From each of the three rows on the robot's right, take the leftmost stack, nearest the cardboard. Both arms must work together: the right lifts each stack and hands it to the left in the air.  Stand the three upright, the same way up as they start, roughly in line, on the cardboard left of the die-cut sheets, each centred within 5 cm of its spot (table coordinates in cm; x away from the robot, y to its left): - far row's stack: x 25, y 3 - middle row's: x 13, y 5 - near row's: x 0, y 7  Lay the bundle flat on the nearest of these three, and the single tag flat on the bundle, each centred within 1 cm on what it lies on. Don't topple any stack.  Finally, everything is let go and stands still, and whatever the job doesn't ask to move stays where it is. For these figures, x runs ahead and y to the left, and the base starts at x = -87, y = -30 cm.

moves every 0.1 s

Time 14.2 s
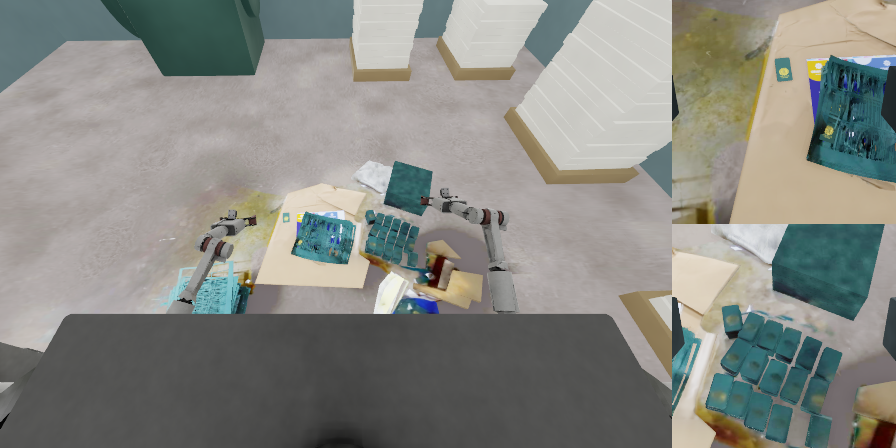C560 R601695398501569573600497502078e607650252 L404706380501569573600499500078e398652234 E500560

B505500500
R500501498 L501503497 B510501500
R500501498 L501503497 B514502500
L501502498 B518502500
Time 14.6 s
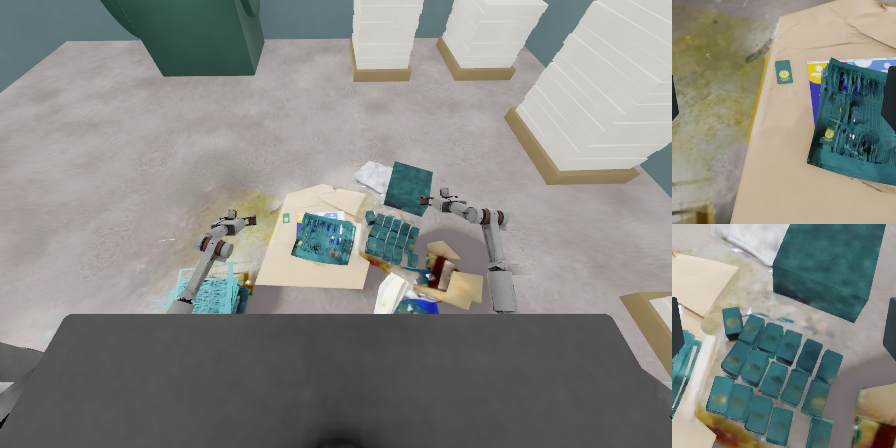C560 R601695399501569573600497502078e607650253 L404706381501569573600499500078e398652234 E500560

L501503497 B519502500
L500503498 B519503500
L500501499 B519503500
B519503500
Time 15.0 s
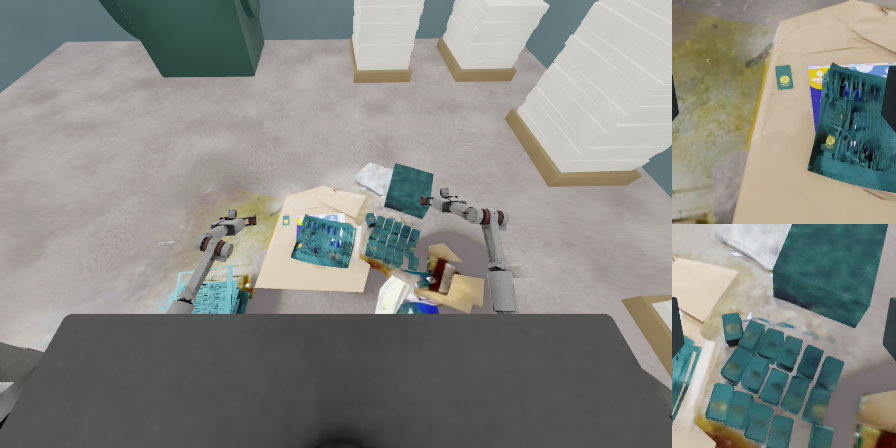C560 R604698397501569573600497501078e609654251 L407709381502569573600499499078e399656235 E500560

L501501499 B519503500
L500501499 B519503500
L500502498 B519503500
B518503500
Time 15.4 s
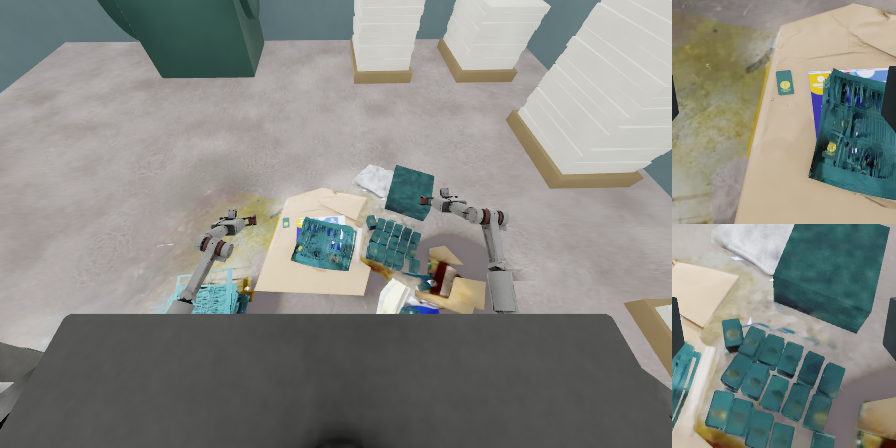C559 R602696395501569573600497502078e608652249 L406707378501569573600499500078e399654231 E500560

B518503500
B518503500
B519503500
B519503500
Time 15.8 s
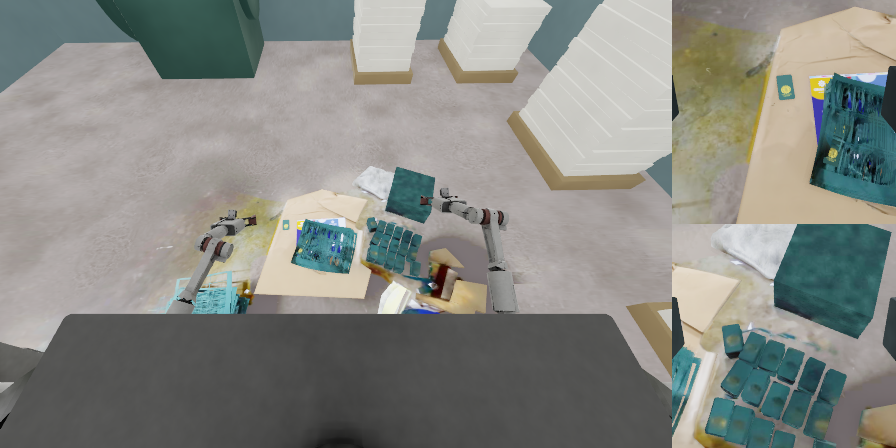C559 R599695401500569573600497503078e607651255 L403707380500569573600499502078e398653233 E500560

B519503500
B519503500
B519503500
B519503500
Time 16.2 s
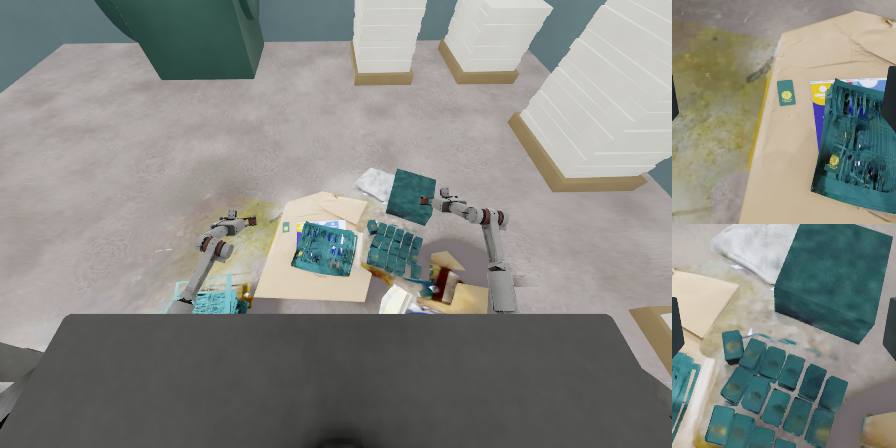C560 R599694399500569573600497503078e607650253 L403706379500569572600499501078e398652232 E500560

B519503500
B519503500
B519503500
B519503500
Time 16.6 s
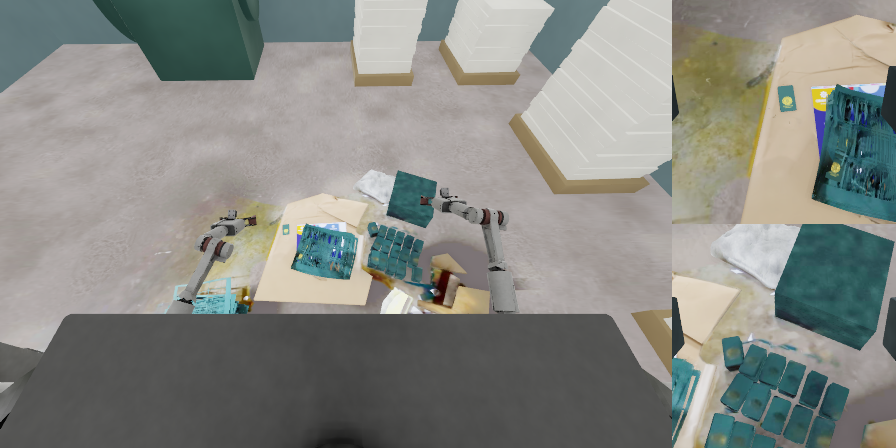C559 R599694397501569573600497501078e603650250 L402706381502569572600499499078e394652234 E500560

B519503500
B518503500
B518503500
B518503500
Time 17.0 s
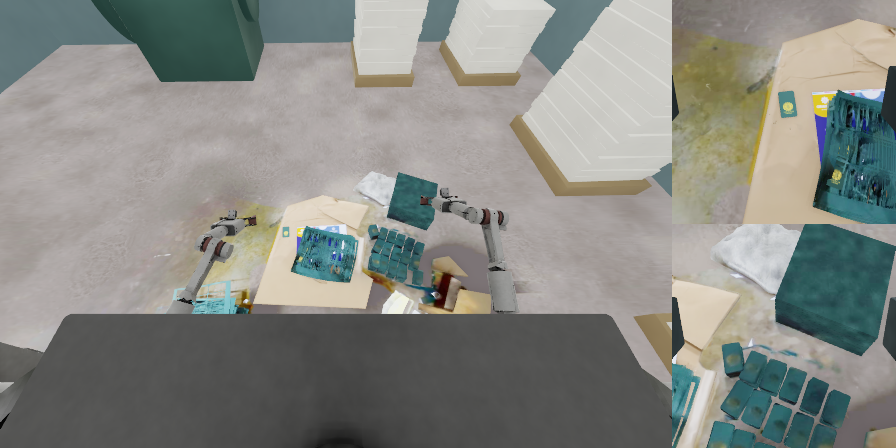C559 R602693400502569573600497501078e606649254 L405705384502569572600499499078e397651238 E500560

B519503500
B519503500
B519503500
B519503500
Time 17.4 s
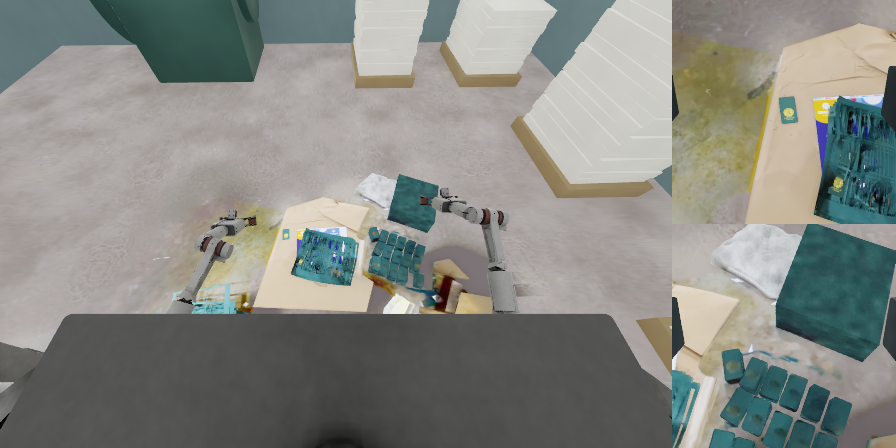C559 R601694397502569573600497500078e605649251 L404705381502569572600499499078e396651235 E500560

B519503500
B519503500
B519503500
B519503500
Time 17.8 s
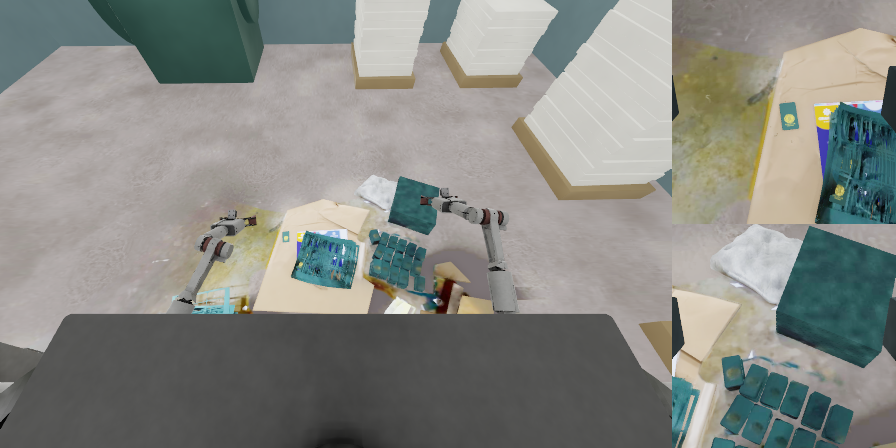C559 R598696400500569573600497502078e605651254 L402707381501569572600499501078e396654234 E500560

B519503500
B519503500
B519503500
B518503500
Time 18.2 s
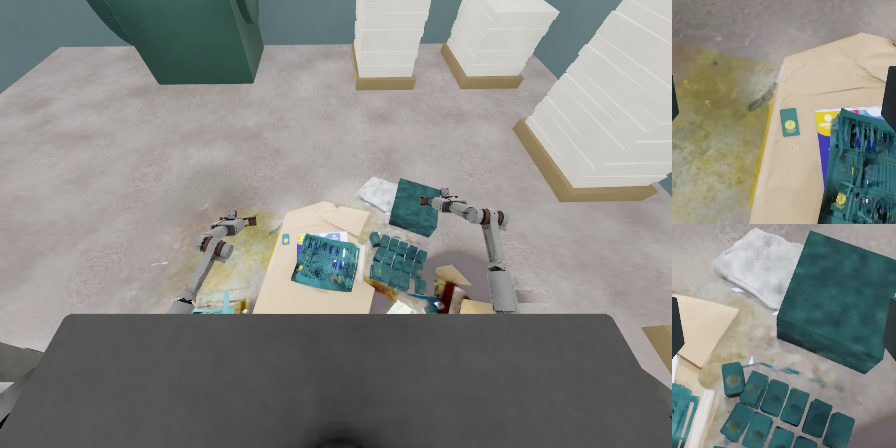C560 R604695397501569573600497501078e609650251 L407706380501569572600499500078e400653234 E500560

B518504500
B518504500
B519503500
B519503500
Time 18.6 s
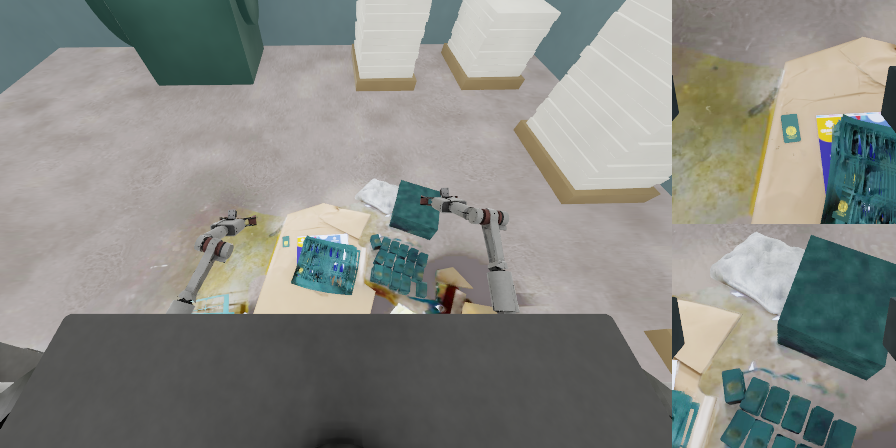C559 R603695398502569573600497500078e607650252 L406706383502569572600499499078e398653236 E500560

B519503500
B519503500
B519503500
B519503500
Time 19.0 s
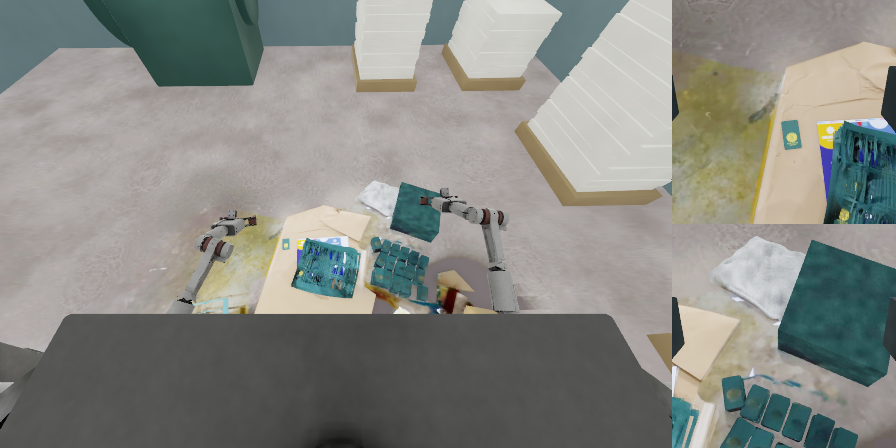C559 R600695398501569573600497501078e605651252 L403707381501569572600499500078e396653234 E500560

B519503500
B519503500
B519503500
B519503500
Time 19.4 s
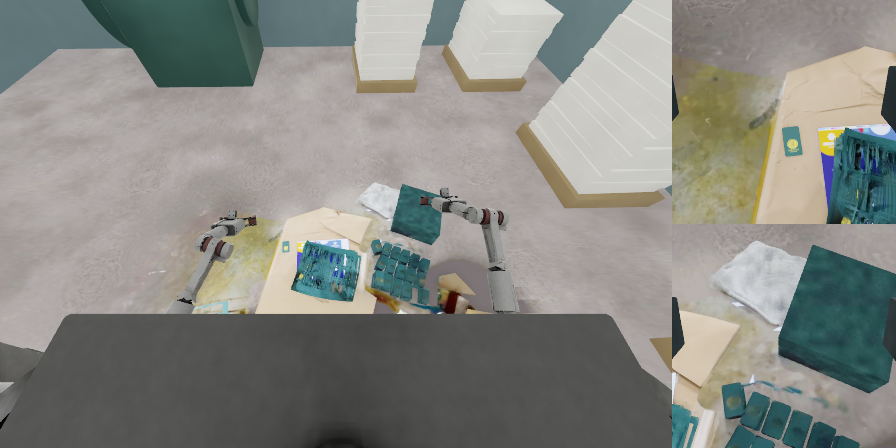C559 R599698399501569573600497502078e605653253 L403709381501569572600499500078e396656234 E500560

B519503500
B519503500
B519503500
B518503500
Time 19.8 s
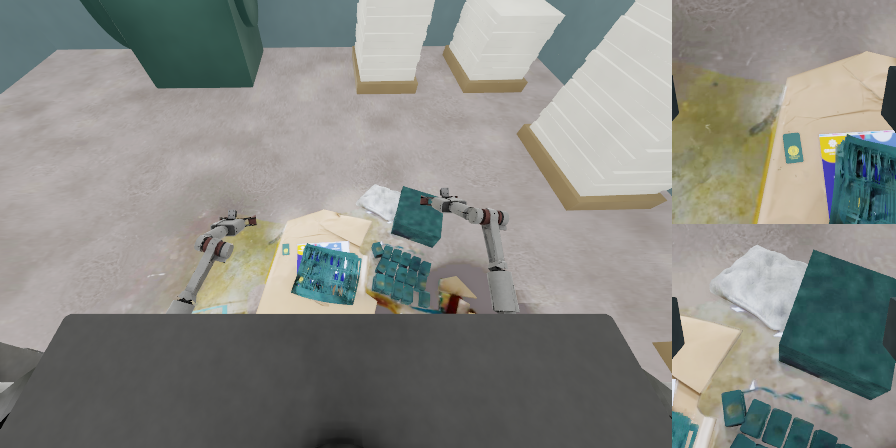C560 R605697398502569573600497500078e609653252 L408709383502569572600499499078e400655237 E500560

B518503500
B518503500
B519503500
B519503500
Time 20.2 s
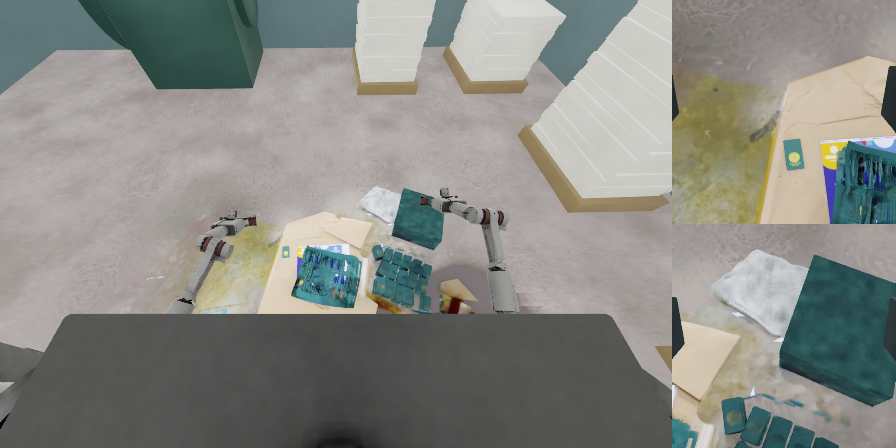C559 R599696398501569573600497501078e605651252 L403707381501569572600499500078e395654235 E500560

B519503500
B519503500
B519503500
B519503500
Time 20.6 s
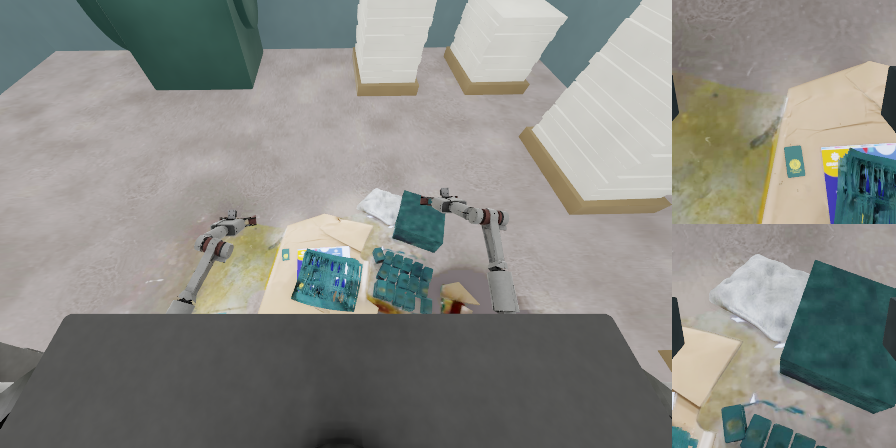C560 R603695396501569573600497501078e609651249 L407707378501569572600499500078e400653231 E500560

B514503500
B509502500
hold
hold
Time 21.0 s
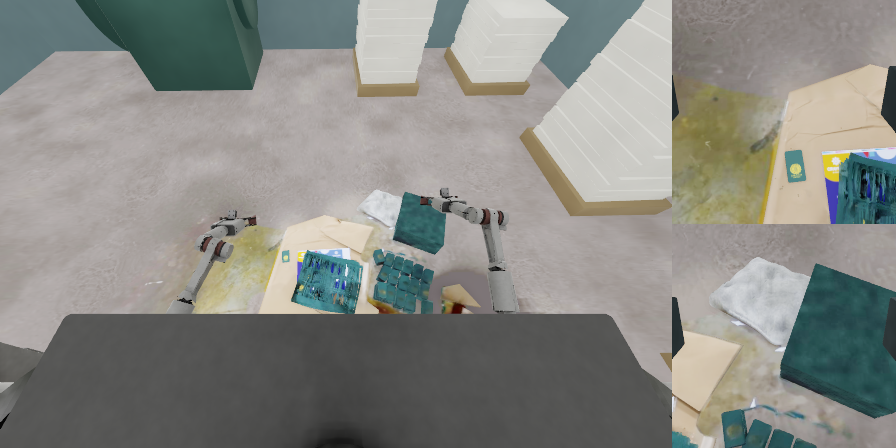C560 R602695396500569573600497502078e609651250 L406706378501569572600499501078e400653231 E500560

hold
R500507500e500507500 L500507500e500507500
R500514500e500514500 L500513500e500514500
R500518500e500518500 L500517500e500518500
R500518500e500518500 L500518500e500518500
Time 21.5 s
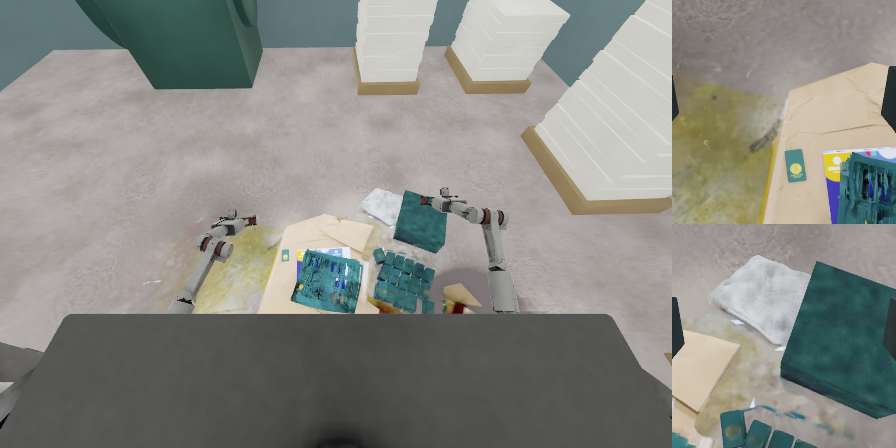C558 R601692402501568573600497501078e606648256 L404704386501569573600499500078e397651239 E500560

R500518500e500517500 L500518500e500517500
R500518500e500517500 L500518500e500517500
R500518500e500518500 L500518500e500518500
R500517500e500518500 L500518500e500518500
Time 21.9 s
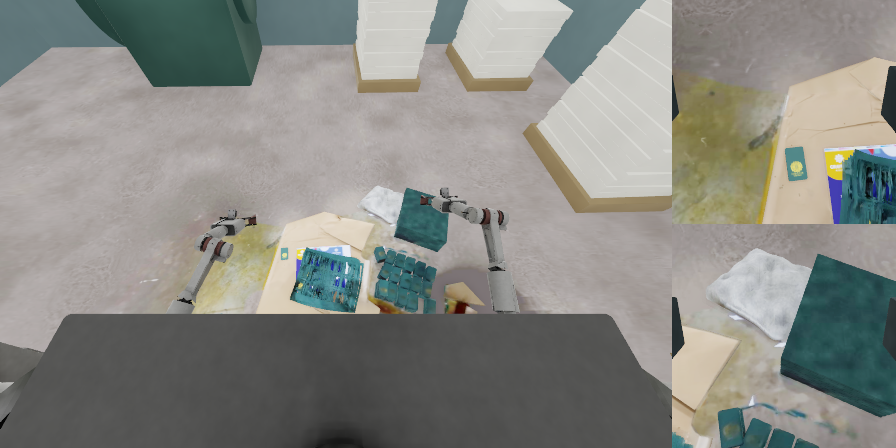C560 R595696398501568573600497502078e601651252 L398707381501569573600499500078e392654234 E500560

R500518500e500518500 L500518500e500518500
R500518500e500518500 L500517500e500518500
R500518500e500518500 L500517500e500518500
R500518500e500517500 L500518501e500517500
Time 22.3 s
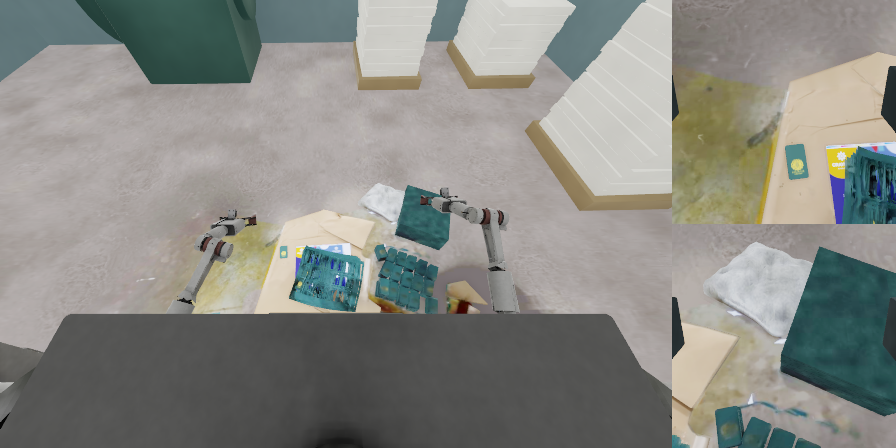C559 R601694398501568573600497501078e606650252 L404706382502569573600499499078e396652236 E500560

R500517500e500517500 L500518501e500517500
R500517500e500518500 L500517500e500518500
R500518500e500518500 L500518500e500518500
R500518500e500518500 L500518500e500518500
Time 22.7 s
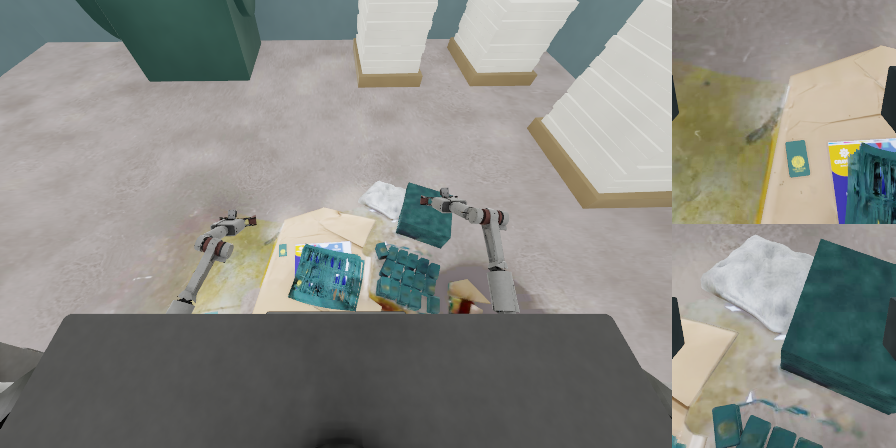C559 R600689401501569573600497502078e607644255 L404700383501569572600499500078e398647236 E500560

R500518500e500518500 L500518500e500518500
R500518500e500518500 L500517500e500518500
R500517500e500518500 L500517500e500518500
R500517501e500517500 L500518500e500518500
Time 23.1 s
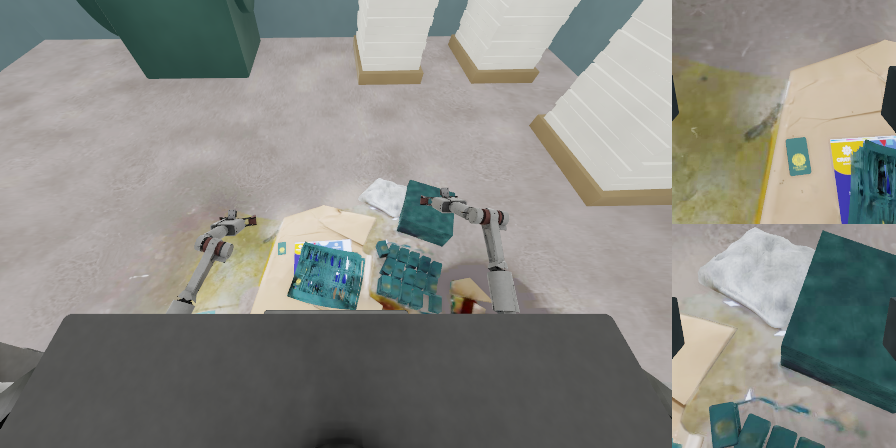C559 R599697395502569573600497500078e602653248 L402709381502569573600499498078e392655235 E500560

R500518500e500517500 L500518500e500517500
R500518500e500518500 L500518500e500518500
R500518500e500518500 L500518500e500518500
R500518500e500518500 L500518500e500518500
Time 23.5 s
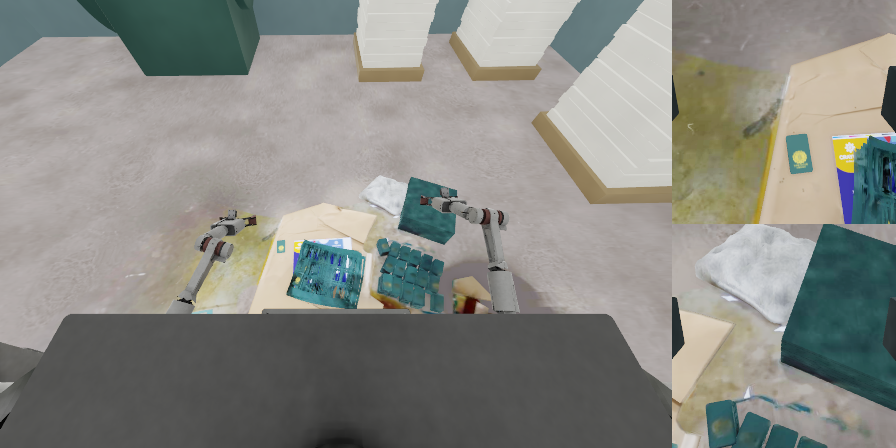C560 R604690398501569573600497501078e610646252 L407702381501569573600499500078e401648234 E500560

R500517500e500518500 L500517500e500518500
R500517500e500518500 L500518500e500518500
R501518500e500517500 L500518500e500517500
R500518500e500517500 L500517500e500517500
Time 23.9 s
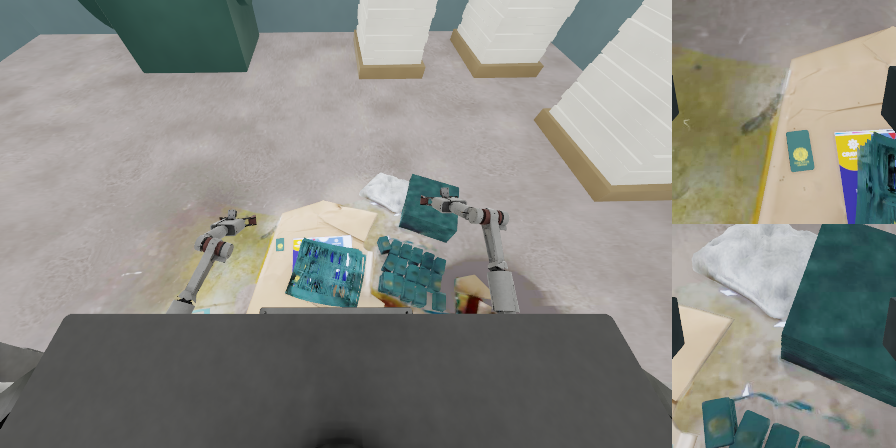C559 R601695398501569573600497501078e606650252 L404706382501569573600499500078e397653235 E500560

R500518500e500518500 L500517500e500518500
R500518500e500518500 L500518500e500518500
R500518500e500518500 L500518500e500518500
R500518500e500518500 L500518500e500518500
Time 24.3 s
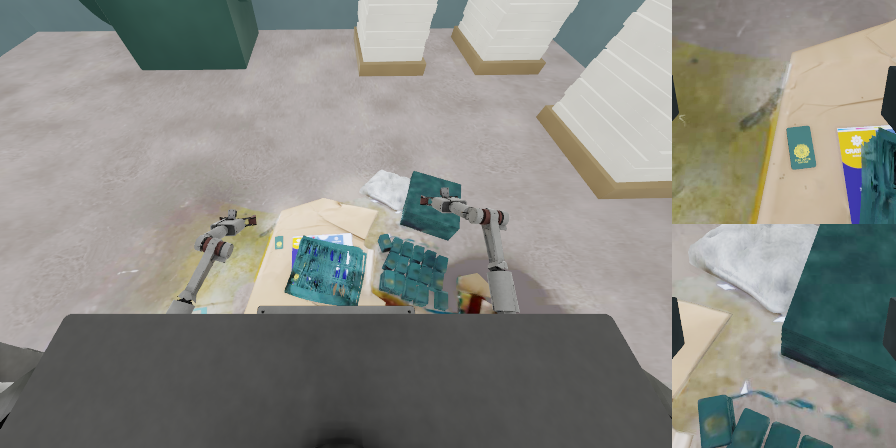C560 R602696397501569573600497501078e606651251 L405707381502569573600499499078e397654235 E500560

R500518500e500518500 L500518500e500518500
R500518500e500517500 L500518500e500517500
R500518500e500517500 L500517500e500517500
R500517500e500518500 L500517500e500518500
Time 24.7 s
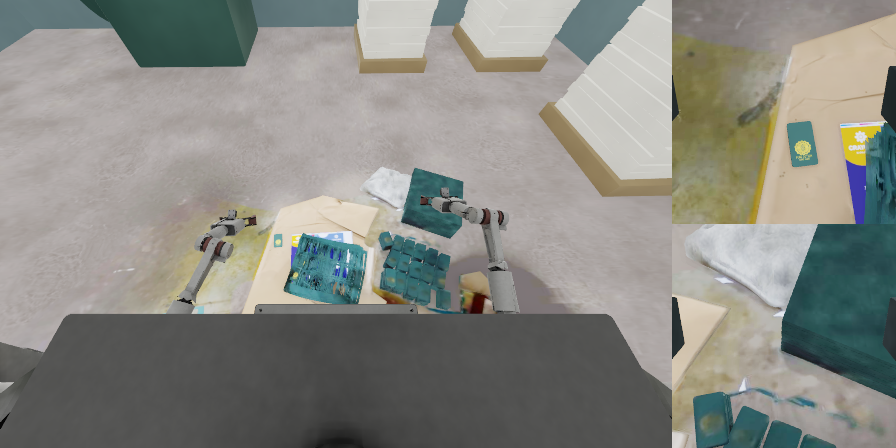C559 R602696395501569573600497501078e607652249 L406708379502569573600499499078e398654233 E500560

R500518500e500518500 L500518500e500518500
R500518500e500518500 L500518500e500518500
R500517500e500518500 L500518500e500518500
R500518500e500518500 L500518500e500518500
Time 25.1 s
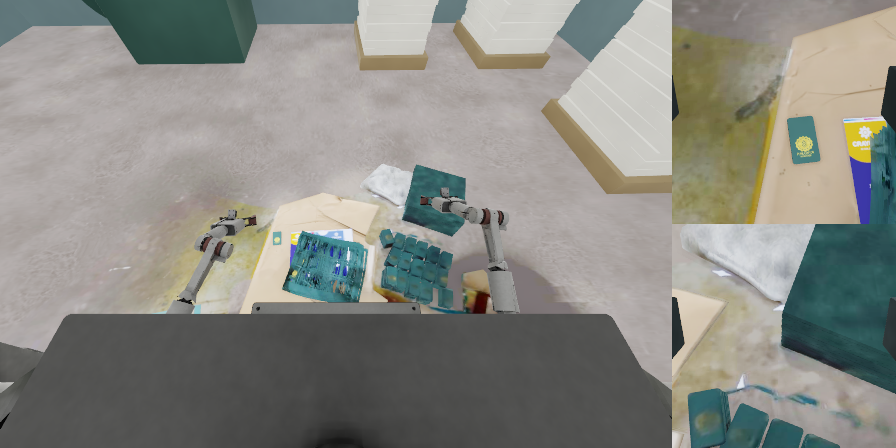C559 R599690397501569573600497501078e605646251 L403702380501569573600499500078e395648234 E500560

R500518500e500518500 L500518500e500518500
R500518500e500517500 L500517501e500517500
R500518500e500517500 L500517500e500517500
R500518500e500518500 L500518500e500518500
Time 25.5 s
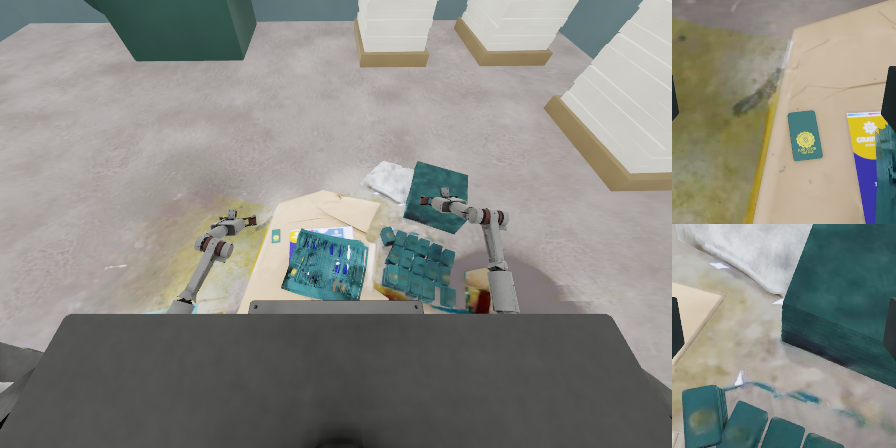C559 R601695396501569573600497502078e608651250 L405707379501569573600499500078e398653232 E500560

R500518500e500518500 L500518500e500518500
R500517500e500518500 L500518500e500518500
R500518500e500518500 L500518500e500518500
R500518500e500518500 L500518500e500518500
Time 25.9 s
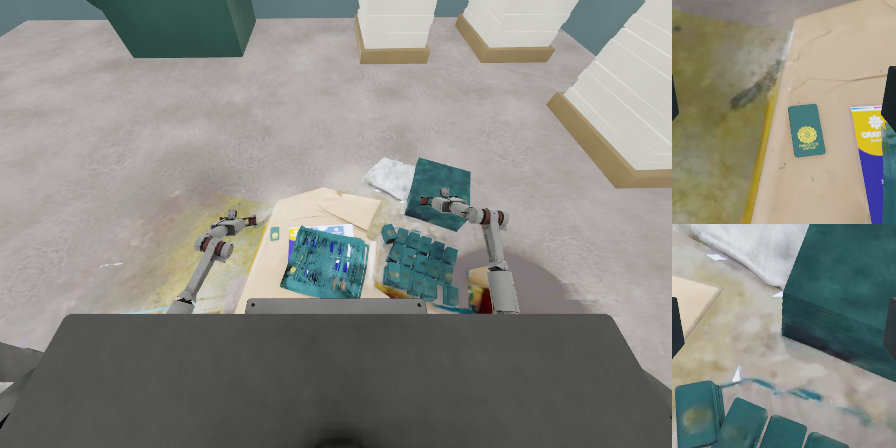C559 R602696399501569573600497501078e607652253 L405707383501569573600499500078e398654236 E500560

R501518500e500517500 L500517500e500517500
R501518500e500517500 L500518500e500517500
R500517500e500518500 L500518500e500518500
R500517500e500518500 L500518500e500518500
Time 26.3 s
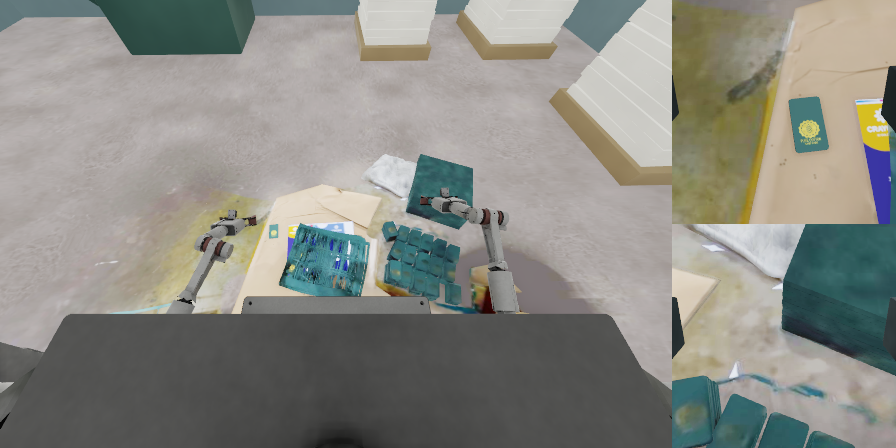C559 R598699399501569573600497502078e605654253 L402710381501569573600499500078e396657234 E500560

R500518500e500518500 L500518500e500518500
R499518500e500518500 L501517500e500518500
R500512500e500512500 L501511500e500512500
R500506500e500506500 L500506500e500506500
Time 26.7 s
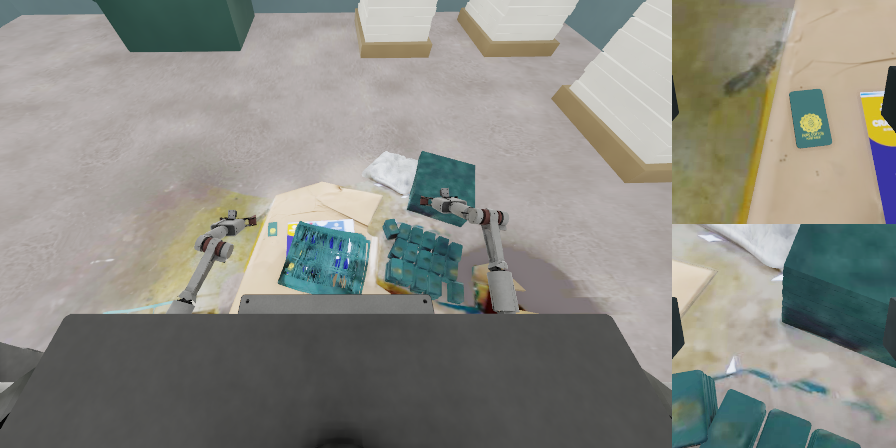C560 R603697395501569573600497502078e609653249 L407709377501569572600499500078e400655231 E500560

R500503500e500503500 L500503500e500503500
R500503500e500504500 L500503500e500504500
R500503500e500505500 L500503500e500505500
R500503500e500506500 L500503500e500506500
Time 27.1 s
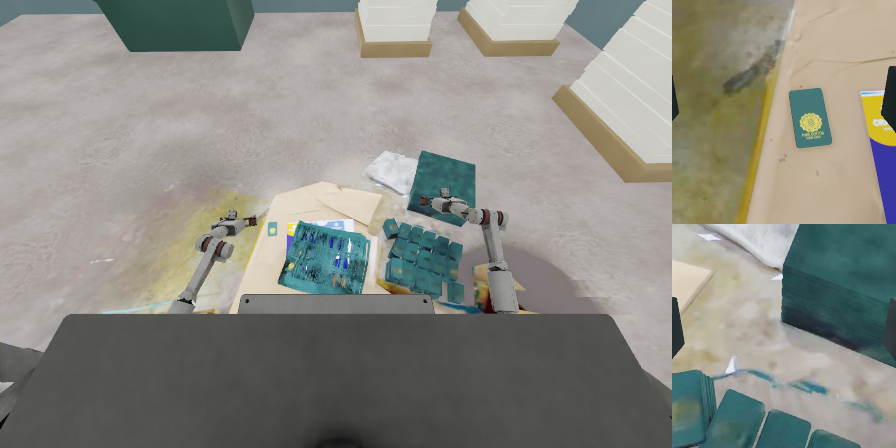C560 R603698395501569573600497502078e609653249 L407709378501569573600499500078e400655231 E500560

R500503500e500505500 L500503500e500505500
R500503500e500504500 L500503500e500504500
R500503500e500505500 L500503500e500505500
R500503500e501506500 L500502500e499506500
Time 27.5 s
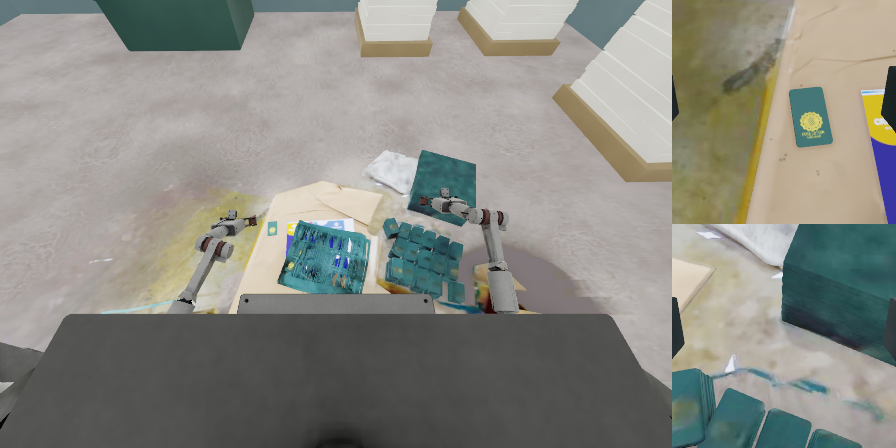C559 R599692401501569573600497502078e605647255 L402704383501569573600499500078e396650236 E500560

R500503500e501504500 L500503500e500504500
R499503500e500503500 L500503500e500503500
R500503500e500504500 L500503500e500504500
R500503500e500505500 L500503500e500505500
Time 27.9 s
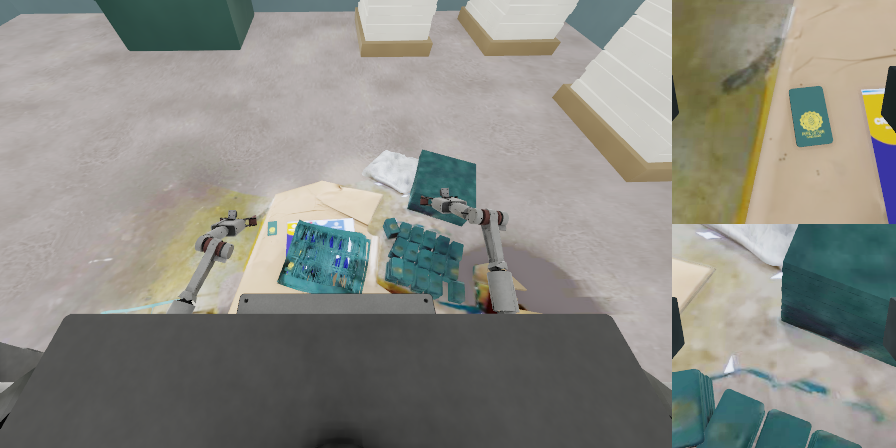C559 R599692401501569573600497502078e605647255 L402704383501569573600499500078e396650236 E500560

R500503500e500506500 L500503500e499506500
R500504500e500505500 L500503500e500505500
R500503500e500504500 L500503500e500504500
R500503500e500505500 L500503500e500505500
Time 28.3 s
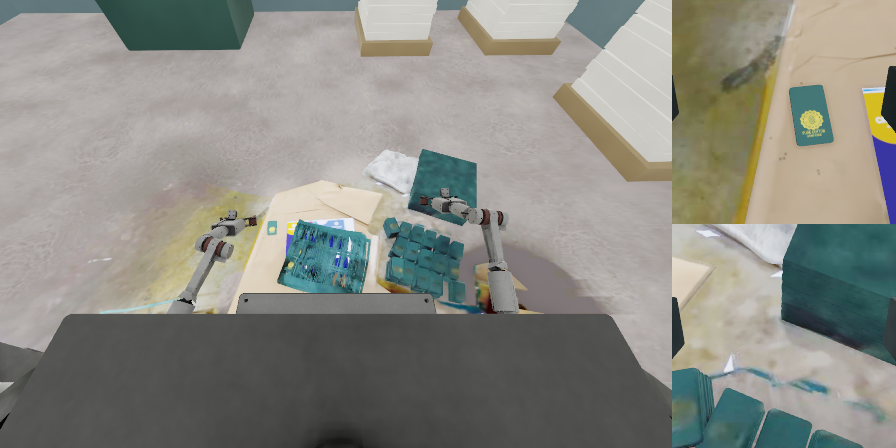C558 R599689396502569573600497500078e603644250 L402701382502569573600499499078e393647235 E500560

R500502500e500506500 L500503500e500506500
R500503500e500504500 L500503500e500504500
Re500502500 Le500502500
Re500502500 Le500502501
Re500502500 Le500502501
Re500502500 Le500502501
Re501502500 Le500502501
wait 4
R495506490496501500500 L513500498499504500500
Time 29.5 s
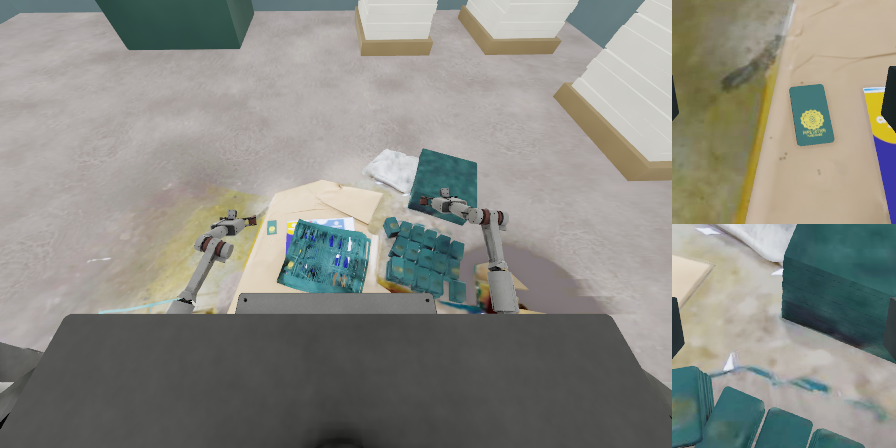C558 R599690396502570572600497500078e602644250 L403700382503569572600498498078e393646235 E500560

R491511480492502501500 L525500496499509501500
R483517468488503502500 L542499493499515502500
R478523458484505502500 L554499490498519502500
R474525454482505503500 L560499489497520502500
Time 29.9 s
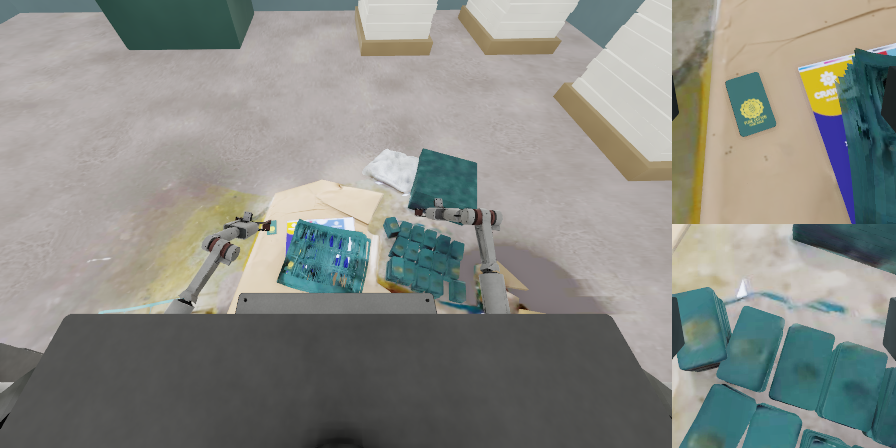C558 R593697383504581558600499495078e597645249 L419701378515571569598500478078e388646237 E500560

R472526452482505503500 L562498489498521502500
R473526452482505503500 L563497490498522502500
R473526451481505503500 L562498489497522503500
R474525452481505502500 L564497490498522502500
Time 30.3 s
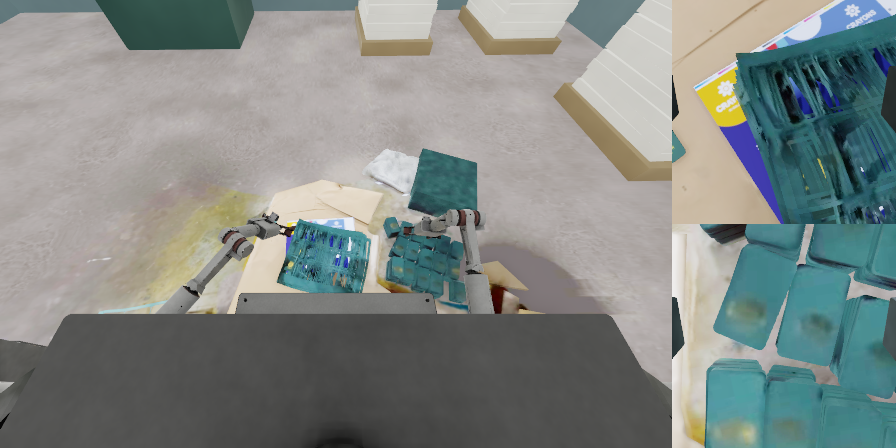C558 R582708361504595532599501487078e588645249 L447699373534574558585502447078e382644247 E500560

R473525453482505502500 L562497490498522502500
R479523465486504502500 L561497490498522502500
R485520474490503502500 L563496490498522502500
R492519487495502501500 L563496490498522502500
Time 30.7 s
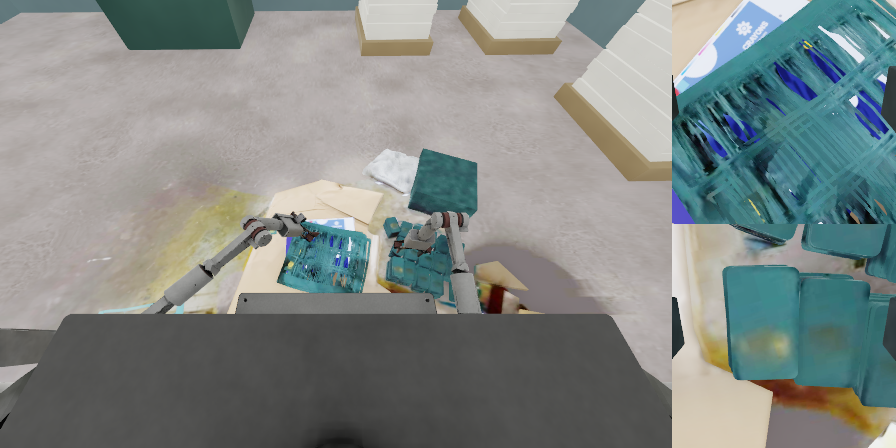C558 R572719344502600510598500481078e582645250 L478699367550578538559502419078e385640266 E500560

R497519496 L563496491498521502500
R500511498 L559496492498520502500
R500503499 L556496492498519502500
L541497495499514502500
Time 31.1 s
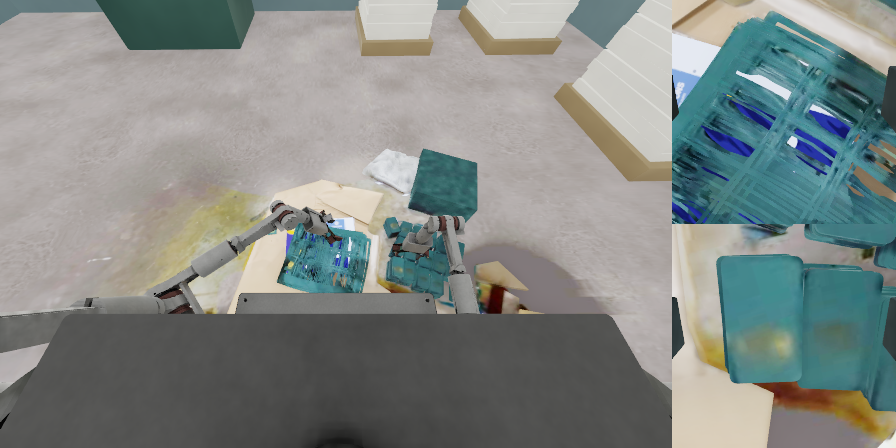C558 R572723343502600508598500480078e581645249 L503698362556581520532501405078e395635283 E500560

L528497497500509501500
L514498498500504500500
L503500500
hold
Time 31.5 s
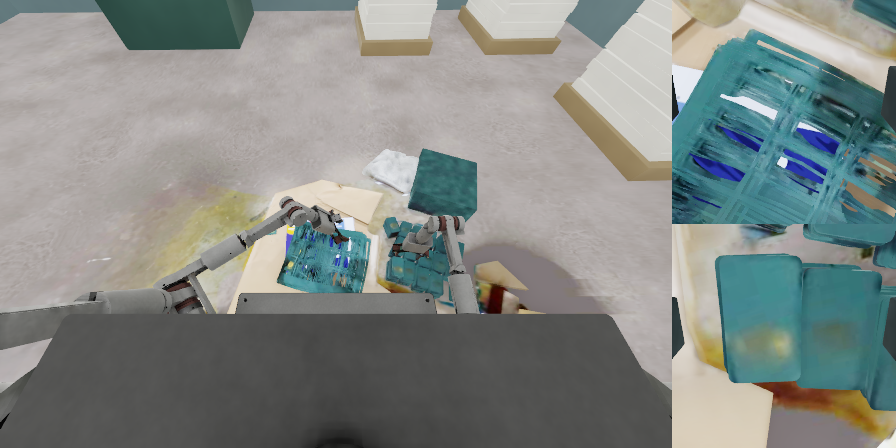C558 R572723343502600508598500480078e581645249 L508698361556581516527501404078e399633287 E500560

hold
R493510500500499500482
R484518500500499500482
R480523499500499500488
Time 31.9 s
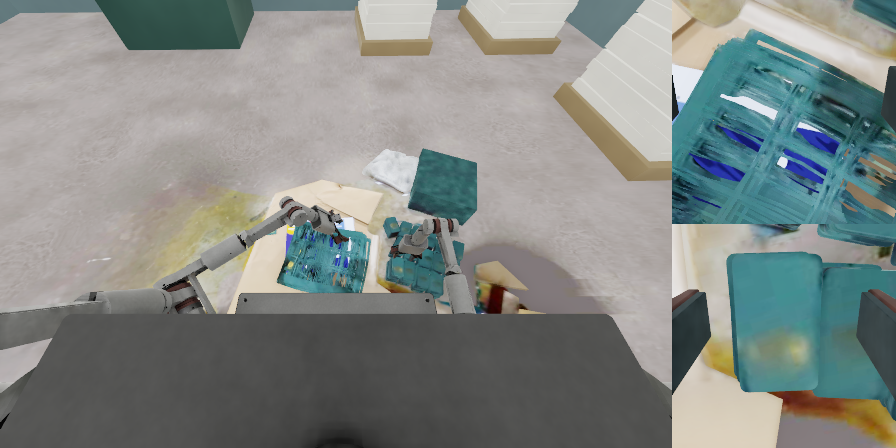C558 R568728343502600509598500481060e580645250 L508698361556581516527501404078e399633287 E500560

R478527499
R485522499
R493515499
R498513499
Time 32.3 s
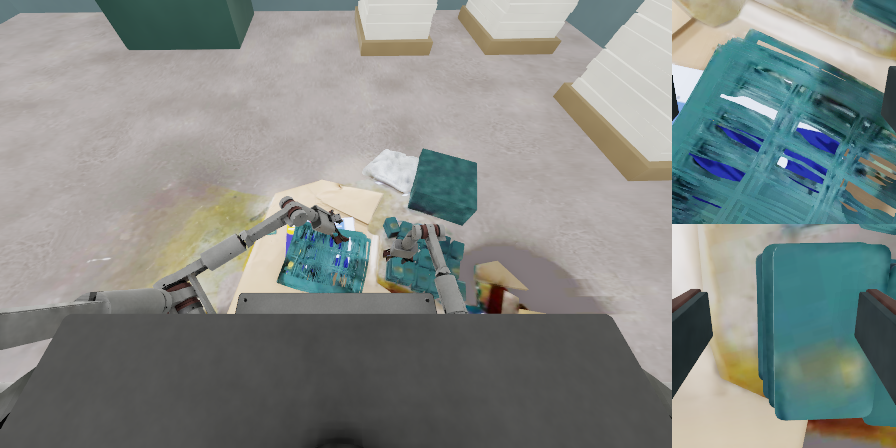C558 R563737343502600509598500481060e577644251 L508698361556581516527501404078e399633287 E500560

R499513500
R500507500
hold
hold
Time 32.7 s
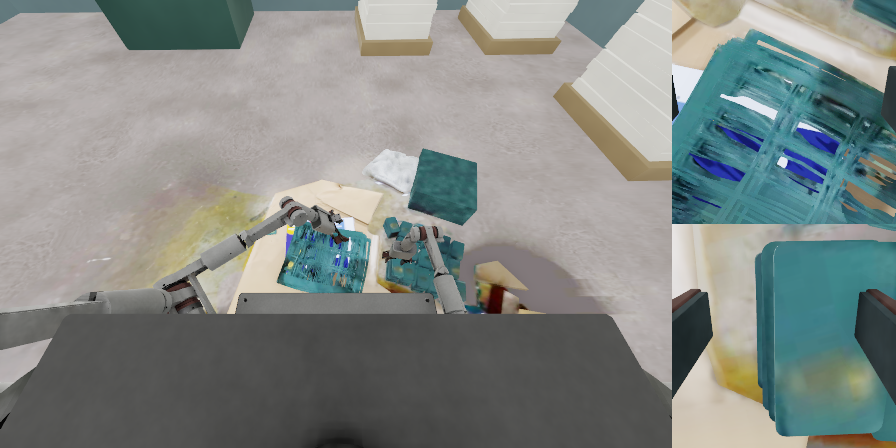C558 R563739343502600509598500481060e577644251 L508698361556581516527501404078e399633287 E500560

hold
R501502499500498500500
R501504498500497500500
R502505497500497500500
R500500500500500500500
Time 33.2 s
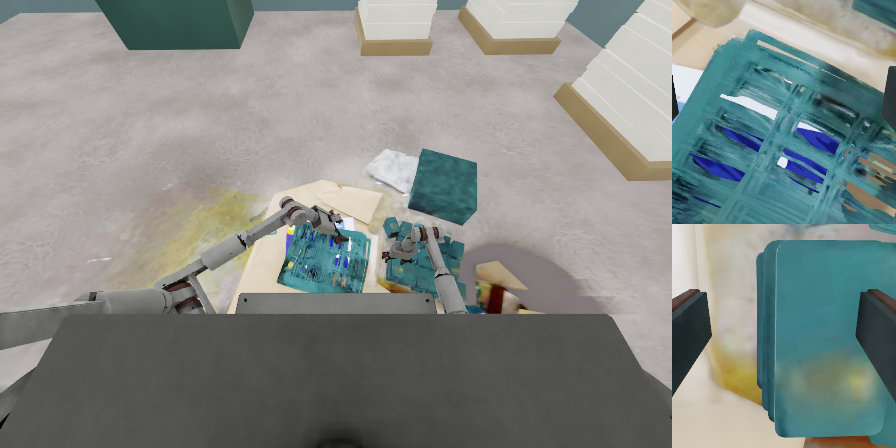C558 R563739343501600509599500484061e578644251 L508698361556581516527501404078e399633287 E500560

R500500500500500500500
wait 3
R497502499
R495503499
R493502499
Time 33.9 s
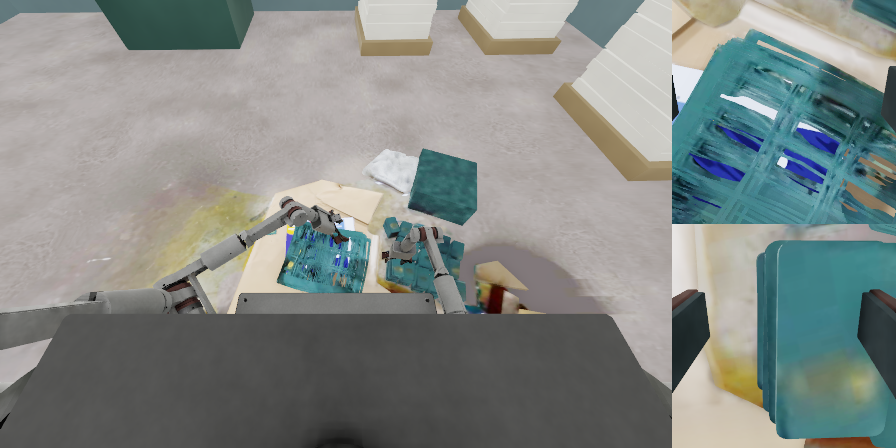C558 R562740343502600510599500484062e577644251 L508698361556581516527501404078e399633287 E500560

R491501499
R490501498
R490501498
R495496498
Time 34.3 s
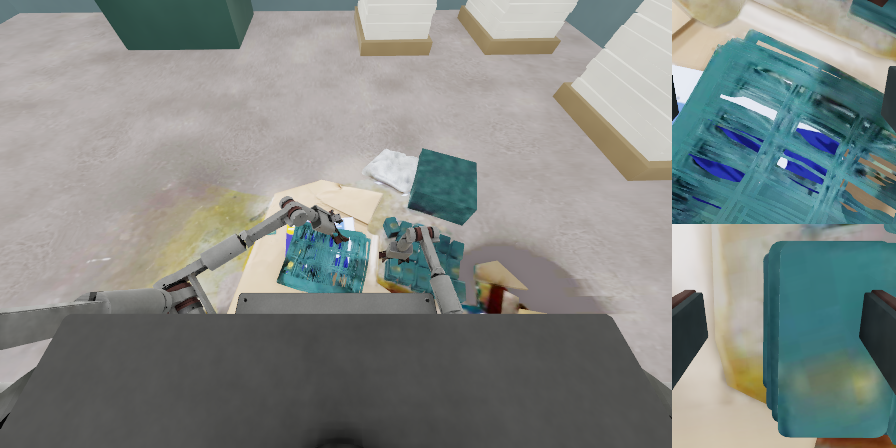C558 R559739344502599510599500485063e576644251 L508698361556581516527501404078e399633287 E500560

R499490498
R506494499
R511499501
R513500501
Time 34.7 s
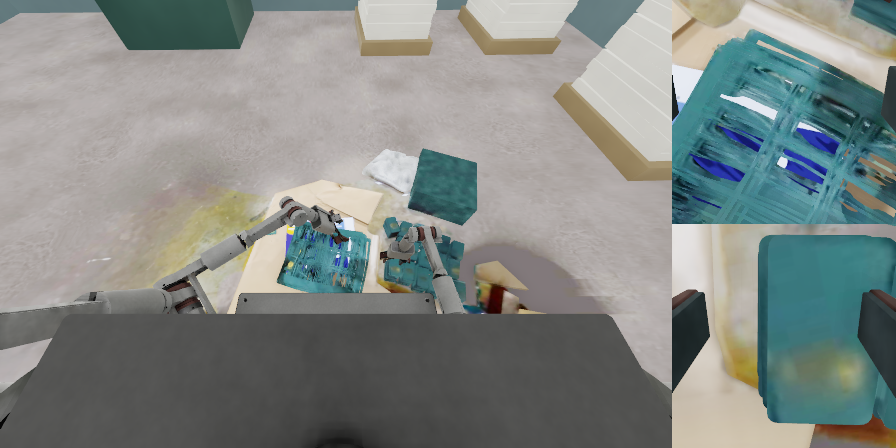C558 R561738343501600509599500485062e577644250 L508698361556581516527501404078e399633287 E500560

R513501500
R508501500
R502501500
hold
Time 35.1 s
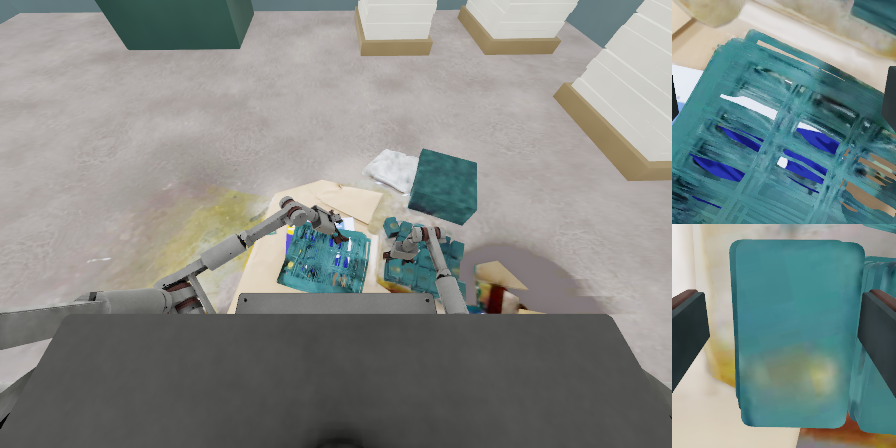C558 R563738343501600509599500485062e578645250 L508698361556581516527501404078e399633287 E500560

hold
R500503499500502500500
R500507498500503500500
R500508499
R500509499
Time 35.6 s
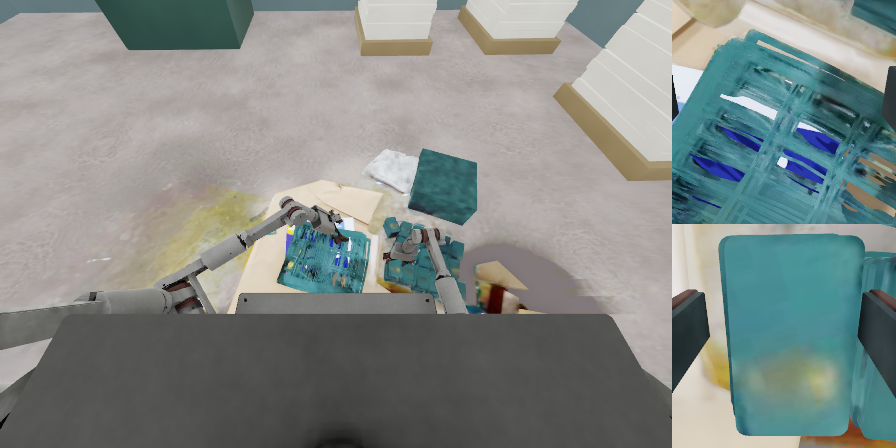C558 R564740342501600509599500483062e578645250 L508698361556581516527501404078e399633287 E500560

R500509500
R500509500
R500508500
R500508500
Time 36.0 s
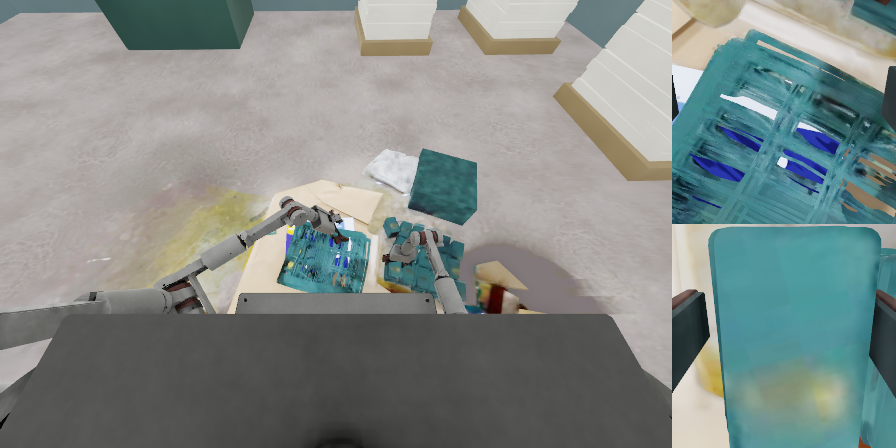C558 R564744342501600509599500483062e578645250 L508698361556581516527501404078e399633287 E500560

R500505500500501500460
R500502500500500500460
R500501500500500500460
R500500500500500500461
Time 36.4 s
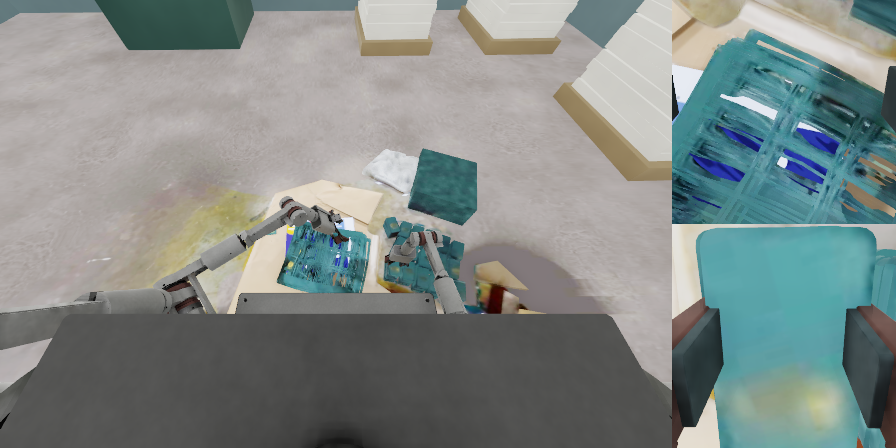C558 R564745342502600509598500482040e578644250 L508698361556581516527501404078e399633287 E500560

R500500500499500500461
R501500501500500500461
hold
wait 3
R498489499
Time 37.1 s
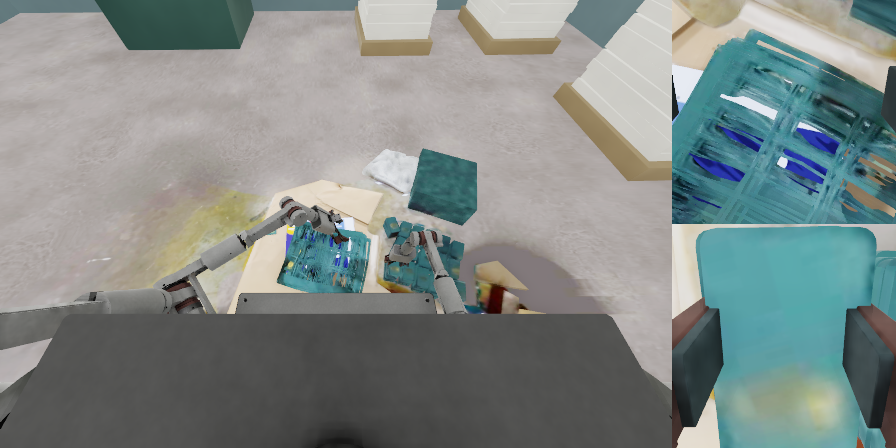C558 R564744342502600509598500482040e578644250 L508698361556581516527501404078e399633287 E500560

R495476498
R492460498
R490447498
R478455509500513500490
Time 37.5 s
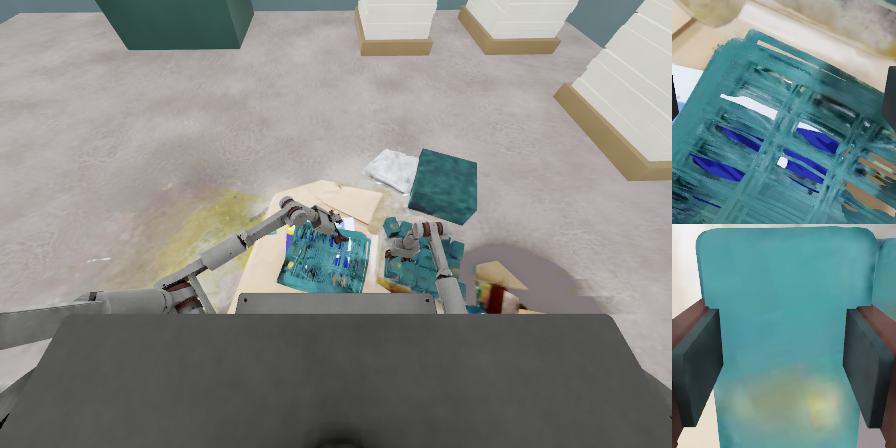C558 R560727341502600508597500478040e574644249 L508698361556581516527501404078e399633287 E500560

R467467518500526500490
R459474525501531501490
R455479528501534501490
R455484528500534501490e473480539
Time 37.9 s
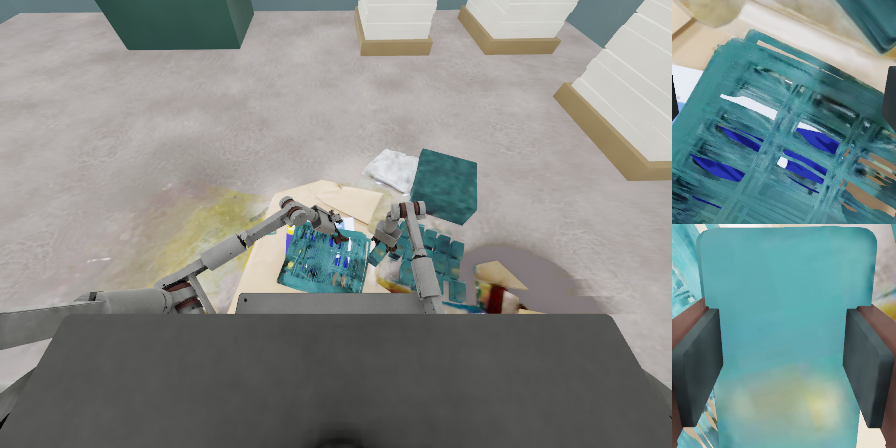C558 R546717349506600506579499439040e560638259 L508698361556581516527501404078e399633287 E500560

R454486529500534501490e480478542
R461490528500532499490
R461492526500530500490
R470494519501522501490
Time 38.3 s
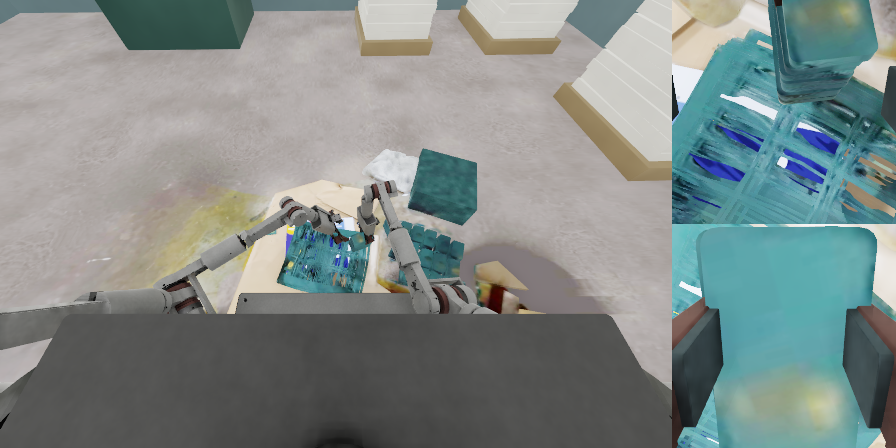C558 R529714361508600502538499407040e550627276 L508698361556581516527501404078e399633287 E500560

R480495513501514500490e500487523
R491499505500507500490e506495515
R500499503
hold
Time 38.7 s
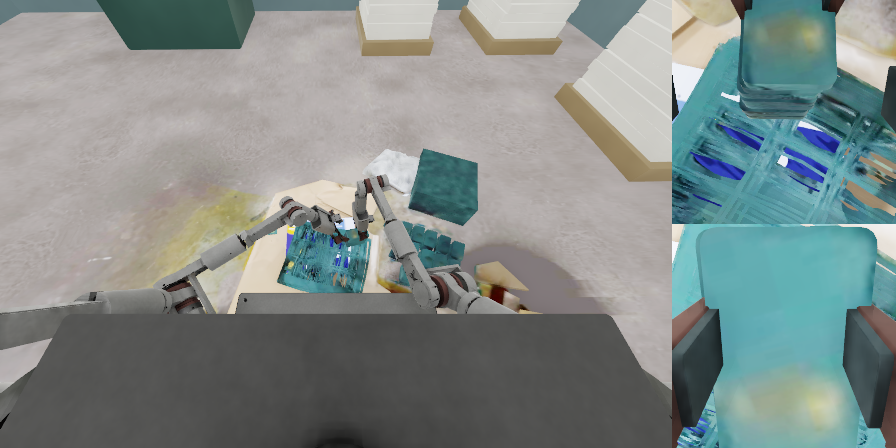C558 R523712364508600503526501403040e550624281 L508698361556581516527501404078e400633287 E500560

hold
hold
L503509501
L507518501
L511527500
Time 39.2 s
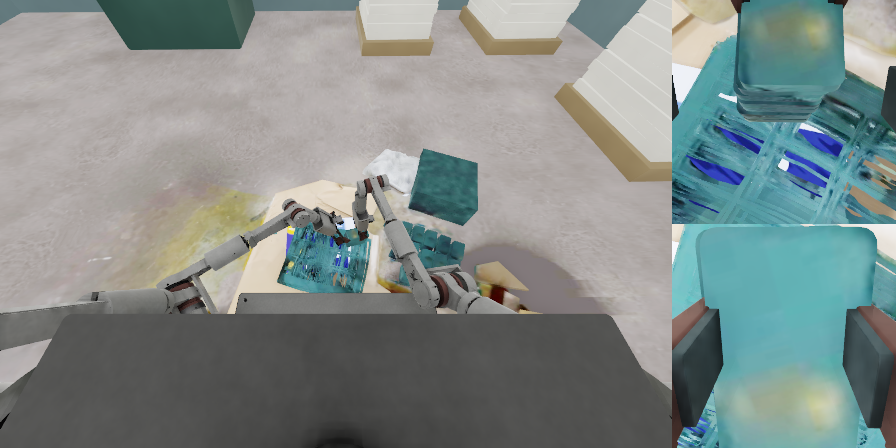C558 R523712364508600503526501403040e550624281 L510703361556581516527501404078e402633287 E500560

L514534500
L513530500
L511523500499501500500
L510516502
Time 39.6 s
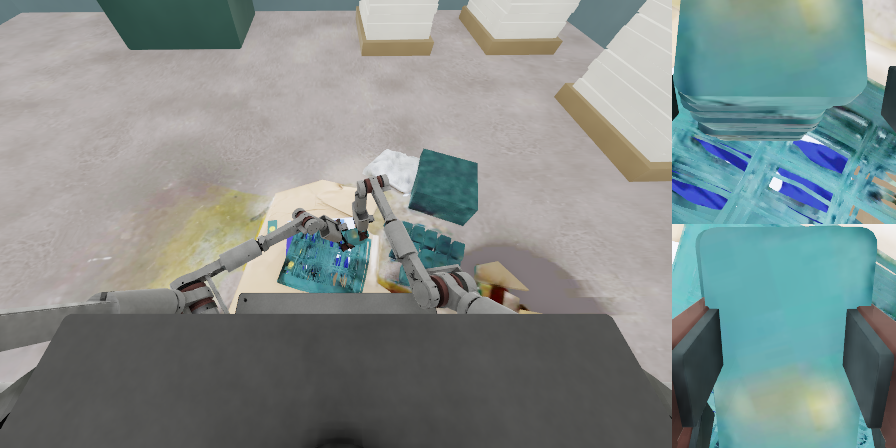C558 R523712364508600503526501403040e550624281 L515715361556582515526500403078e409633287 E500560

L508514503
L505507501500500500460
L501501499500500500460
L500501500500500500460
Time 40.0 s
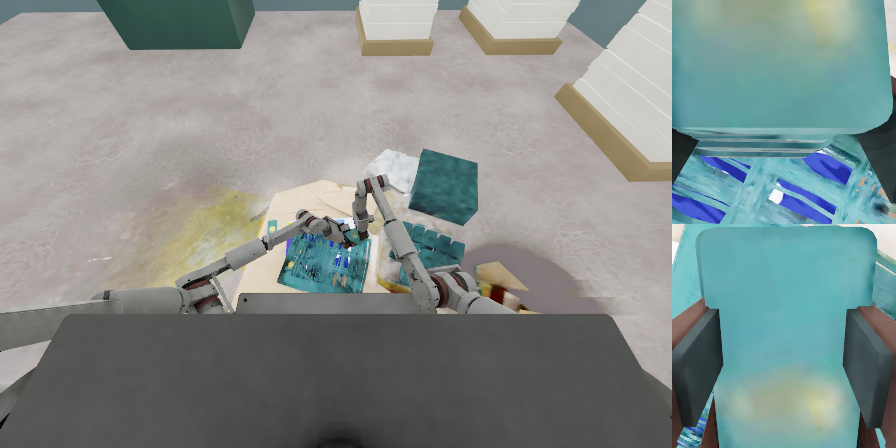C558 R523712364508600503526501403040e550624281 L517717362556581515526500403050e412632287 E500560

L500501500500500500460
L500500500500500500461
L500500500500500500461
L500501500500500500461
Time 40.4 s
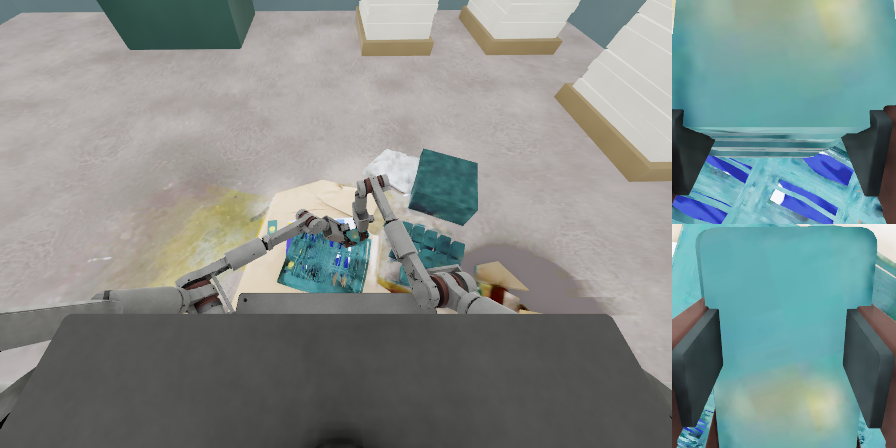C558 R524712364508600502526500403040e550624281 L517717362556581515526500403040e412632287 E500560

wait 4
R499501500500500500521
R499501500500500500521
R500500500500500500518
R500500500499499500505
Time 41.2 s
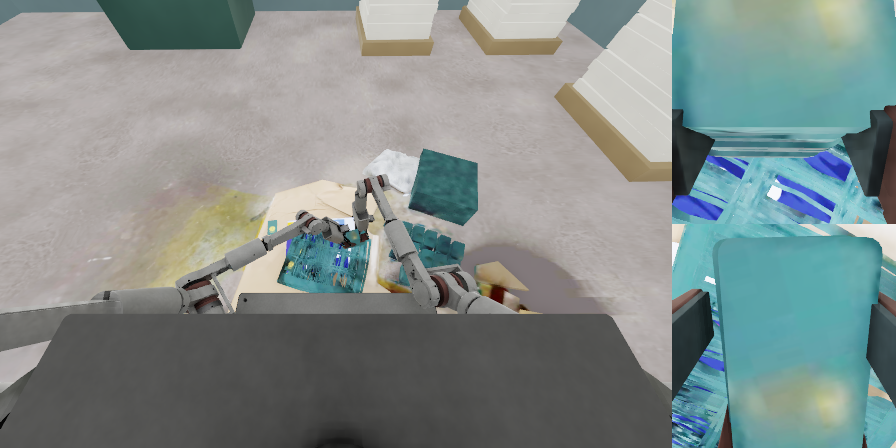C558 R523712365508600503526500403059e550624282 L516718361556582515526500403040e412632287 E500560

R501501500
hold
hold
R509494502500500500519
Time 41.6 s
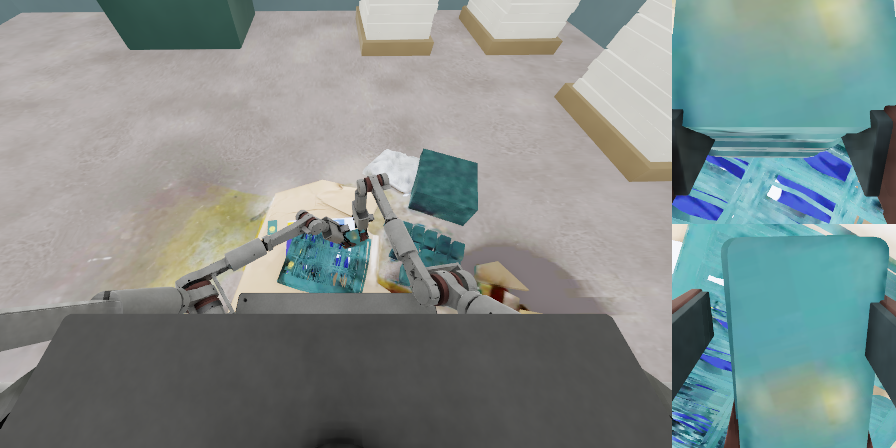C558 R524711365508600502526500403062e551624282 L516718361556582515526500403040e411633287 E500560

R518488505500500500519
R534487507501497499512 L488501499500498500490
R547486509501493498500e532515499 L477503498500496500490
R555502504502484497500e542522492 L460506495500494501490
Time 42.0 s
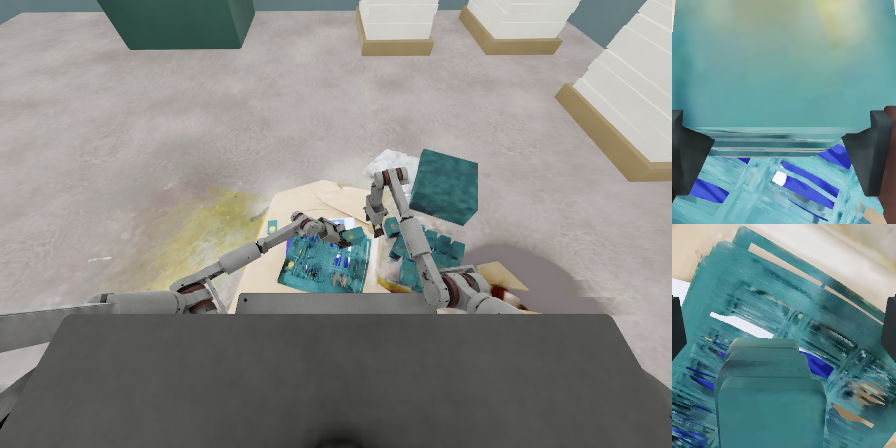C558 R539706368508600505535501406077e560629281 L510718361555581517530500404040e406635284 E500560

R561516502504475495500 L447508493500492501490
R561522497503474495500 L441510492499490500490
R560523496503474495500 L437511492499490500490
R559522497503474495500 L437510491500491500490
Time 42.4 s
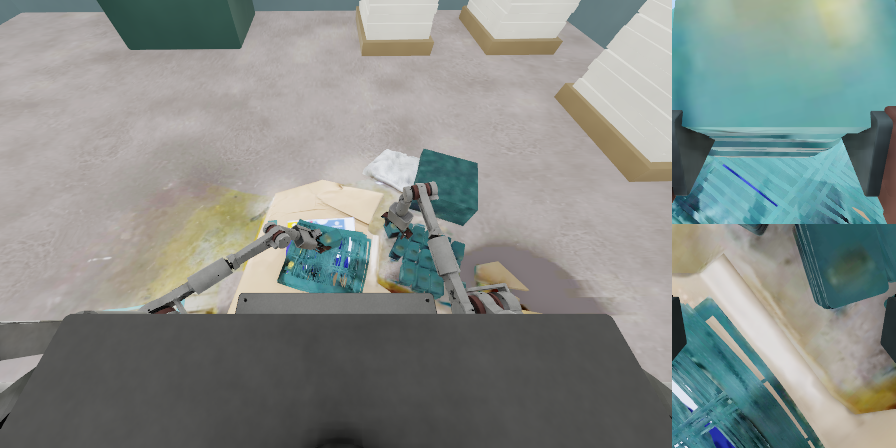C558 R564714368511598514570502429077e578638272 L485721359553581524543499410040e389640271 E500560

R558522496503475495500 L438510490500490501490
R545520497502481496500 L437511488500488501490
R533519497501487497500 L438509488500486500490
R517518498501494499500 L438510485499484500490
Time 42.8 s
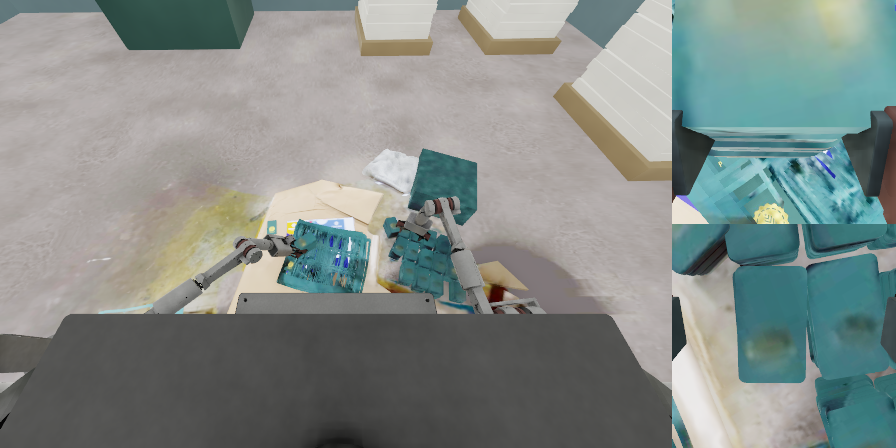C558 R581722368511597521587501450077e592641265 L458724355547581535560500420040e375641254 E500560

R507519498 L438510484499483501490
R501512498 L438510484499483501490
R500503499 L440510483499483500490
L439512484500482500490
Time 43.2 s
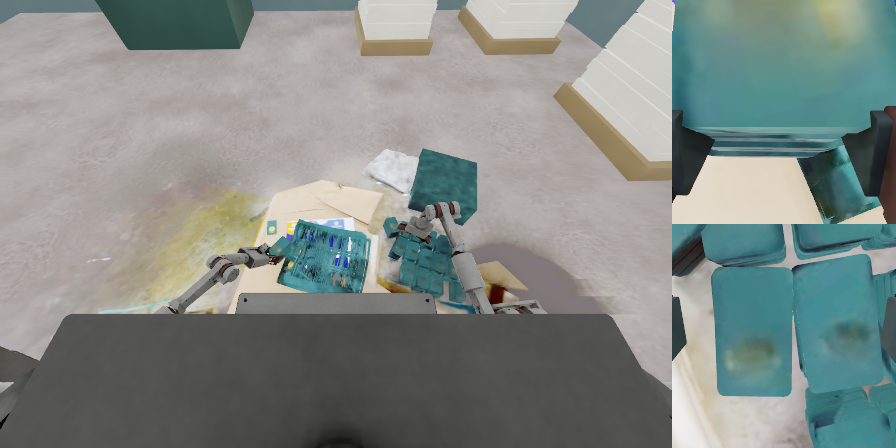C558 R582726367512597521587500450077e593642264 L435727350537582544577499436040e369641237 E500560

L440513484500481500490
L449526486499483500490
L455539491499485500490
L472539495499490500490
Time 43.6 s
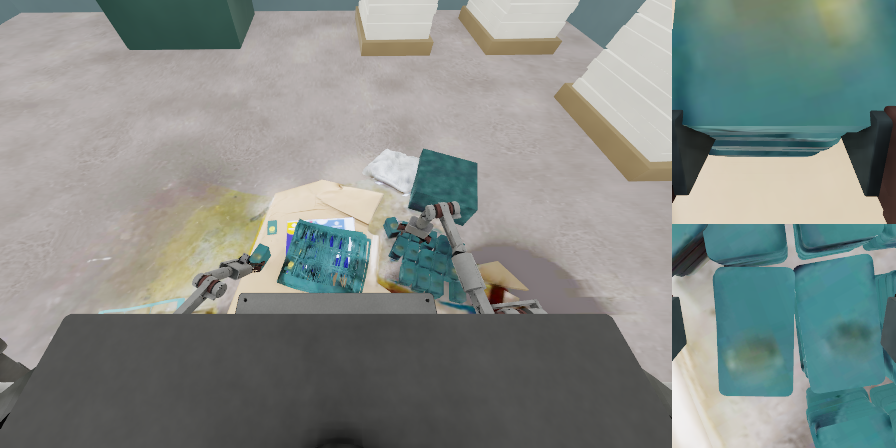C558 R582726367512597521587500450077e593642264 L410739346523582552591500460040e372641224 E500560

L484535498500493501490
L493524501500496500490
L497516499
L499511501
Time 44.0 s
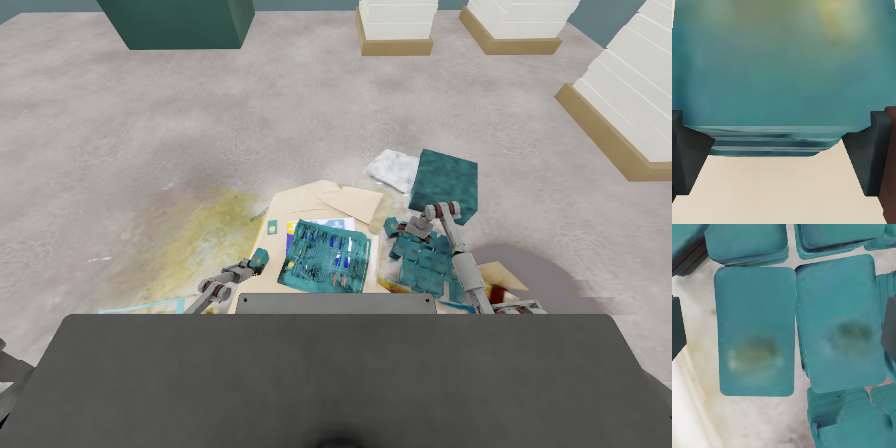C558 R582726367512597521587500450077e593642264 L408748346521582554593499464040e376643225 E500560

L499511500
L500506500
L500502500
hold
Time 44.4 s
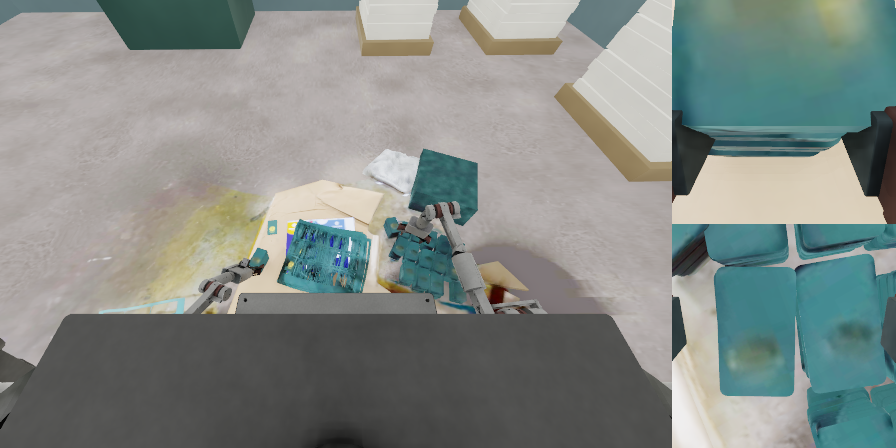C558 R582726367512597521587500450077e593642264 L407750347521581554593500464040e376643226 E500560

hold
hold
R492507493500499500484 L499501500500500500532
R483514487500498500484 L500501500500500500532
R476519482500498500488 L500487500500500500528
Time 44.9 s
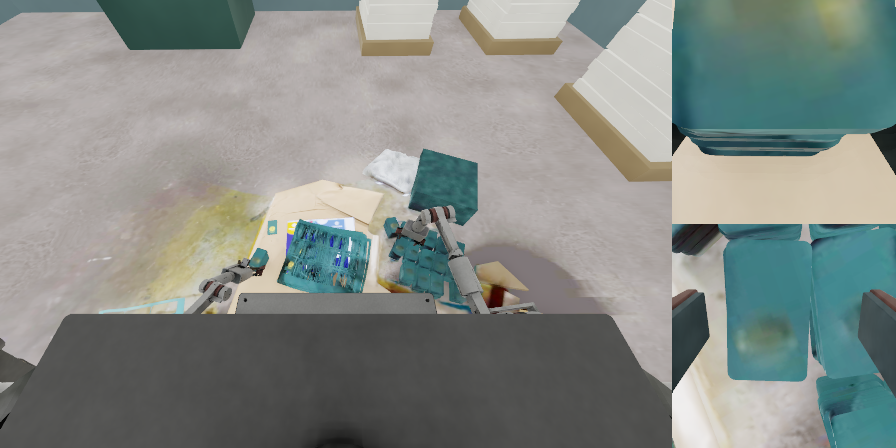C558 R578728365511597522587501451062e591642262 L407750347521581554593500464060e376643226 E500560

R473522479499498500500 L500474500500500500511
R481519485 L501462504492500503500
R491515493 L502454508484500506500
R497514497 L504460514486500506500
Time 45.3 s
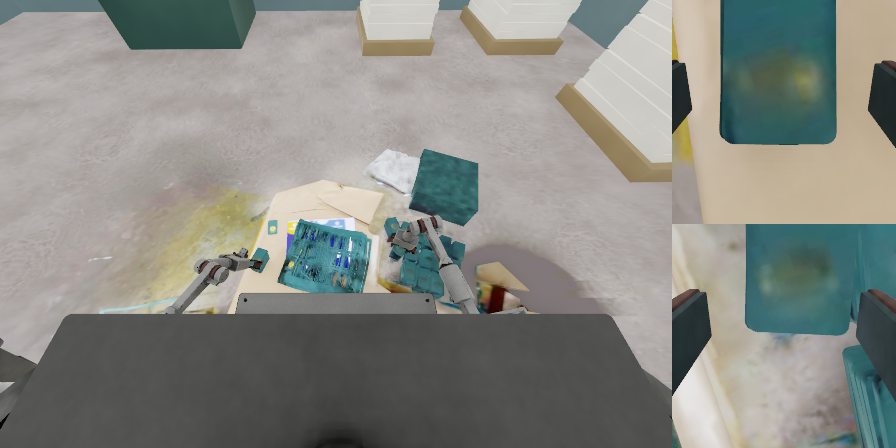C558 R570737359511597521588500453061e587644259 L408733348516590541593500464070e374643231 E500560

R500514498 L505471516488500505500
R500508499 L503485509494500503500
R500502499 L501496505
hold
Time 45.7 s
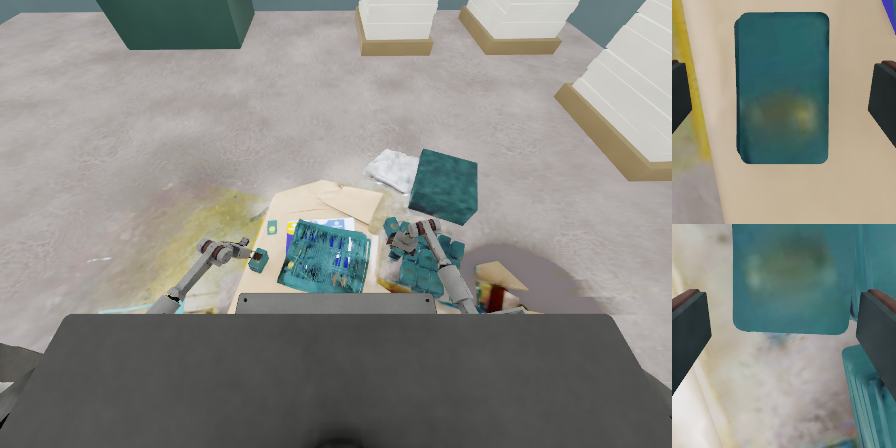C558 R570740358511597521588500453061e587643259 L408728351512593533593501464070e375643240 E500560

hold
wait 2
L511501502498500500500
L521502505
L536504511497500501500
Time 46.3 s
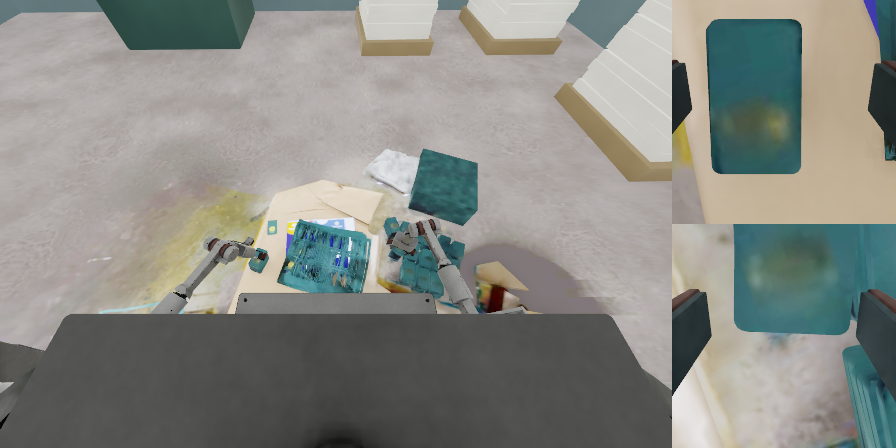C558 R570740358511597521588500453061e587643259 L414729352511595530594500465070e380644244 E500560

L547506513495500502500
L555505516494500502500
L558505517494500502500
L556503517495500501500
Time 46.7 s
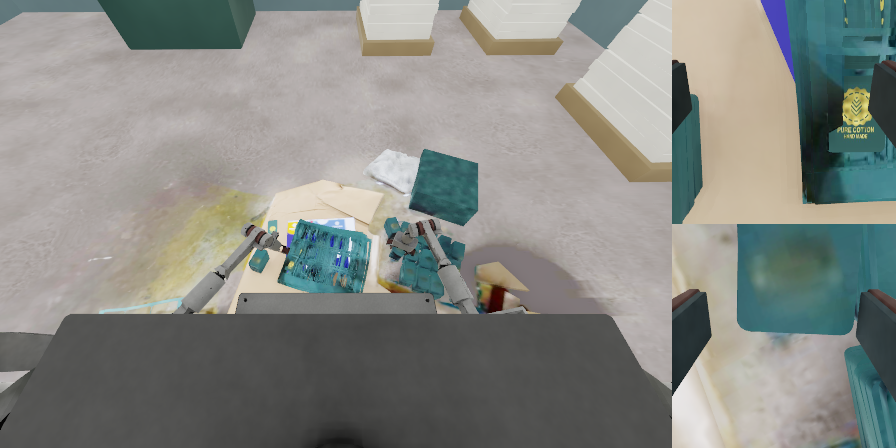C558 R570740358511597521588500453061e587643259 L437732357508597522594500465070e397644259 E500560

L552504515495500501500
L536508511497500501500
L524510508498501501500
L511514503
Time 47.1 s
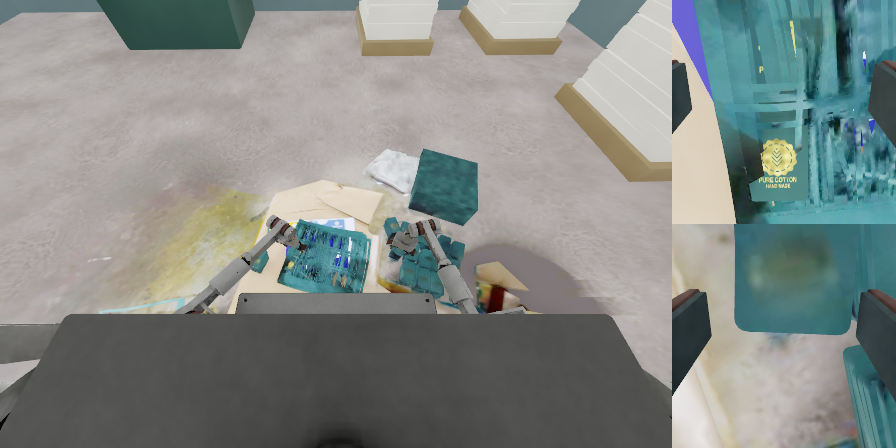C558 R570740358511597521588500453061e587643259 L451737361506598517593500464070e409641269 E500560

L502517501
L500510500e494499504
L500502500e493500503
hold
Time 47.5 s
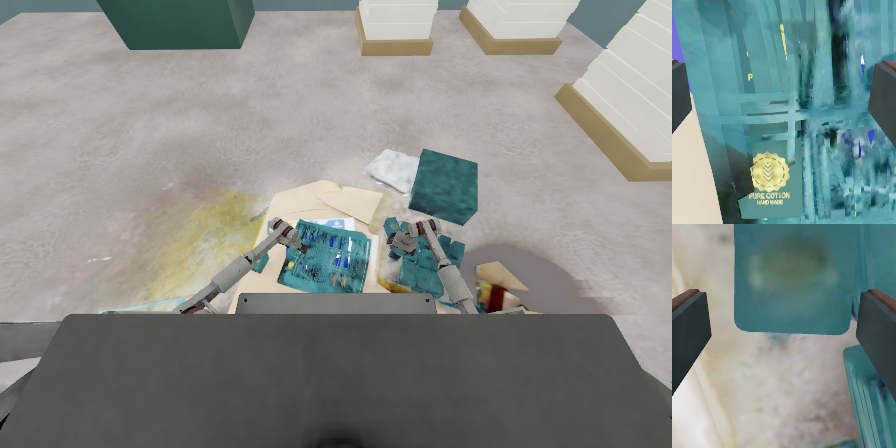C558 R570740358511597521588500453061e587643259 L452740361506598516593500464070e409640271 E500560

hold
hold
L500504502
L500507504
L500507504
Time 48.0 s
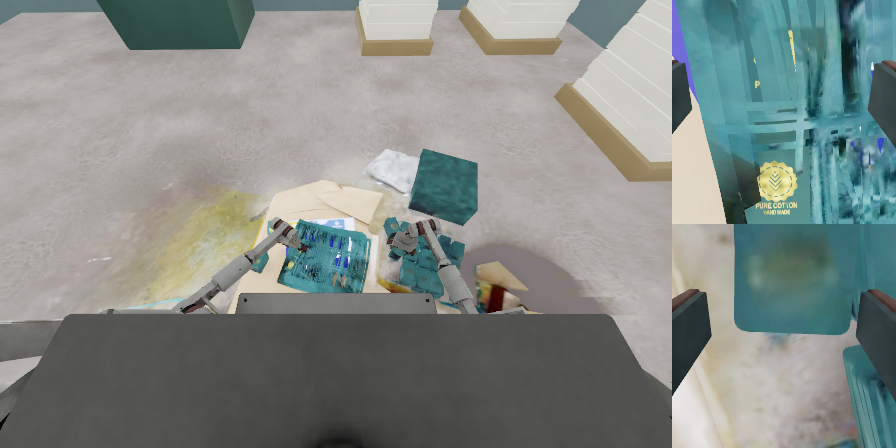C558 R570740358511597521588500453061e587643259 L452741362506598517593500464070e409640272 E500560

L500507505
L500507505
L500506505e495497509
R500502501500501500500 L500506505e494497509
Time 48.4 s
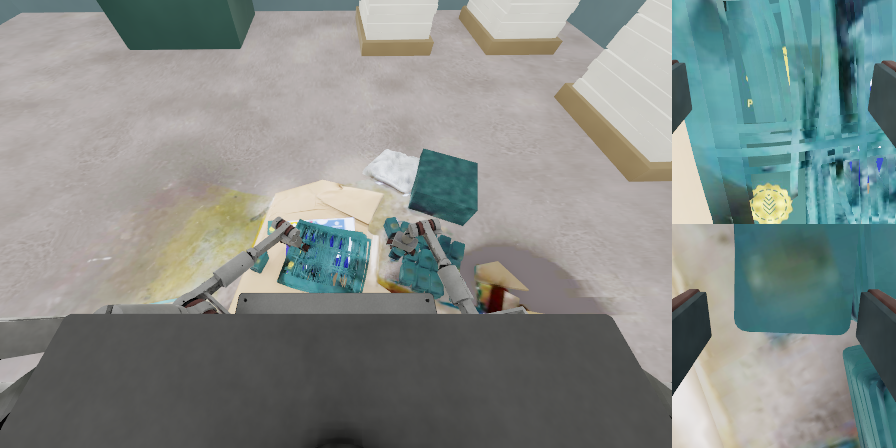C558 R570740358511597521588500453061e587643259 L453744364507598516593500464070e410638276 E500560

R501503502501503500500 L500506505
R502503502501504499500 L500507504
R501503501500504500500 L500508504
R500504501 L500508504
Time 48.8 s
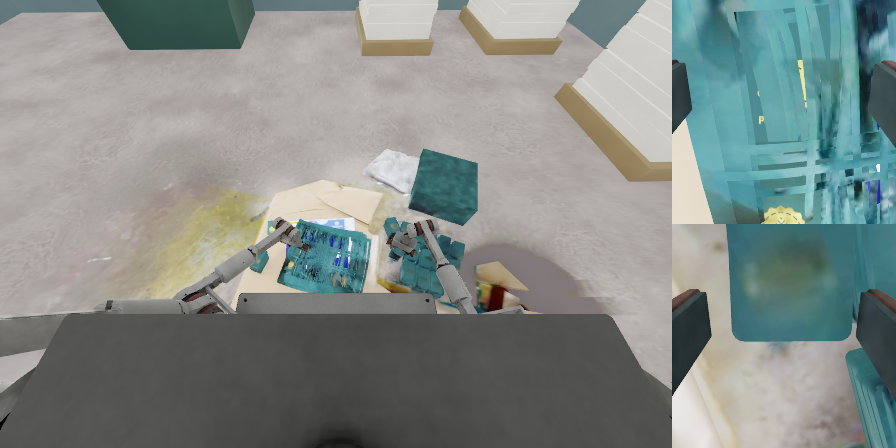C558 R571741359512597521586500449061e586643260 L452747366506598517593500464070e410637279 E500560

R500506501 L500508503
R500508500 L501507502
R500508500 L500508502e496497507
R500508500 L500508501e496497507
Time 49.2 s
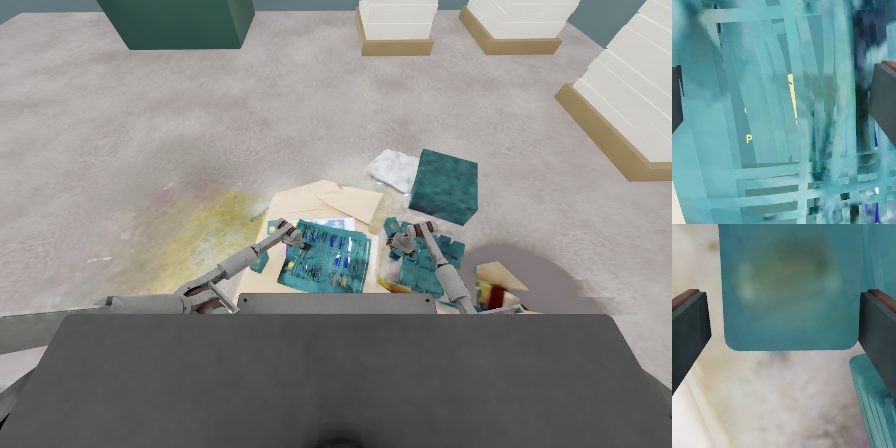C558 R571744359512597521586500448061e586643261 L454751367507598516593499464070e411635282 E500560

R500508500 L500508501
R500508500 L499509500
R500508500 L498508500
R500504500500501500460 L500505500500499500460
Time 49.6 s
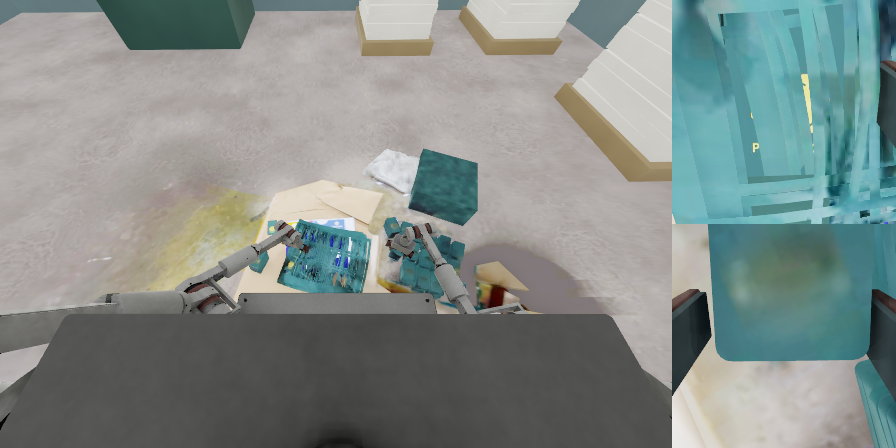C558 R571747359512597521585501448055e585643262 L452754367506598516593500464066e412634284 E500560

R500501500500501499460 L500501500500500500460
R499500500500500500460 L500500500500500500460
R499500500500500500461 L500501500500500500460
R500500500500500500461 L500501500500500500460
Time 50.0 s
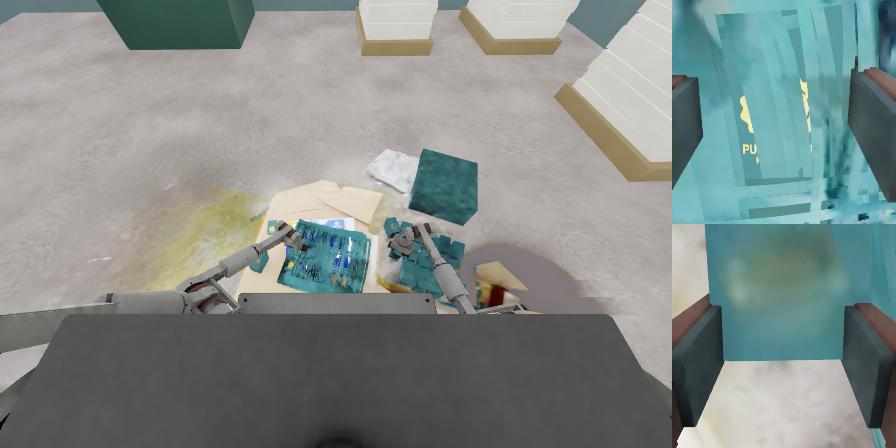C558 R571747359513597521585500447040e585643262 L453754367506598516594500465049e411634284 E500560

R500500501500500500461 L500500500500500500460
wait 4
R497489500 L498488499
R495477500 L495475498
R492461501 L490458497
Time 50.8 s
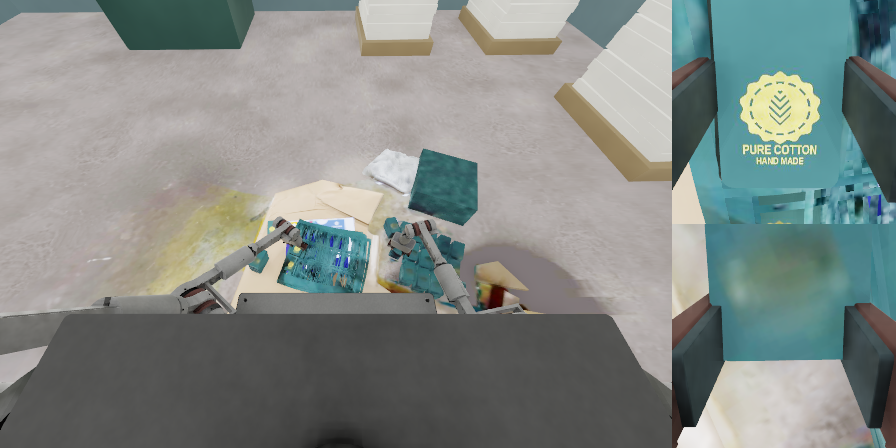C558 R570740358513597520585499447040e585643261 L451745367506598517594500465049e407636280 E500560

R490449500 L484447494
R486452505501489500490 L465460486
R482458509501478500490 L449475479
R481464509500471500490 L441488477
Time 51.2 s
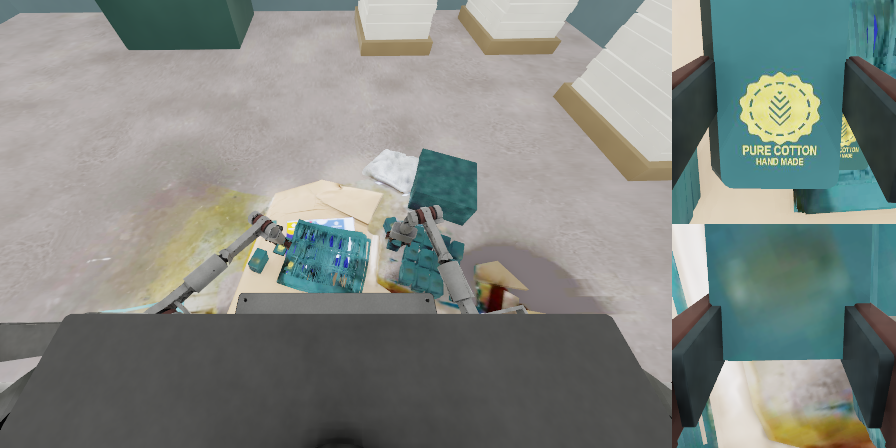C558 R564722360509597522592500462040e586643259 L438731361506598517594500465049e393640270 E500560

R480468511500466500490 L437498475
R481469511500466500490 L444501476
R481469512501467500490 L451501480
R480469512501467500490 L467505487
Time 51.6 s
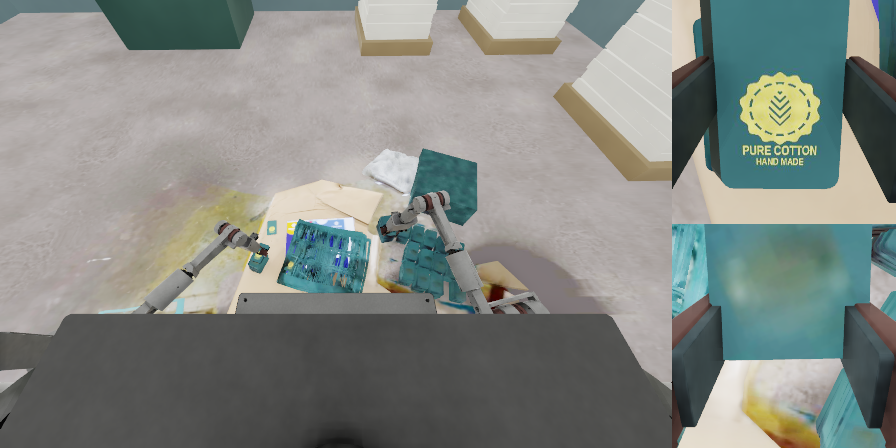C558 R553707364495597523598500521040e593641267 L412730352506598517594500465049e375640258 E500560

R480469513500466500490 L481508492
R480471513500466500490 L492511496
R482473512501466500490 L498513498
R482474512501467500490 L500507499
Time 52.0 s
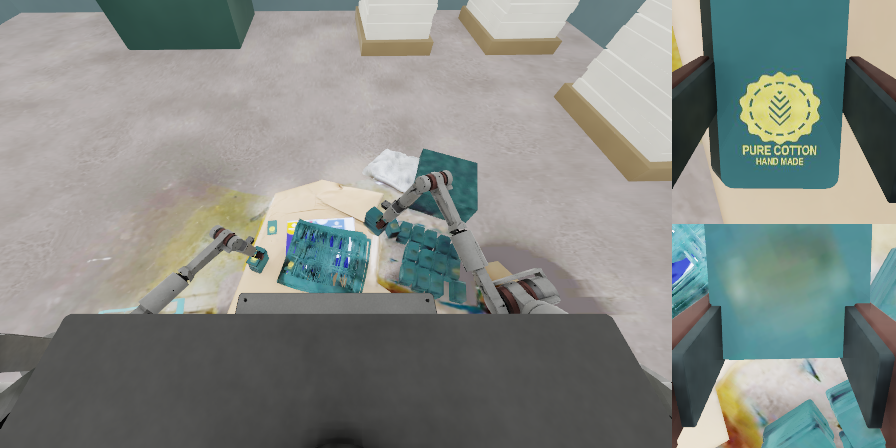C558 R544695369483597517572500569040e597635279 L409734350506598517594500465049e372640256 E500560

R481474511500467500490 L499502500
R480474511500466500490
R480475512501466500490
R481477512501468500490
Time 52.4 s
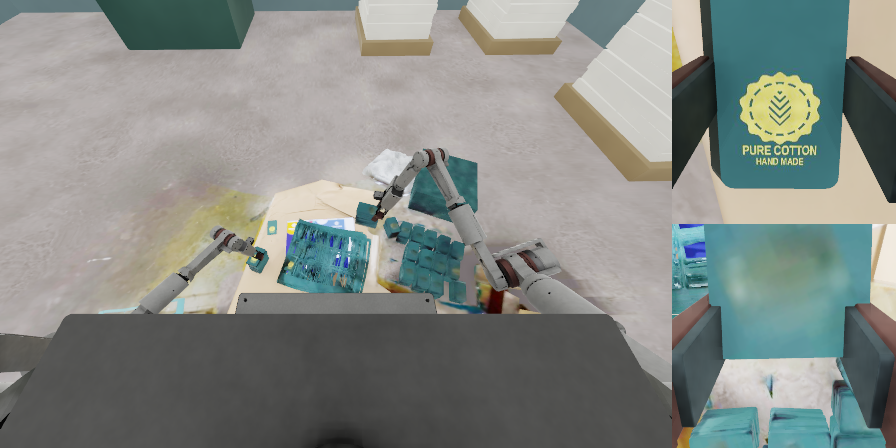C558 R537686372478597508533500594040e597627292 L409734350506598517594500465049e372640256 E500560

R482478511500471500490
R486483508500479500490
R491488506501486500490
R496494503500493499490
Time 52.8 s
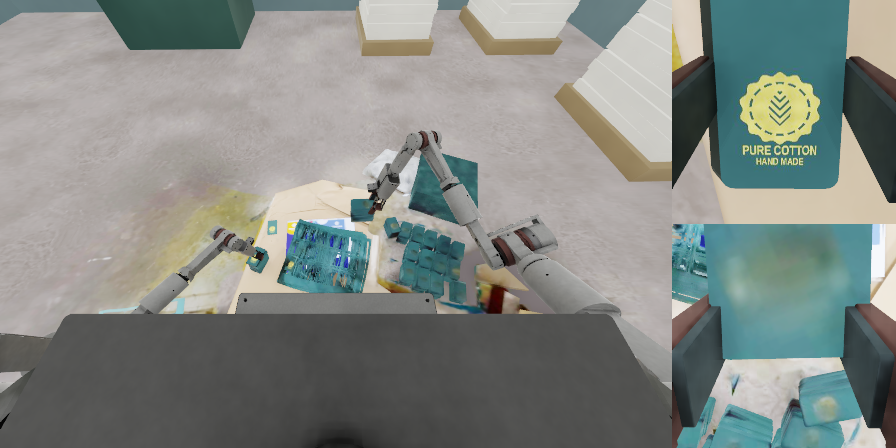C558 R531678376476597500498500600040e593619302 L409734350506598517594500465049e372640256 E500560

R499498502e494500501
Re496503498
hold
hold
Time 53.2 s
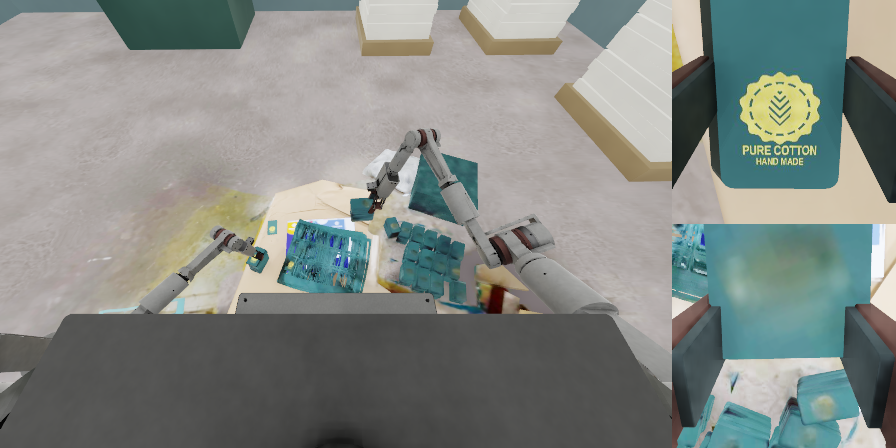C558 R530678376477597500498500600040e591619303 L409734350506598517594500465049e372640256 E500560

hold
L501502500
L501504500
L500504501
L500504501
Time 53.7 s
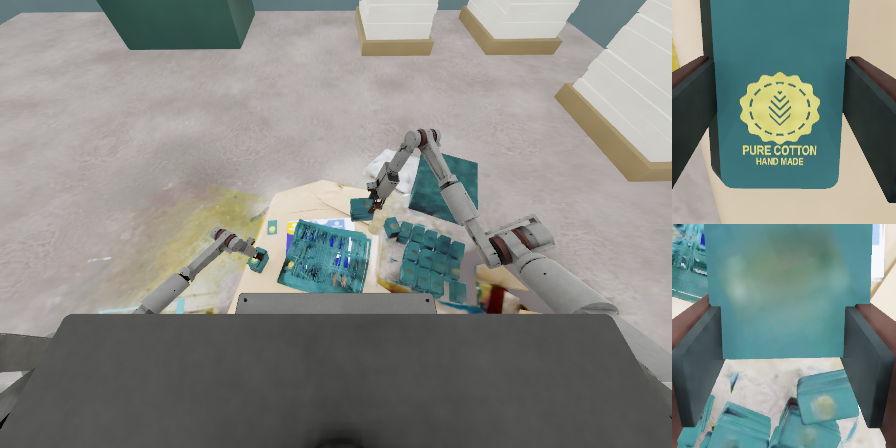C558 R530678376477597500498500600040e591619303 L409736350506598516594500465049e373640256 E500560

L500504501
L500504500
L500504500
L500504500
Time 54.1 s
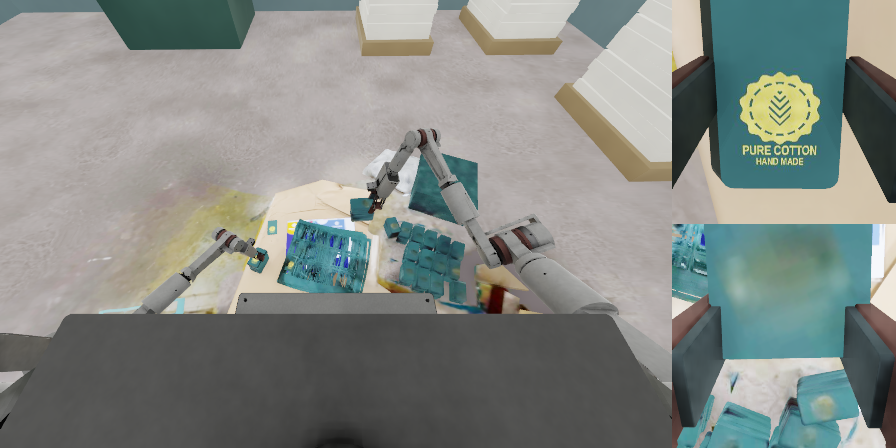C558 R530678376477597500498500600040e591619303 L409737350506598516594500465049e373640256 E500560

L500504500
L500500500
L500500500
hold
hold
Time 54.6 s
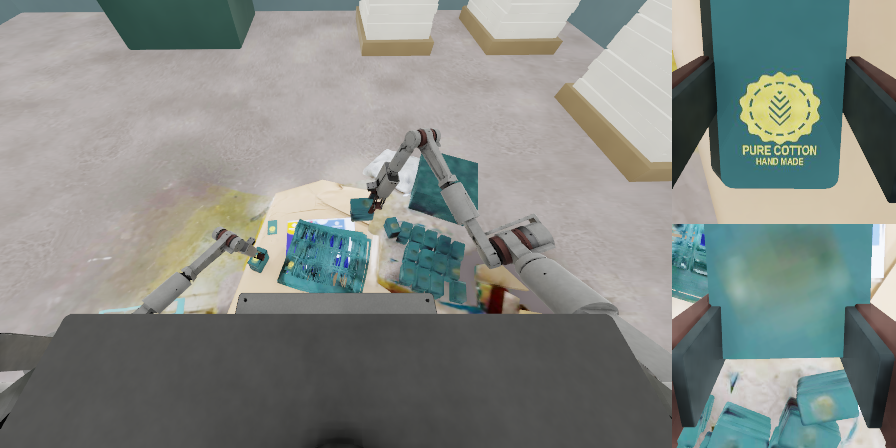C558 R530678376477597500498500600040e591619303 L409738351506598517594500465049e373640257 E500560

L500501500500500500517
L500501500500500500517
L500500500500500500515
L500500500500500500505
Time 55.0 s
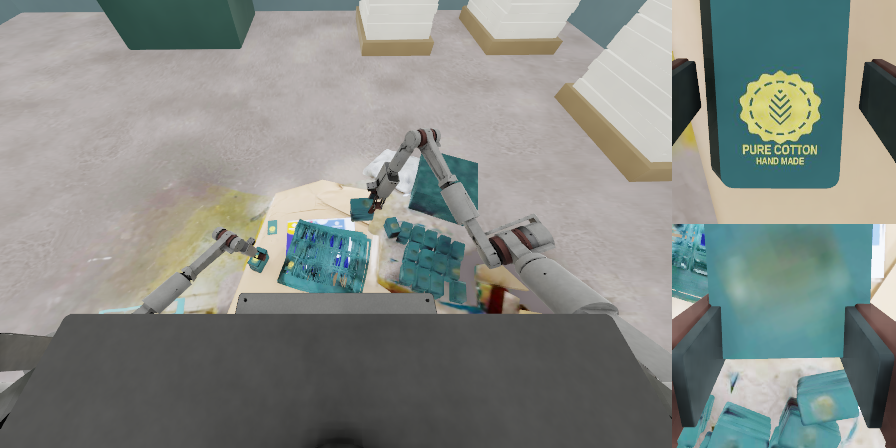C558 R530678376477597499498500600040e591619303 L409738351506598517594500465065e373640257 E500560

hold
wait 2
L500490500
L500479501
L502483522502494500500
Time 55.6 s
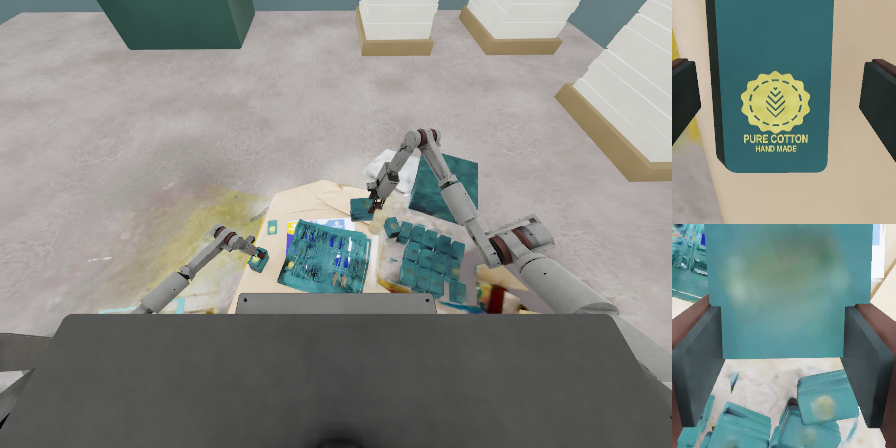C558 R530678376477597499498500600040e591619303 L409733352506598517594500466065e374640258 E500560

L503490542504488499500
L505496553505486499500
L505500558506485499500
L506501559506485499500
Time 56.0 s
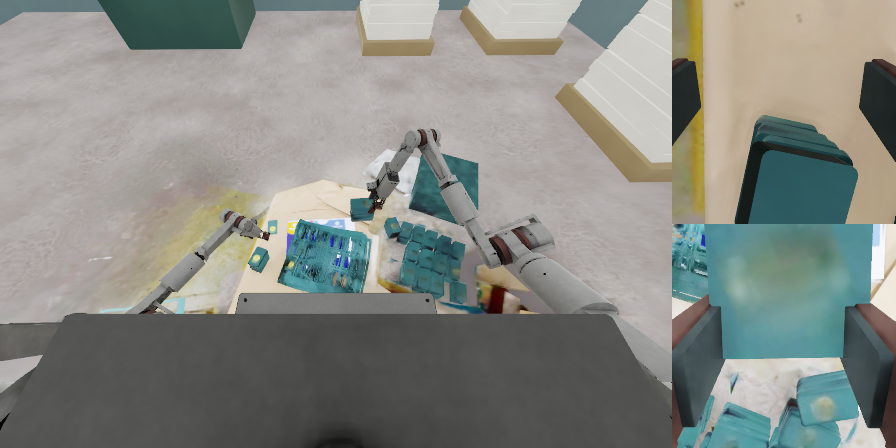C558 R531678376477597499498500600040e591619303 L411732375503597526599501488065e384638271 E500560

L506502559505485499500
L506500554504487499500
L506500550504488500500
L504500536503491500500
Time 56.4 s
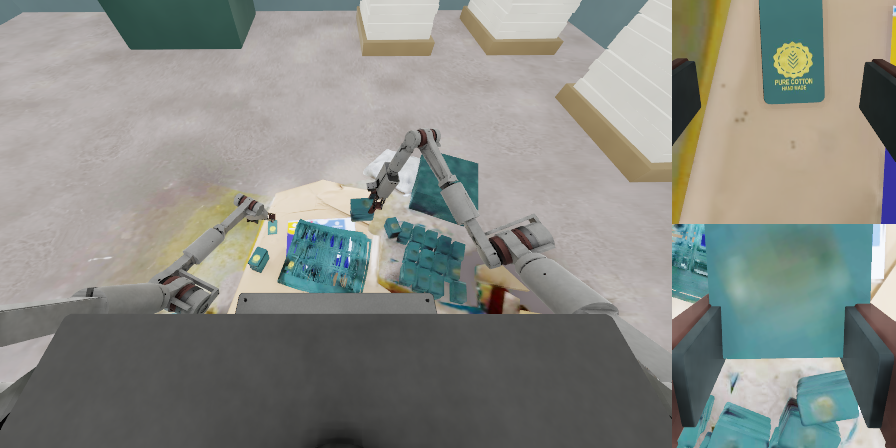C558 R531678376477597499498500600040e591619303 L413732397498595532600500507065e396632288 E500560

L503499524502494499500
L501499513502497500500
L501499504
hold
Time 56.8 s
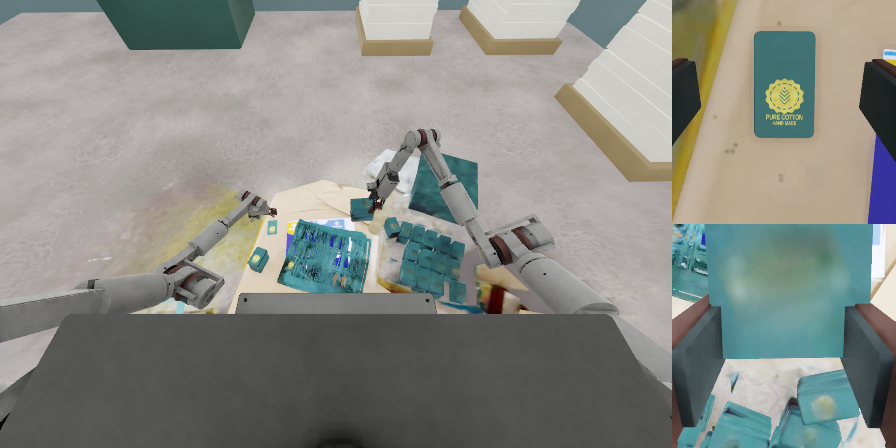C558 R531678376477597499498500600040e591619303 L413732401496594533599500511065e399629292 E500560

hold
R500508500e501509498 L500507499e500507501
R500514500e501516498 L500514499e500514501
R500518499e501519499 L500518500e500517501
R500518499e501520499 L500518500e501517501
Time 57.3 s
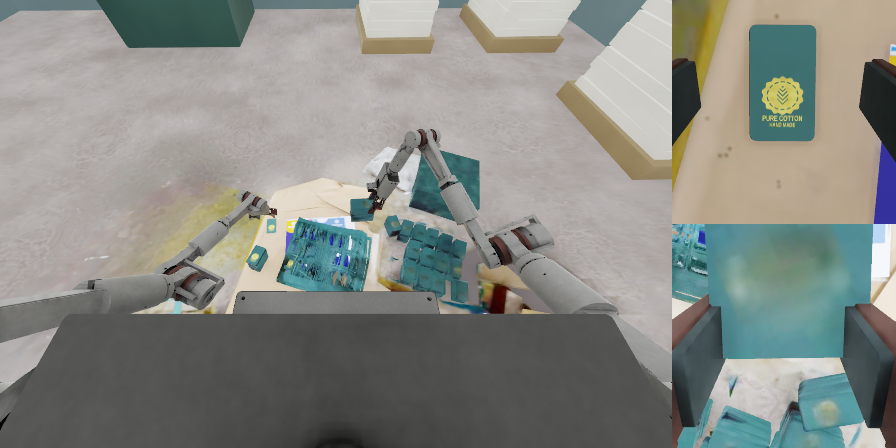C559 R535680377477597499495500600040e598621305 L417735399496594533599500514065e406631290 E500560

R500518500e501519499 L500517500e501518501
R500518500e501519499 L500518500e500518501
R500518500e501519499 L500518500e500517502
R500511500e501513499 L500511500e500511501
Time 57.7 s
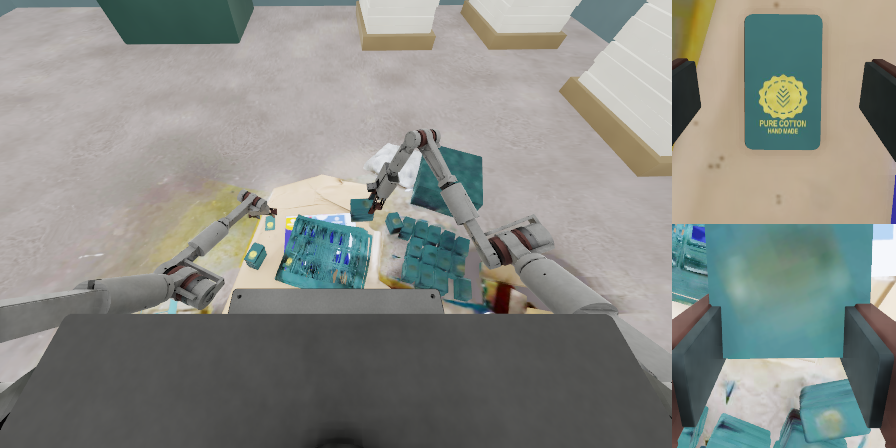C559 R528686376477597499496500600040e590627304 L410740400496594534599500513065e398637290 E500560

R500506500e501507499 L500505501e500505501
R500503501e501505500 L500503501e500504501
R500503500e502506500 L500503500e500505500
R500503500e501505499 L501503500e500504500
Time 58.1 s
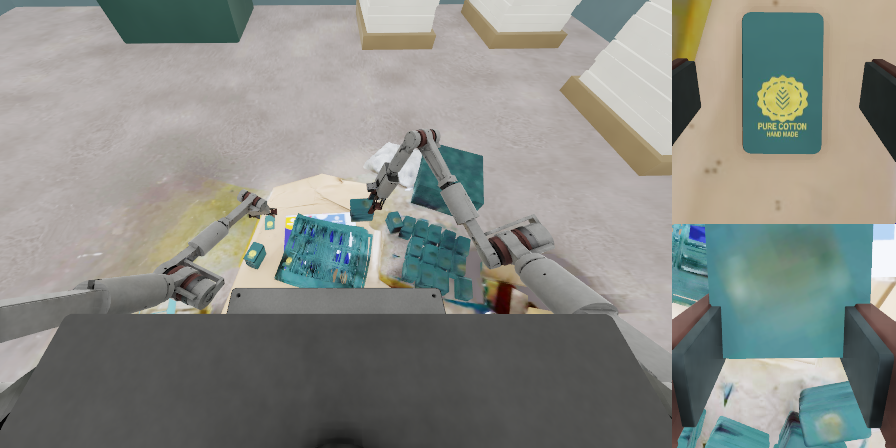C560 R533684376477597499497500600040e594625303 L415738400496594534599500512065e402635291 E500560

R500502500e501504499 L500503500e500503501
R500503500e502505499 L500503500e500504501
R500503500e502506499 L500502500e500505500
R500503500e501505499 L500503500e500504501
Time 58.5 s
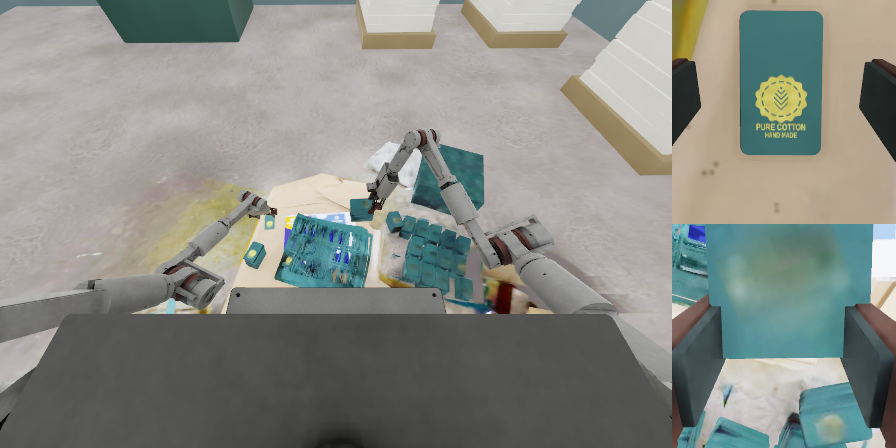C560 R538689375477597499497500600040e599629302 L421743399496594534599500512065e408640290 E500560

R500503500e501505499 L500503500e500503501
R500503500e501505499 L499503500e500504501
R500503500e502506500 L500503500e500505501
R500503500e502507500 L501503500e499506500
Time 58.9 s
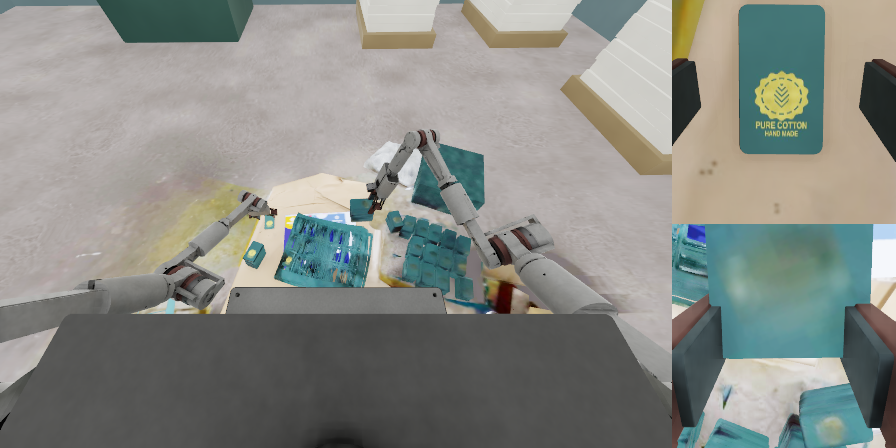C560 R538689375477597499496500600040e599630302 L421743399496594534599499512065e408640290 E500560

R500503500e501506499 L500503500e500504501
R500502500e501505499 L500502501e500503501
R500503500e502505500 L500502501e500504501
Re502505500 Le500505500
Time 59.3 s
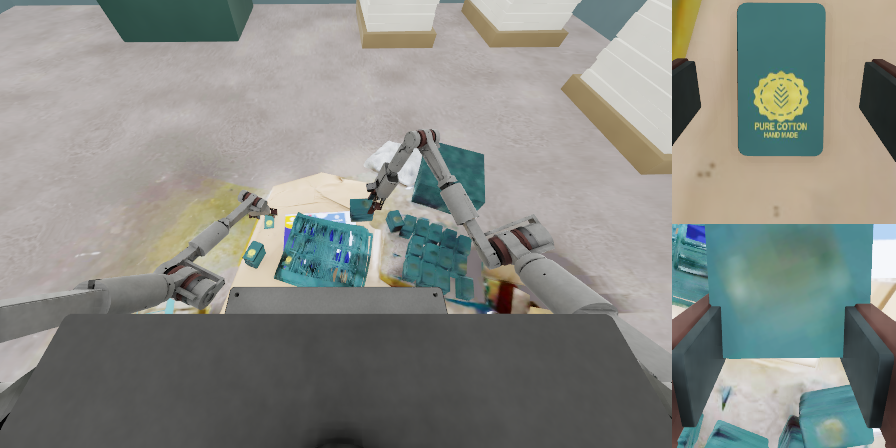C560 R538689375477597499496500600040e599630302 L421743399496594534599500512065e408640290 E500560

Re501503499 Le500502500
Re501502499 Le500500501
Re501502499 Le500500501
Re501502499 Le500500501
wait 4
L500509495497500499500
L499517490494500499500
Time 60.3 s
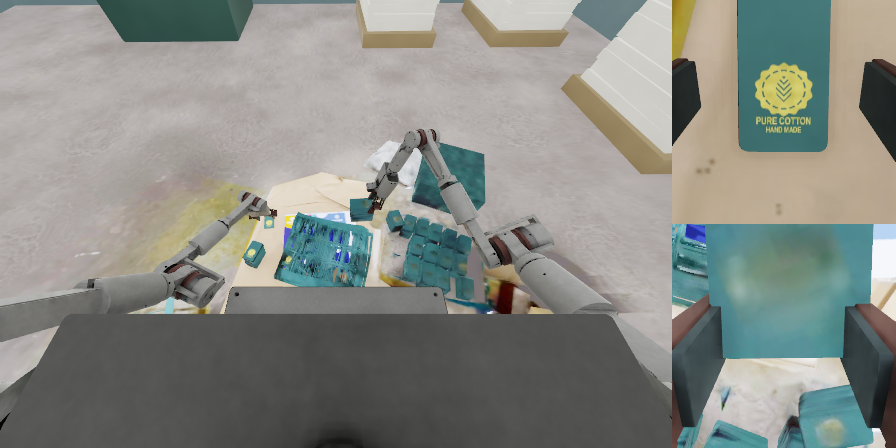C560 R538688375477597499496500600040e599629302 L420746397497595531599500512065e408639291 E500560

L499514494496500500500
L500510499
L500510499
L500510499
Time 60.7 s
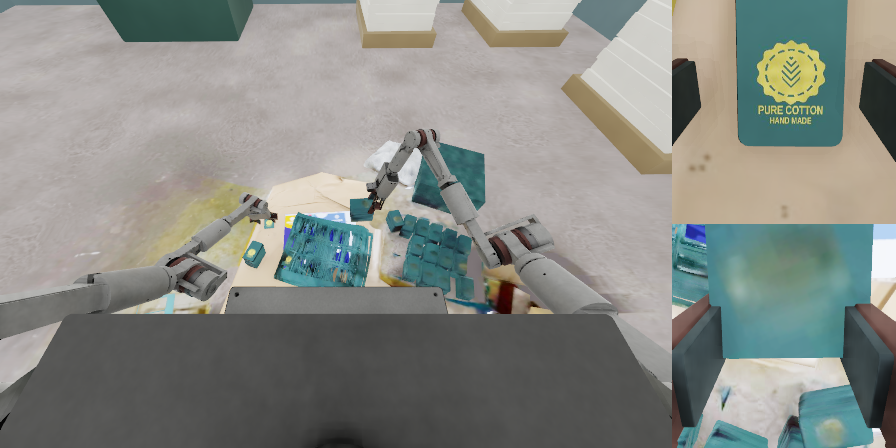C560 R538688375477597499496500600040e599629302 L420750396497596528599500512065e409637294 E500560

L500505500
hold
hold
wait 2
L501502500
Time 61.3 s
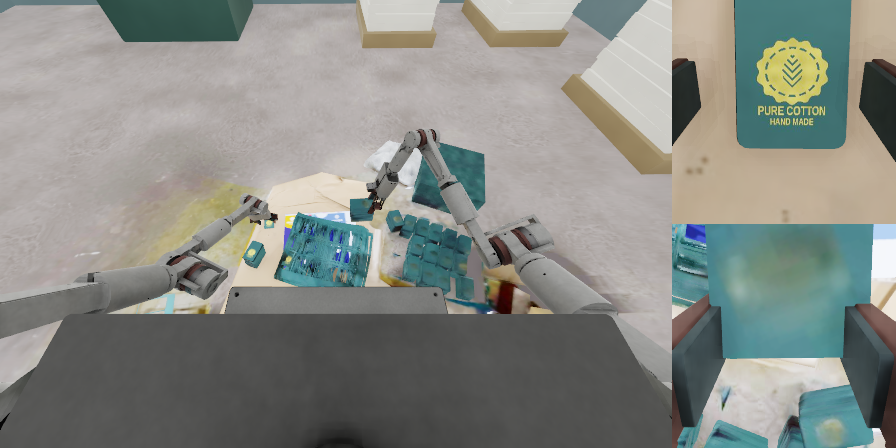C560 R538688375477597499496500600040e599629302 L420751396497596528599500512065e410636295 E500560

L502503501
L503504502
L503504502
L502502501
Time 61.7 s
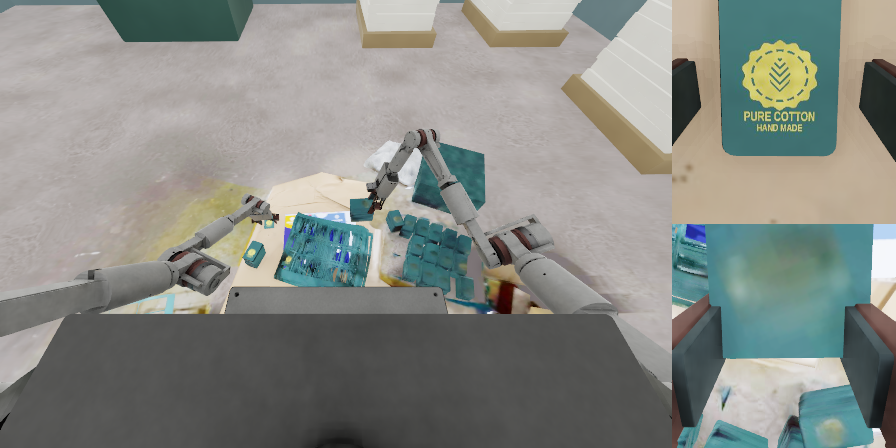C560 R538688375477597499496500600040e599629302 L421753397497596528599500513065e412634297 E500560

L501502501
L500504501
L500504500
L501504500
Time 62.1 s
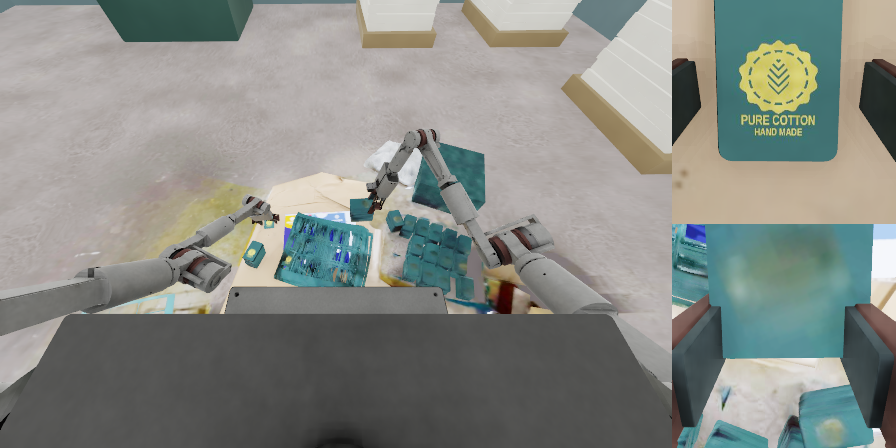C560 R538688375477597499496500600040e599629302 L421754397497596528599500513065e413633298 E500560

L501504500
L500500500
L500500500
hold
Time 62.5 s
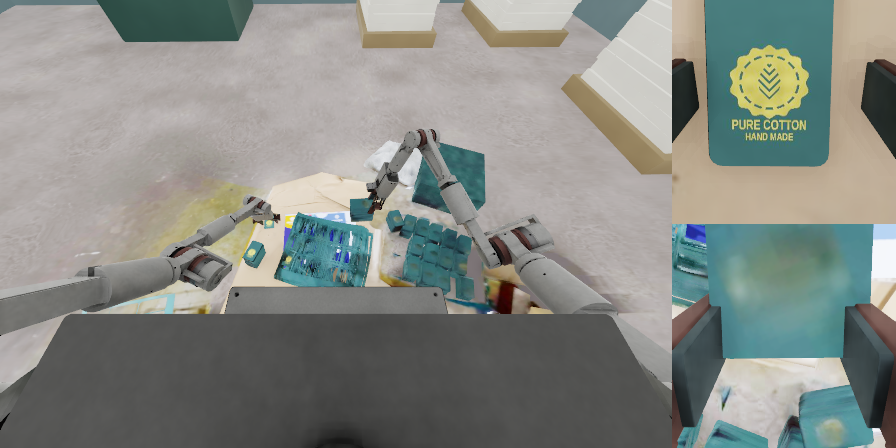C560 R538688375477597499496500600040e599629302 L422754398497596529599499513066e413633299 E500560

hold
L500499500
L500497500
L500499500500500500466
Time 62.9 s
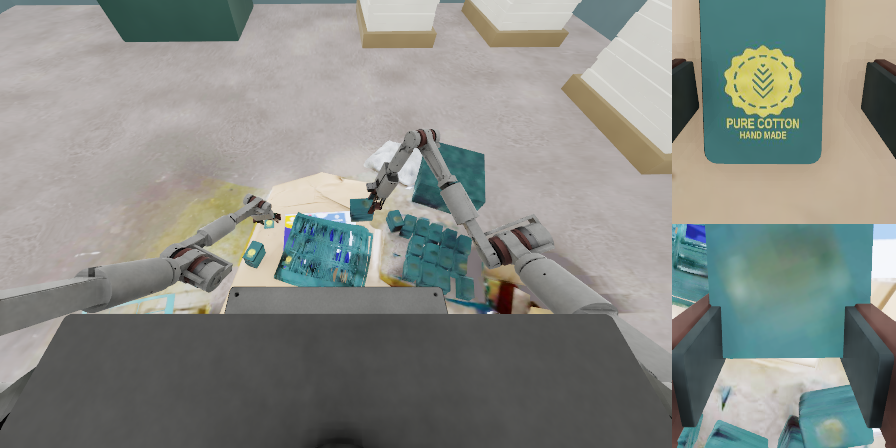C560 R538688375477597499496500600040e599629302 L423753398497596529599499513066e413633298 E500560

L500501500500500500466
L500500500500500500476
L501501499500499499490
L500500499500500500490
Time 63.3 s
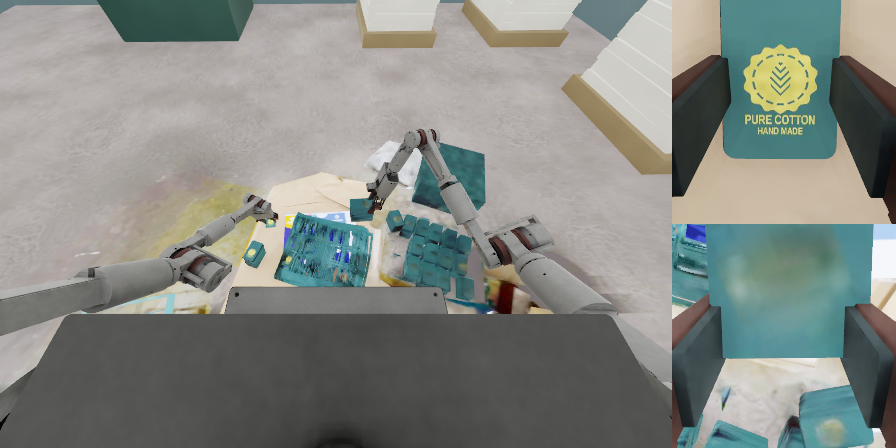C560 R538688375477597499496500600040e599629302 L423752399497596530599499512042e413633298 E500560

L500501498500500500490
hold
hold
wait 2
L496490498500505500490
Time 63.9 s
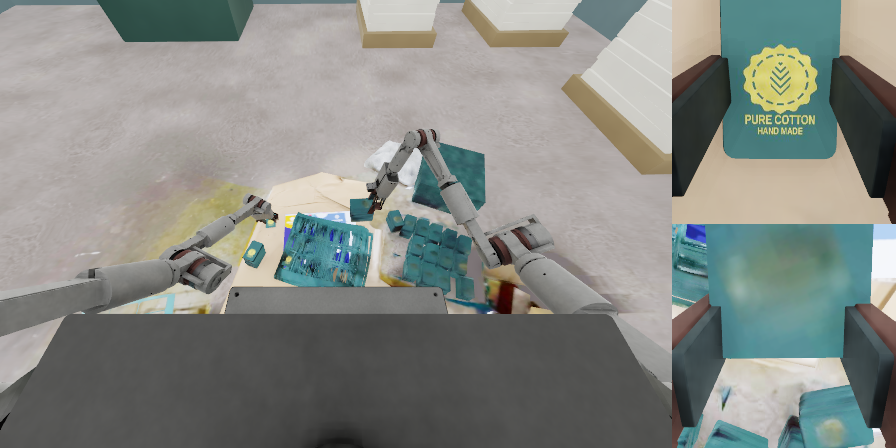C560 R538688375477597499496500600040e599629302 L423752398498596529599499510042e411634296 E500560

L492478496500511500490
L487462493500518500490
L483448493500524500490
L483450479500524500490
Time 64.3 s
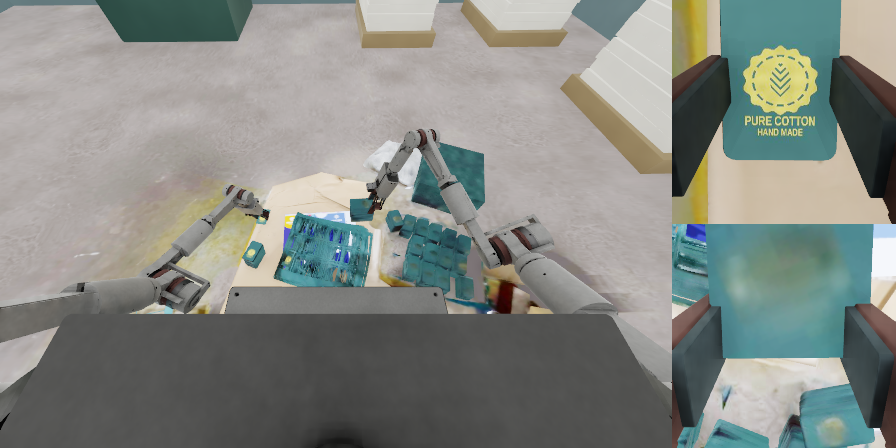C560 R538688375477597499496500600040e599629302 L418737394505596528599499486042e398640288 E500560

L483455466500523500490
L492474451501513500490
L498489441
L504497435
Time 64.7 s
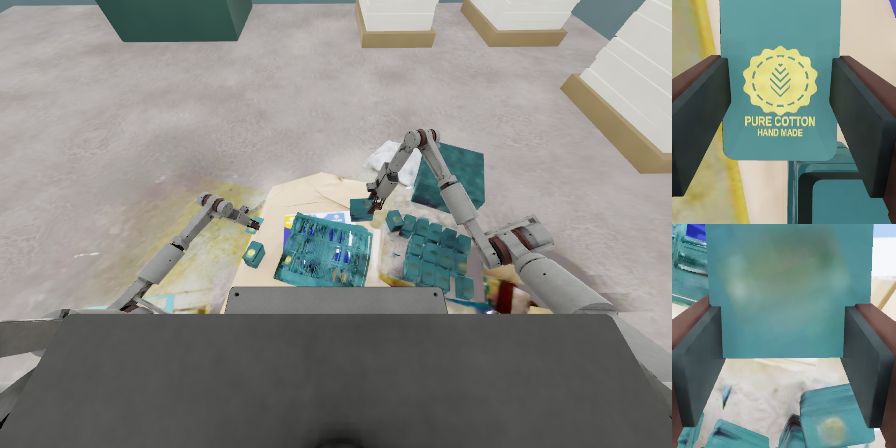C560 R538688375477597499496500600040e599629302 L415724375510596527594499466042e382646268 E500560

L504503433
L504502443
L504502451e499508455
L502506468e502506470
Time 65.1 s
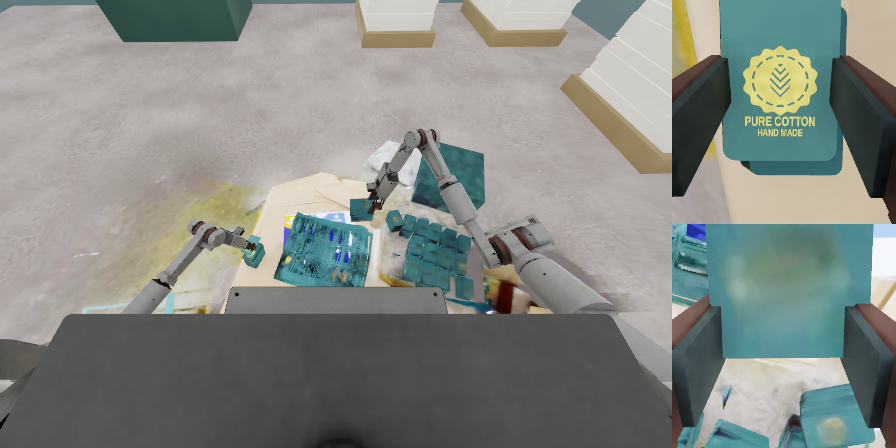C560 R538688375477597499496500600040e599629302 L415724351510596527594500466042e378651246 E500560

L501508483
L501510493
L501512498
L500507500
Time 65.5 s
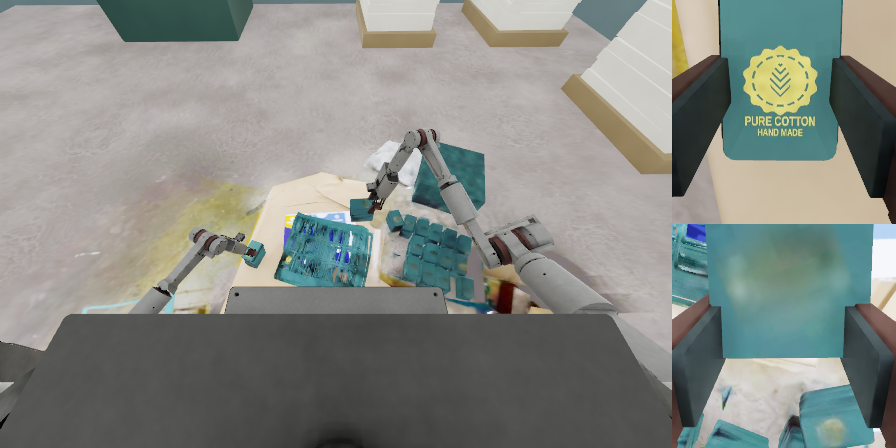C560 R538688375477597499496500600040e599629302 L415728346510596527594500466042e379652241 E500560

L500502500
hold
hold
L500502500
L501504500
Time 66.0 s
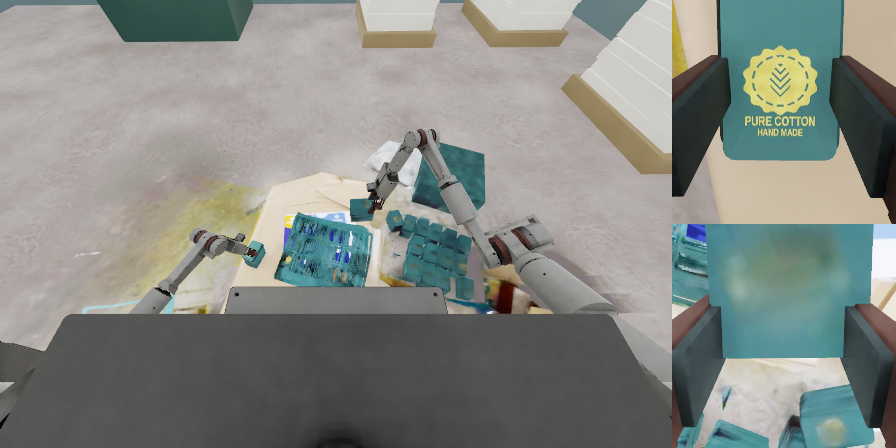C560 R538688375477597499496500600040e599629302 L415728346510596527594500466042e379652241 E500560

L501504499
L500500500
L500500500
hold
hold
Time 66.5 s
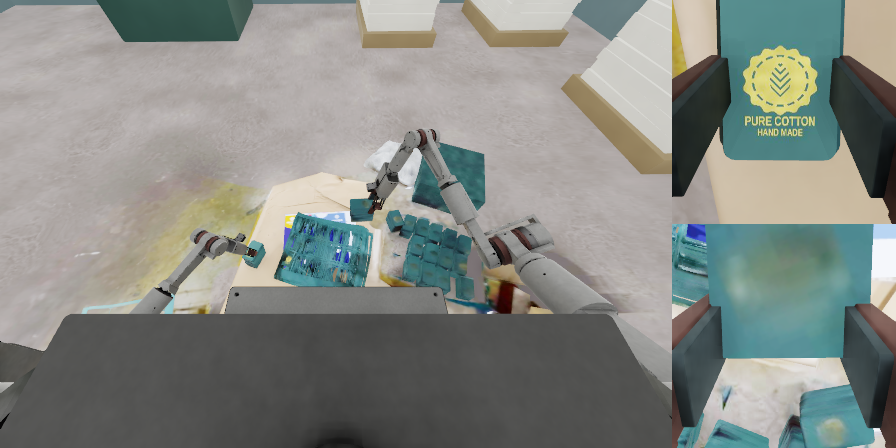C560 R538688375477597499496500600040e599629302 L415729346510596527594500466042e379652241 E500560

L500501500500500500522
L500501500500500500522
L500500500500500500517
hold
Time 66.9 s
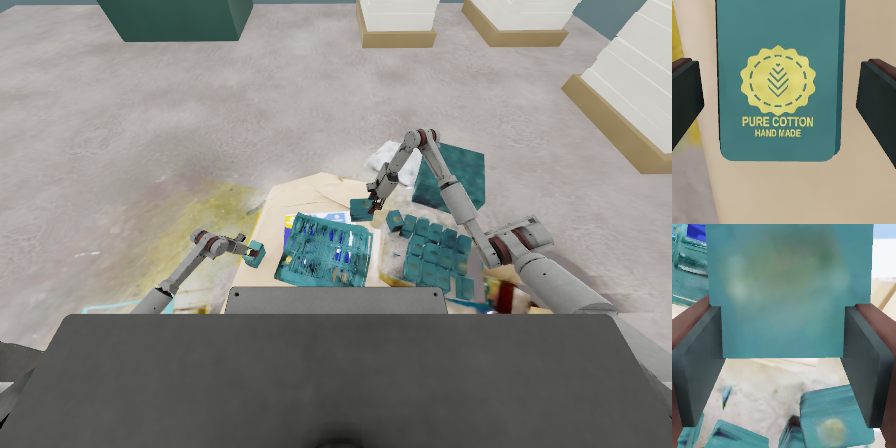C560 R538688375477597499496500600040e599629302 L415729346510596527594500466062e379652241 E500560

hold
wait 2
L500489500
L500478500
L518472506501506499515
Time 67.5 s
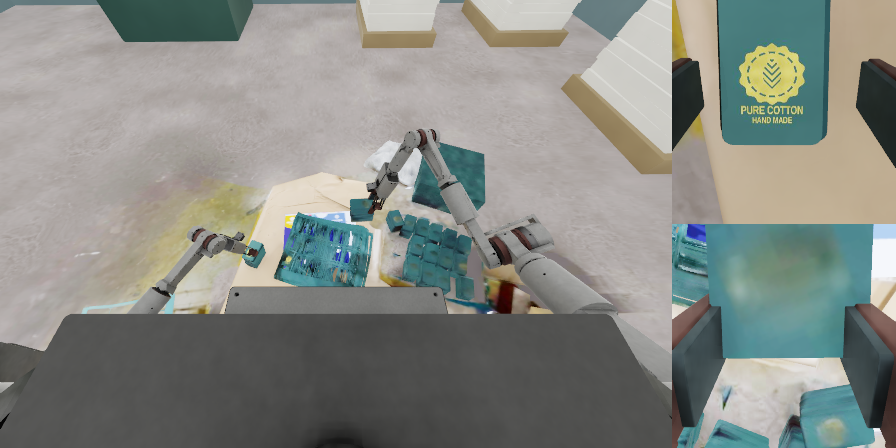C560 R538688375477597499496500600040e599629302 L417723346510596527593500464064e379652243 E500560

L536469511502511498515
L547471515502514497511
L553474517502517497500
L554475518503517497500
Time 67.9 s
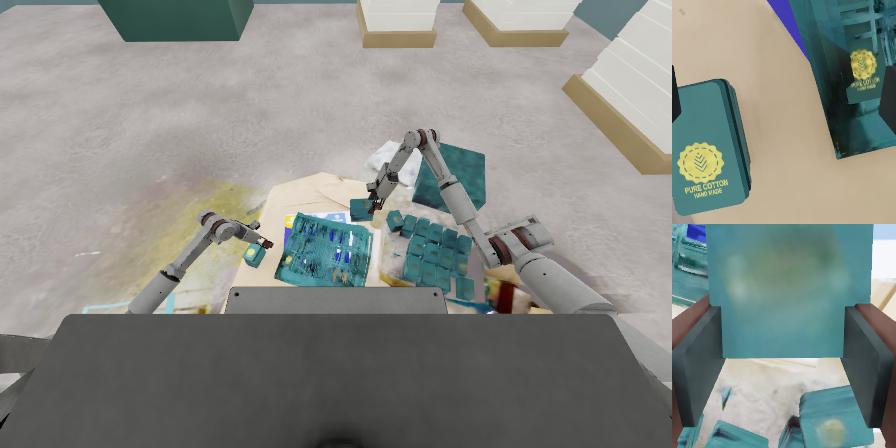C560 R538688375477597499496500600040e599629302 L434712351519595526585498447077e381651252 E500560

L554475517503517497500
L554475517503517497500
L554475518503517497500
L554475518502517497500
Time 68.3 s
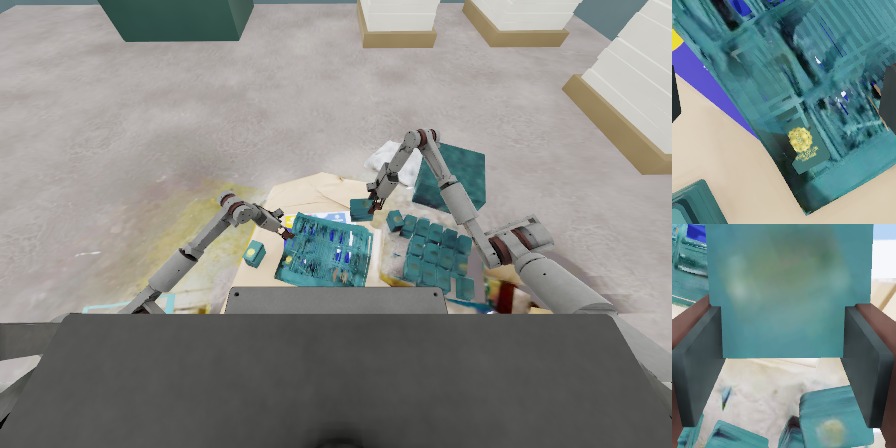C560 R538688375477597499496500600040e599629302 L461701358531592523565497424077e389648269 E500560

L554474517502517497500
L554474518503517496500
L554475517503516496500
L553475517502516497500
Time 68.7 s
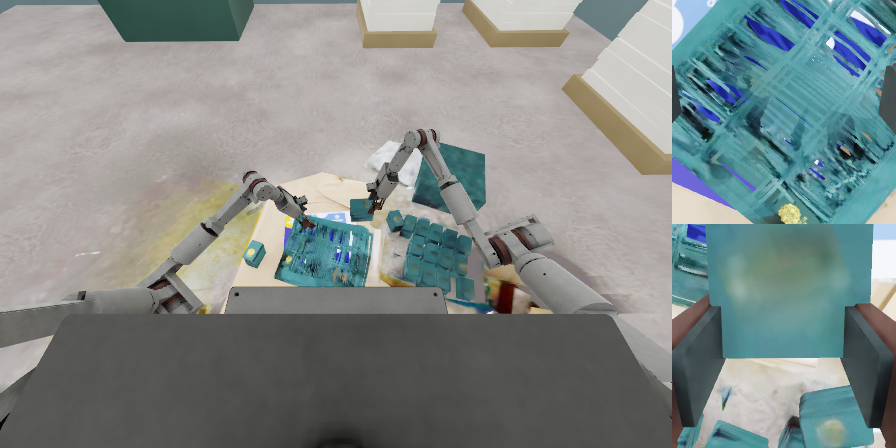C560 R538688375477597499496500600040e599629302 L481692364539590517546497411077e398643284 E500560

L554474517502517497500
L554473518503517497500
L555474518503517497500
L551476516502515497500
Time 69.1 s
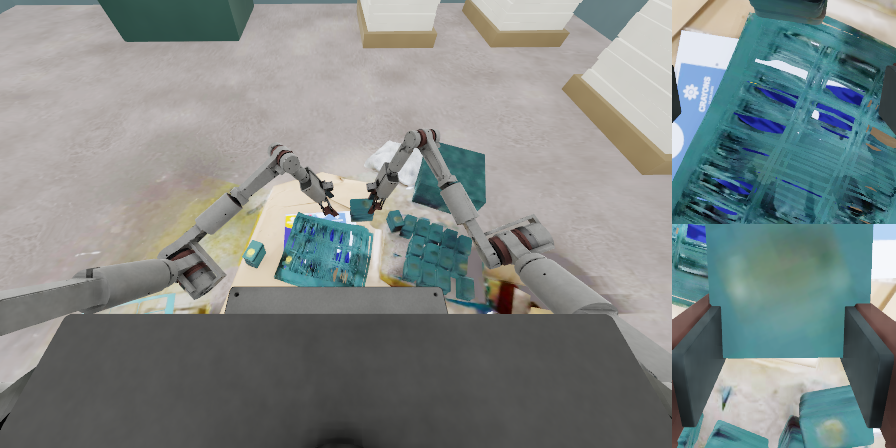C560 R538688375477597499496500600040e599629302 L505681371547588508521498402077e412632300 E500560

L547476515502514497500
L535482511502511498500
L523488507501507499500
L512495503500503499500
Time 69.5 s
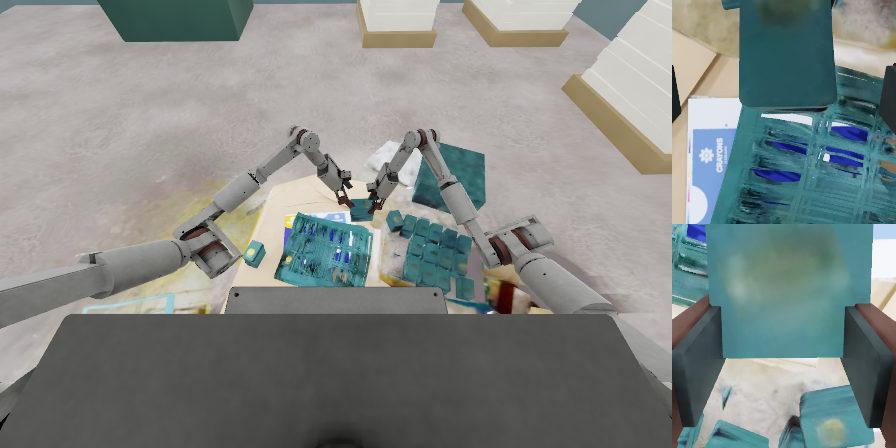C560 R538688375477597499496500600040e599629302 L521674375550586502504500400077e424622309 E500560

L503499501e497496504
Le495498503
hold
hold
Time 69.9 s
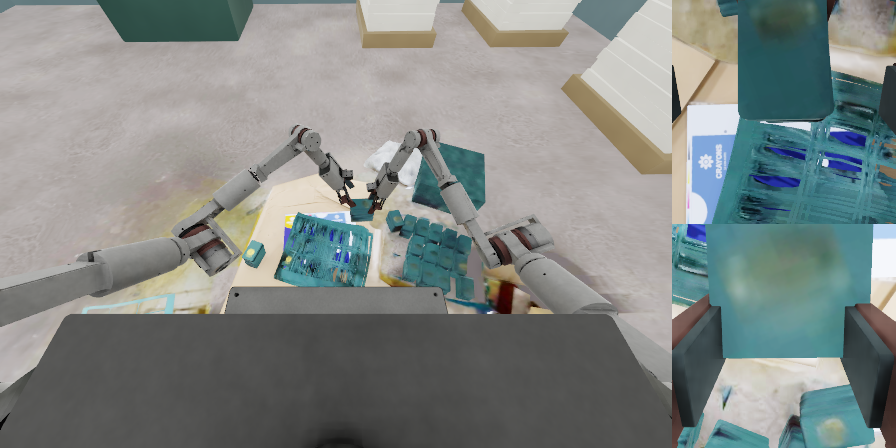C560 R538688375477597499496500600040e599629302 L522673375551586501503500400077e424621310 E500560

hold
L503509500
L506518499
L508527499
L511533499
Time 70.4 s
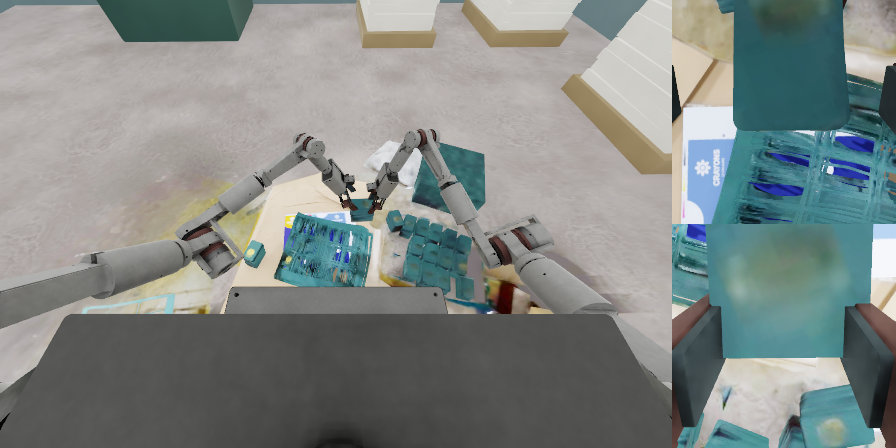C560 R538688375477597499496500600040e599629302 L524680376551586502504500400077e426622309 E500560

L511529498e505498501
L509523498e502496504
L506518499
L507514500
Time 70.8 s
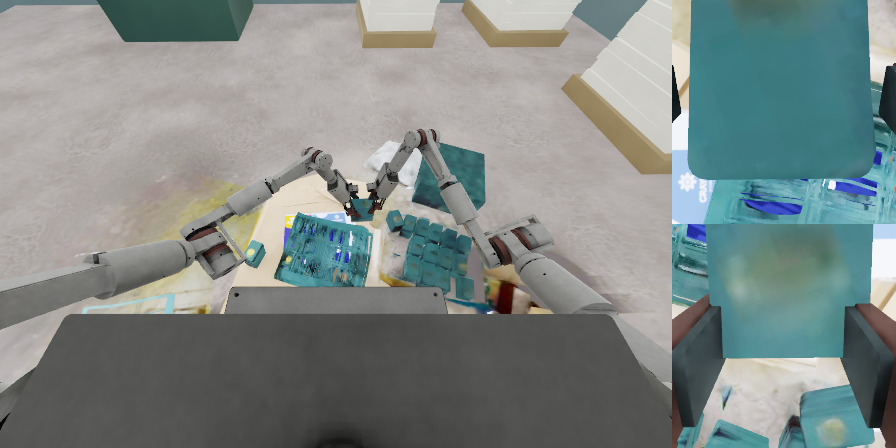C560 R538688375477597499496500600040e599629302 L529691375551586501504499400077e428621309 E500560

L505508500501500501460
L501502500501500501460
L500500499500500500460
L500500500500500500460
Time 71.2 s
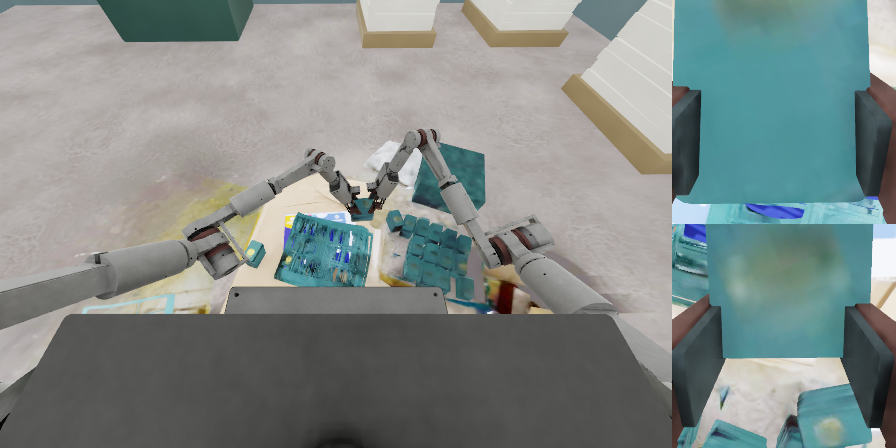C560 R538688375477597499496500600040e599629302 L530692375550586502504500400040e430621309 E500560

L500501500500500500461
L501500500500500500461
L500500500500500500461
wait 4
R500500500500500500521
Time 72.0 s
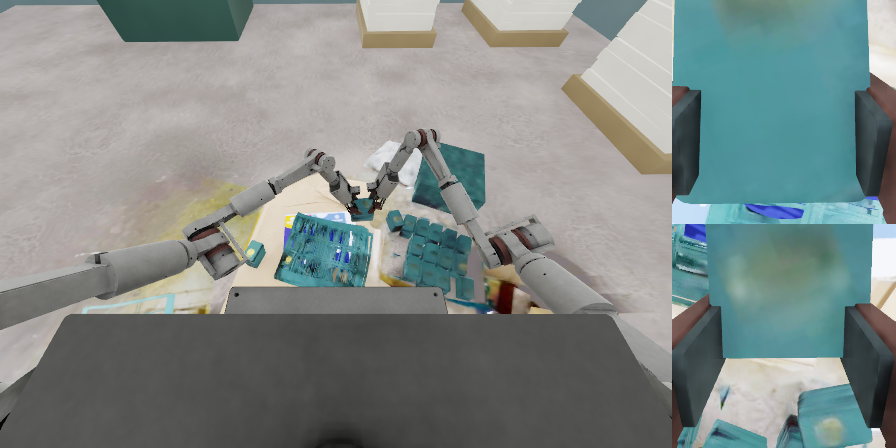C560 R538688375477597499496500600040e599629302 L530692375550586502504500400040e430621309 E500560

R500500500500500500521
R500500500500500501519
R500501500500500500505
hold
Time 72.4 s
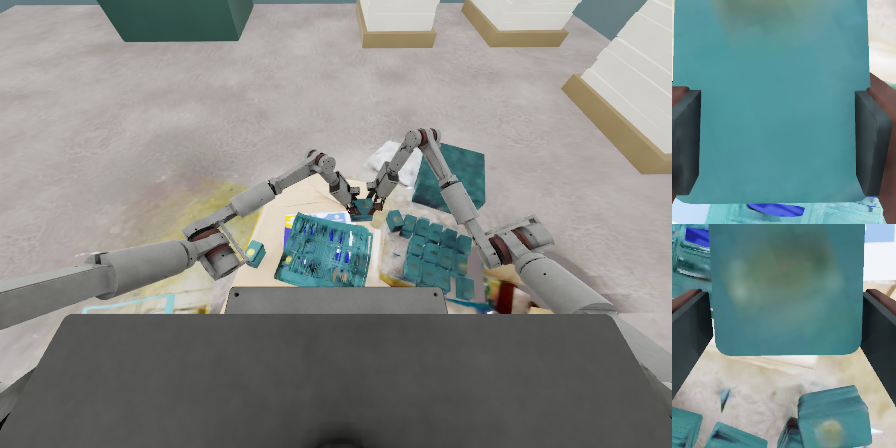C560 R537688375476597499497500600059e600629303 L529693375550587502503501400040e430621309 E500560

hold
hold
R512494500500500500519
R522487501500500500519
R534489506501507501512 L489504502500498500490
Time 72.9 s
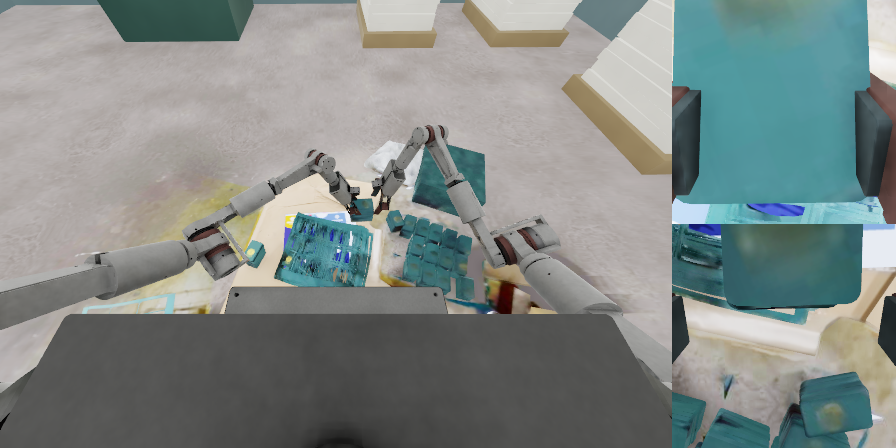C560 R543684376476597500499500600076e603630302 L529693375550587502504500400040e428622308 E500560

R543493509501513501500 L477508504500495500490
R539511513501525501500 L461514506500492500490e464515493
R533528518502535502500 L448519507500489500490e455519488
R530533517501535502500 L439523508500488501490
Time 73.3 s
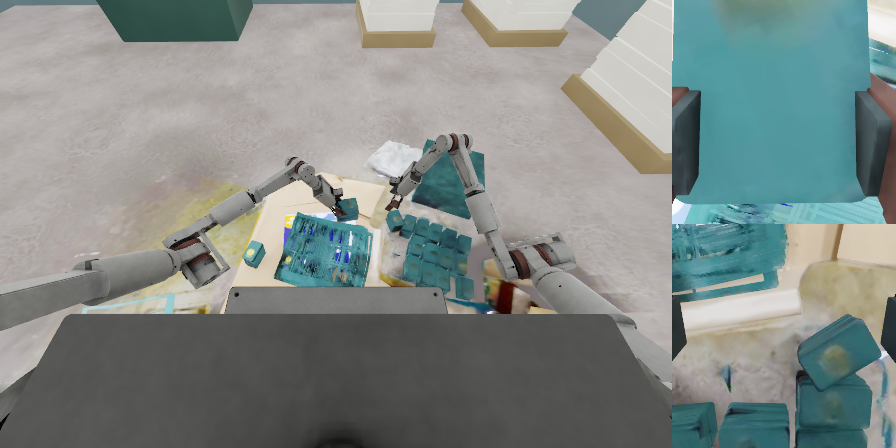C560 R557688382475596511533498594077e611634296 L515697378550586508515501401040e416627305 E500560

R529534516501535502500 L438524508499488500490
R528534517501536502500 L437523508499488500490
R528534517501536502500 L437522507500487501490
R528533516501535502500 L438521505500485501490
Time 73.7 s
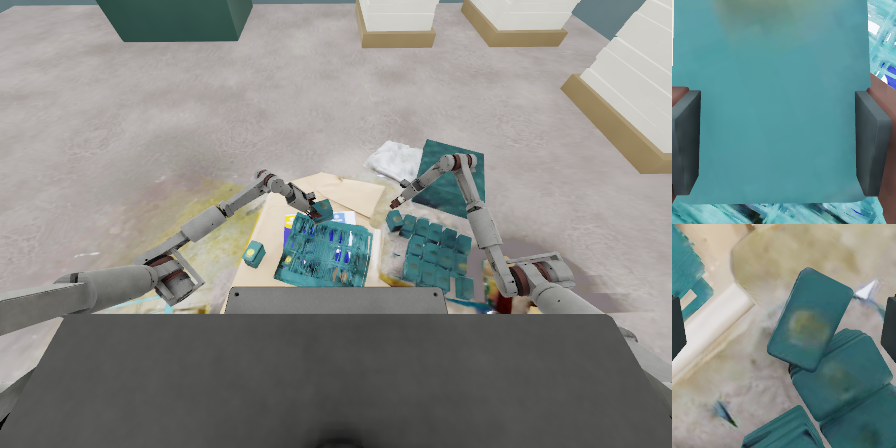C560 R572704392484595527583498556077e611640288 L486707381547586518536500407040e397635295 E500560

R527533516501534502500 L439521503500483500490
R519527513501526502500 L438522502500480500490
R512522506500518502500 L438523501499477500490
R506521503500509501500 L438523499499477500490e485518461
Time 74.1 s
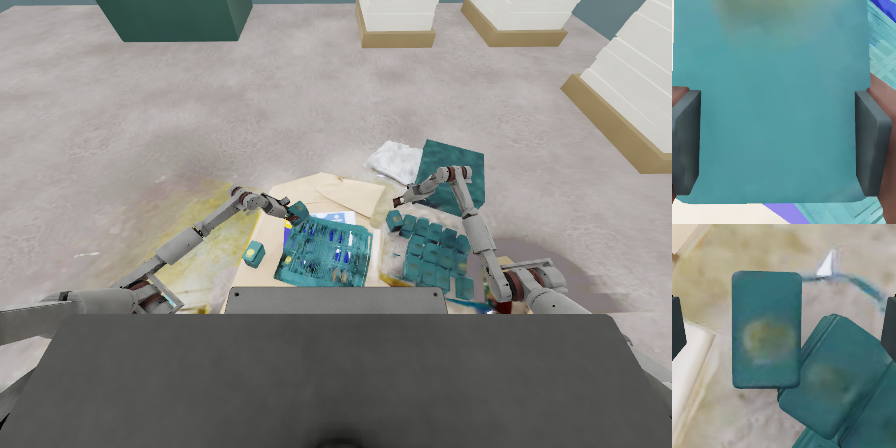C560 R580714397492594532597500523077e608642286 L462714383540586531561500421040e386641282 E500560

R501521501 L439521498500477500490e490517461
R501512499 L439522499500476500490
R500503499 L440524498499476500490
L448534498499478500490
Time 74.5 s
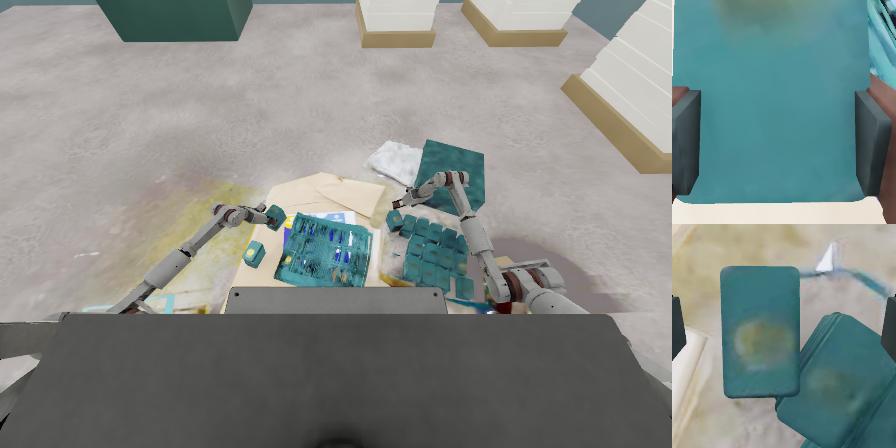C560 R581719397492594532598501521077e607642285 L432725384525586544588500452040e383647266 E500560

L456543499500481500490
L470542499500486500490
L483539498499491501490
L492526499499495500490
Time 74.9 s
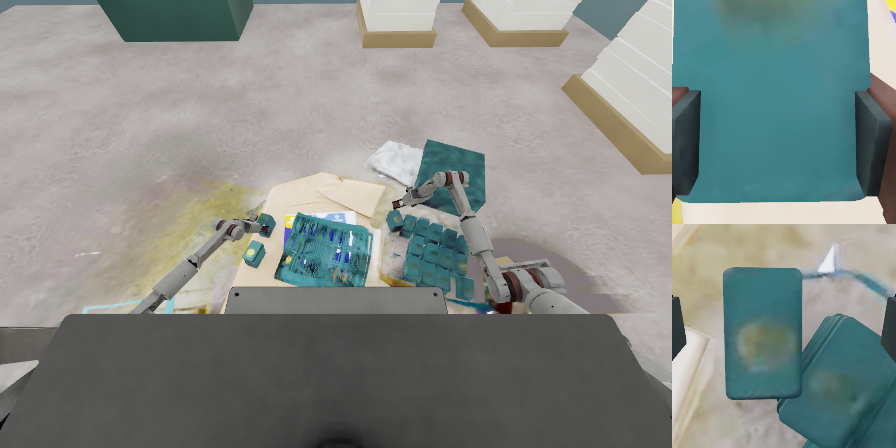C560 R581719397492594532598501521077e607642285 L420742384516586548595500469040e388650262 E500560

L497516499
L499512501
L500512500
L500506500
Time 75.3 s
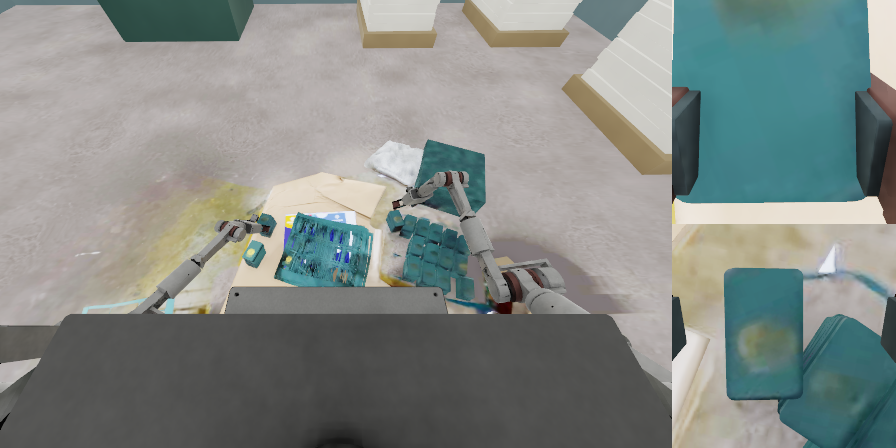C560 R580719397492594532598501521077e607642285 L420745386516585550595500470040e390650263 E500560

hold
L500502499
L500502498
L500502499
L500502499
L499501499
L499501499
R495509501500500500484 L500502498500499500528
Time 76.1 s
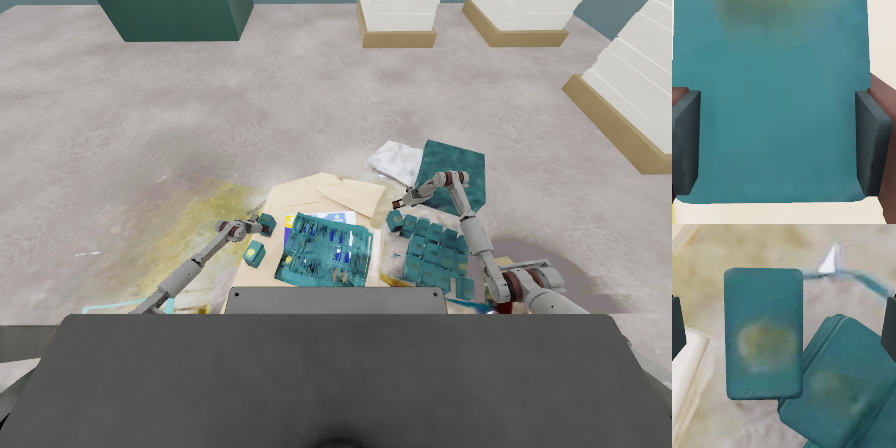C560 R580720397492594532598501521075e607642285 L420745386515585550595500470041e390650263 E500560

R490518502500500500484 L500502498500499500528
R489521502500500500488 L500491499499500500525
R489521502 L501477502500500500508
R493517501 L500464503
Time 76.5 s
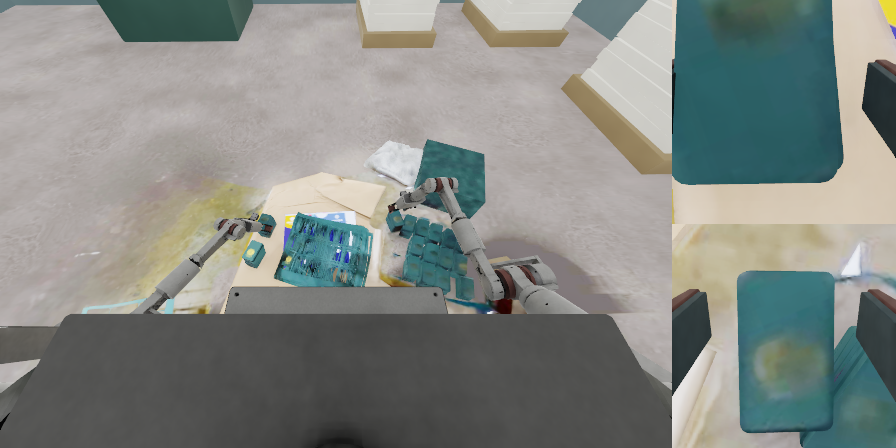C560 R576728398492594532598501521061e603642287 L421739385516586549596499471066e389650262 E500560

R497513500 L500455504
R499511500 L501463504
R499511499 L501474502
R499507499 L500488501
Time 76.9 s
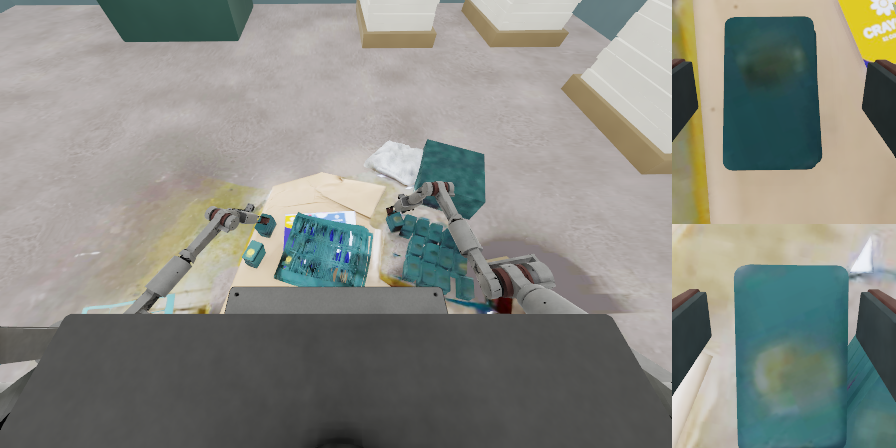C560 R575732398492594532598501521061e602641287 L421726386515586549596500471066e386650262 E500560

R500502500
hold
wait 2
R500503500500498499500
R499505499500496499500
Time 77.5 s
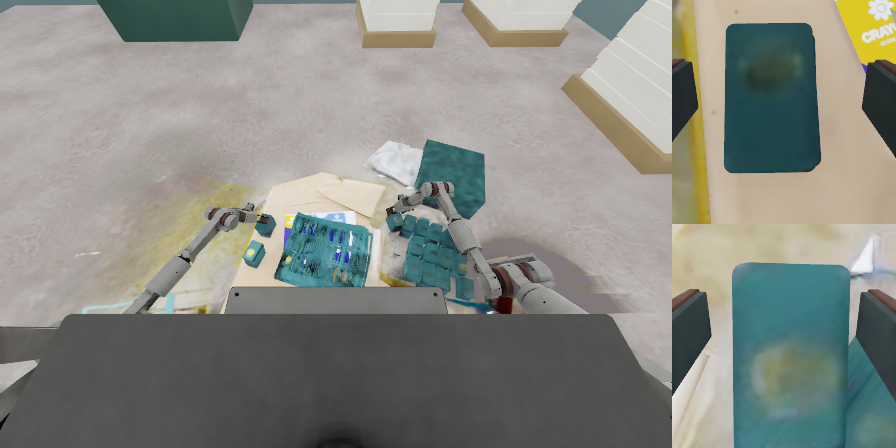C560 R576733398492594532597500523061e602641288 L421725387516586549596500470066e386650262 E500560

R499507499
R500508500
R500508500
R500508500
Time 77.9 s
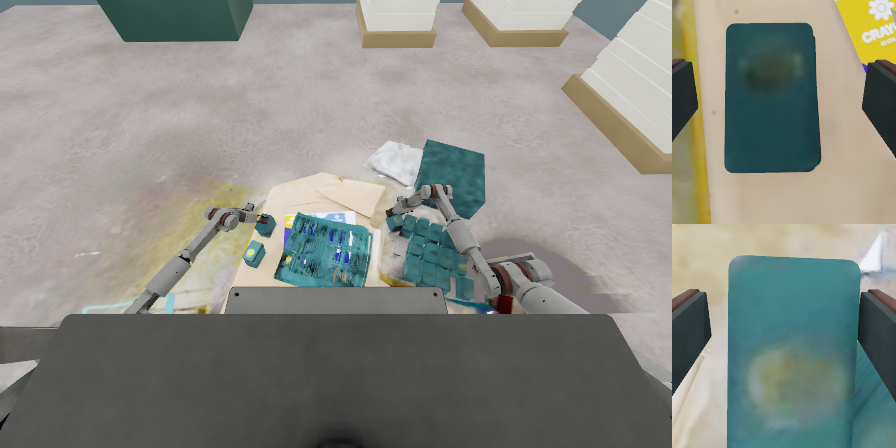C560 R575737398492594532597500525061e601640288 L421725387515586549596500470066e386650262 E500560

R499508500
R500508499
R500508500
R500508500
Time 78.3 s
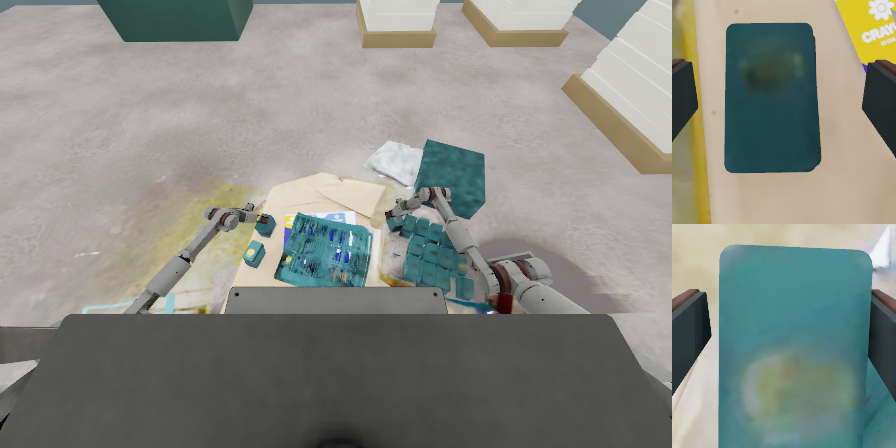C560 R575740398492594532597500525061e601640289 L421725387515586549596500470066e386650262 E500560

R500505499500500500460
R500502500500500500460
R500501500500500500460
R500500500500500500460
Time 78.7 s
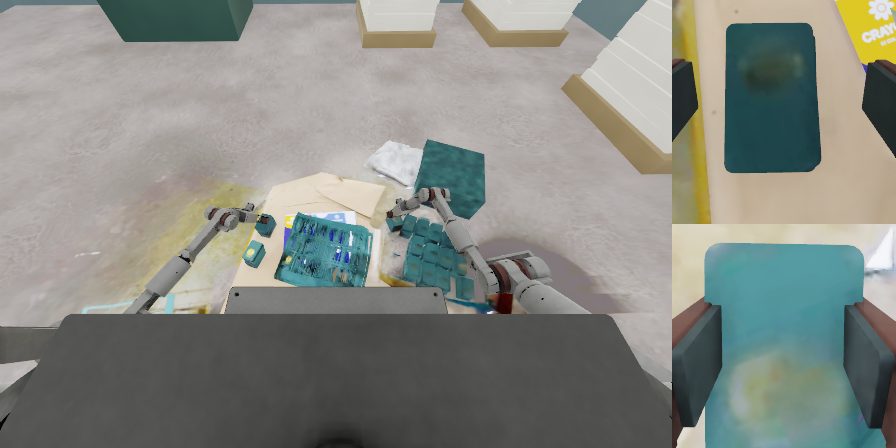C560 R575741398492594532597500525040e600640290 L421725387515586549596500470066e386650262 E500560

R500500500500500500460
R500501500500500500460
hold
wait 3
R498489500 L510495498500504500511
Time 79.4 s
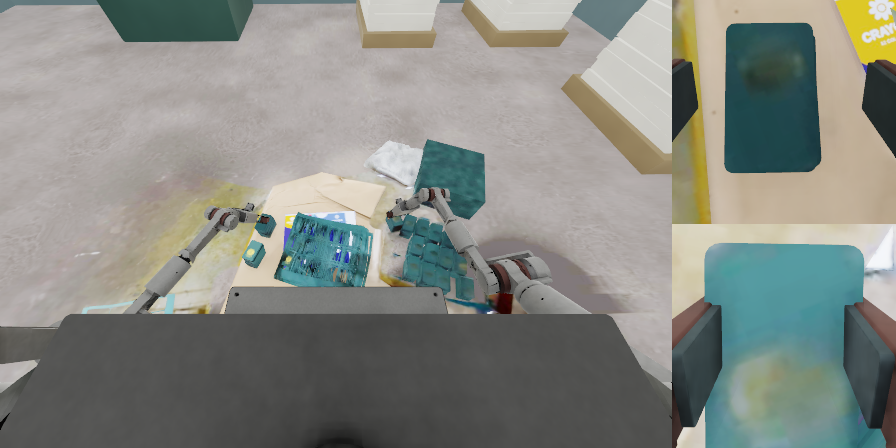C560 R575740397492595532597500525040e600640289 L422724386516586549595500470068e386650262 E500560

R497478500 L521489497501507499511
R495464500 L535482497502511498508
R493452501 L545476495502515498500
R488453498501509500490 L551473494502517497500
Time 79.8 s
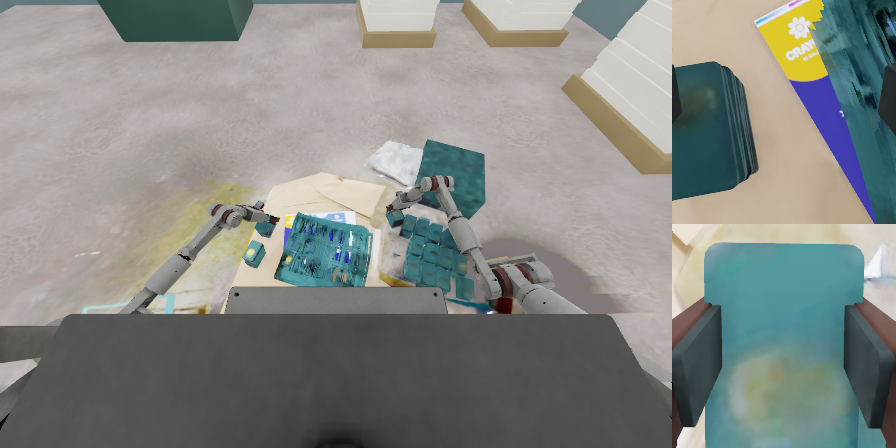C560 R572724397493595532598499522040e601641287 L438716384527584547588498452076e385649264 E500560

R485458494500518500490 L553472495503518497500
R479465489500525501490 L553471495503518497500
R477470486501531501490 L553471494502518497500
R475473485501532500490 L553471495503518497500
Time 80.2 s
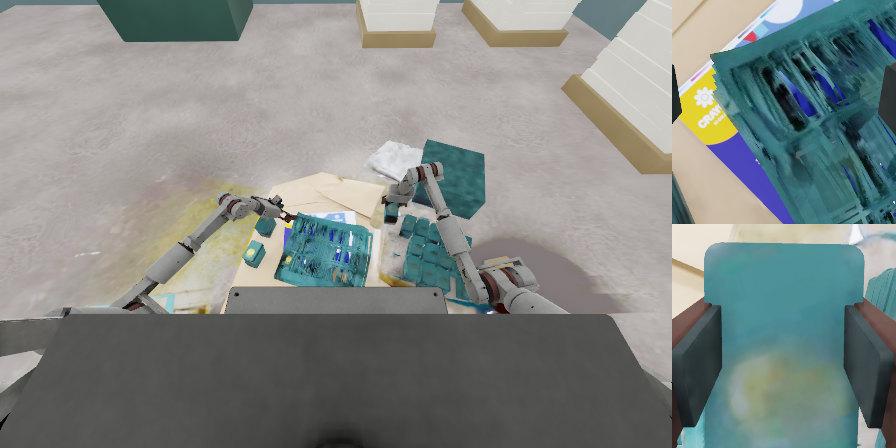C560 R565709391507595531598500480040e592642285 L461704381543581540571497430076e385646272 E500560

R475474484500532500490 L553471495503518497500
R474473485500531501490 L554471494502518497500
R474474485500531501490 L554470495503518497500
R475476485501532500490 L553470495503518496500
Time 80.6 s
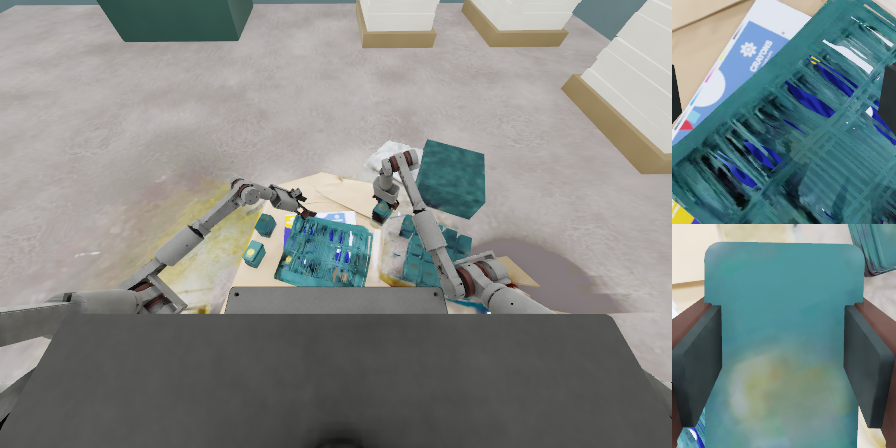C560 R557700385520595525579500439040e578639287 L482693378555578530551497414076e388642282 E500560

R475477486501532500490 L553471495503518496500
R475478486500532501490 L553471495503518497500
R475479485500532501490 L554470494502518497500
R477481486500530500490e481476518 L551471495502516497500
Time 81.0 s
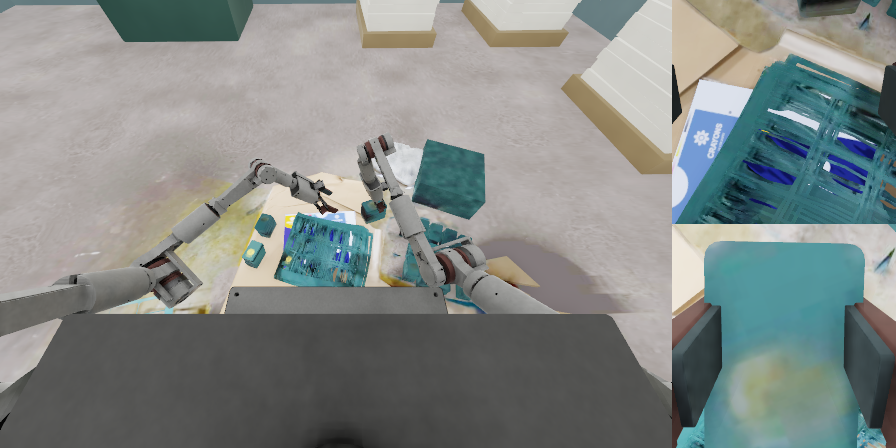C560 R547691378530595513539500408040e563630292 L505681375566574516525498403076e397635295 E500560

R479482488500527500490e487476519 L548473496503515497500
R487486493500519500490 L535481497502511498500
R489490495500512500490 L523487499501507499500
R495496497500506500490 L511493499501504499500
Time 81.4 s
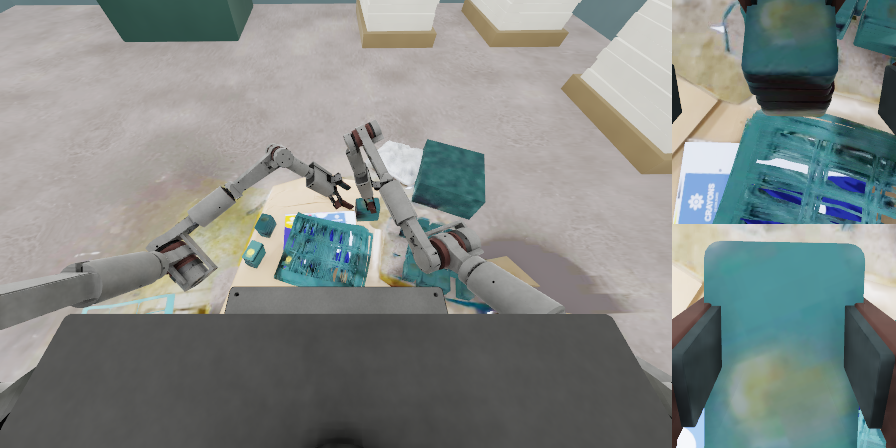C560 R540685374532595502507500400040e558622297 L521672373570571506508500400076e407629303 E500560

R498499500 L503498500
hold
hold
L507513500
L513525499
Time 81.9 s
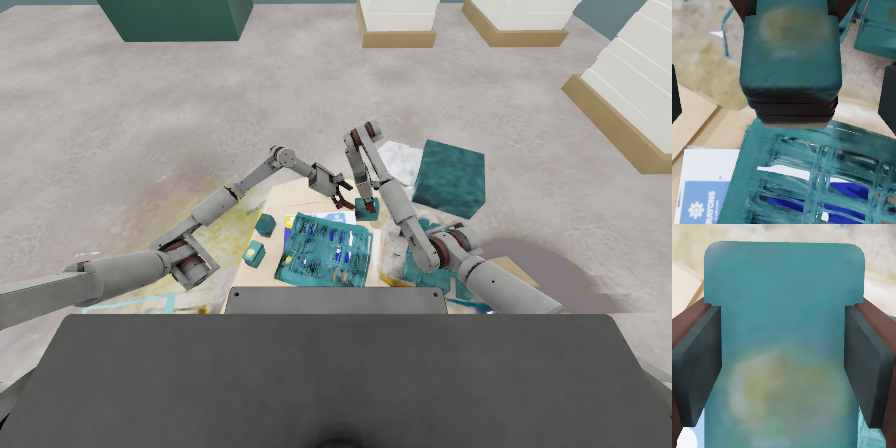C560 R540685373532595502507500400040e558621297 L523675373570571505507501400076e410629304 E500560

L518530497
L519533498
L517526499
L515518499
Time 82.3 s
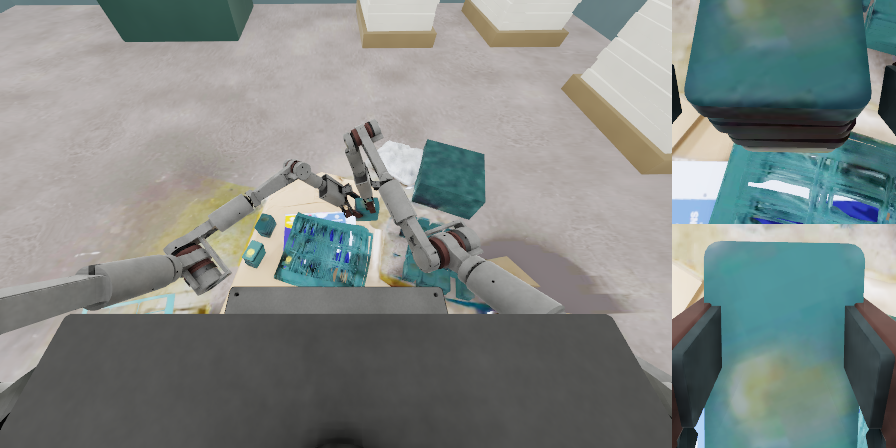C560 R540685373532595502507500400040e558621297 L531687373570571505507500400076e417630302 E500560

L508509499500500500460
L503502499500500500460
L500501500500500500460
L500500500500500500460
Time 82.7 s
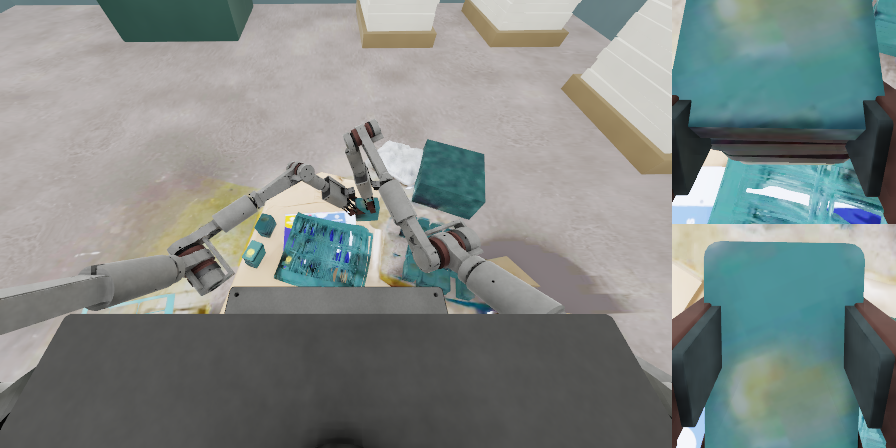C560 R540684373532595502508500400040e558621297 L532688373570571505507500400040e419630302 E500560

L501500500500500500460
L501500500500500500460
L500501500500500500460
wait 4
R500500500500500500521
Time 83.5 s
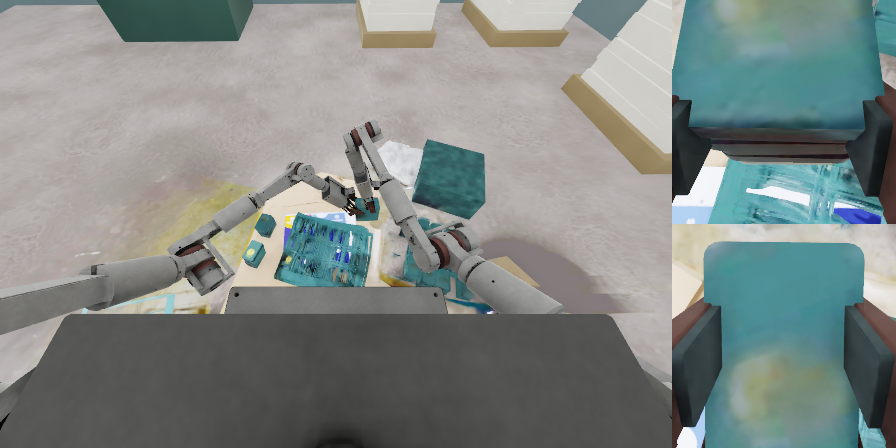C560 R540685374532595502507500400040e558621297 L532688373570571505507500400040e419630302 E500560

R500500500500500500521
R500500500500500500519
R500501500500500500505
hold
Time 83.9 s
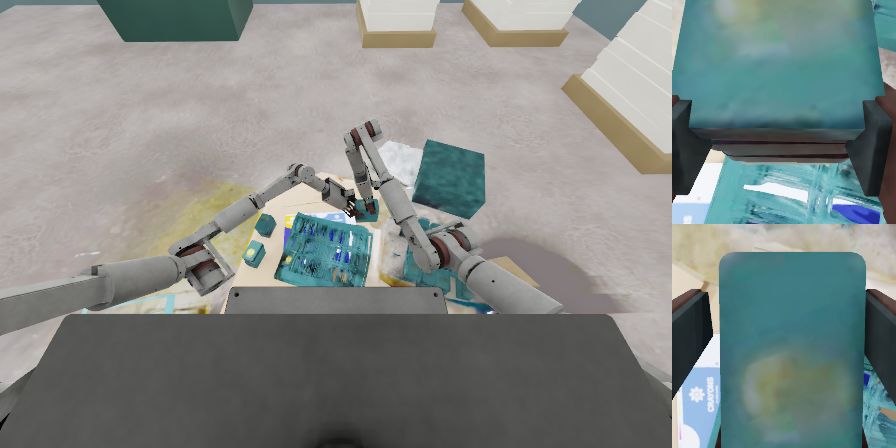C560 R540684374532595502506500400059e558621298 L532690372569572505507500400040e419630302 E500560

hold
hold
R510494500500500500518
R520488501500500500518
R536483503500500500513 L489504506500498500490
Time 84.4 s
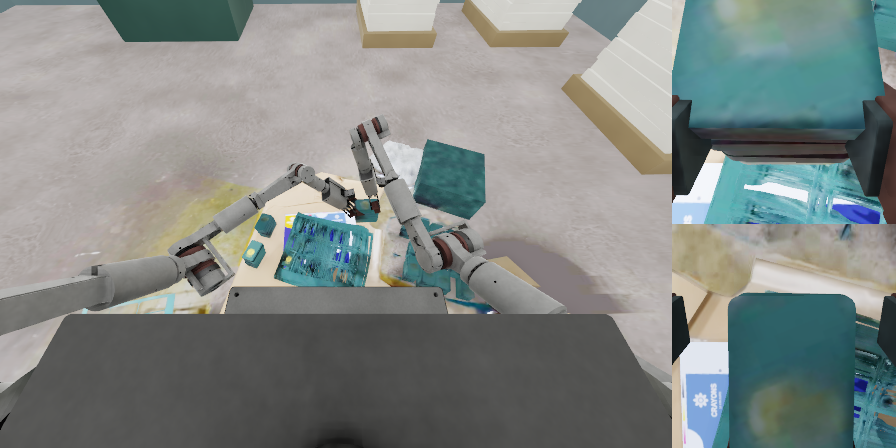C560 R546680374532595502507500400076e562623298 L532689373570572505507500400040e418631301 E500560

R548479503 L478508511500496500490
R553486504e540513506 L462514518500493501490
R554494504e542513504 L450519523500490501490
R544496504 L445522526500489500490
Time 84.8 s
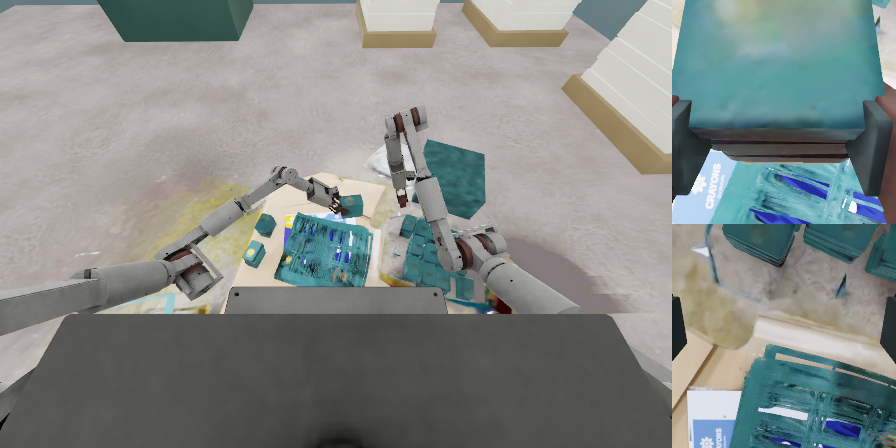C560 R567674376531595502506500400077e575628299 L515695381568572514519501402040e409633299 E500560

R529498502 L443523526499489500490
R513500501 L442522526499488501490
R504501500 L441522525500488501490
L441523524500487500490
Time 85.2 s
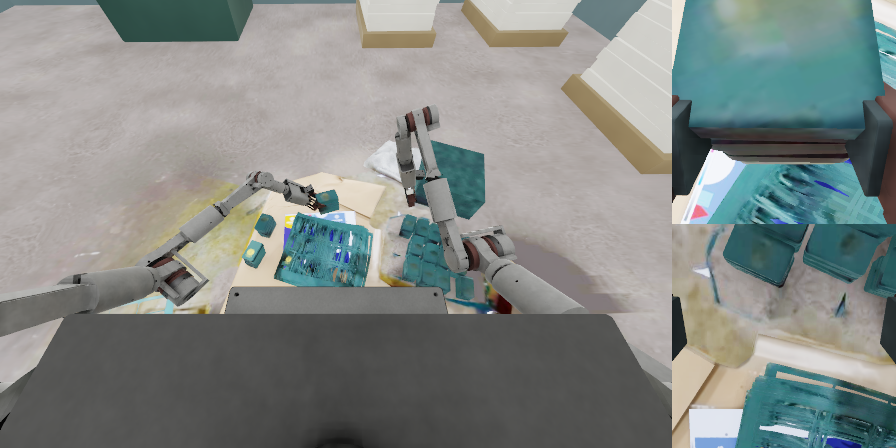C560 R573674376532595502506501400077e579629300 L490704393565572526537500407040e399636294 E500560

L440523523500486500490
L441522522500482500490
L441522521500479500490
Re506500502 L440523518499479501490
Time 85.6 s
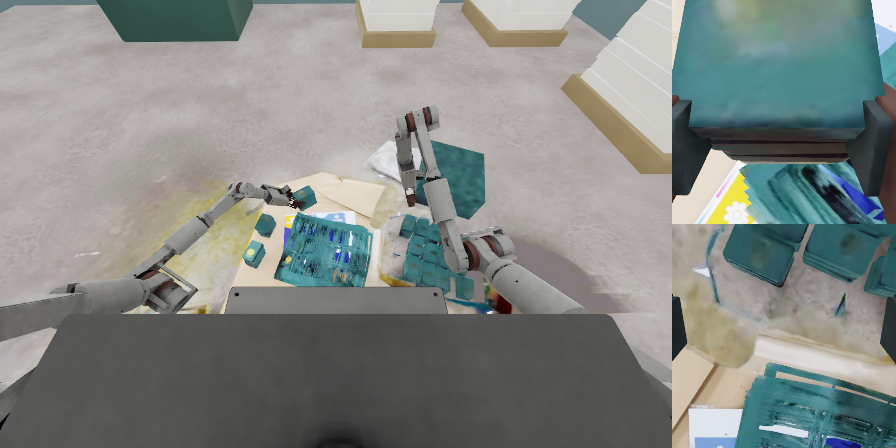C560 R572674376531595502506500400077e579629300 L464713403555572543562500421040e392639287 E500560

Re507500502 L440523517499479501490
L441523518500478500490
L441524517500478500490
L446533514500480500490
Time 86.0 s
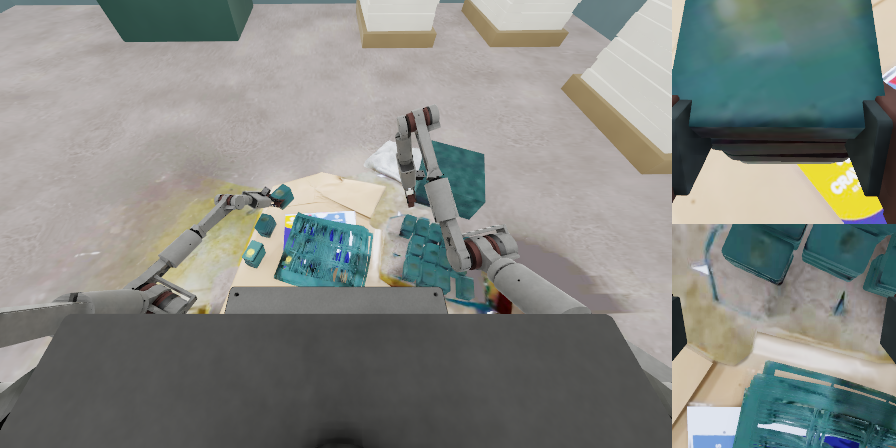C560 R572674376531595502507500400077e580629300 L438723412537572559584501446040e392643281 E500560

L453542512500481500490
L468543506499485500490
L482542500499490500490
L491529500500494500490
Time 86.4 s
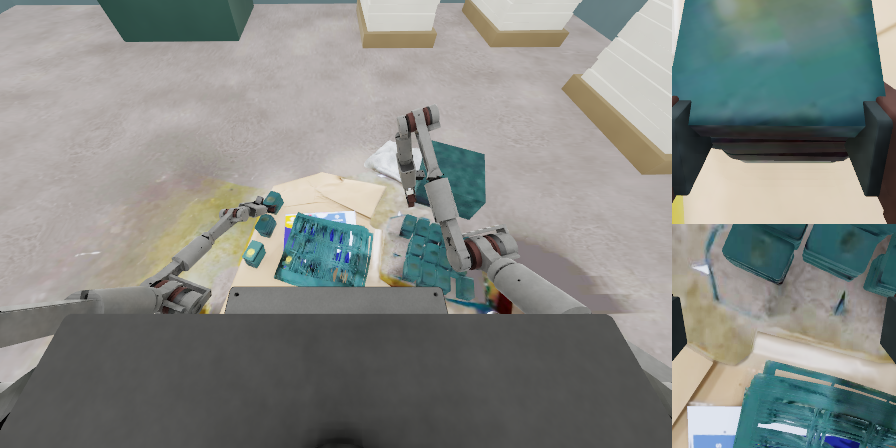C560 R572674376531595502506500400077e581629300 L425739414525571565593500464040e399644282 E500560

L497518499
L500512501
L499512501
L499507500
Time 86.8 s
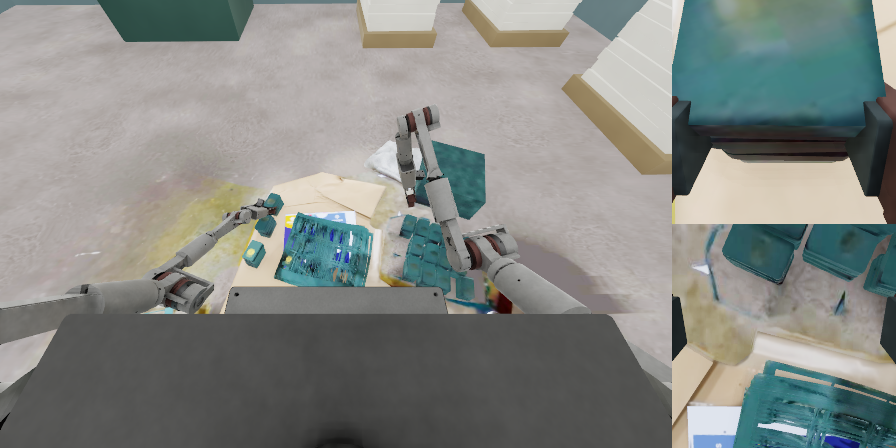C560 R572674376531595502506500400077e581629300 L424744416524571566594500466040e401641286 E500560

hold
hold
hold
L500501499499500500538
L500501500500500500538
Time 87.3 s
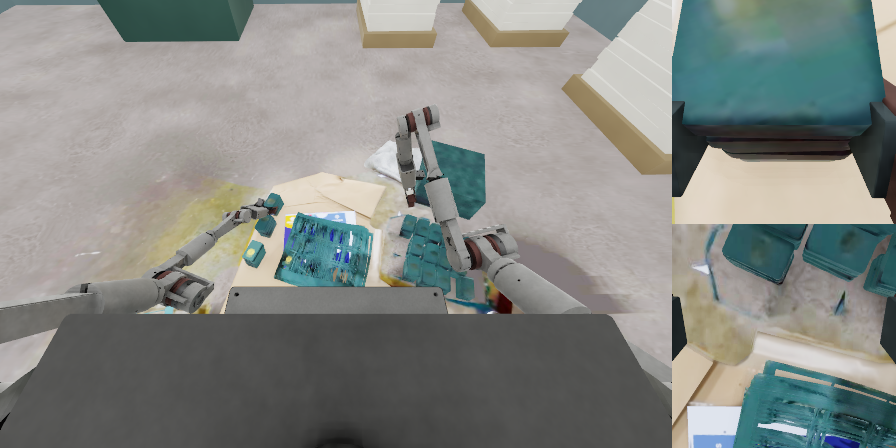C560 R572674376531595502506500400077e581629300 L424745416524571566594500466052e401641287 E500560

L500500501500500500534
L500501499500500500515
hold
hold
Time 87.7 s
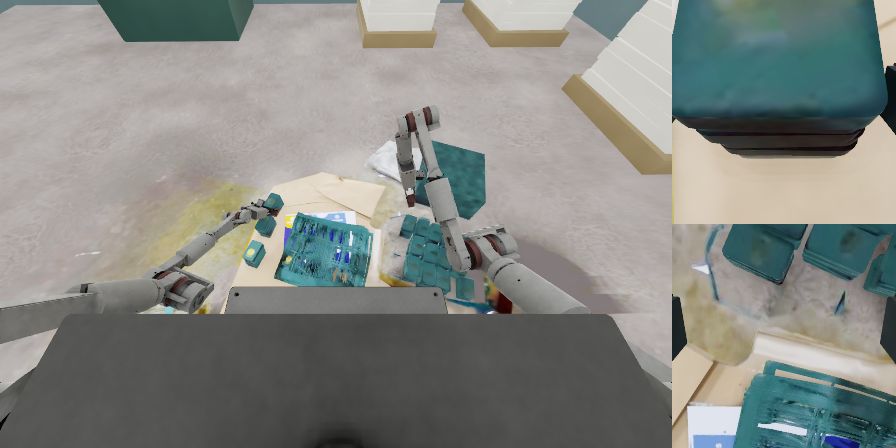C560 R572674376531595502506500400077e581629300 L424745415524571566594500466077e400642286 E500560

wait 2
L500487500
L500474500
L499457497
L499444494
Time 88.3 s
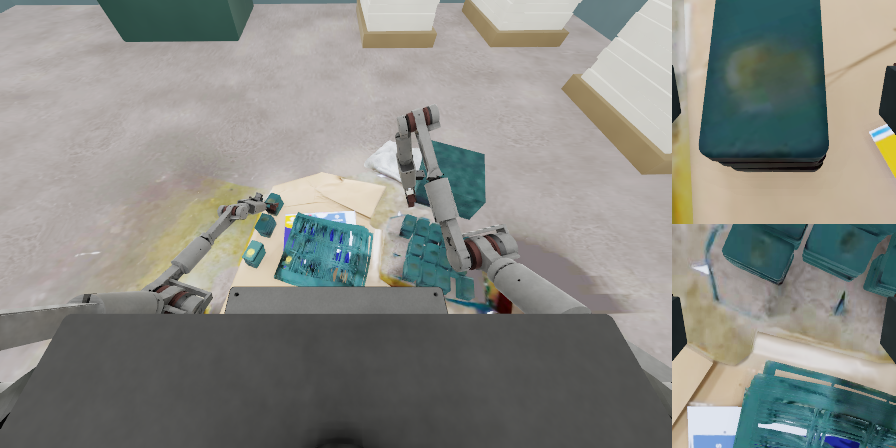C560 R572674376531595502506500400077e581629300 L426730414525571566594500465077e399646278 E500560

L497442482496500502500
L496445469491500503500
L496444467491500503500
L495446465491500504500
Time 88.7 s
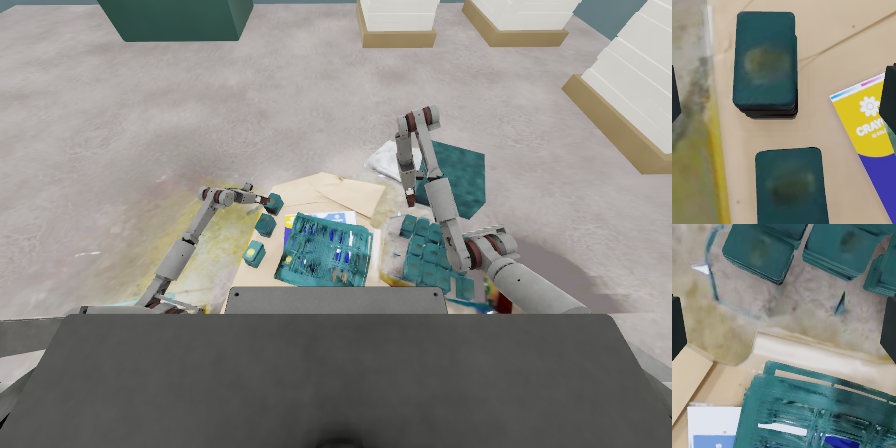C560 R572674376531595502506500400077e581629300 L423709403521579557594499466077e395649270 E500560

L495446464492500504500
L496446464492500503500
L496449466492500503500
L496452468492500503500
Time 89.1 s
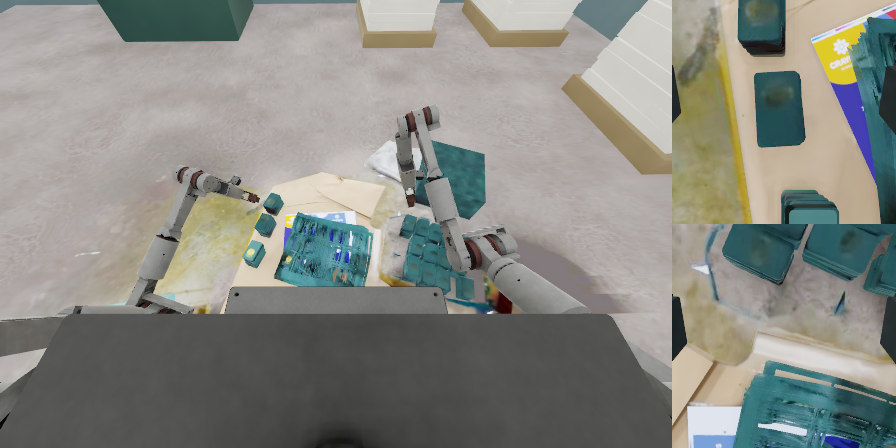C560 R572674376531595502506500400077e581629300 L421684384516589543594500466077e391648271 E500560

L498462477494500502500
L498474486497500502500
L499487494
L500497499
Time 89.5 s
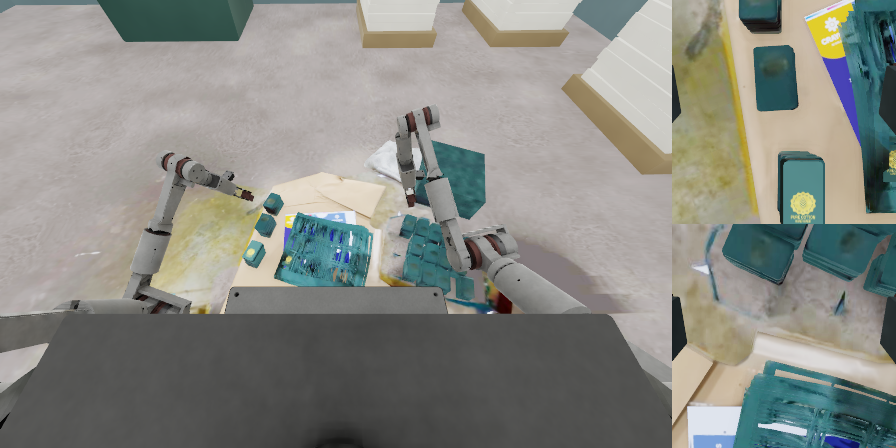C560 R572674376531595502506500400077e581629300 L420675378514591539594500466077e390646274 E500560

hold
hold
hold
hold
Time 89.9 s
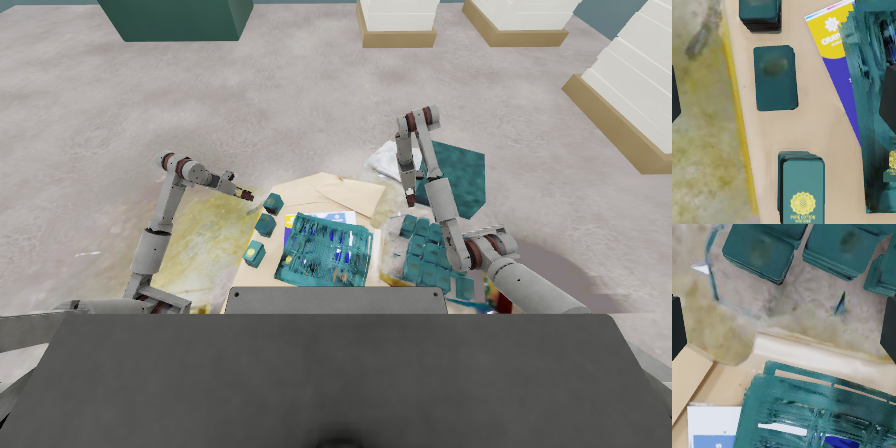C560 R572674376531595502506500400077e581629300 L420675378514591539594500466077e390646274 E500560

hold
hold
hold
hold
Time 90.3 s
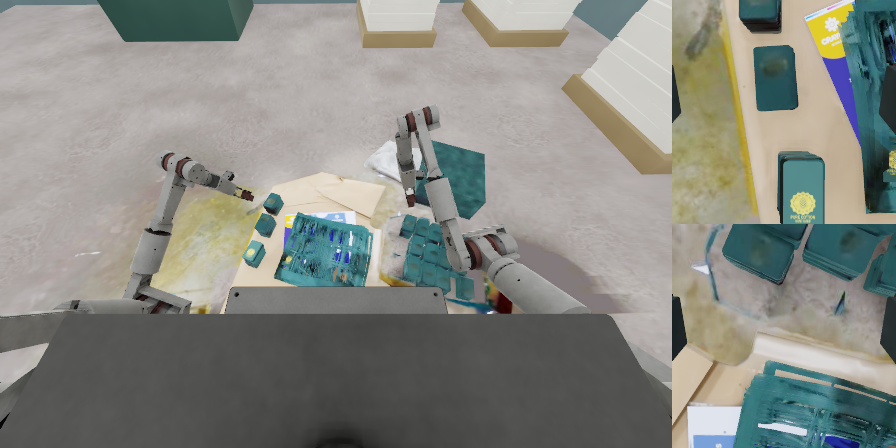C560 R572674376531595502506500400077e581629300 L420675378514591539594500466077e390646274 E500560

hold
hold
hold
hold
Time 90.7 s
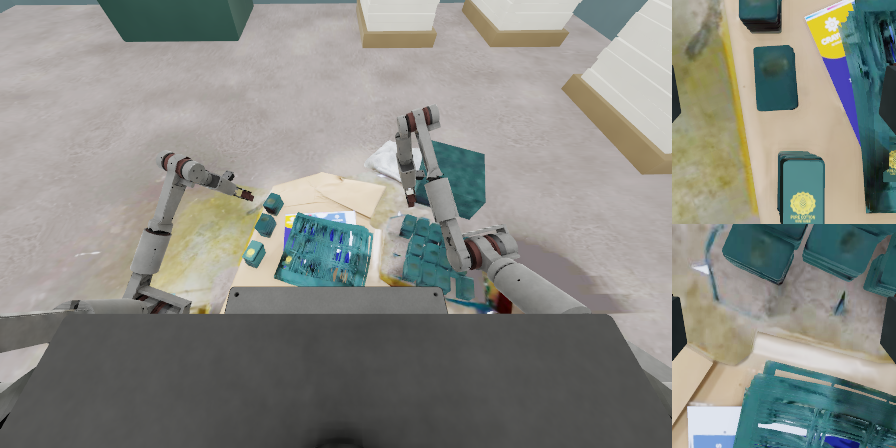C560 R572674376531595502506500400077e581629300 L420675378514591539594500466077e390646274 E500560

done
